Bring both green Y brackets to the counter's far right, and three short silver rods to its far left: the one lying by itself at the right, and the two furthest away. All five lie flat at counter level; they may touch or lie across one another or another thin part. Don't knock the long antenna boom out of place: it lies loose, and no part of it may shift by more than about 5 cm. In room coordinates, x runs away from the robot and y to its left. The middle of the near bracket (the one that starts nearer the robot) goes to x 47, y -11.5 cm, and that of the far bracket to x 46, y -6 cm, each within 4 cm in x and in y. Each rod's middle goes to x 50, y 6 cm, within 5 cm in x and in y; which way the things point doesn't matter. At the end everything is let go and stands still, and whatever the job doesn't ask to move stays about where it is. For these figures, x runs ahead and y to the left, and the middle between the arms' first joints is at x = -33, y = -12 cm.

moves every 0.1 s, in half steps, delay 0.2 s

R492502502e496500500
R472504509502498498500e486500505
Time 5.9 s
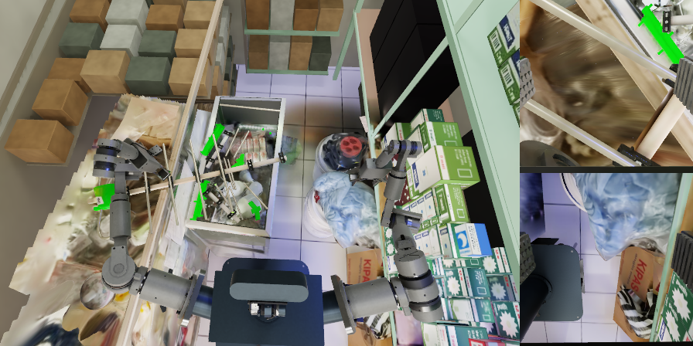C566 R611796368499600499600501497082e621766320 L411731363504595530569519430083e376715352

R443506515504494498500e472500507
R413508518504490498500e458498510
R387510519506488498500e446498512
R363510516510486496500e436496511
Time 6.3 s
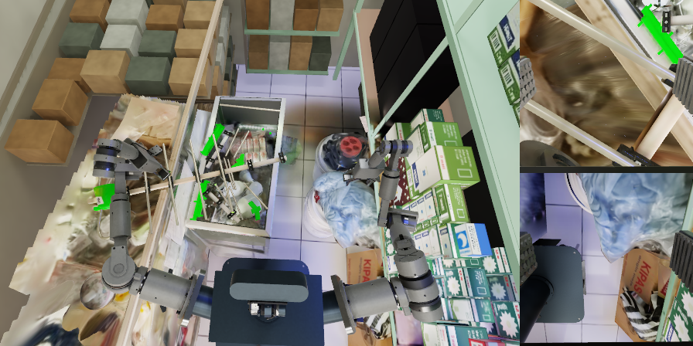C566 R600798370500600500600500500081e615766321 L411731363504595530569519430082e376715352

R342508509512484495500e428494511
R326504500514482497500e422490509
R315498486516478499500e420486508
R311494472518476501500e420484506
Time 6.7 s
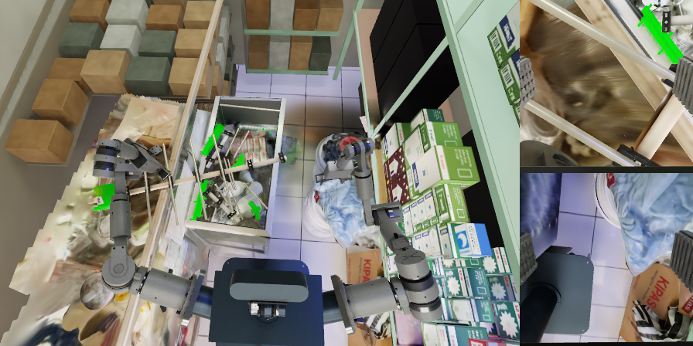C566 R573800372502600507600497508081e603765323 L411731363504595530569519430082e376715352

R312492458520478503500e420480504
R321490444520478505500e424480499
R335490433520476505500e428478499
R351490429520478505500e434476497
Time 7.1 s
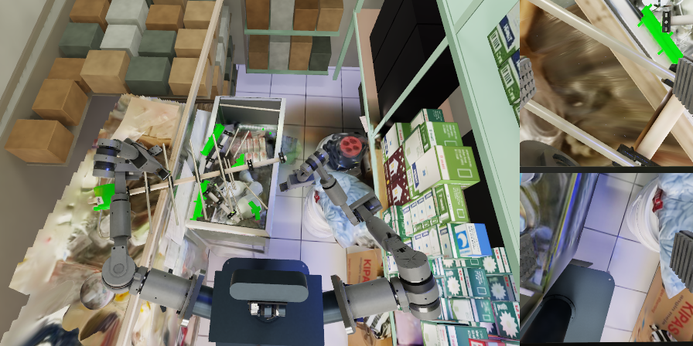C566 R529799363498597523597496523081e585762324 L411731363504595530569519430082e376715352

R371492428518480505500e440476497
R393494431514480505500e450478496
R417496440512484505500e462482496
R444496454510490506500e472488495
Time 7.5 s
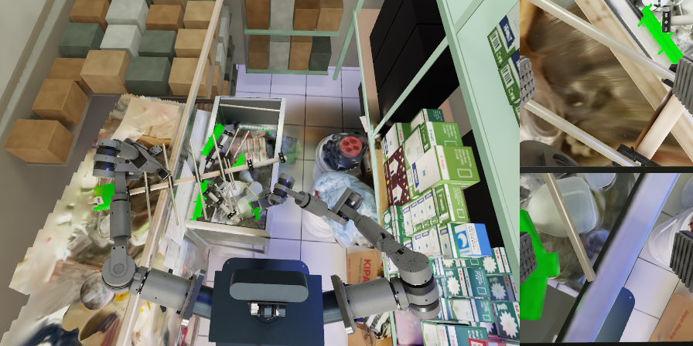C566 R501798348490594534593497537081e573757323 L411731363504595530569519430082e376715352

R469496473506492502500e484492497
R488498491e494496500
hold
hold
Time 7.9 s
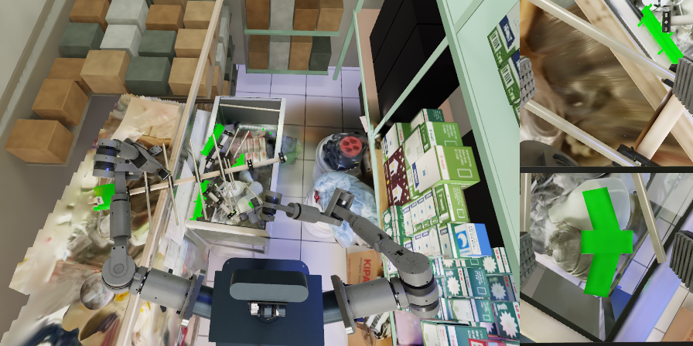C566 R494797342486592537591497541081e568756322 L411731363504595530569519430082e376715352

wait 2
R500510502500500500481
R498520502500500500481
R500524502500500500485
R502526500e519488519
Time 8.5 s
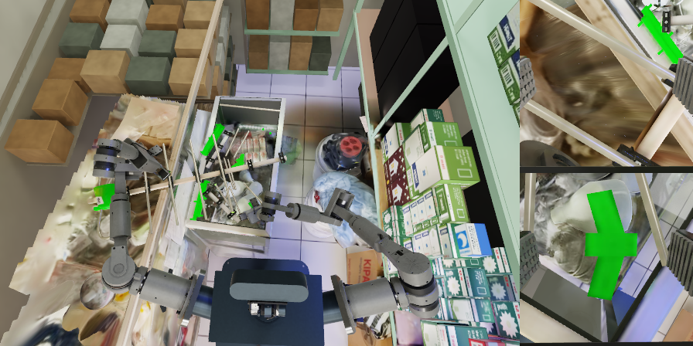C566 R493798342486592537591497542070e569755322 L411731363504595530569519430082e376715352

R502520500500500500506e517480525
R502512506
R500510502
R500510500
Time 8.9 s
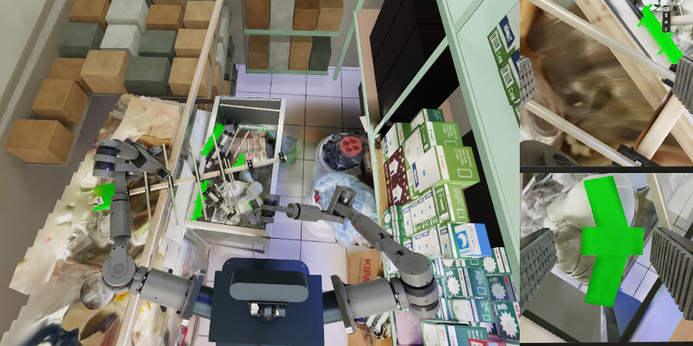C566 R493803342486592537591497542061e571754324 L411731363504595530569519430082e376715352

R500506500500500500460e507486514
R502502500500500500460e507484516
R502498502500498500460
R502500502500500500467
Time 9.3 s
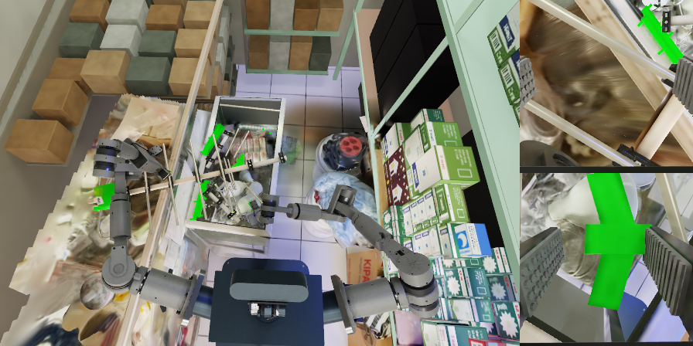C566 R492804341485592537591498542043e572753325 L411731363504595530569519430082e376715352

R502502502500500500471
R502502500500500498471
R502502500500500498471
R500490500
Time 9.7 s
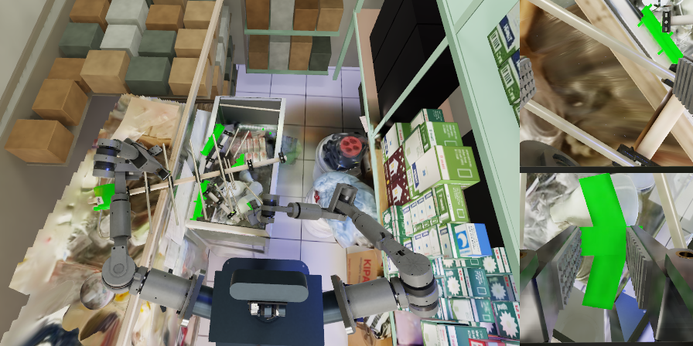C566 R492804342484591537591499542029e572752326 L411731363504595530569519430082e376715352

R502478502
R502474502
R500472502e499468522
R498472500e499462526
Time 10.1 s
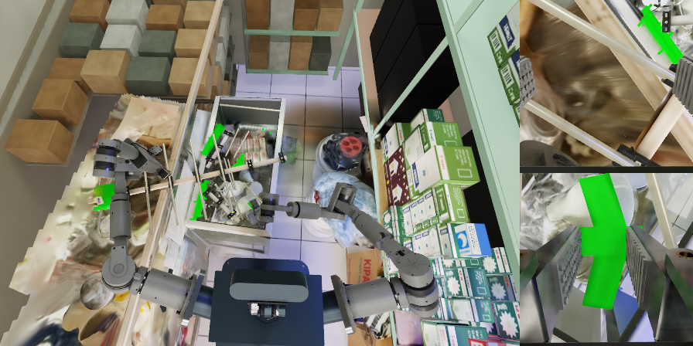C566 R493802342486592537591497542029e571751327 L411731363504595530569519430082e376715352

R500470504
R500472504
R500474502
R500484500e501476514
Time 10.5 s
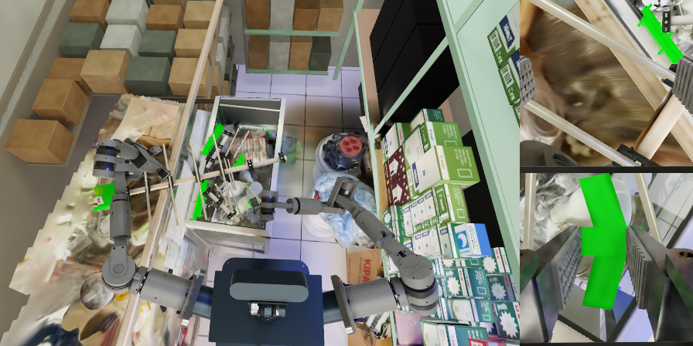C566 R493796342486592537591497542029e570745330 L411731363504595530569519430082e376715352

R498494500e503482512
hold
hold
hold
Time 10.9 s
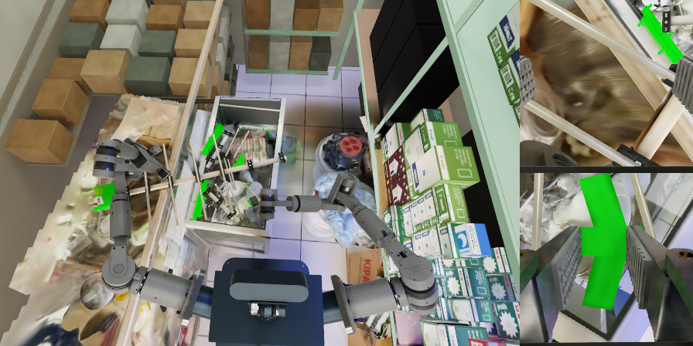C566 R493794342486592537591497542029e571742332 L411731363504595530569519430082e376715352

hold
R521504527500504498490e520504505
R580514591502512494490e567512519
R659524657501522488490e623520527
R727526690503528482490e661520525
R760520681505528478490e669512513
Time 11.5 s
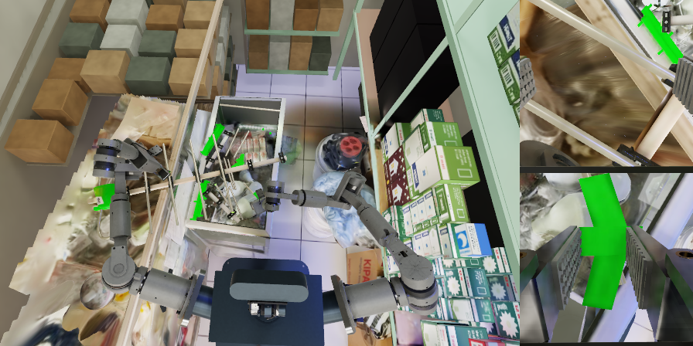C566 R504795355490592538593494537029e580743334 L411731363504595530569519430082e376715352

R744512639505524478490e648502501
R668504583503516486490e596498496
R571500531500508494490e540500496
R514500505
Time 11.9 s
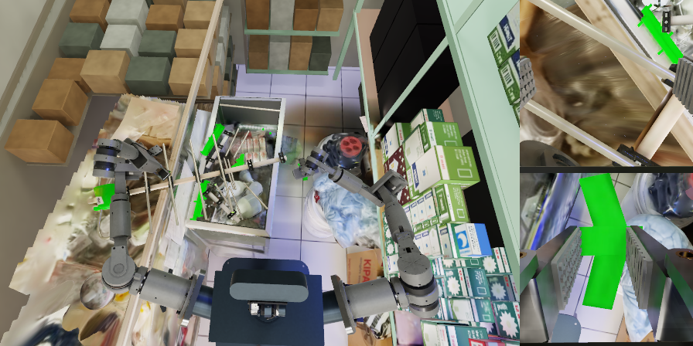C566 R552798388511590541596479520029e609745337 L411731363504595530569519430082e376715352

hold
hold
hold
R494500506502498502490e498500500
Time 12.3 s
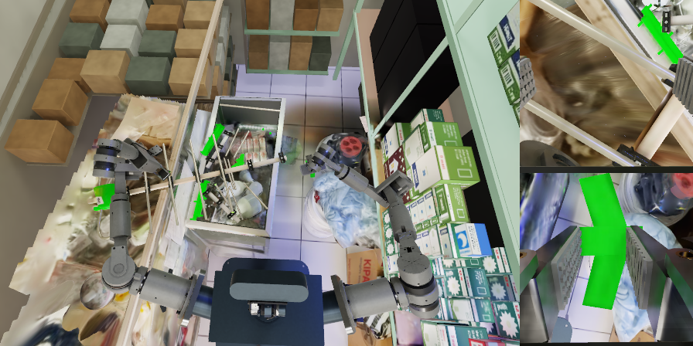C566 R557798390513590541596478519029e613745337 L411731363504595530569519430082e376715352

R477498527502496506490e490500502
R456494554502494510490e476496505
R439490579505494514490e464494508
R428486599509492518490e456492508
R423484612511490520490e450490508
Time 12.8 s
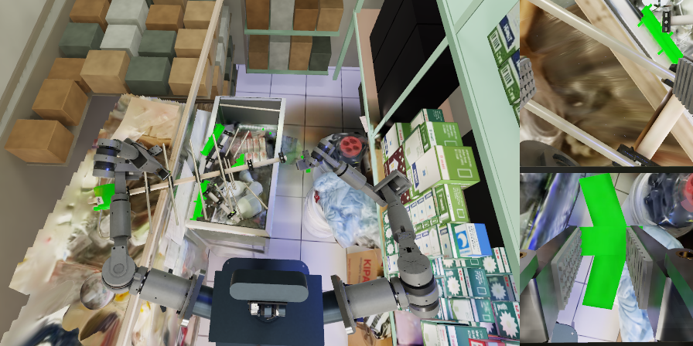C566 R549797400505590543596484522029e608745337 L411731363504595530569519430082e376715352

R423484618511488520490e444486508
R427484617513488517490e440484509
R435488611515490515490e438482507
R440494601515490513490e440482505
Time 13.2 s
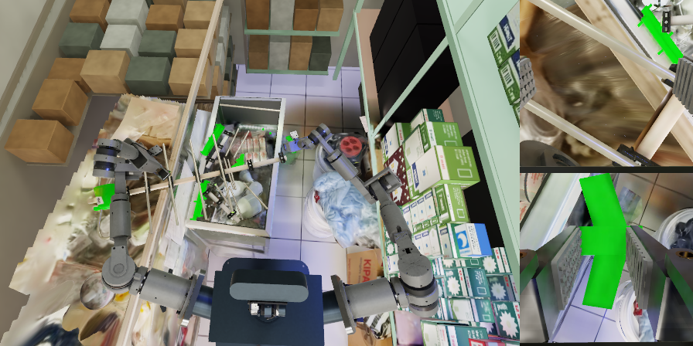C566 R533794426488585552595495530029e598742339 L411731363504595530569519430082e376715352

R448500586512490509490e442480503
R453506570512490507490e446480500
R460510554510492506490e454484500
R470512537508494504490e460486498
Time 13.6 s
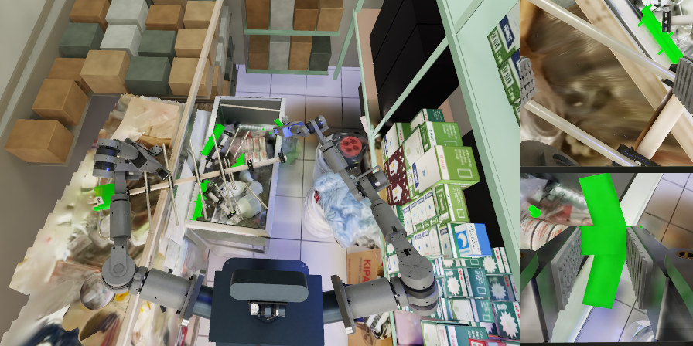C566 R523793443479578558593498537029e588739340 L411731363504595530569519430082e376715352

R475510523506494502490e472490497
R487508513e484492499
R496504504e494496500
hold
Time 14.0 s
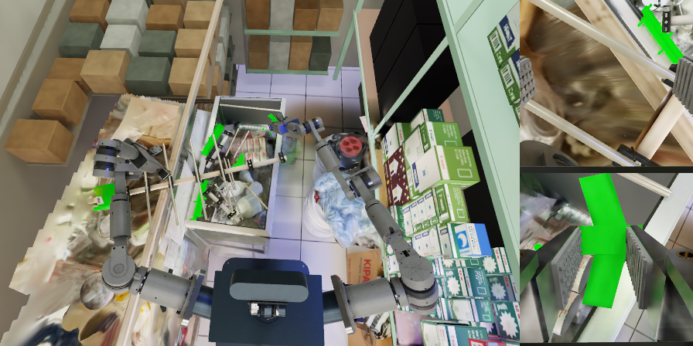C566 R517796451474574562591497541029e581737339 L411731363504595530569519430082e376715352

hold
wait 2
R498510502500500500508
R498522504
R498526502
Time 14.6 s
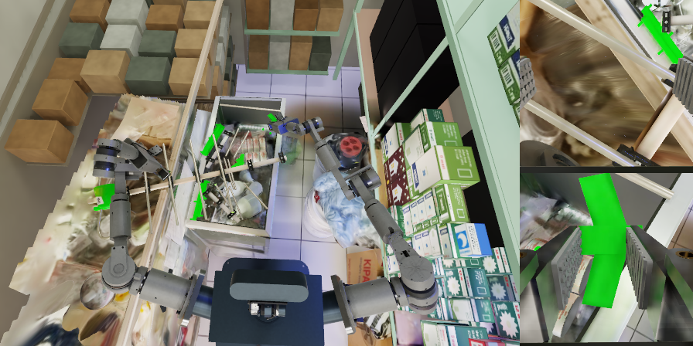C566 R517796451474574562591497541029e579736339 L411731363504595530569519430082e376715352

R498526502
R498514502
R498512500
R498518502
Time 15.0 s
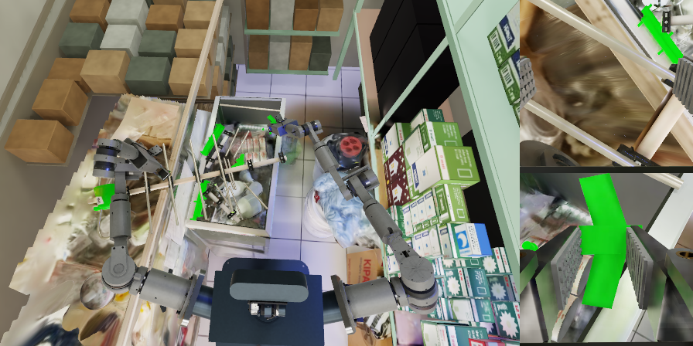C566 R516801452474574562591497541029e578735339 L411731363504595530569519430082e376715352

R500516502
R500512500
R500512500
R500506500500500500522
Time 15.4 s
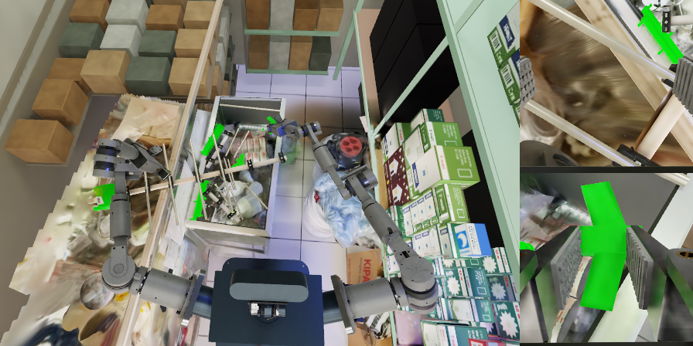C566 R516803453474574562591497541029e576734339 L411731363504595530569519430082e376715352

R500500500500500500522
R500500500500500500517
R498498498500500500505
hold
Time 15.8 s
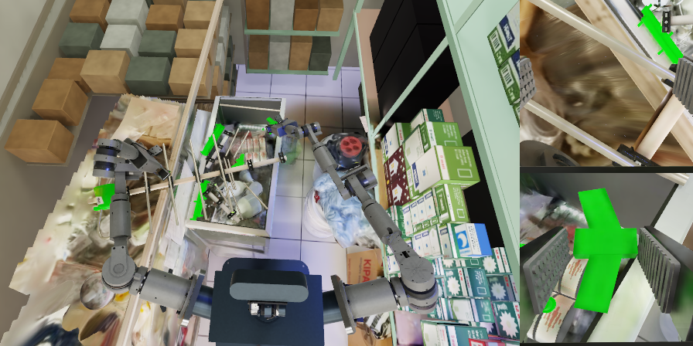C566 R516804453474574562591498541050e576734339 L411731363504595530569519430082e376715352

hold
hold
R500490500
R500480500
R500474502
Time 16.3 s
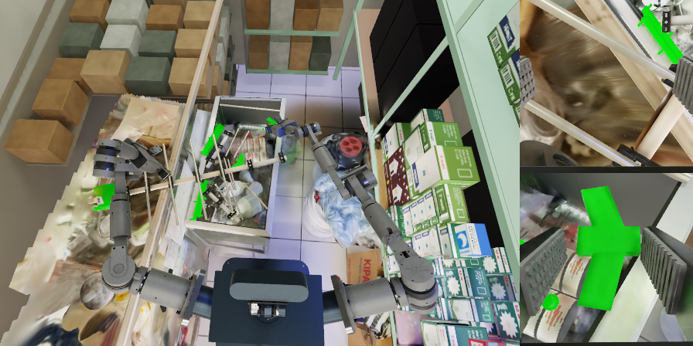C566 R516803453474574562591498541050e576734339 L411731363504595530569519430082e376715352

R502474502
R500474500
R500474500
R500484500
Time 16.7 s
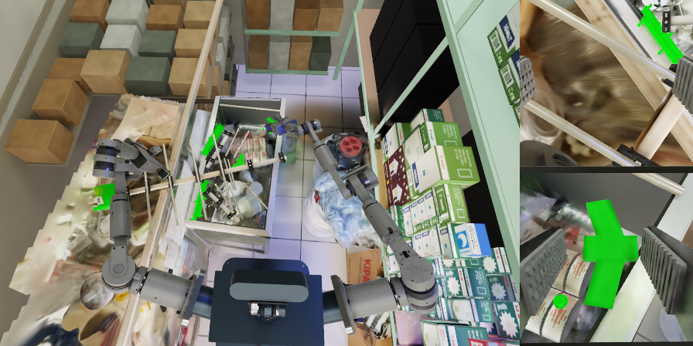C566 R515799453474574562591498542050e577734339 L411731363504595530569519430082e376715352

R500494502
hold
hold
hold
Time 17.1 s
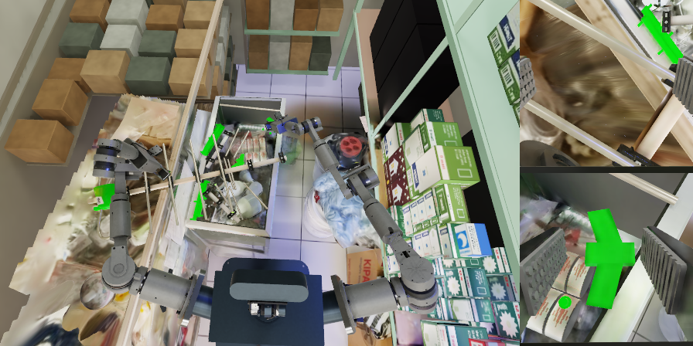C566 R515796453474574562591498541050e578734340 L411731363504595530569519430082e376715352

R510498500e510506502
R536488500496498502500e532516503
R568474499492496504500e556526504
R596464494494496504500e580534500
R613456485496492504500e594540496
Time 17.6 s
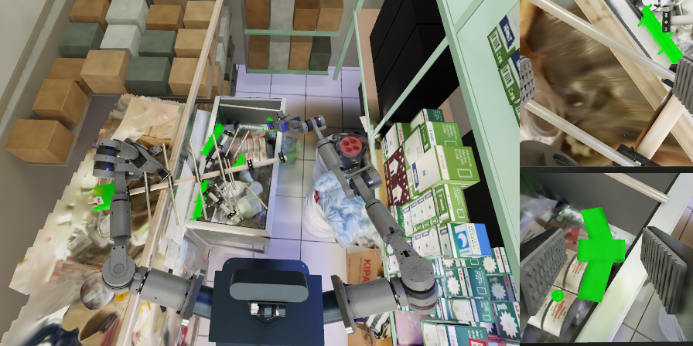C566 R520794452472575560590499543050e582736340 L411731363504595530569519430082e376715352

R619454473498488500500e596538492
R611454467500488498500e588530488
R589462466500488496500e570522489
R557478475500492496500e544512492
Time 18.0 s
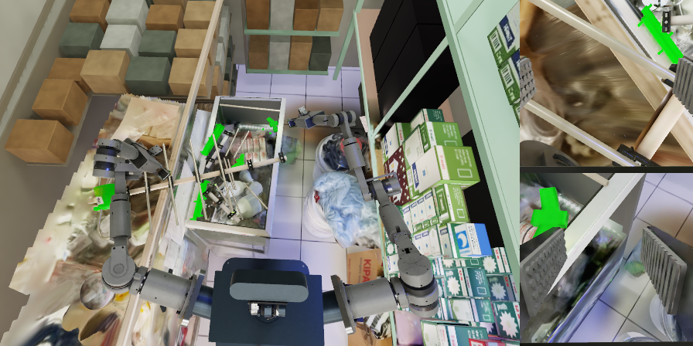C566 R542785447467576555587502550050e600743339 L411731363504595530569519430082e376715352

R524492491e518506495
R504498500
hold
hold
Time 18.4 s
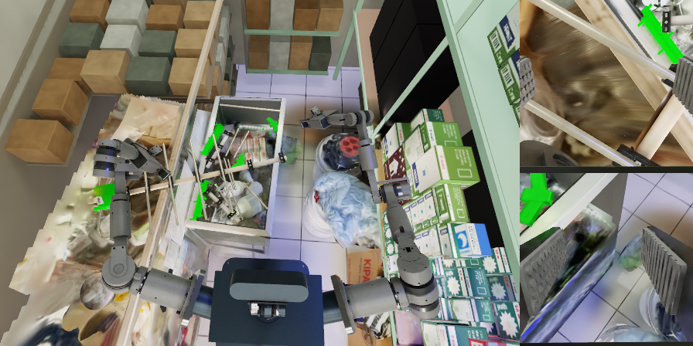C566 R552780444465577554584500554050e608745338 L411731363504595530569519430082e376714352

hold
L514492499e506488504
L550472498494496496500e519456511
L592446494490490492500e535414518
L619426485488482491500e547380516
L631414476486474491500e552360508
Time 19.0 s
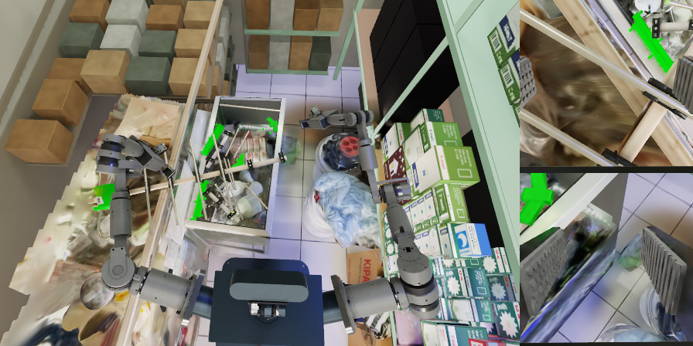C566 R552780444465577554584500554050e608746338 L418728362505596526571515431082e379708353

L627408472485466489500e552354494
L613412475489464486500e543366482
L589426480493468488500e533392477
L554452488496478492500e521432481
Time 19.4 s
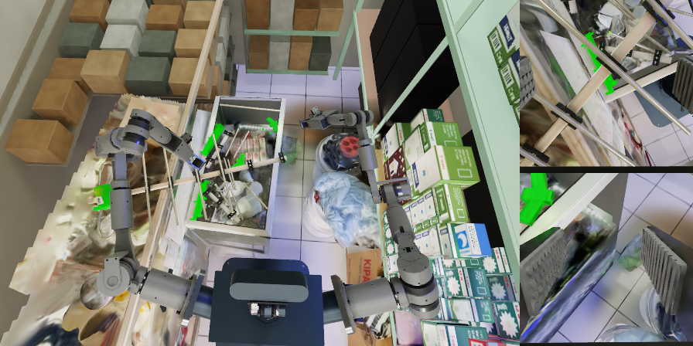C566 R552780444465577554584500554050e608746338 L445711357510598516585501447082e389682354

L520480497500492498500e508474492
L502496500
hold
hold
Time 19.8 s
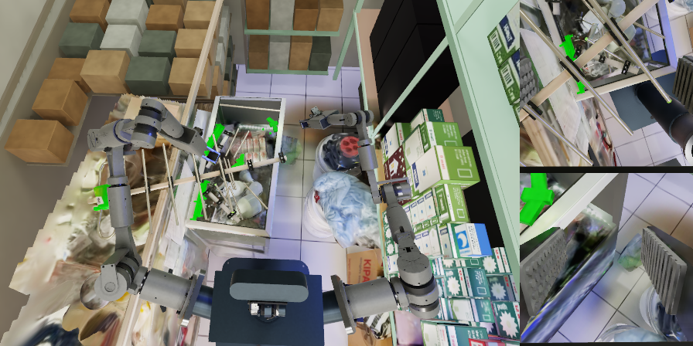C566 R552780444465577554584500554050e608746338 L455702354512598516591496458082e393669351

hold
L506504500e504500500
L524514495496494500500e516498501
L548530490494488502500e532494503
L567548485492484504500e548492502
L581564478492478506500e562490501
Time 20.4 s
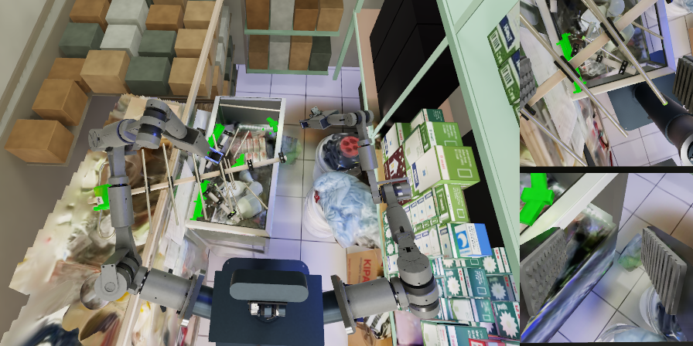C566 R552780444465577554584500554050e608746338 L458705354511598514592495462082e395669351

L591580474492472510500e576488499
L595596472493470512500e588488494
L595612470495466512500e592492490
L587624468497460512500e597494486
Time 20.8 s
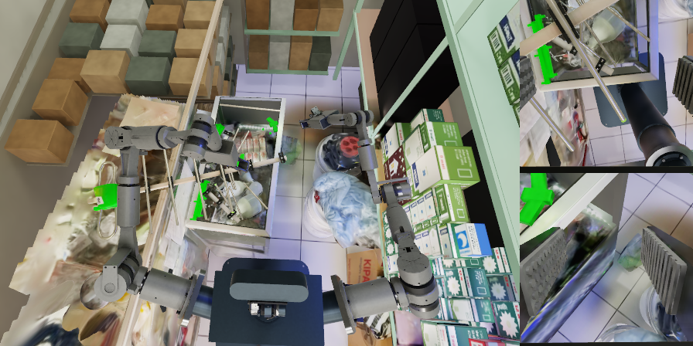C566 R552780444465577554584500554050e608746338 L476719349505599510598497479082e408667351

L577634471501458514500e601498479
L563642477505458514500e605500473
L549644486509458514500e603504467
L534640496513458513500e600508464
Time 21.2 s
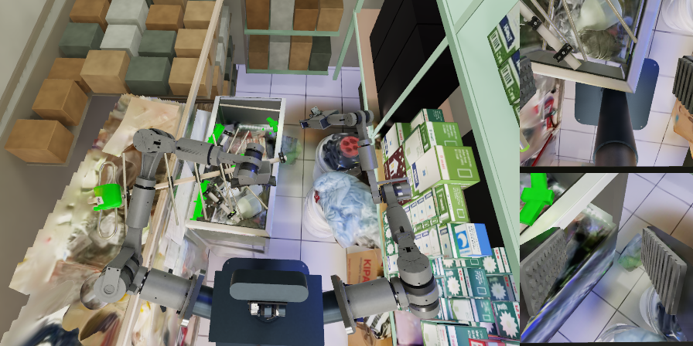C566 R552780444465577554584500554050e608746338 L495746342494600507599505510082e429666347

L522636505516458509500e594512460
L511624516520462507500e586512460
L499610524520466507500e578516458
L493594528520470505500e568516461
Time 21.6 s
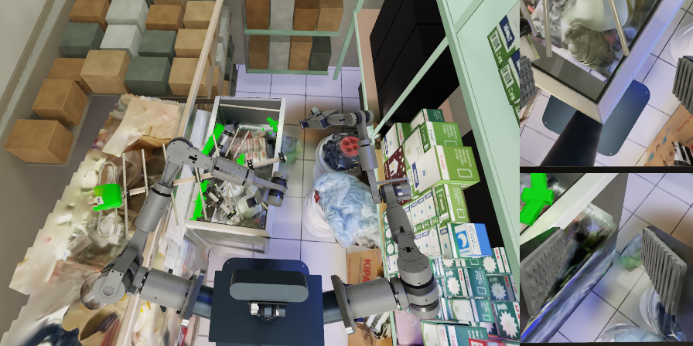C566 R552780444465577554584501554050e608746338 L503775342485598513590508542082e448668340

L491576530518474501500e555516466
L491558528516480501500e543512472
L491540524512486501500e531510479
L495522514506492500500e517506487
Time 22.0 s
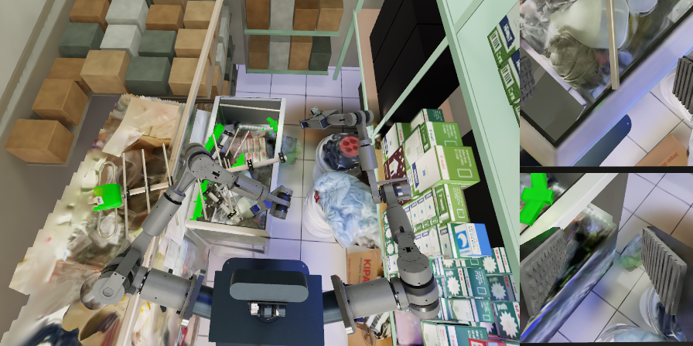C566 R552780444465577554584501554050e608746338 L502794347479595522579503561082e461671333

L496508506e506500496
hold
hold
hold
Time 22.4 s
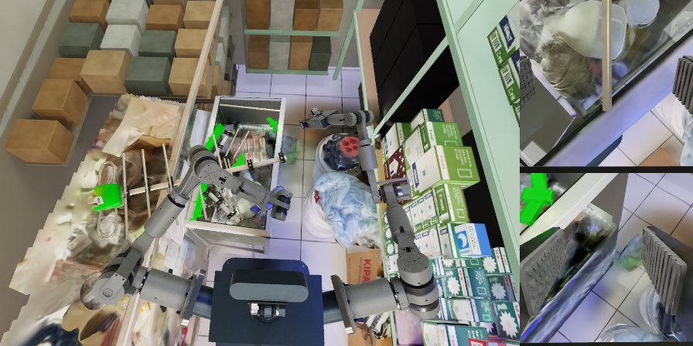C566 R552780444465577554584501554050e608746338 L501798350478594525575500566082e465672330

hold
L500502502502500500460
L500504502500500500460
L500506500500500500460
L500506500500498500466
L500506500500498500486
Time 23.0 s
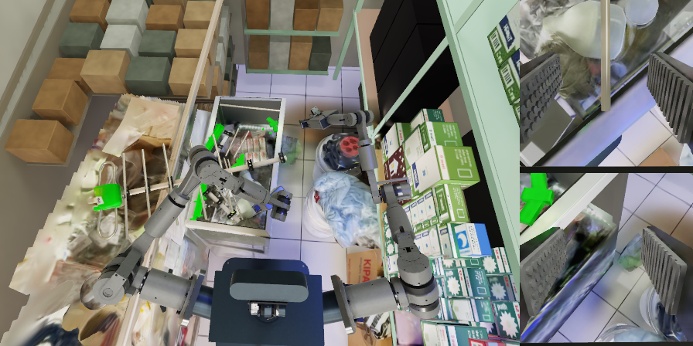C566 R552780444465577554584501554050e608746338 L502798350478594526575500566046e465672330

L502506500
L500506500
L500508502
L500514500e498520508
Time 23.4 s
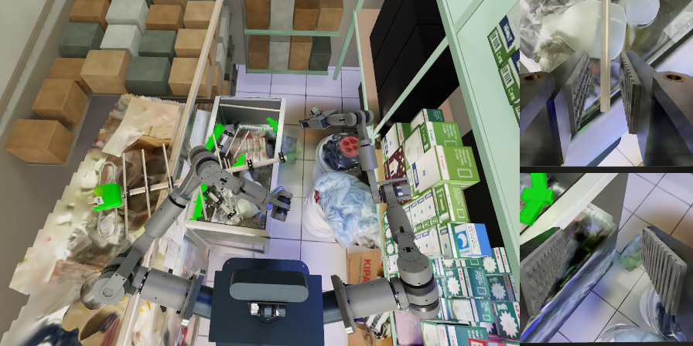C566 R552780444465577554584501554050e608746338 L502799350478594525575500566020e466673330

L500520500e500524510
L498516498
L500510500
L500510500
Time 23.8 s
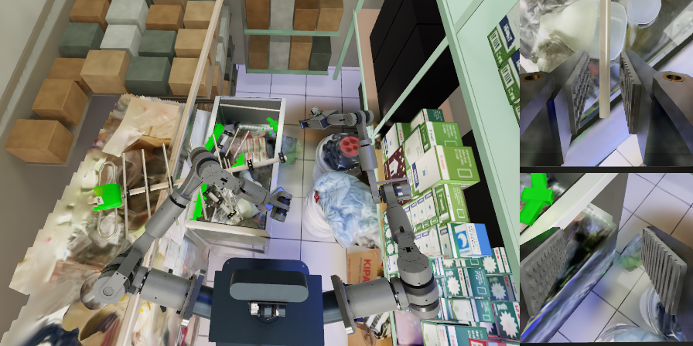C566 R552780444465577554584501554050e608746338 L501802350478594525575500566020e466676331

L500512500
L500512500
L500508500500498500487
L500502500500498500487
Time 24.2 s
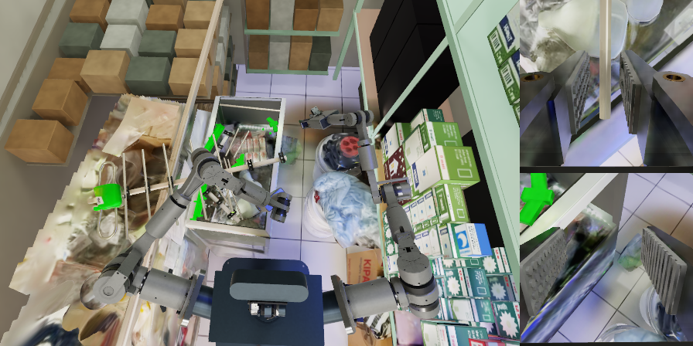C566 R552780444465577554584501554050e608746338 L502804350478594525575500566020e466677331

L498502500500500500490
L502498502e498504504
L500496500
hold
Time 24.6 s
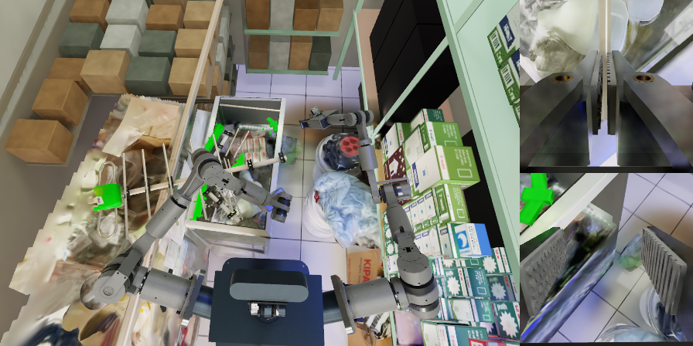C566 R552780444465577554584501554050e608746338 L502804350478594525575500567004e466678331

hold
hold
L500490500500500500507
L500478500
L502474502
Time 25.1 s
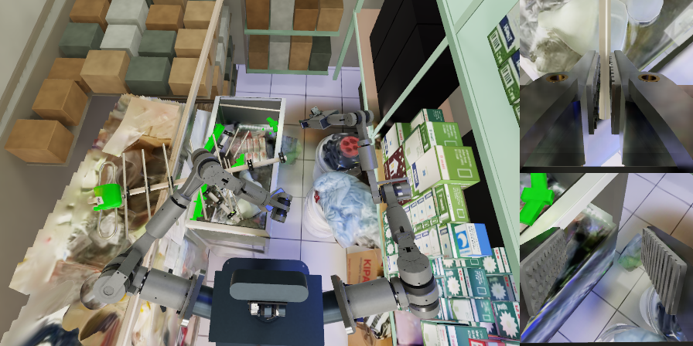C566 R552780444465577554584501554050e608746338 L502804350477594525575500567006e466677332

L502474502
L500474500
L500474500
L502486500
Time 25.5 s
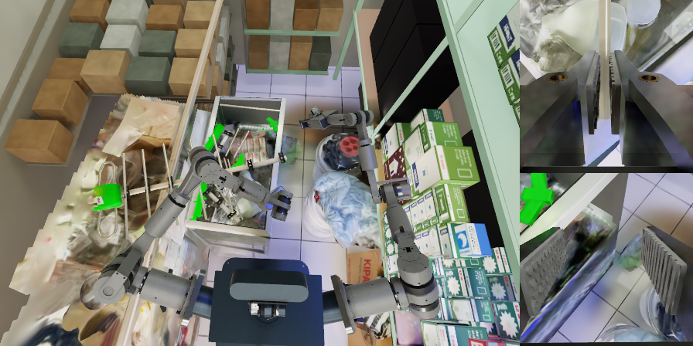C566 R552780444465577554584501554050e608746338 L501799350477594525574500567006e465675332

L502496502
hold
hold
L532472501500502490500e492478496
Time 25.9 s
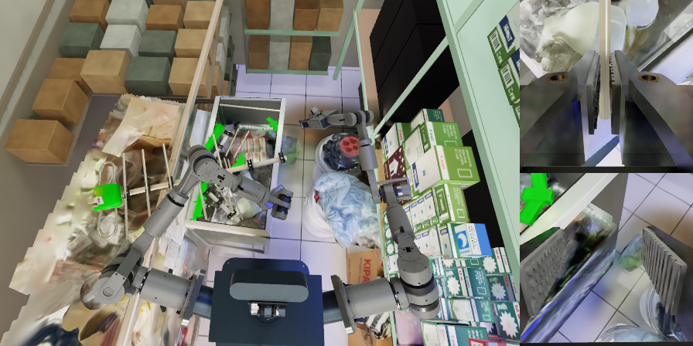C566 R552780444465577554584501554050e608746338 L502796350477594525575500567006e462669331

L614394499494510462500e464424492
L708278489491522428500e425366481
L644332494496516448500e445406484
L651268471501524440500e429398471
L691152425502540414500e396370453
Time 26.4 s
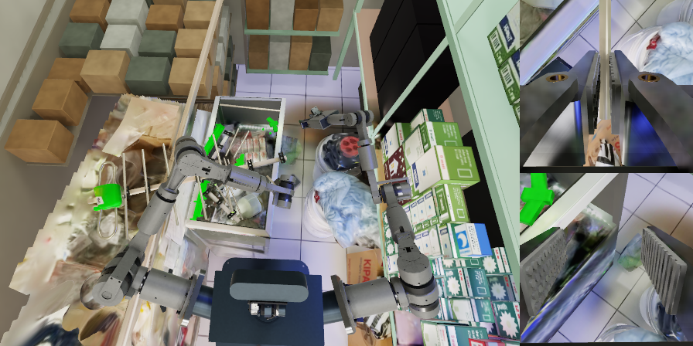C566 R552780444465577554584501554050e608746338 L528770349510597521577479560006e454656329

L628238448505526440500e426410461
L571284439508522456500e438438465
L559306433508522458500e445448468
L532378461505512474500e465468480
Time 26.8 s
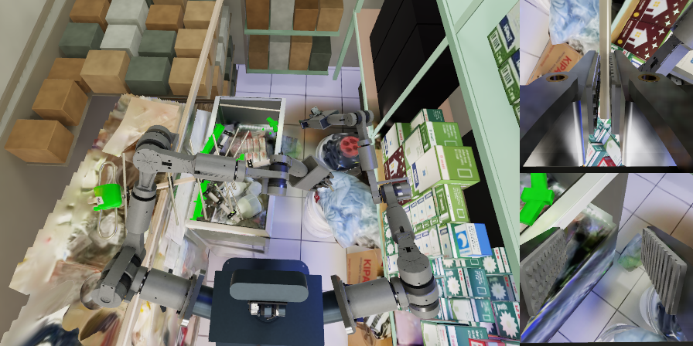C566 R552780444465577554584501554050e608746338 L558714336557581514571443542006e439636322

L502482494
hold
hold
hold
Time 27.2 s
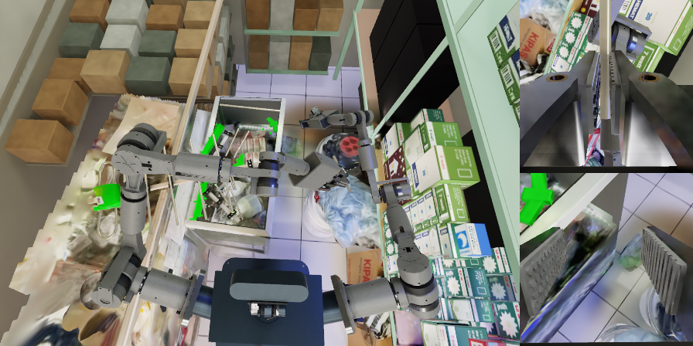C566 R552780444465577554584501554050e608746338 L562697330568572512564433537006e434632319

L499510528502498502500e504506506
L495540602506490506500e513528527
L477586697513482511500e522558555
L442642771517478521500e527588577
L454602674509484516500e518562549
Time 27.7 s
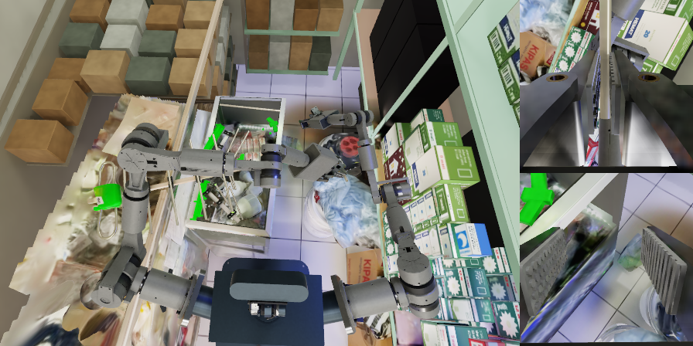C566 R552780444465577554584501554050e608746338 L561705352564574521565433537006e436637324

L422632686511484524500e518578553
L359694762522484541500e525620573
L382654681511484532500e514588551
L363658652512488536500e510594544
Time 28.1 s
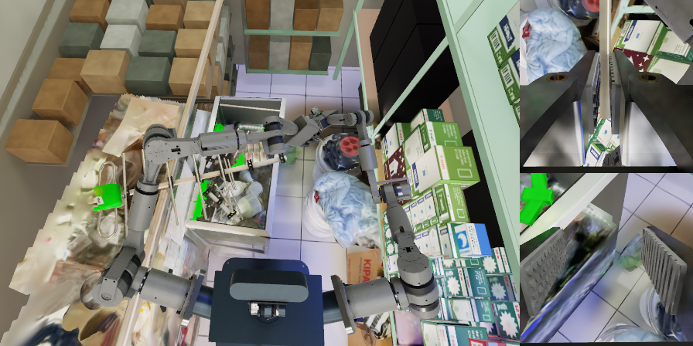C566 R552780444465577554584501554050e608746338 L547729393549580535571440536006e440651335

L298698691520494553500e510632552
L345648625510492538500e502594536
L360626582508498536500e501588524
L324636598512504548500e501606522
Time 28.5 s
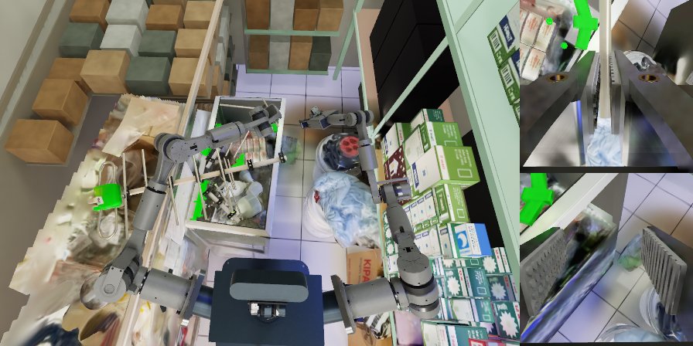C566 R552780444465577554584501554050e608746338 L512765431520586548584460537006e442675346

L317636578506500548500e497608518
L394578539503500528500e500568508
L463530514500500510500e498524502
L494506500
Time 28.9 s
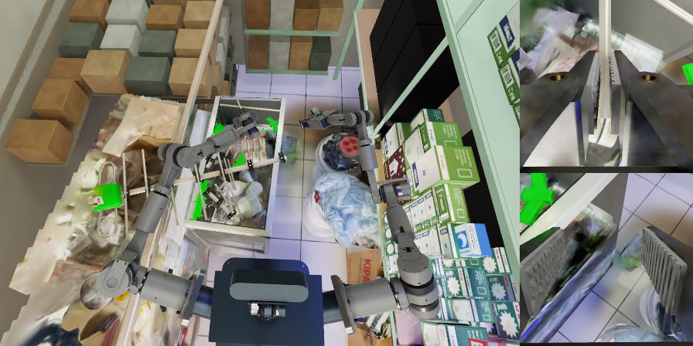C566 R552780444465577554584501554050e608746338 L481789447495585553593484534006e442693350

L502500500
hold
hold
L500510502
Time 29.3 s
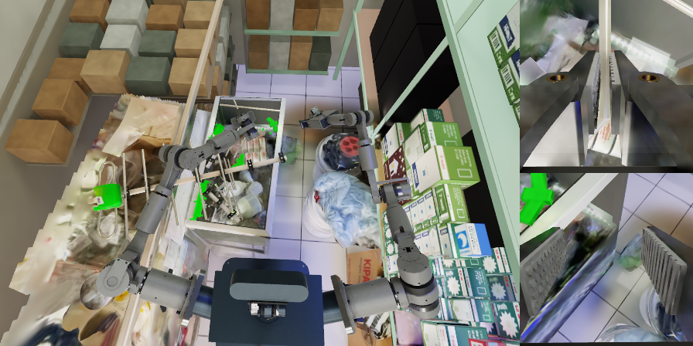C566 R552780444465577554584501554050e608746338 L479791448493585553593486534006e443696350

L498522502
L498530502
L498530502
L498530502
L498530502
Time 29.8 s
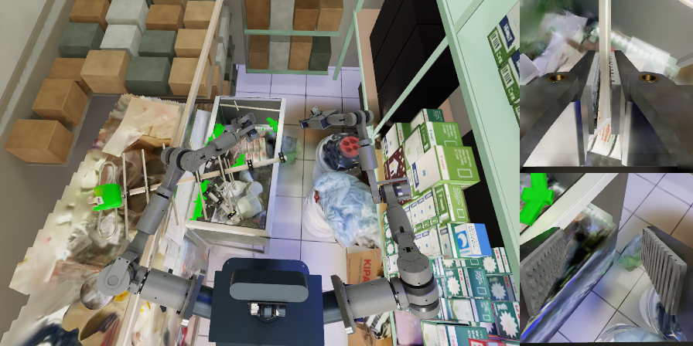C566 R552780444465577554584501554050e608746338 L479794449494585553593486534006e443700350

L498530502
L498530502
L500520500
L500512500
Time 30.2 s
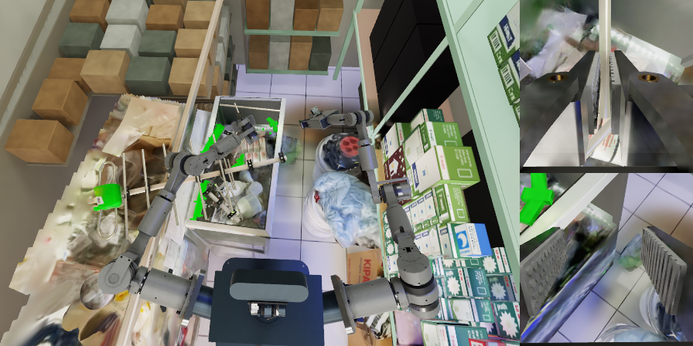C566 R552780444465577554584501554050e608746338 L479800450494584553593486534006e444706349

L500508500
L500506500500500500514e496500502
L500502500500500500510
L500502500500500500508
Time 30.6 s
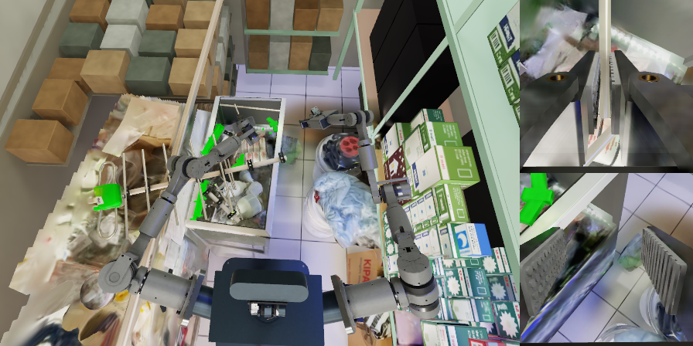C566 R552780444465577554584501554050e608746338 L479802450494584553593486534007e445710349

hold
hold
hold
L500490500
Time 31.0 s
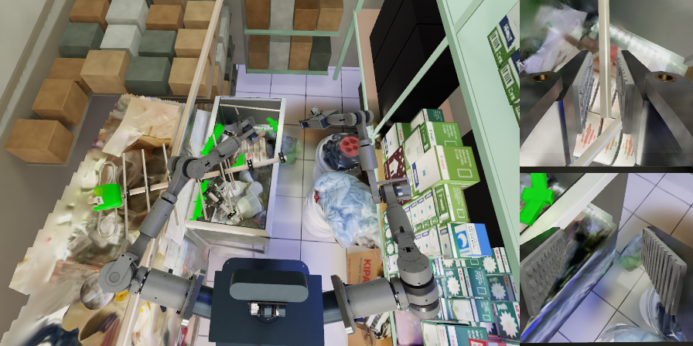C566 R552780444465577554584501554050e608746338 L479803450494584553593486534015e445709349

L500478500
L502472500500500500523
L500468502502500500523
L500470502502500500518
L500470502500500500505
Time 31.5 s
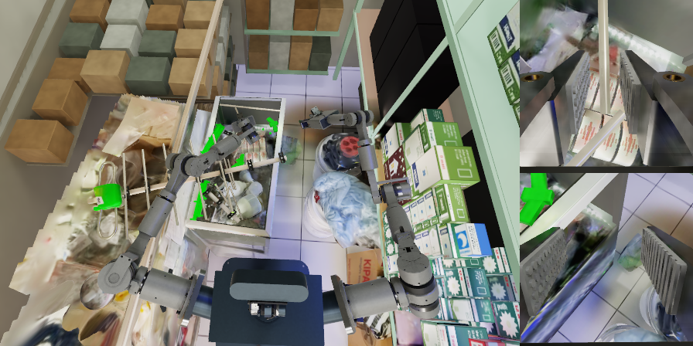C566 R552780444465577554584501554050e608746338 L479800449493585553593486534027e445706349

L500472502
L500472502
L500482502
L500492502
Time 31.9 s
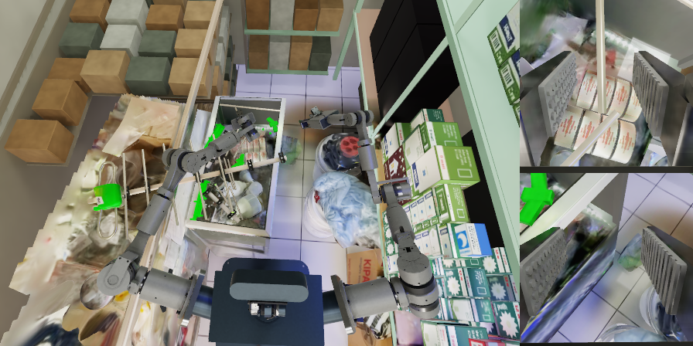C566 R552780444465577554584501554050e608746338 L479794449493584553593486534037e444701350

hold
hold
L498502498498502500500e496496502
L490504492496506502500e490492504
L481504485490510506500e484486507
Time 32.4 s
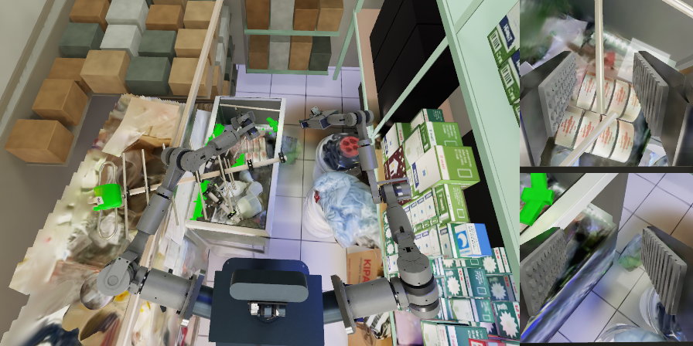C566 R552780444465577554584501554050e608746338 L479792450493584553593486533037e443699350

L473506477486516511500e480486507
L471508471482520511500e474482509
L464508464478524511500e468480509
L466504457478526509500e464474510
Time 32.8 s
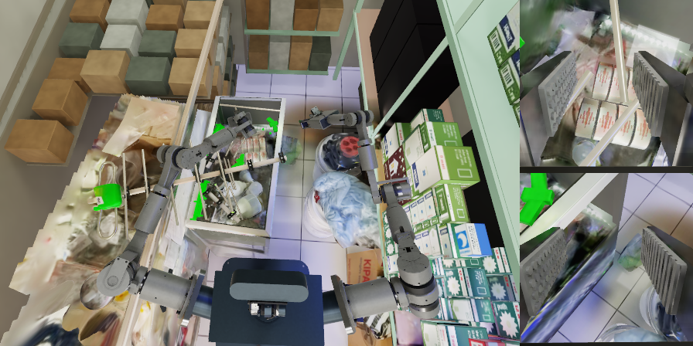C566 R552780444465577554584501554050e608746338 L474794445493588546597495525037e440696351

L468502453476530507500e462472510
L474500451476532505500e462476510
L478498449478532503500e460476508
L482496447478534501500e462476506
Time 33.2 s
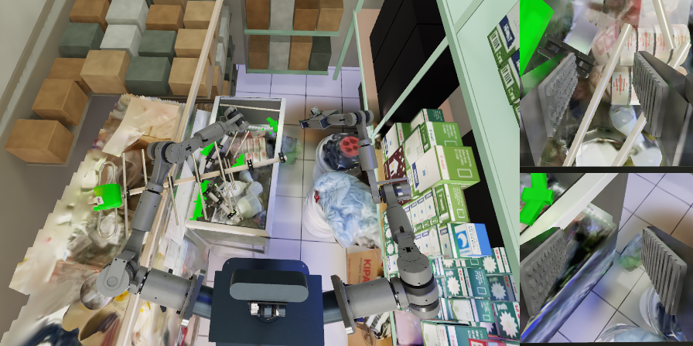C566 R552780444465577554584501554050e608746338 L467795436495595532600504503037e433692353

L484492451480532499500e466480506
L490490458484528497500e470482503
L494490464486524497500e476486503
L495492472490518498500e482490501
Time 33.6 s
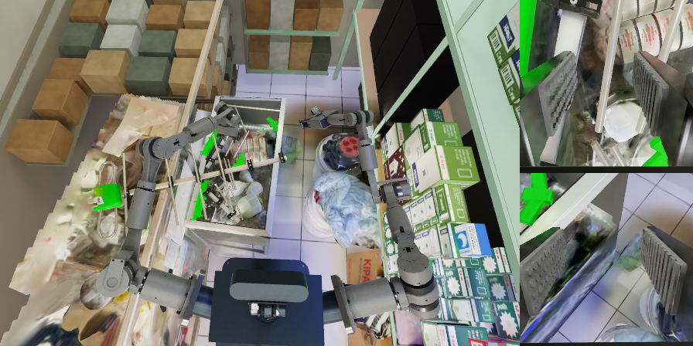C566 R552780444465577554584501554050e608746338 L464795425501598517597503478037e425687355

L497494486496510498500e488494501
L500496496e494496500
hold
hold
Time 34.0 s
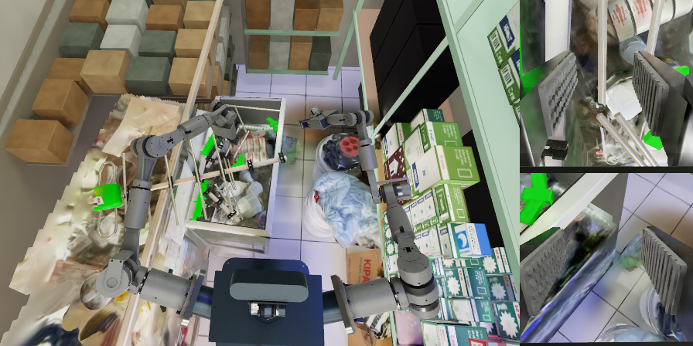C566 R552780444465577554584501554050e608746338 L463793420504599511594500467037e422685355

hold
hold
L500510500500500500484
L500520500500500500484
L500522500500500500489
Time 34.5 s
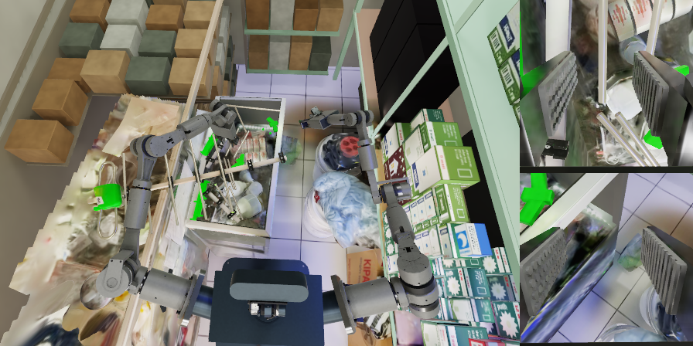C566 R552780444465577554584501554050e608746338 L463793420504599511594500467035e422685355

L498524500498498500505
L498524500498498500505
L498526500
L500524500
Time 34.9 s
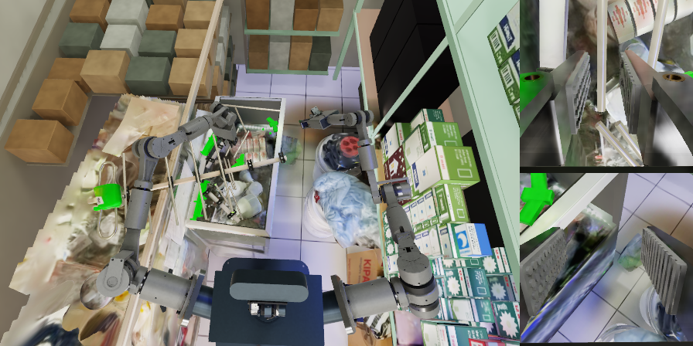C566 R552780444465577554584501554050e608746338 L463797420504599511595500467020e422688355

L500524500
L500520498
L500516498
L500512500
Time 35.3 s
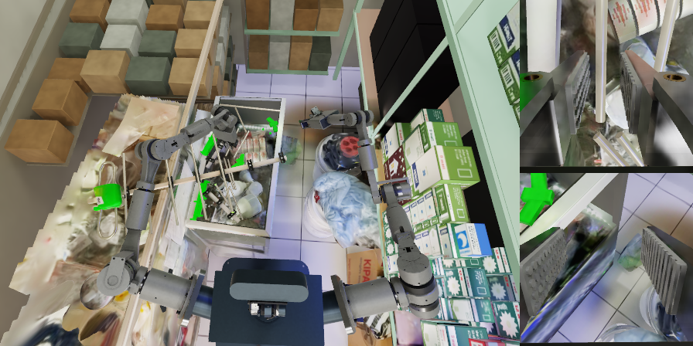C566 R552780444465577554584501554050e608746338 L463802420504599510595499467020e423692356

L498510500
L498506500500500500486
L500502498500500500486
L500500500500500500491
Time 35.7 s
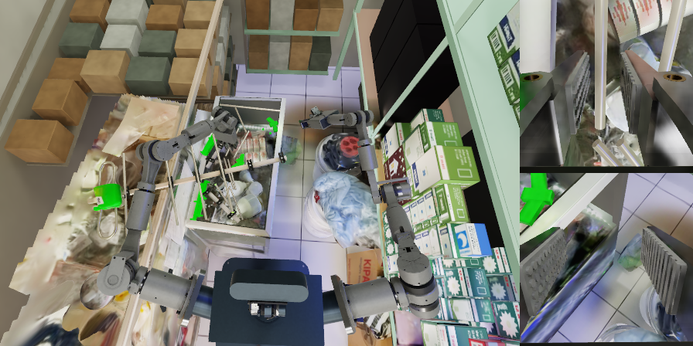C566 R552780444465577554584501554050e608746338 L463804420504599510595499468018e423693356

L500500500500500500506
L500502498500500500505
hold
hold
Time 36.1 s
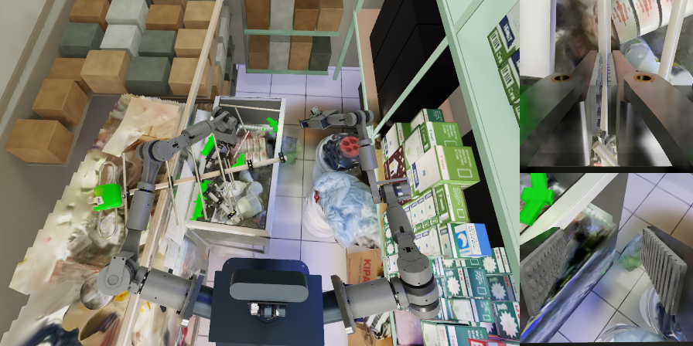C566 R552780444465577554584501554050e608746338 L463805420504599511595499467003e423693356

hold
L500490500
L500482500
L500478500
L500478502
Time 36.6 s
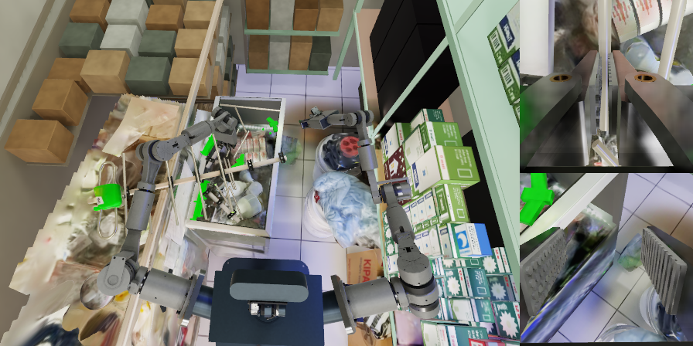C566 R552780444465577554584501554050e608746338 L463804420504599510594500467005e423693356

L500478502
L502478500
L500478500500500500507
L500478500
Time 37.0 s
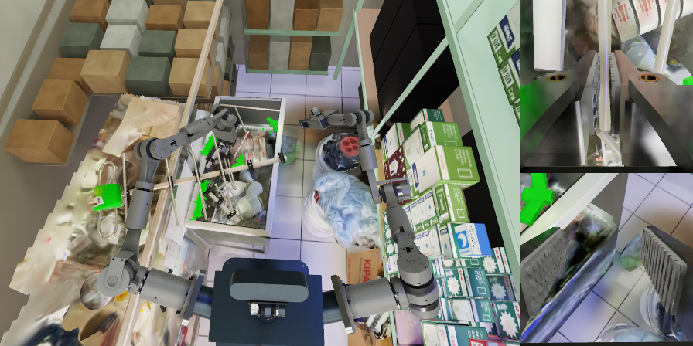C566 R552780444465577554584501554050e608746338 L463799420504599511594500467006e423690356

L500486502
L502494502
hold
hold
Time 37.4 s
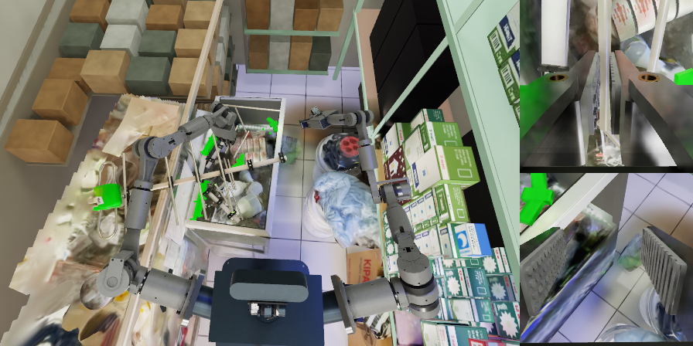C566 R552780444465577554584501554050e608746338 L463796420504599510594500467006e422687355

L502500510506492498500
L507500522510486496500
L509496524510484496500
L507498526512484495500
L507498526512484495500
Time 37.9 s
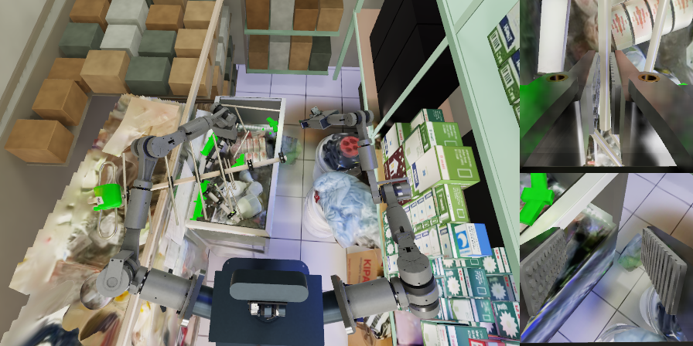C566 R552780444465577554584501554050e608746338 L464796423505599515597499474006e422686355

L507498524512484495500
L507498526512484497500
L507498524512484497500
L509498526512484497500
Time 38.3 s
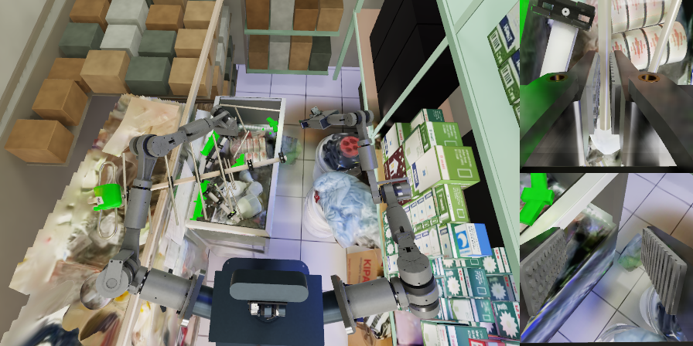C566 R552780444465577554584501554050e608746338 L466796429506597525599497488006e424684354

L507496526512484499500
L507498526512484499500
L507498524512484499500
L507498524512484499500
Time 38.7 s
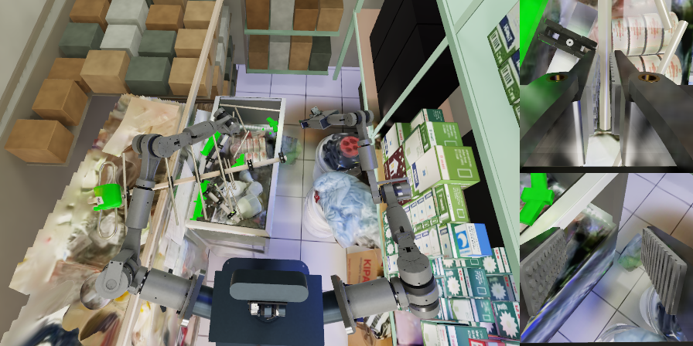C566 R552780444465577554584501554050e608746338 L467795434504594534600496500006e428683353

L509498526512486499500
L509498526512484499500
L507498526512484501500
L507498526512486501500
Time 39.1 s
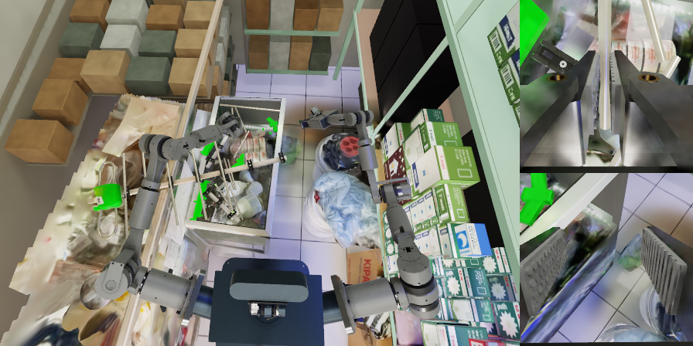C566 R552780444465577554584501554050e608746338 L469795439500591542599494511006e435683352

L507500524512484501500
L507504524510484502500
L509508524510486502500
L505516520508490502500
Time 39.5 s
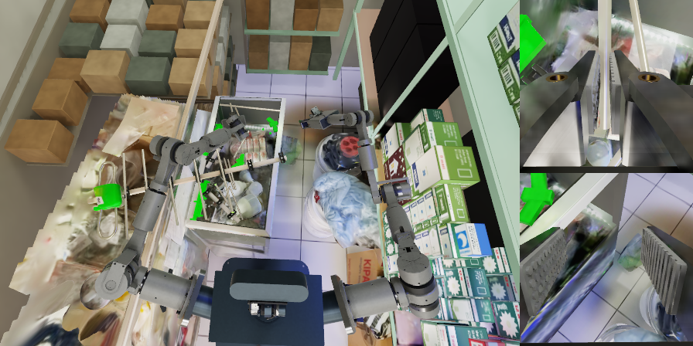C566 R552780444465577554584501554050e608746338 L471794445494587550597493523006e442687349

L503520518506492504500
L499524514504494502500
L500528510
L498528508
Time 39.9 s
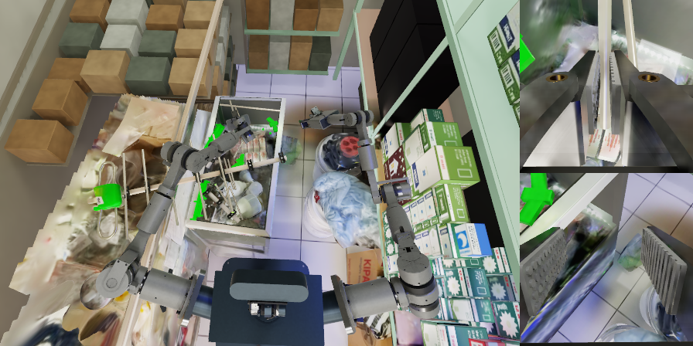C566 R552780444465577554584501554050e608746338 L472797450489583554595493530006e448697348

L498530506
L498524502
L498516502
L498510498500498500514
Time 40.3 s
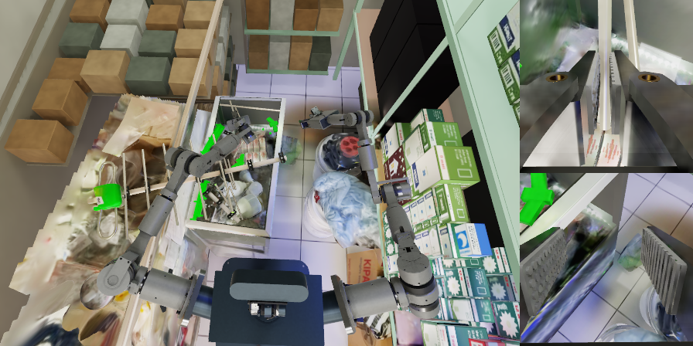C566 R552780444465577554584501554050e608746338 L471800453489582556595492530006e448704348

L500506496500498500509
L500502498500500500507
hold
hold
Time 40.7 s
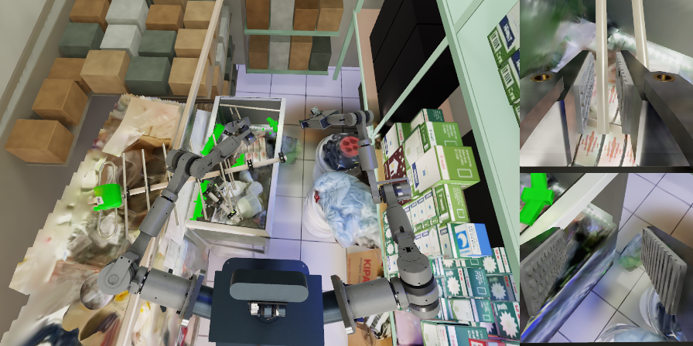C566 R552780444465577554584501554050e608746338 L471803452489583555595493531015e448706348

hold
L500490500
L500478500
L500470502500500500523
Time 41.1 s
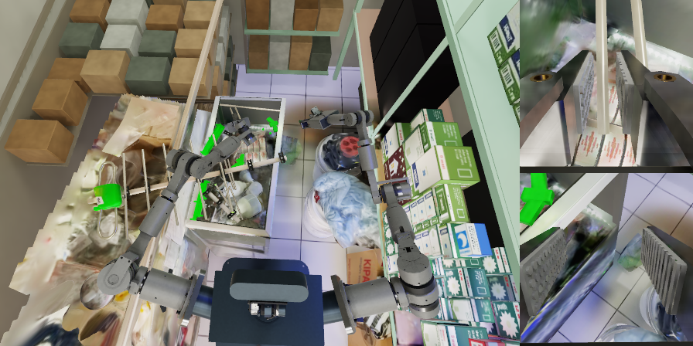C566 R552780444465577554584501554050e608746338 L471803451489583555595493531015e448705348

L500470502500500500523
L502470500500500500518
L502470500500500500505
L502470502
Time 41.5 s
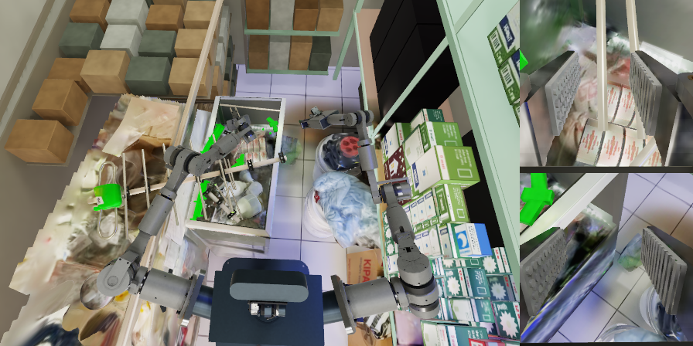C566 R552780444465577554584501554050e608746338 L471798452488583554595493531035e448701348

L500472500
L500472500
L500470502
L502470502
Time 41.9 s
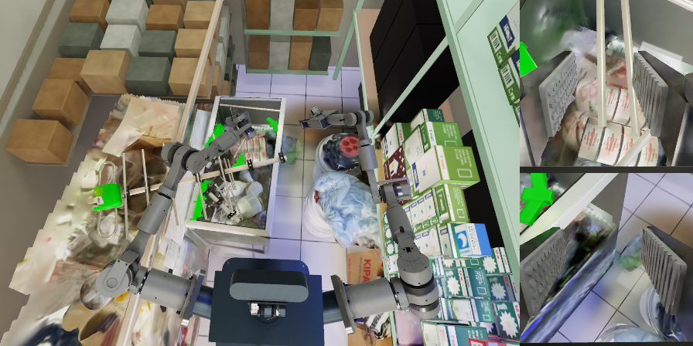C566 R552780444465577554584501554050e608746338 L471792451488583554595493531037e447695348

L502472500
L500472500
L500472502
L500482502
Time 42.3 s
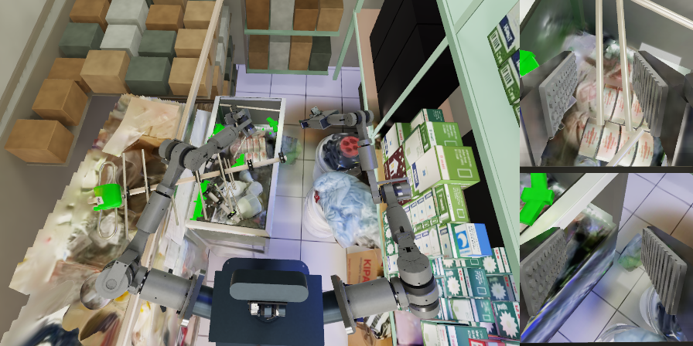C566 R552780444465577554584501554050e608746338 L471786452488583554595493531037e447691348

L500494500
hold
hold
hold
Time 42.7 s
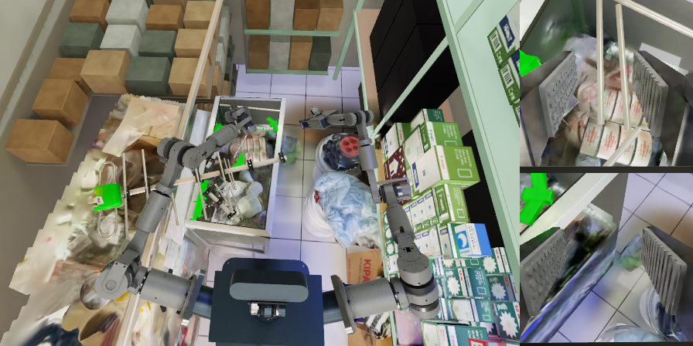C566 R552780444465577554584501554050e608746338 L471784451488583554595493531037e447689348

hold
L500502498500502502500e500498500
L499510488494508504500e494496502
L497520476488514505500e486494505
L494528466484520507500e480490507
L494532458480526507500e474488509
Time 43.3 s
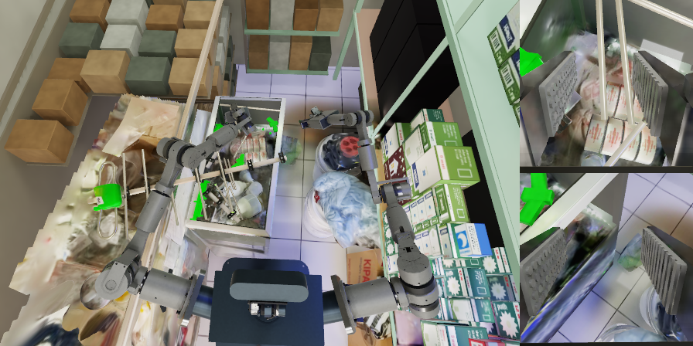C566 R552780444465577554584501554050e608746338 L471785450489584553596496527037e446688348

L500532450478532507500e470488509
L500532444478534507500e466486511
L503530440478538505500e464488512
L507526438478540503500e462488510
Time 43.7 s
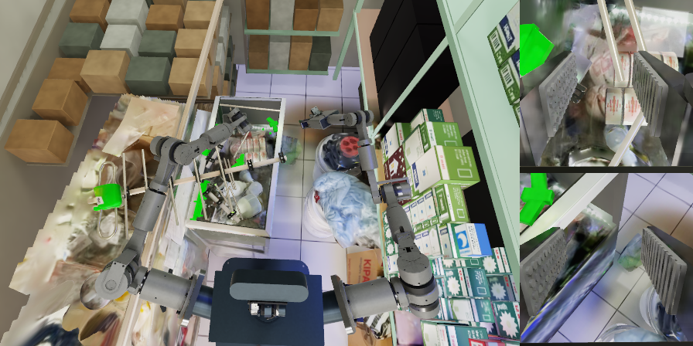C566 R552780444465577554584501554050e608746338 L471791441494591542600504506037e440686350

L511520439480538501500e464490510
L514516443482536499500e466490508
L514510447486534497500e470490505
L510506458490528496500e474490505
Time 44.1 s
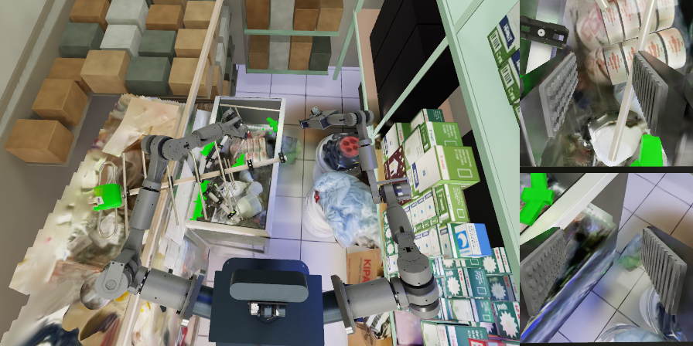C566 R552780444465577554584501554050e608746338 L472796428502596528597505476037e433683352

L507502468492522498500e482494503
L505502482496514500500e490500502
L502502494e496500500
L502500498
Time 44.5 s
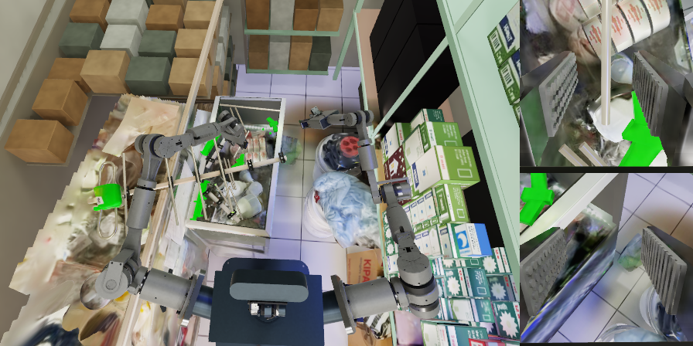C566 R552780444465577554584501554050e608746338 L474798419508598520591501458037e429682353

hold
hold
hold
L498510500500496500484
L498520502500492500484
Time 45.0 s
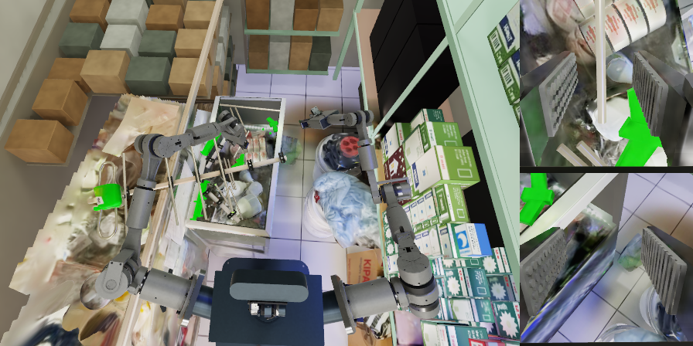C566 R552780444465577554584501554050e608746338 L475797419508598519590501457037e428682353

L498524502500494500489
L500524498500498500505
L498518498500500500505
L500514500
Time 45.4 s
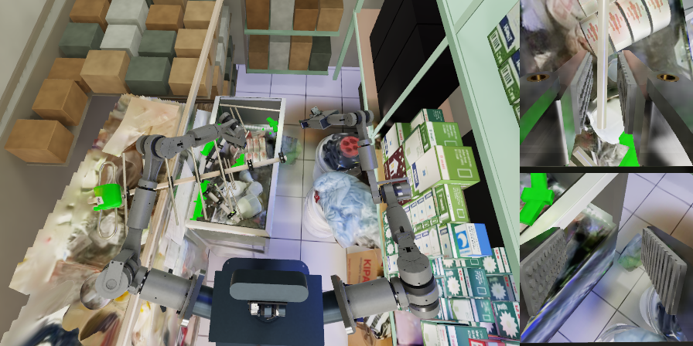C566 R552780444465577554584501554050e608746338 L474801419508598520592501460018e429684353

L500512500
L500512500
L500506498500500500487
L500502498500500500487
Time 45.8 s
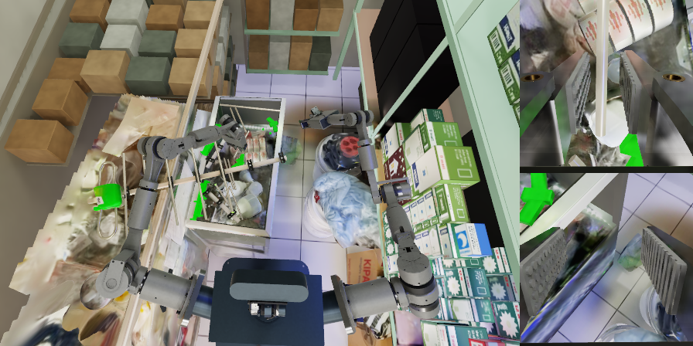C566 R552780444465577554584501554050e608746338 L474804419508598519592500460020e429686354

L500498502500500500491
L500500500500500500506
L500500500500500500505
hold
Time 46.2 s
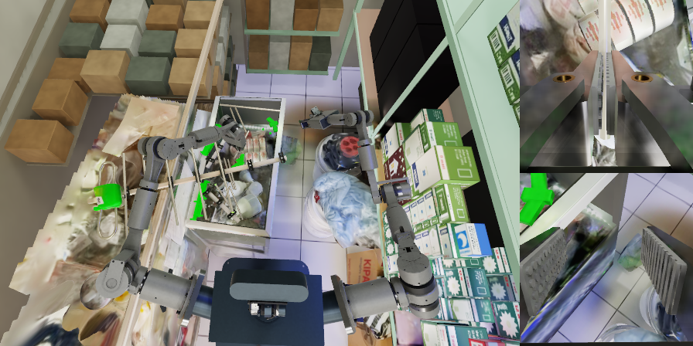C566 R552780444465577554584501554050e608746338 L474804419508598520592501460004e429686354

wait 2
L500492500
L500482500
L500476502
L500474502
L502476500
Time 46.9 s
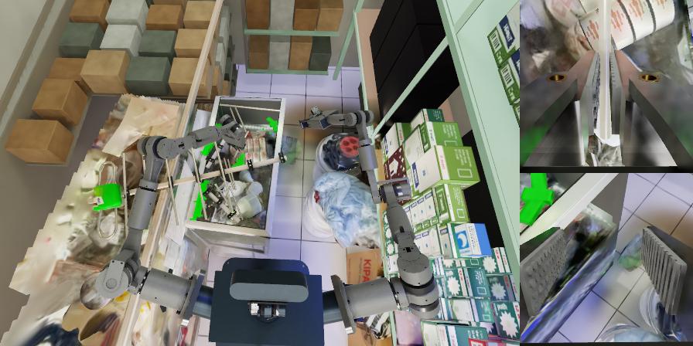C566 R552780444465577554584501554050e608746338 L474803419507598519592501460006e429685353

L502476500
L500476500
L500476502
L500476502
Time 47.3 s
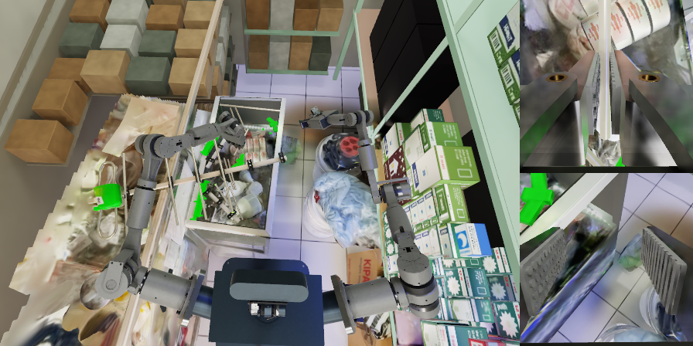C566 R552780444465577554584501554050e608746338 L474798419507598519592501460006e429682353

L502476500
L500486500
L500494502
hold
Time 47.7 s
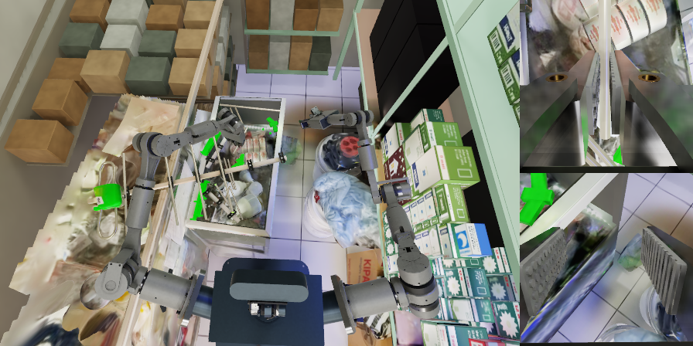C566 R552780444465577554584501554050e608746338 L474793419507598519592501460006e428679352

hold
hold
L496500510504492498500
L495498522508484496500
L491498524510482496500
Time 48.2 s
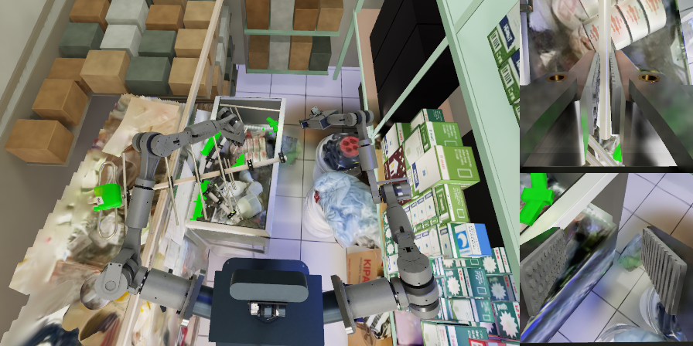C566 R552780444465577554584501554050e608746338 L474793419508598520592501461006e428678352

L491498524510482496500
L491498524510482498500
L493498526510482498500
L491498526510484498500
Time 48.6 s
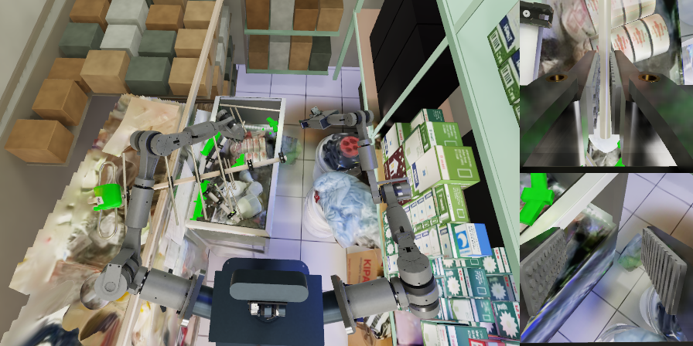C566 R552780444465577554584501554050e608746338 L473793425508596528597499474006e429676352

L491498526510482498500
L491498526510482498500
L493498524510484498500
L491498524510482500500
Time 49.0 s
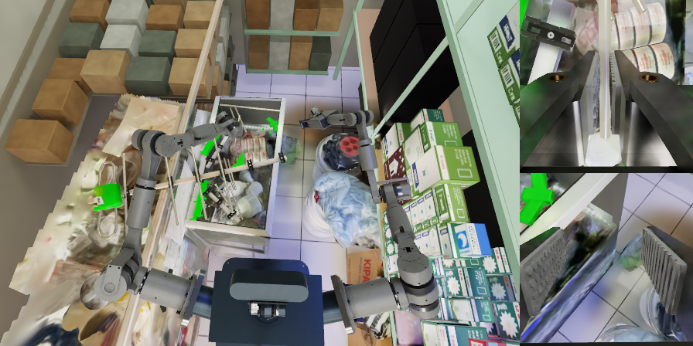C566 R552780444465577554584501554050e608746338 L471792430506593536599498488006e432675350

L491498526510482500500
L493498526512482499500
L493498526512482499500
L493496526510484502500
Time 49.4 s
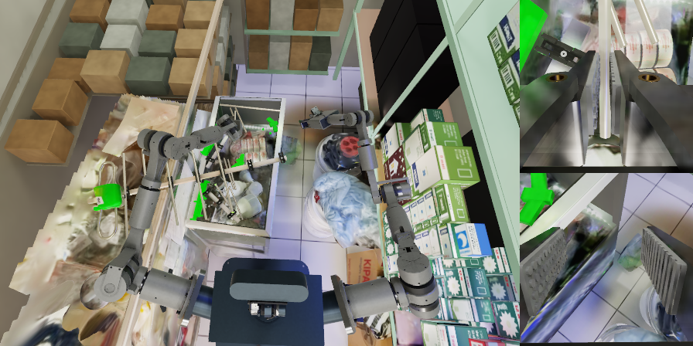C566 R552780444465577554584501554050e608746338 L469792436502590543600497501006e438675349

L491498524510482502500
L493498526512482499500
L493498526512484501500
L491500526510484502500
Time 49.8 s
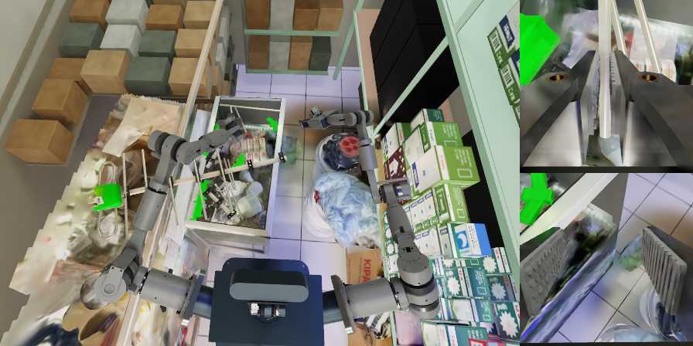C566 R552780444465577554584501554050e608746338 L468792441496587550599496515006e446678346

L493502524510482502500
L491508522508484504500
L495510522508488504500
L495516520508488502500
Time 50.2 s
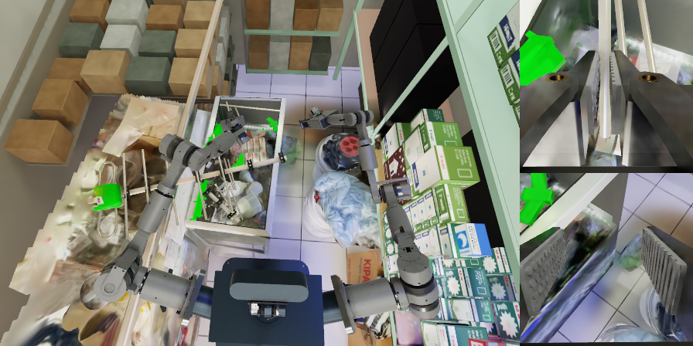C566 R552780444465577554584501554050e608746338 L466791447488582556596495527006e452683344

L495522516506490502500
L495524512502494502500
L494526510
L496528508
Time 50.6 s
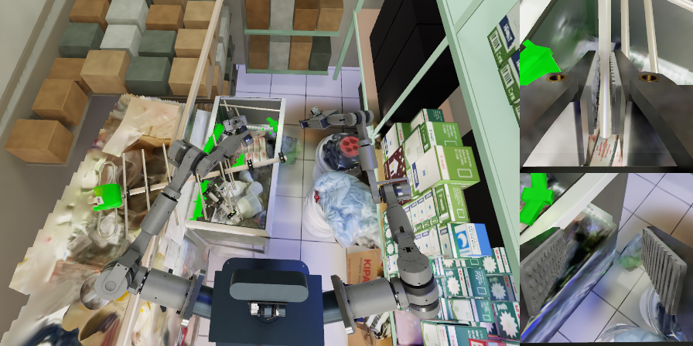C566 R552780444465577554584501554050e608746338 L465794451483579559594495534006e455692344

L496528506
L498526506
L498528504
L498522502
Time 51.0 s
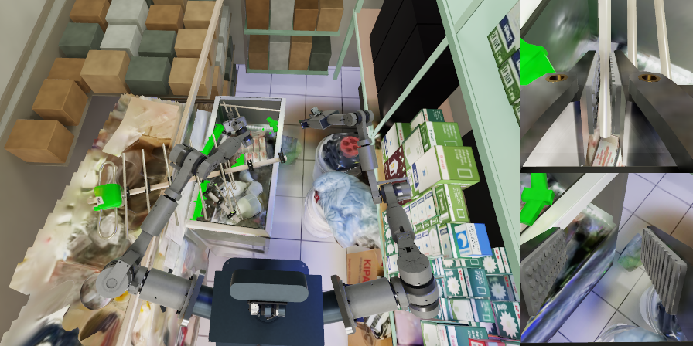C566 R552780444465577554584501554050e608746338 L464799453482579559594495535006e454700345

L498516500
L498510498500498500508
L500504498500498500508e490500504
L500502500500500500506e490496504
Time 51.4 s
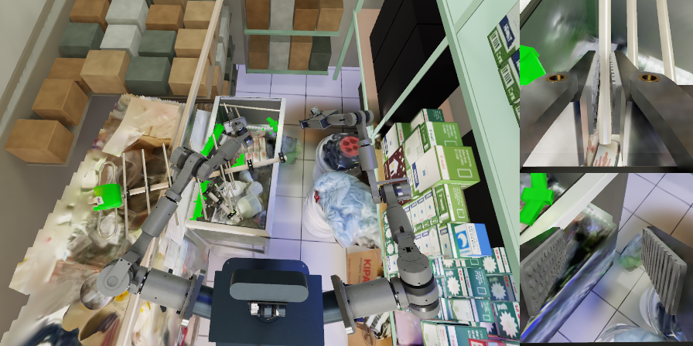C566 R552780444465577554584501554050e608746338 L464802454482579559594495535007e453704346

hold
hold
hold
hold
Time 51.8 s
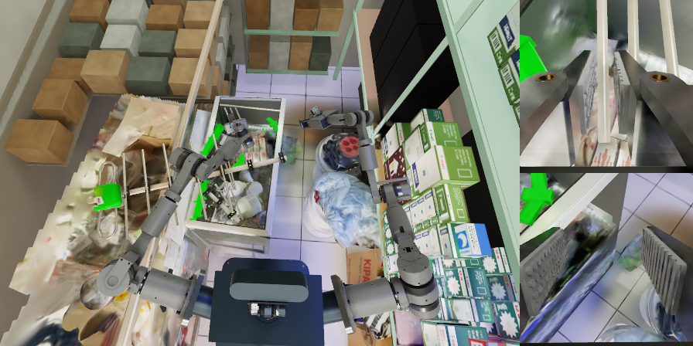C566 R552780444465577554584501554050e608746338 L465803453482579559593495535012e452705346

L500488500
L500476500
L500470502502500500540
L500470502502500500540
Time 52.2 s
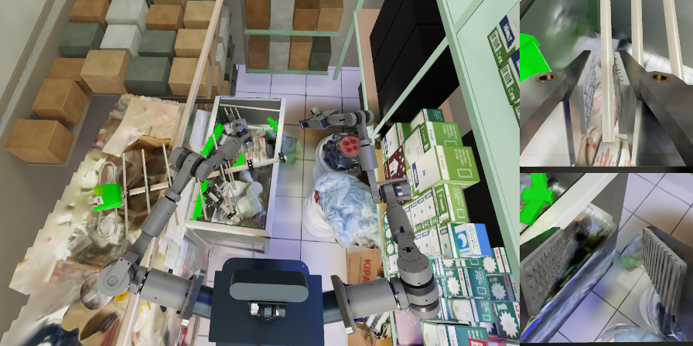C566 R552780444465577554584501554050e608746338 L464802453481579558593496535012e452703346

L500472500500500500535
L500470502500500500516
L502470502500500500505
L502472500
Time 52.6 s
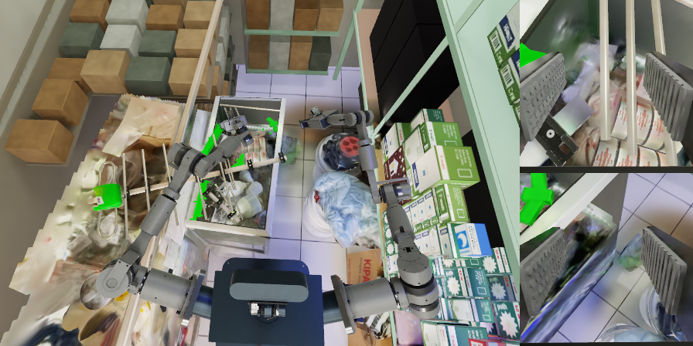C566 R552780444465577554584501554050e608746338 L464796453481579559593496535053e453698346

L500472500
L500470502e488472505
L502470502e486474505
L502474500
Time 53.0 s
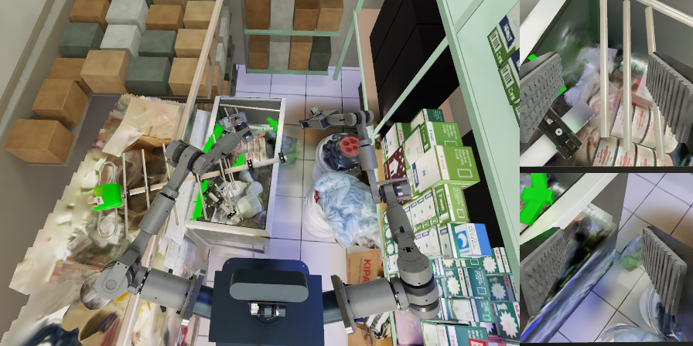C566 R552780444465577554584501554050e608746338 L464791453481579559593496535054e452693346

L500472500
L500472500
L500482500
L502494502
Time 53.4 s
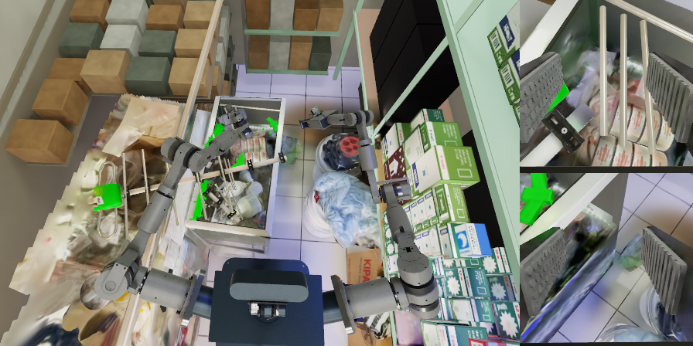C566 R552780444465577554584501554050e608746338 L464785453481579559593496536054e451688346

hold
hold
hold
hold
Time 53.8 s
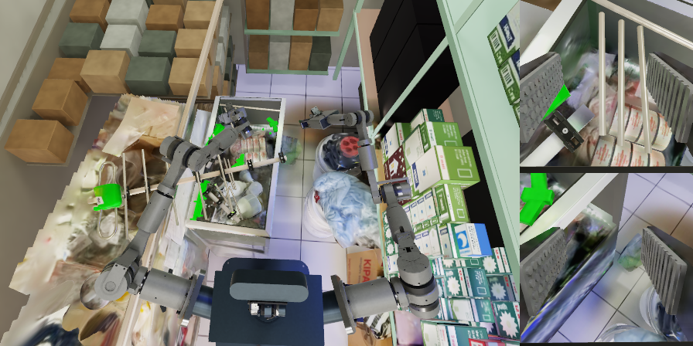C566 R552780444465577554584501554050e608746338 L464783453481579559593495536054e450687346

L498504494498502500500e496494500
L497512482492506502500e490490502
L496524464484514505500e482488507
L500534448476520507500e474482509
L501536432472526507500e466480511
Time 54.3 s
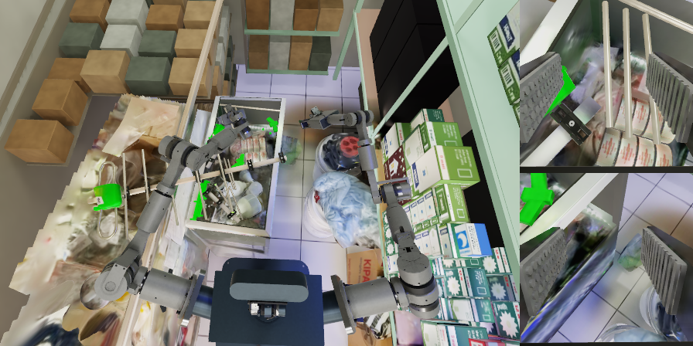C566 R552780444465577554584501554050e608746338 L464786450482581556595499532054e449685346

L511538421468532505500e460476512
L516532411466538506500e456476512
L526524405468542501500e454472510
L530514401470544499500e452470508
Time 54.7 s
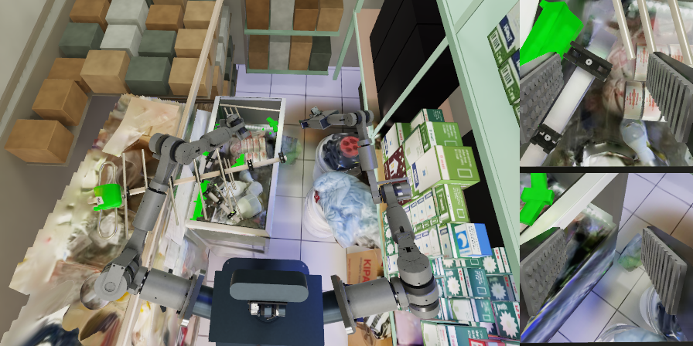C566 R552780444465577554584501554050e608746338 L465793435488591541599509509054e442681349

L534504406474546497500e452474508
L536496412476546495500e454478506
L533490420480542495500e460482506
L529486435486536493500e466484504
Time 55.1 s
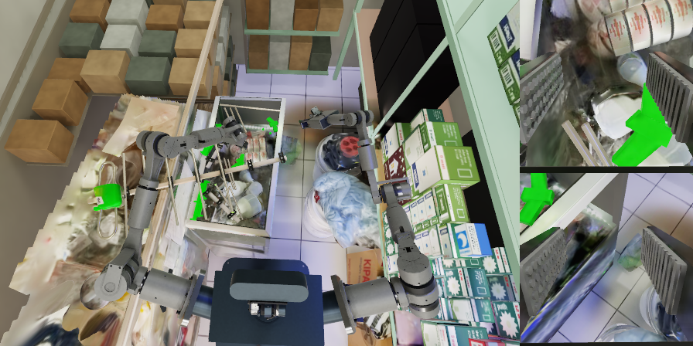C566 R552780444465577554584501554050e608746338 L471796415498597522596508473054e432676350

L522488451490528494500e474488501
L513490473494514496500e486494501
L506496490e494498500
L500500498
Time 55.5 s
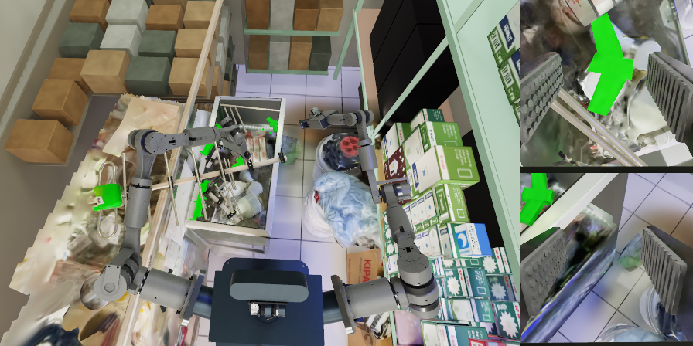C566 R552780444465577554584501554050e608746338 L476794403506599512587501451054e426673351

hold
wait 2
L500510500
L500520500
L500522502
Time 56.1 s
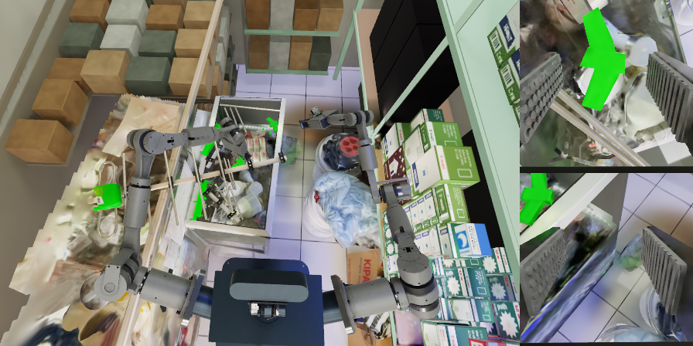C566 R552780444465577554584501554050e608746338 L476794402507599511586500450054e425673351

L498524500
L500524500
L498526500
L498526500
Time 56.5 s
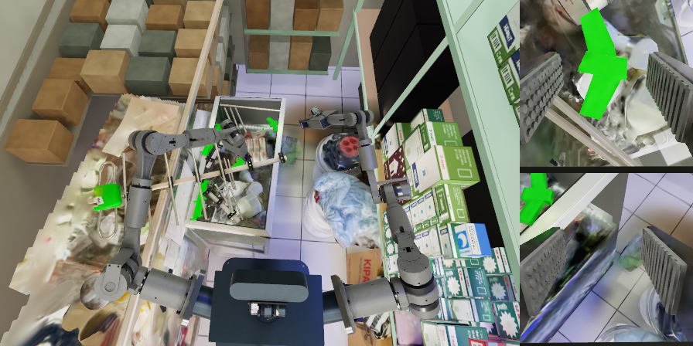C566 R552780444465577554584501554050e608746338 L476798402507599511586499450054e426675352

L500524500
L500520498
L500516498
L500512500
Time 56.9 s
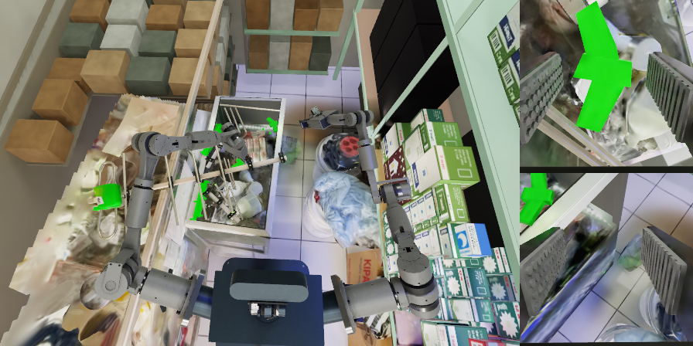C566 R552780444465577554584501554050e608746338 L476803402507599511586499450054e427678353

L500510500
L500506500500500502460
L500502498500500502460
L500500500500500500460
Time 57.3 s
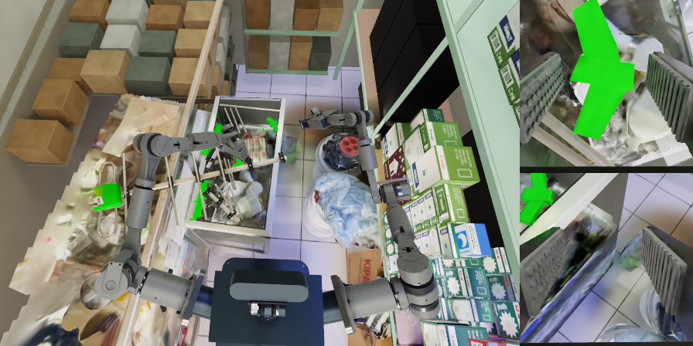C566 R552780444465577554584501554050e608746338 L476805402507599511586500450050e427680353

L500502500500500500469
L500502500500500500469
L500500500500500500469
L498490500
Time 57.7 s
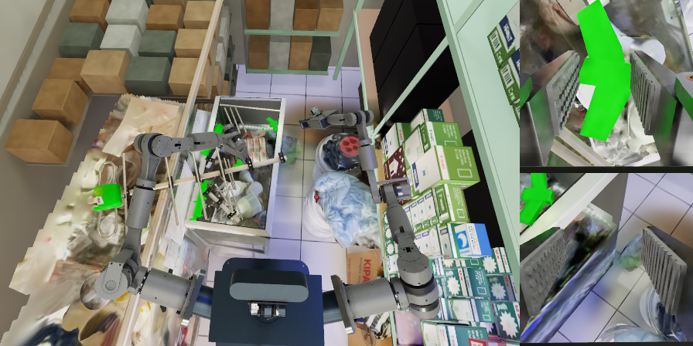C566 R552780444465577554584501554050e608746338 L476805403507599512586500450032e428680353

L500480500
L502476500
L502476502
L500474502
L500474500
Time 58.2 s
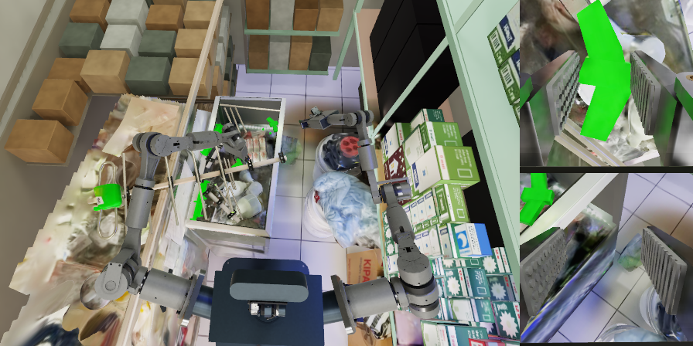C566 R552780444465577554584501554050e608746338 L476802402506599512586501450032e428678352

L500476500
L502476502
L502474502
L502474500
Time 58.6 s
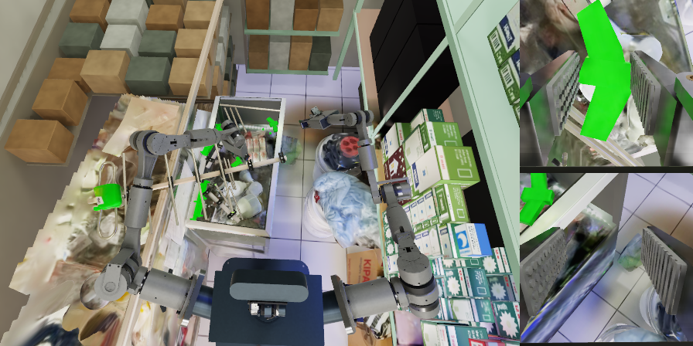C566 R552780444465577554584501554050e608746338 L476797402506599511586501450032e426675352

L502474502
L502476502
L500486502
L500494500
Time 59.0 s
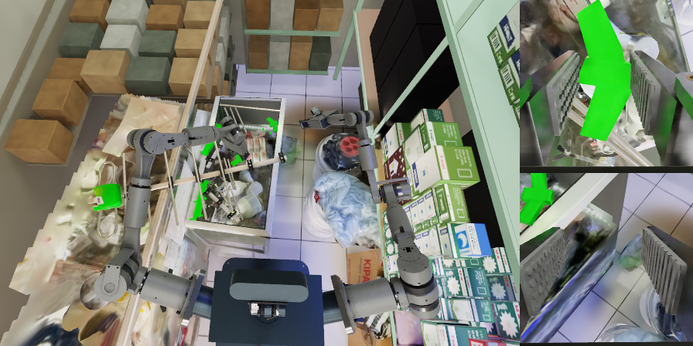C566 R552780444465577554584501554050e608746338 L476792402506599511586501450032e426672351

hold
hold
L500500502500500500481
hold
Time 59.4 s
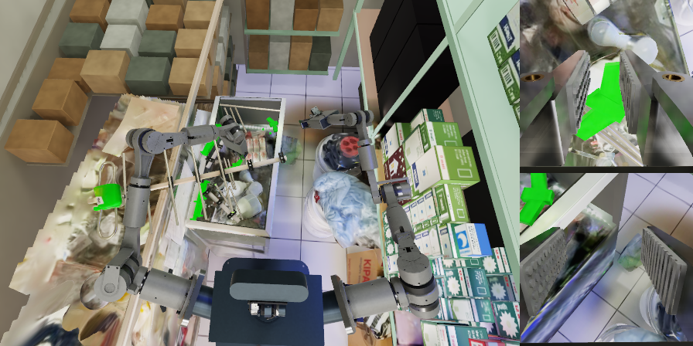C566 R552780444465577554584501554050e608746338 L476791402506599511586501450010e425671351

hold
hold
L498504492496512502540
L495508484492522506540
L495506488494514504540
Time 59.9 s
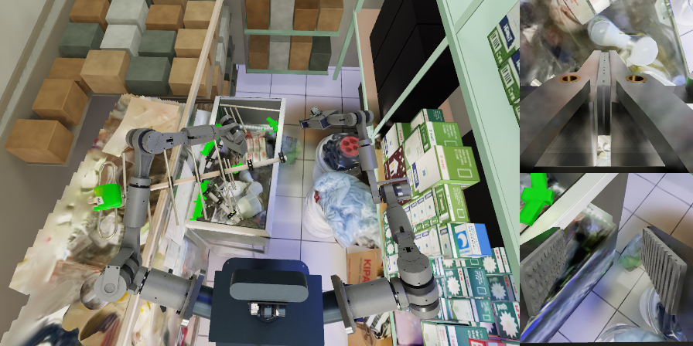C566 R552780444465577554584501554050e608746338 L476791402506599511585501448002e425671351

L498506490494514504538
L495506486492520506523
L497506486492516506515
L497506488494514504500
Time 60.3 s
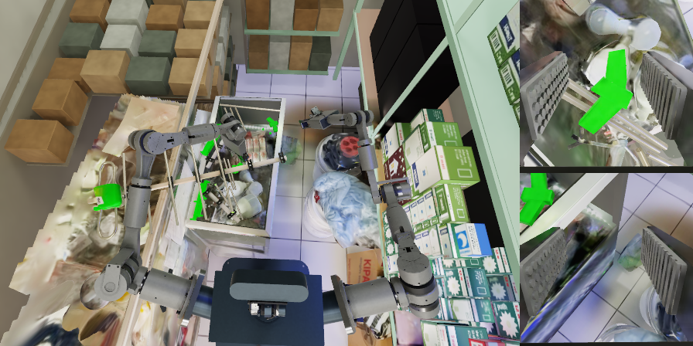C566 R552780444465577554584501554050e608746338 L474791399503600506577502437053e425674352

L498506490494516504500
L496506490494514506500
L498506492496512504500
L498504492498512504500
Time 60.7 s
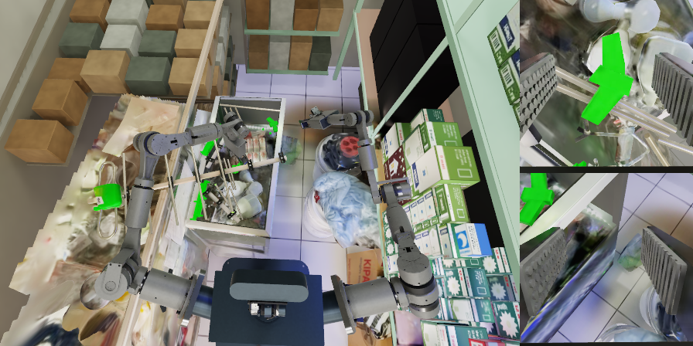C566 R552780444465577554584501554050e608746338 L473792397499600501569501428061e427677352

L498504492498510504500
L498504492496510504500
L498504494496508504500
L500504494498506502500
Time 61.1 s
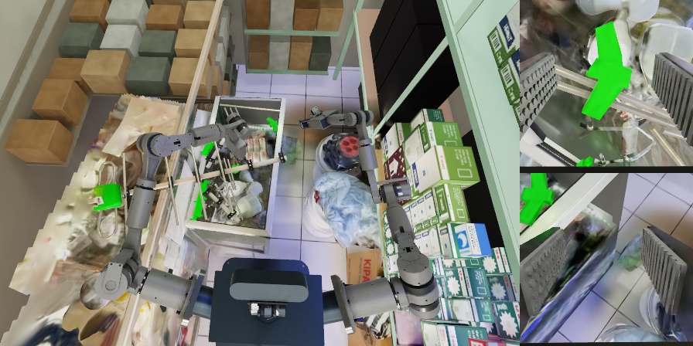C566 R552780444465577554584501554050e608746338 L473793395496600499563502422061e429679352

L500502494498508502500
L498500496498506502500
L498502496498504502500
L498502496498506502500
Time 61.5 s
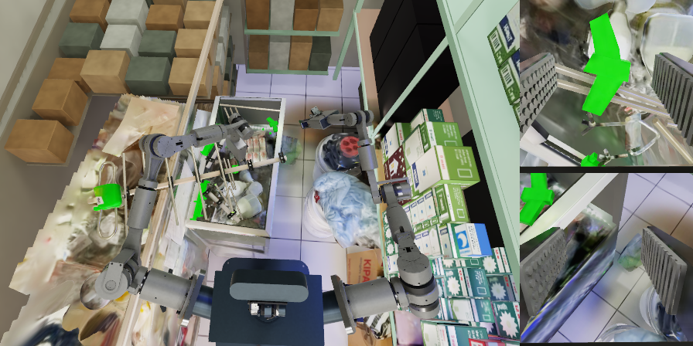C566 R552780444465577554584501554050e608746338 L472794394494600497559502419061e430680352

L500504496498506504500
L500502496498506504500
L500502496500506502500
L498502496500506502500
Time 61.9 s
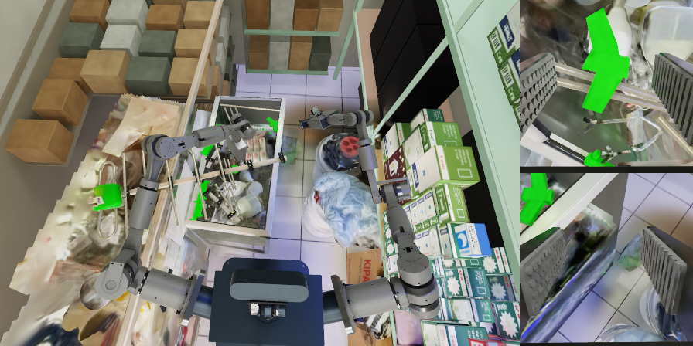C566 R552780444465577554584501554050e608746338 L472794393491599496555502416061e431681352

L498502494498506502500
L498502494498506502500
L498504496498506502500
L498502498
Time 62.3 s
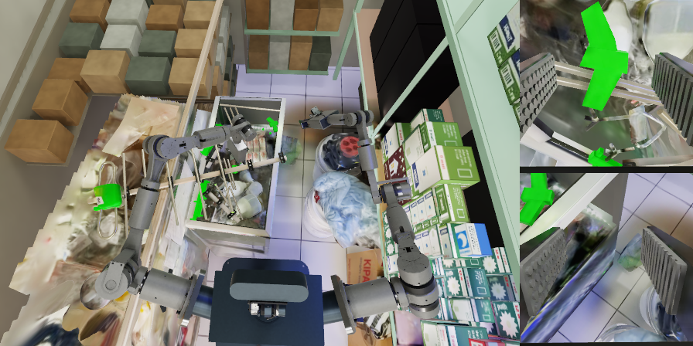C566 R552780444465577554584501554050e608746338 L472795392489599496551502414061e432681352

hold
hold
hold
hold
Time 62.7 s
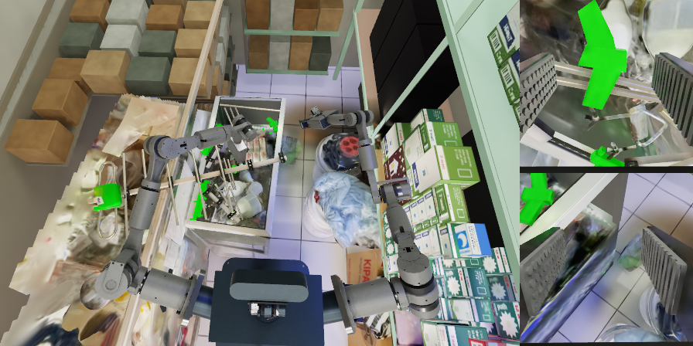C566 R552780444465577554584501554050e608746338 L472795392489599496550502413061e432681352

L498510500502508496495
L494520502502516490495
L492522500502516490500
L494524500502512492500
L496514500500506496500
L496514500
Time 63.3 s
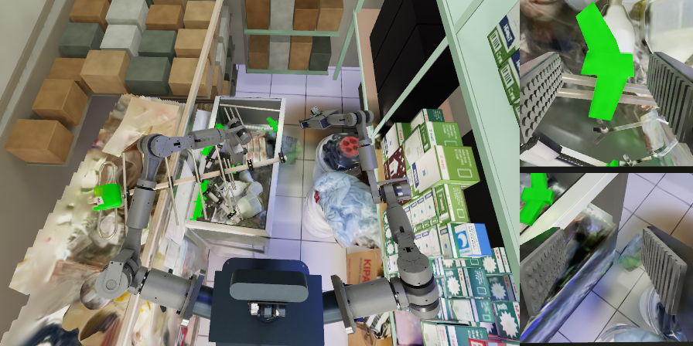C566 R552780444465577554584501554050e608746338 L471799393494600499541501409055e427681353

L500518500
L500516498
L500512500
L498510500
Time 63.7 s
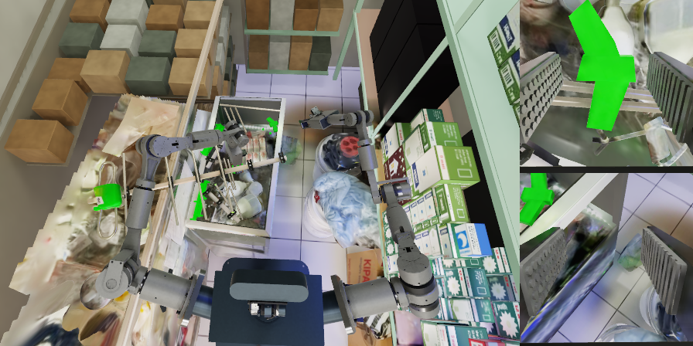C566 R552780444465577554584501554050e608746338 L471802392496600498539500408055e426683354

L498512500
L500510500
L500506498500502500495
L500502500500502500495
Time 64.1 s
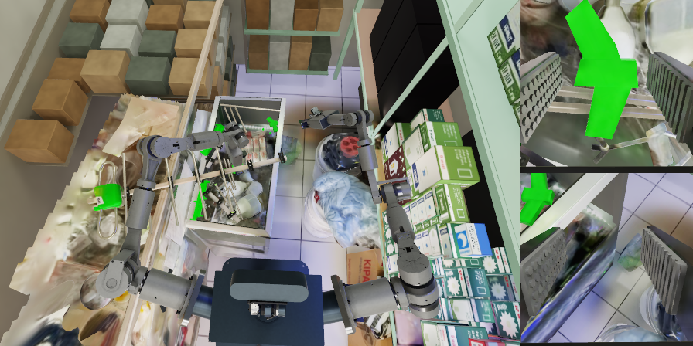C566 R552780444465577554584501554050e608746338 L471804392496600498539500408055e426684354

L500500500500500500495
L500500500500500500490
L500500500500500500490
L500500500500500500490
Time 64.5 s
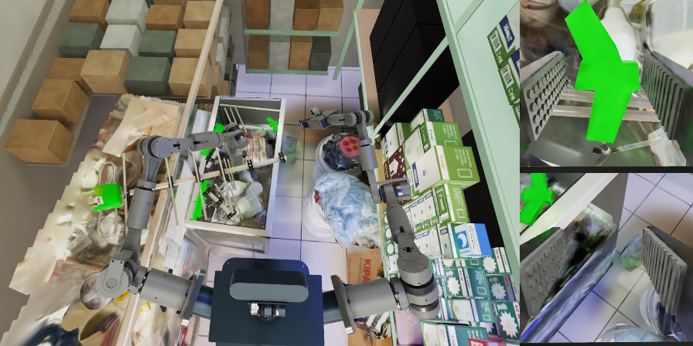C566 R552780444465577554584501554050e608746338 L471804392496600498539500408048e426685354

L500500500500500500490
L500500500500500500490
L500500500500500500490
L500500500500500500490
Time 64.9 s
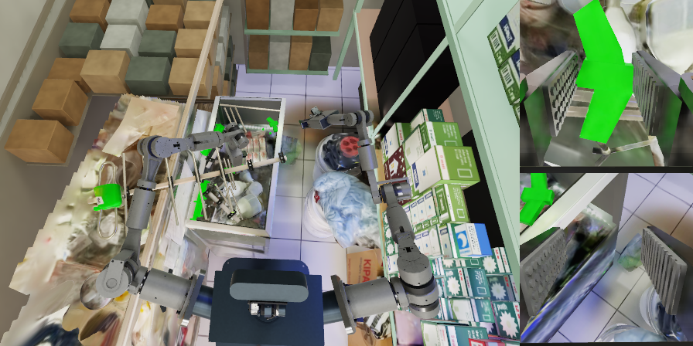C566 R552780444465577554584501554050e608746338 L471804392496600498539500408034e426685354

L500500500500500500495
L500500500500500500495
L500492500500500500495
L500482500500500500505
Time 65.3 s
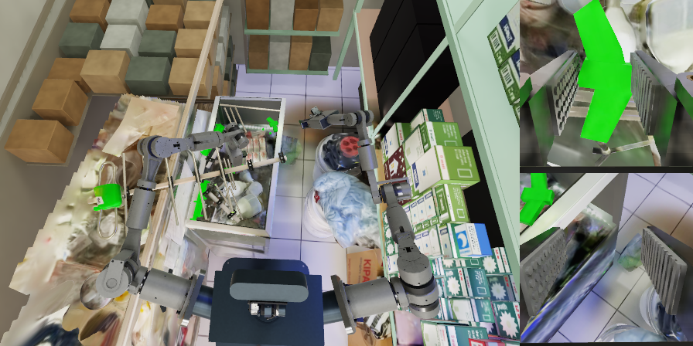C566 R552780444465577554584501554050e608746338 L471804392496600498539500408032e426684354

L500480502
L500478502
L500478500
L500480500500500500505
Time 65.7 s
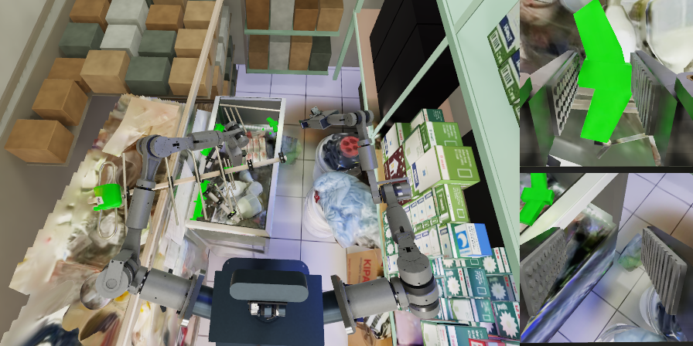C566 R552780444465577554584501554050e608746338 L470802392495600498538500408031e426683354

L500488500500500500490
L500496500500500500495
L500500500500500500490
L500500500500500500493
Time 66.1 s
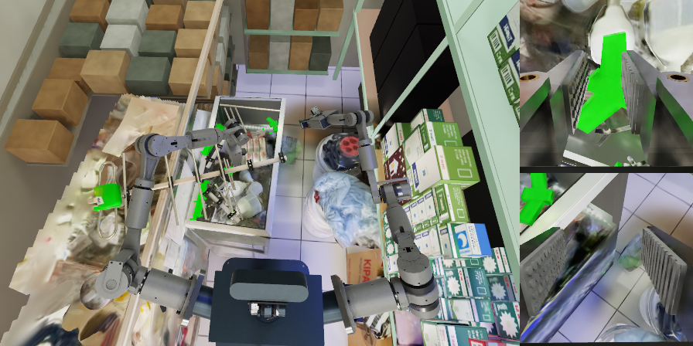C566 R552780444465577554584501554050e608746338 L470799392495600498538500408018e425681353

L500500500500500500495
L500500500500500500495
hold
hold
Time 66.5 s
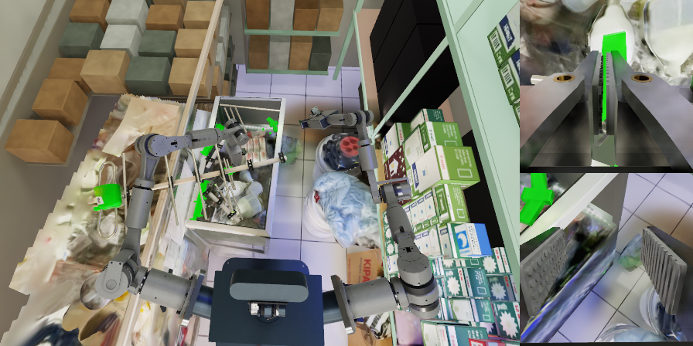C566 R552780444465577554584501554050e608746338 L470799392495600498538500408002e425681353

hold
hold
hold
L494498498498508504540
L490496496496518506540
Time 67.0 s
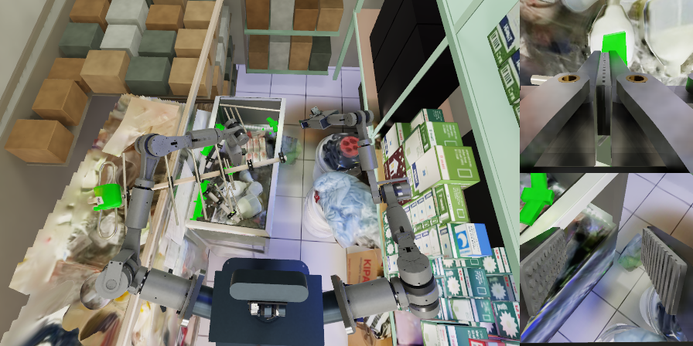C566 R552780444465577554584501554050e608746338 L470799392495600498538500408000e425681353

L492496498498516504540
L492498496498514504531
L490496498498514506518
L492498496498514506510
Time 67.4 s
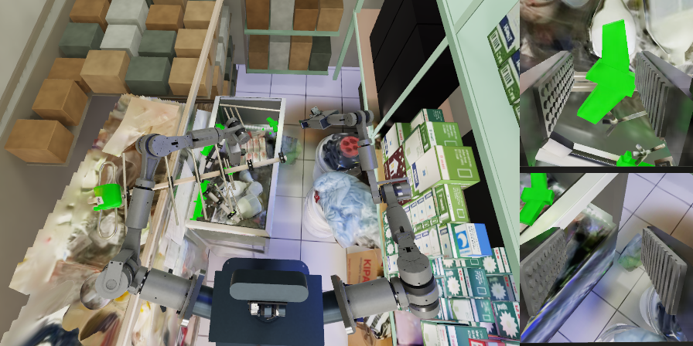C566 R552780444465577554584501554050e608746338 L468797392492600497529500404044e426681353

L494498498498512504500
L494498498498510504500
L494498498498510504500
L496498498500508504500
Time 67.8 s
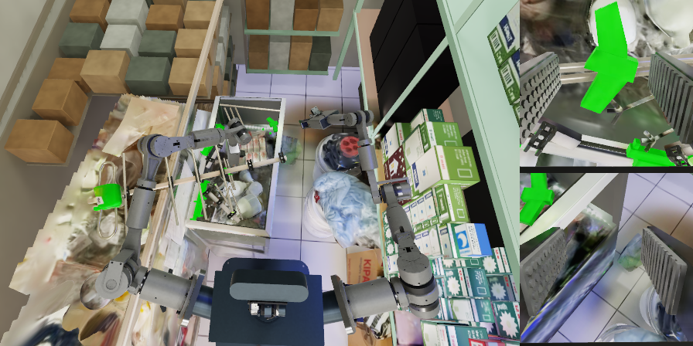C566 R552780444465577554584501554050e608746338 L466797391487599497520499402057e427681353

L496498498500508502500
L496498498498508502500
L496498498498506502500
L496500500500504502500
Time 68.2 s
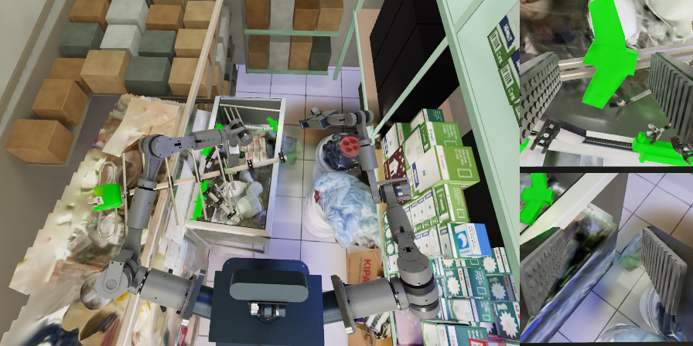C566 R552780444465577554584501554050e608746338 L465797390484599497513499401057e428682353

L496500498500506502500
L496498498500508502500
L496498498500506502500
L496498498500506504500
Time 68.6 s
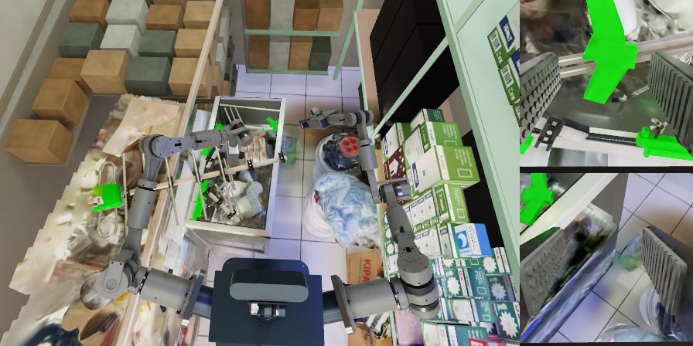C566 R552780444465577554584501554050e608746338 L465797390483599497509499400057e428682353

L496498498498508504500
L496498498498508502500
L496498500500506502500
L496498500500506502500
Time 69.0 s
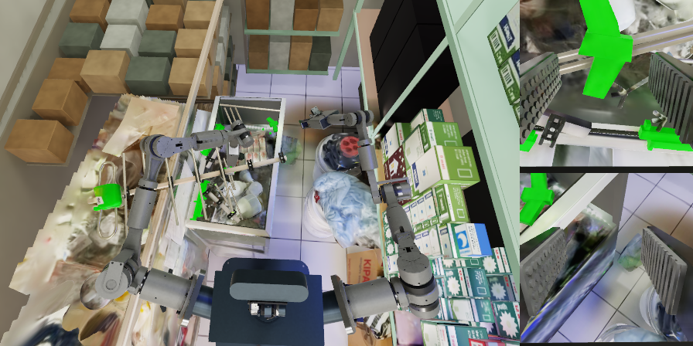C566 R552780444465577554584501554050e608746338 L464796390481598498504498400057e429681353

hold
hold
hold
hold
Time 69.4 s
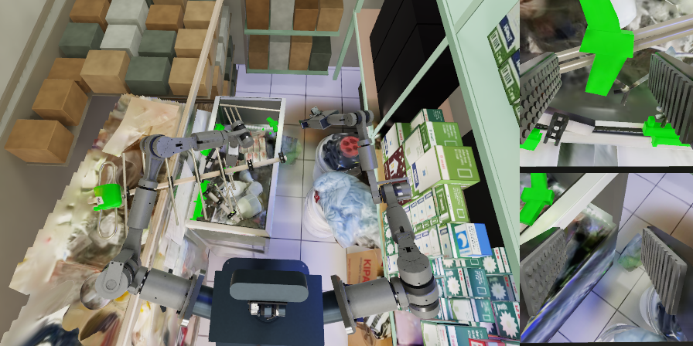C566 R552780444465577554584501554050e608746338 L463796390480598498501498400057e429681353

L500506500502500498500
L498512500502500496500
L496512498502498496500
L496512500502498496500
L498506500
L498506500
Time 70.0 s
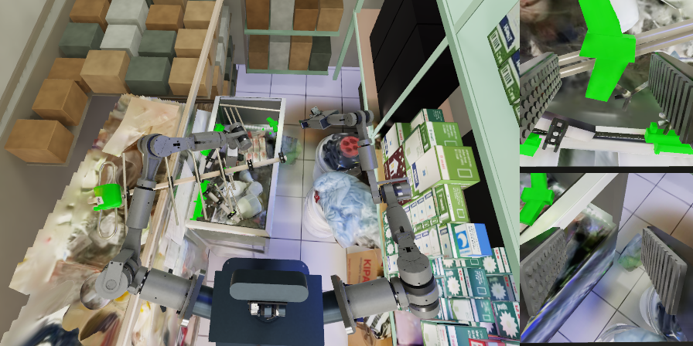C566 R552780444465577554584501554050e608746338 L464798390483598500500500400057e427681353

L498508500
L498508498500500498500
L500508498
L498508500
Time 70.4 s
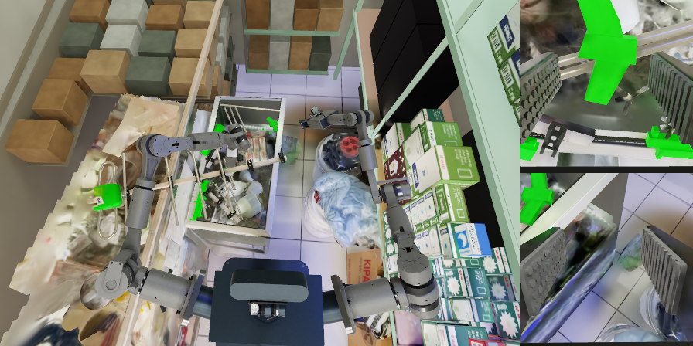C566 R552780444465577554584501554050e608746338 L463799390483599500500500400057e426681353

L500506500
L500506500
L500504500
L498504500
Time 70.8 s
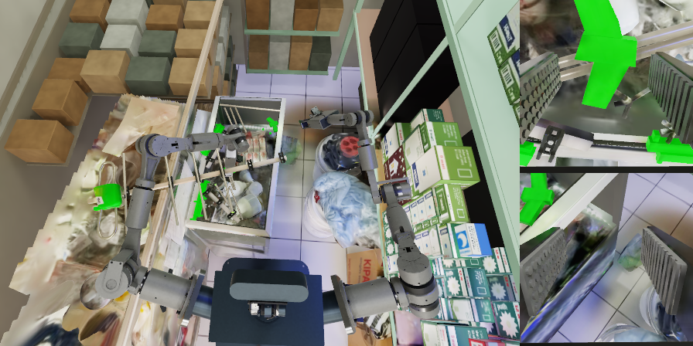C566 R552780444465577554584501554050e608746338 L463800390484599500501500400057e426681354

L500504500
L500506500
L500506498
L500506498
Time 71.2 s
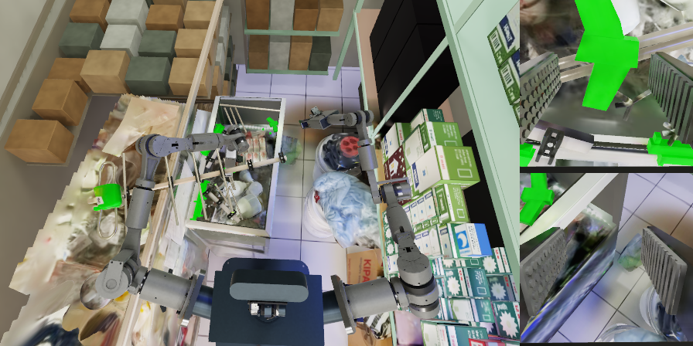C566 R552780444465577554584501554050e608746338 L463801390484599500501500400057e426682354

hold
L500504500
L498504500
L498506500
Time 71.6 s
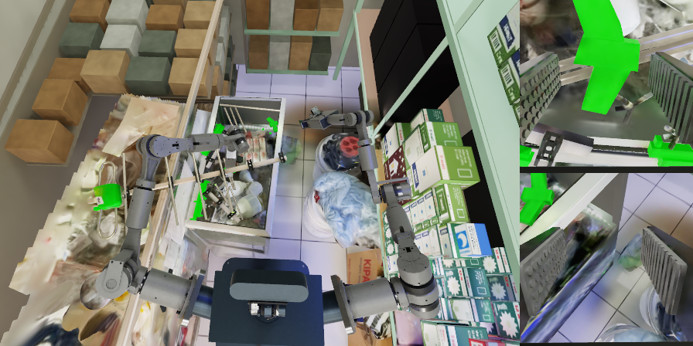C566 R552780444465577554584501554050e608746338 L463802390484599500501500400057e426683354

L500504500
hold
L500502500500500498495
L500502500500500498495
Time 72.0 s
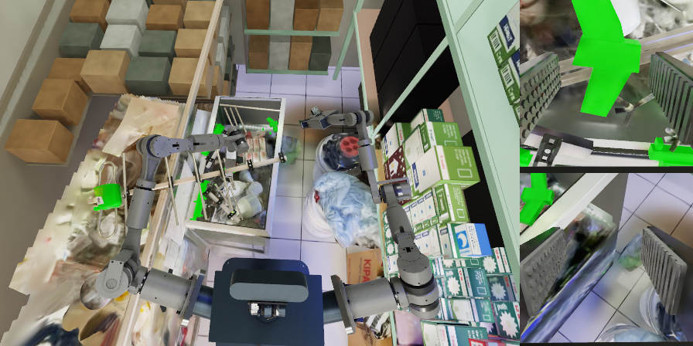C566 R552780444465577554584501554050e608746338 L463803390484599500501500400057e426683354

L500500498500500500495
L500500500500500500490
L500500500500500500490
L500500500500500500490
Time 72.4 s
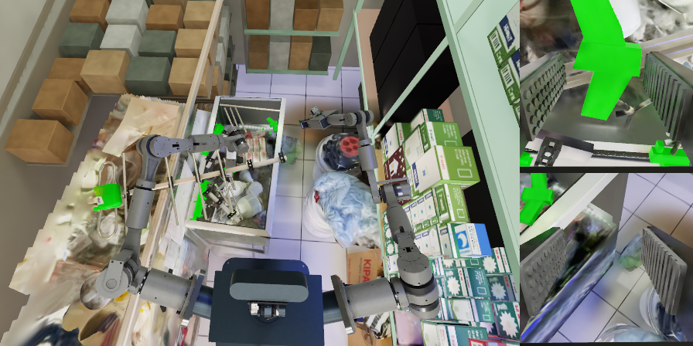C566 R552780444465577554584501554050e608746338 L463803390485599500501500400050e426683354

L500500500500500500490
L500500500500500500490
L500500500500500500490
L500500500500500500490
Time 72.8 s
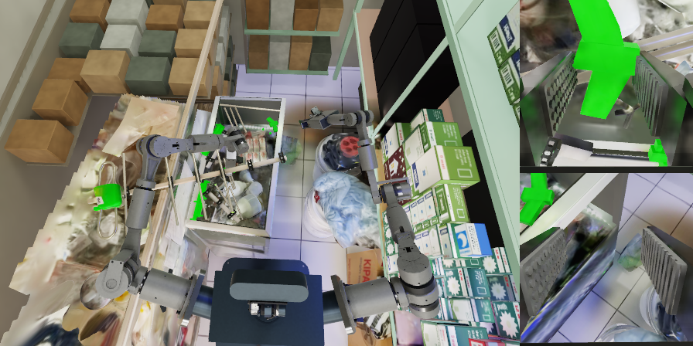C566 R552780444465577554584501554050e608746338 L463803390485599500500500400035e426683354

L500500500500500500495
L500500500500500500495
L500500500500500500495
L500500500500500500505
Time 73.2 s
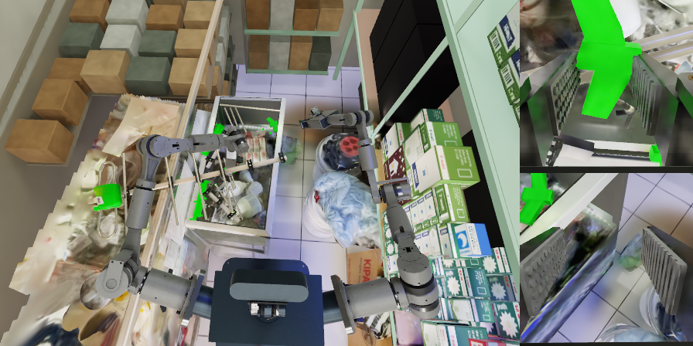C566 R552780444465577554584501554050e608746338 L463803390485599500500500400033e426683354

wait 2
L500492500
L500482500
L500478500
L500478502
L500478502
L502476502
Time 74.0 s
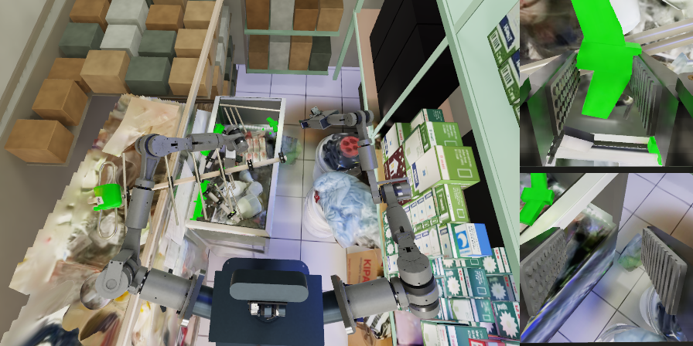C566 R552780444465577554584501554050e608746338 L462800390484599500501500400033e425681354

L502476500
L502478500
L500486502
L500494502
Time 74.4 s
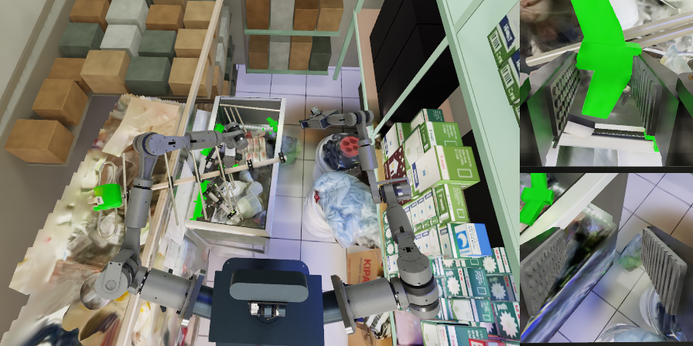C566 R552780444465577554584501554050e608746338 L462796390484599500501500400033e424679353

hold
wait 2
L509500512502494496508
L513502521502488492500
L513502525500486490500
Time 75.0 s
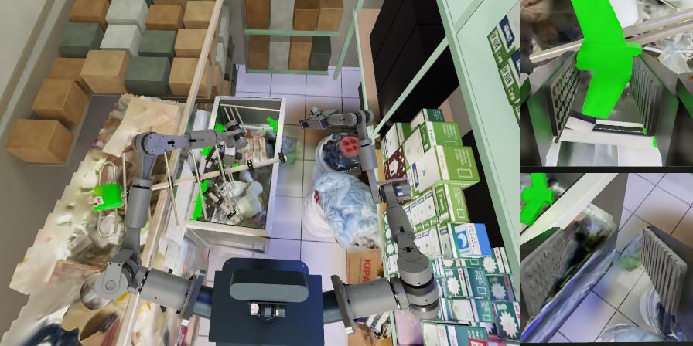C566 R552780444465577554584501554050e608746338 L463795390485599500502500400033e424678353

L511502522500486492500
L511502522502486492500
L513502523502486492500
L513502525502486492500
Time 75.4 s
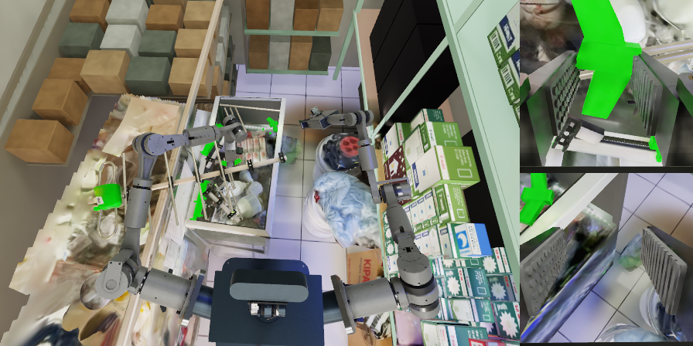C566 R552780444465577554584501554050e608746338 L465795395491600500511501401033e423680354

L513504521502486492500
L511502520502488492500
L511502524502488492500
L513502525502486492500
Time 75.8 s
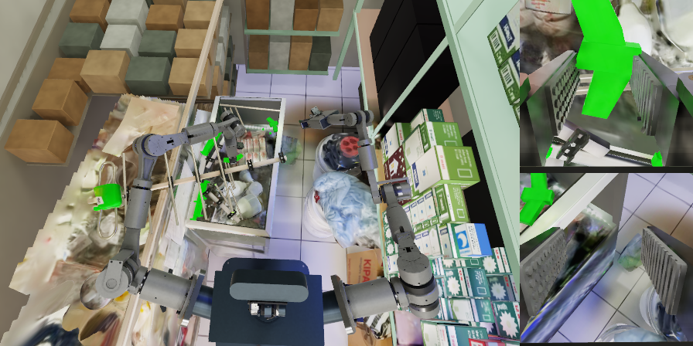C566 R552780444465577554584501554050e608746338 L468795400497600500521501402033e422683354

L513502523504484492500
L513502523504484490500
L511502522502488492500
L511502522502488494500
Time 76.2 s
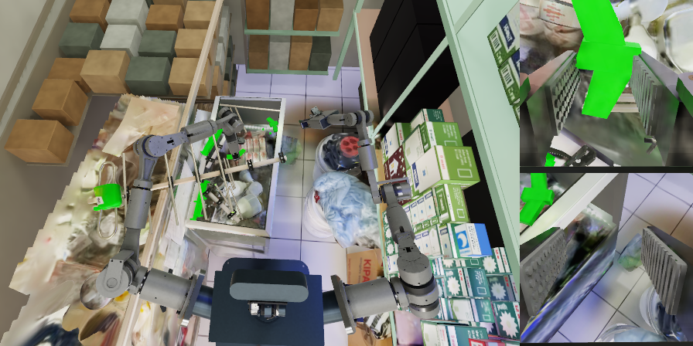C566 R552780444465577554584501554050e608746338 L471795405504600502532501405033e422685355

L513502523504486492500
L513502523504486492500
L511502524504486494500
L511502524504486494500
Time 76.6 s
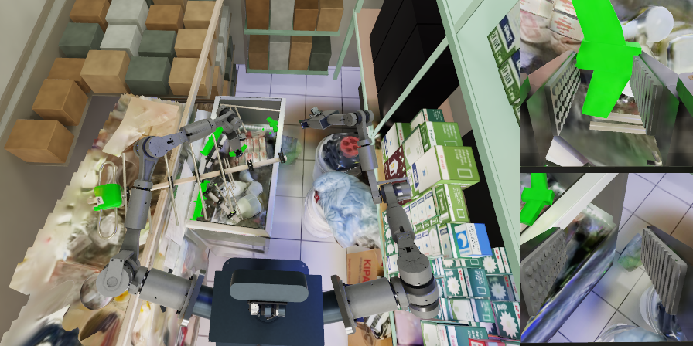C566 R552780444465577554584501554050e608746338 L474795410509599505541501409033e422687355

L511502524504486492500
L513502523506486492500
L511504522506488494500
L511502524504488494500
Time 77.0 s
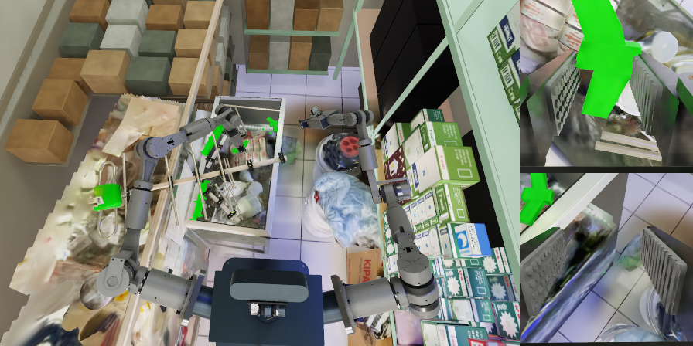C566 R552780444465577554584501554050e608746338 L477795415514598510551501414033e421688355

L513502523504486492500
L513502523506486492500
L511502524506486494500
L511502526506486494500
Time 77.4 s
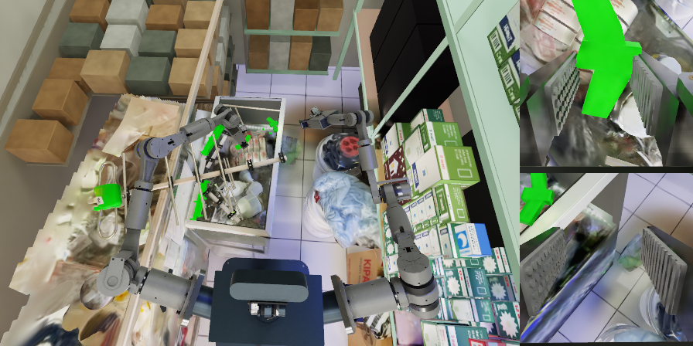C566 R552780444465577554584501554050e608746338 L479795421519597515559501419033e421689356

L511502522506486494500
L511502522506486496500
L511502522506488496500
L513502521506488494500
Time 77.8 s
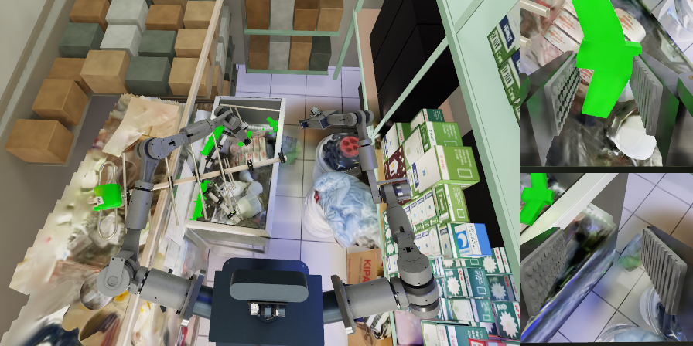C566 R552780444465577554584501554050e608746338 L482796426521595521569501427033e422690356

L511502524506486494500
L511502524506486496500
L511502524506488496500
L511502526508486496500
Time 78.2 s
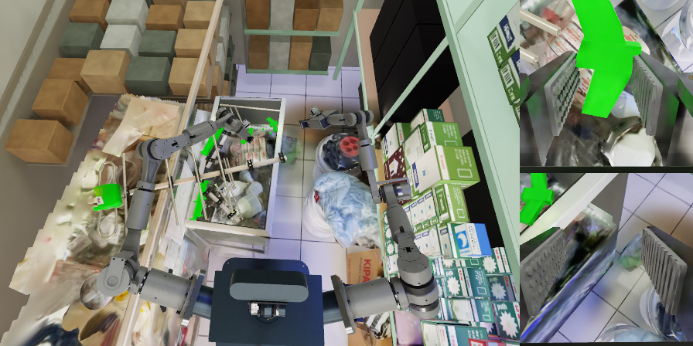C566 R552780444465577554584501554050e608746338 L484797430523593527575501434033e424690355

L511502526508486494500
L511502524506486496500
L511502522506488496500
L513502521508488496500
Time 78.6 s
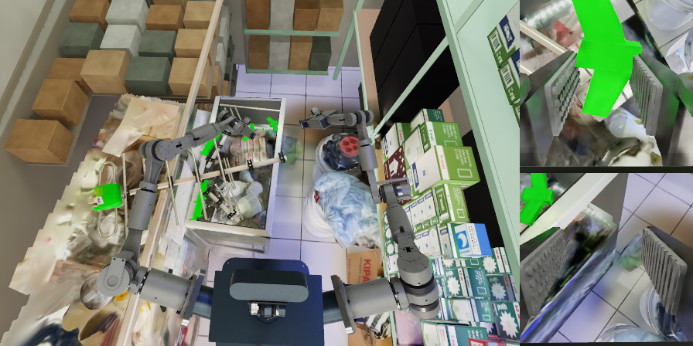C566 R552780444465577554584501554050e608746338 L487797436523591535582501443033e428691355

L511502524508486496500
L513502523508488498500
L511502522506488498500
L511502522506488498500
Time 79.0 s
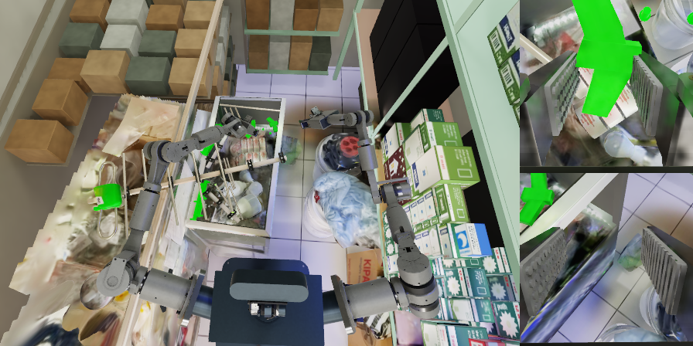C566 R552780444465577554584501554050e608746338 L489798441523588541587500451033e431692354

L511504524508486498500
L511508522508488498500
L513510521506490498500
L509514520506492498500
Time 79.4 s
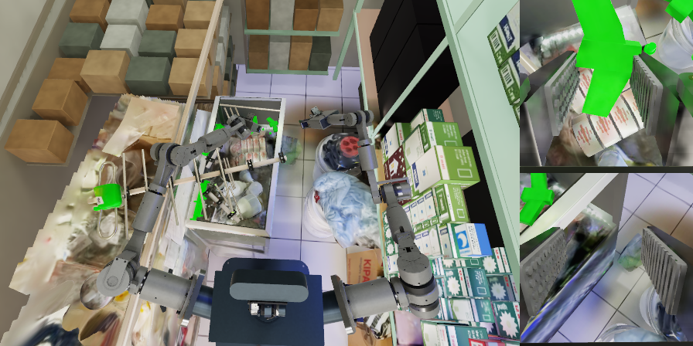C566 R552780444465577554584501554050e608746338 L492797446520585548592501460033e437695352

L509520516504494498500
L504514510
L504516504
L502518506
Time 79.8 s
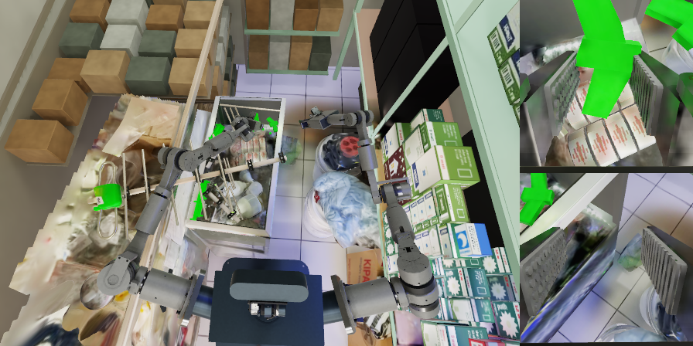C566 R552780444465577554584501554050e608746338 L494799451519583553594501465034e441702351

L502520504
L502518500
L500514500
L500508500500500500514
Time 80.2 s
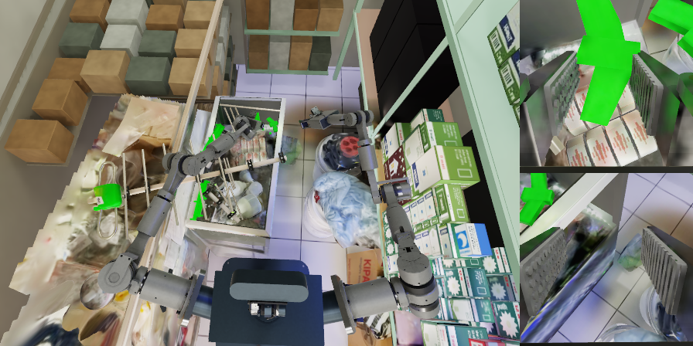C566 R552780444465577554584501554050e608746338 L494801453519582553594501465034e442708350

L502506498500500500510
L500502498500500500508
hold
hold
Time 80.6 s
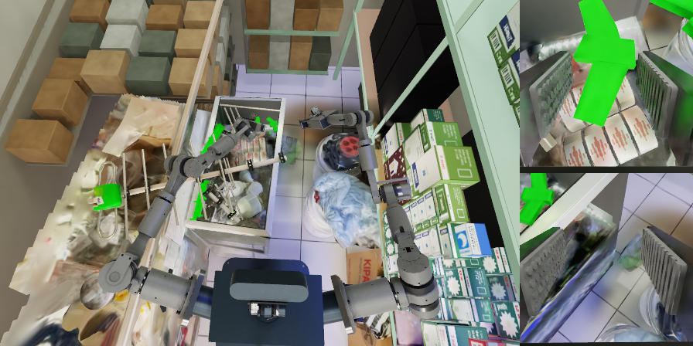C566 R552780444465577554584501554050e608746338 L495804452519583553594501465043e443710350

hold
L500490500
L500480500
L500472502
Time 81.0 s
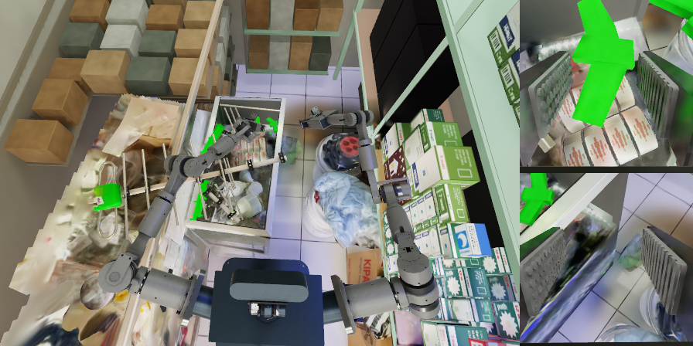C566 R552780444465577554584501554050e608746338 L495804451519583552594501465043e443710350

L500468502
L500468500
L500474502
L500486502
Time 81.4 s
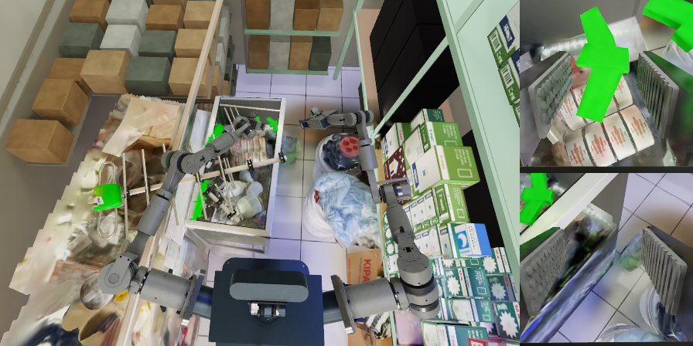C566 R552780444465577554584501554050e608746338 L495799451519583552594500465043e442705350

hold
hold
hold
hold
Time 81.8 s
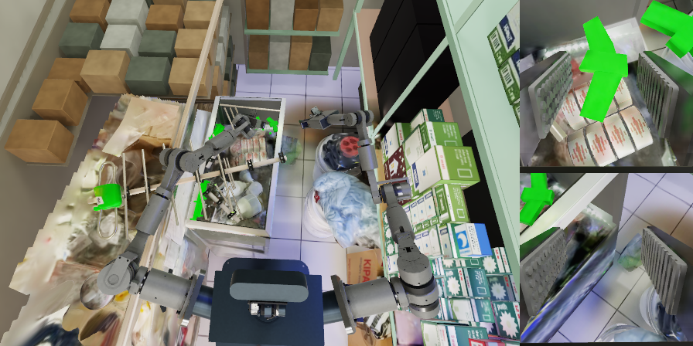C566 R552780444465577554584501554050e608746338 L495796451519583552594501465043e440699351

L486488499496498502500e496488502
L452460490490492504500e476454507
L417420478482486507500e450408512
L392382457474484507500e430380507
L391360431470486507500e416364496
L400352410470490505500e409366484
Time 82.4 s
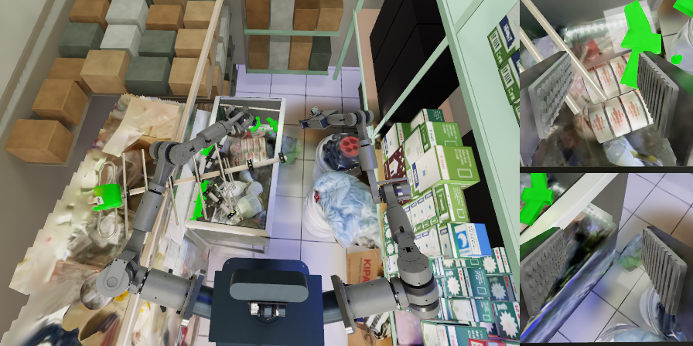C566 R552780444465577554584501554050e608746338 L481786446511589544596502472043e434689352

L418362402474494501500e409380474
L436388411480496501500e423408471
L461428442488498501500e451446480
L487470479e482480491
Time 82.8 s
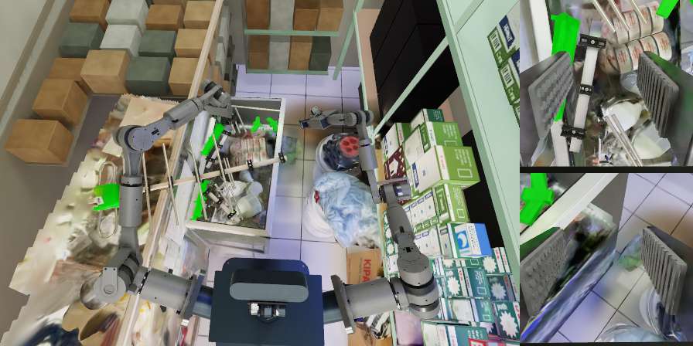C566 R552780444465577554584501554050e608746338 L460759427505597524598501478043e418664349

L498494496
hold
hold
hold
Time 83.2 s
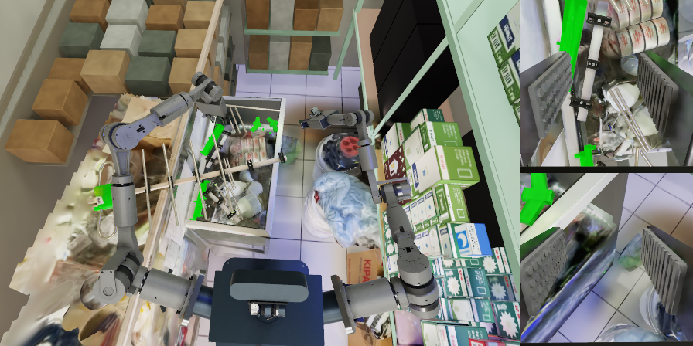C566 R552780444465577554584501554050e608746338 L458752422505598521598500478043e412658347

hold
hold
hold
hold
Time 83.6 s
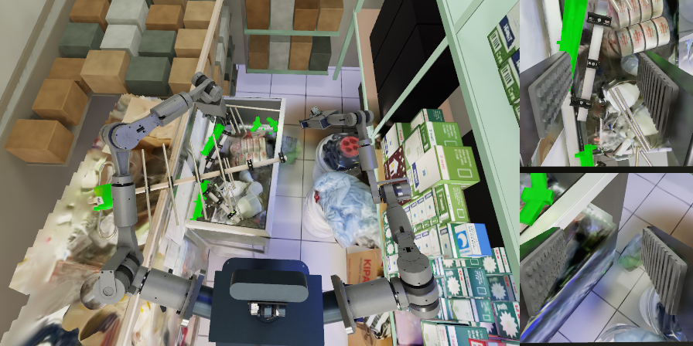C566 R552780444465577554584501554050e608746338 L458752422505598521598500478043e412658347

hold
hold
hold
hold
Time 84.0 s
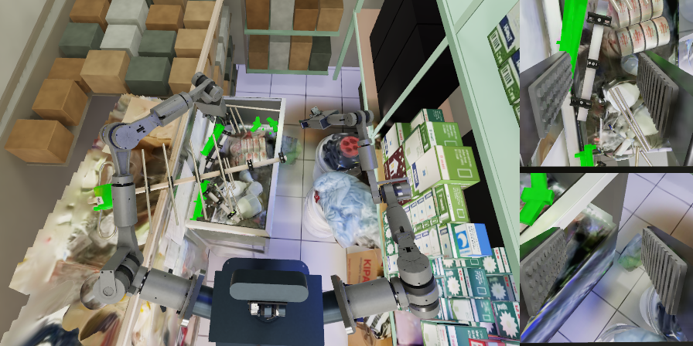C566 R552780444465577554584501554050e608746338 L458752422505598521598500478043e412658347

hold
hold
hold
hold
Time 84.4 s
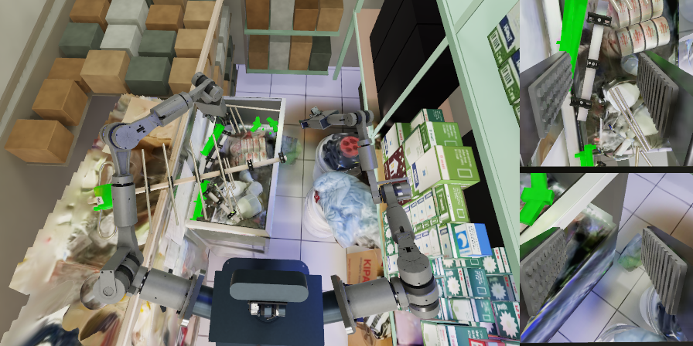C566 R552780444465577554584501554050e608746338 L458752422505598521598500478043e412658347

done
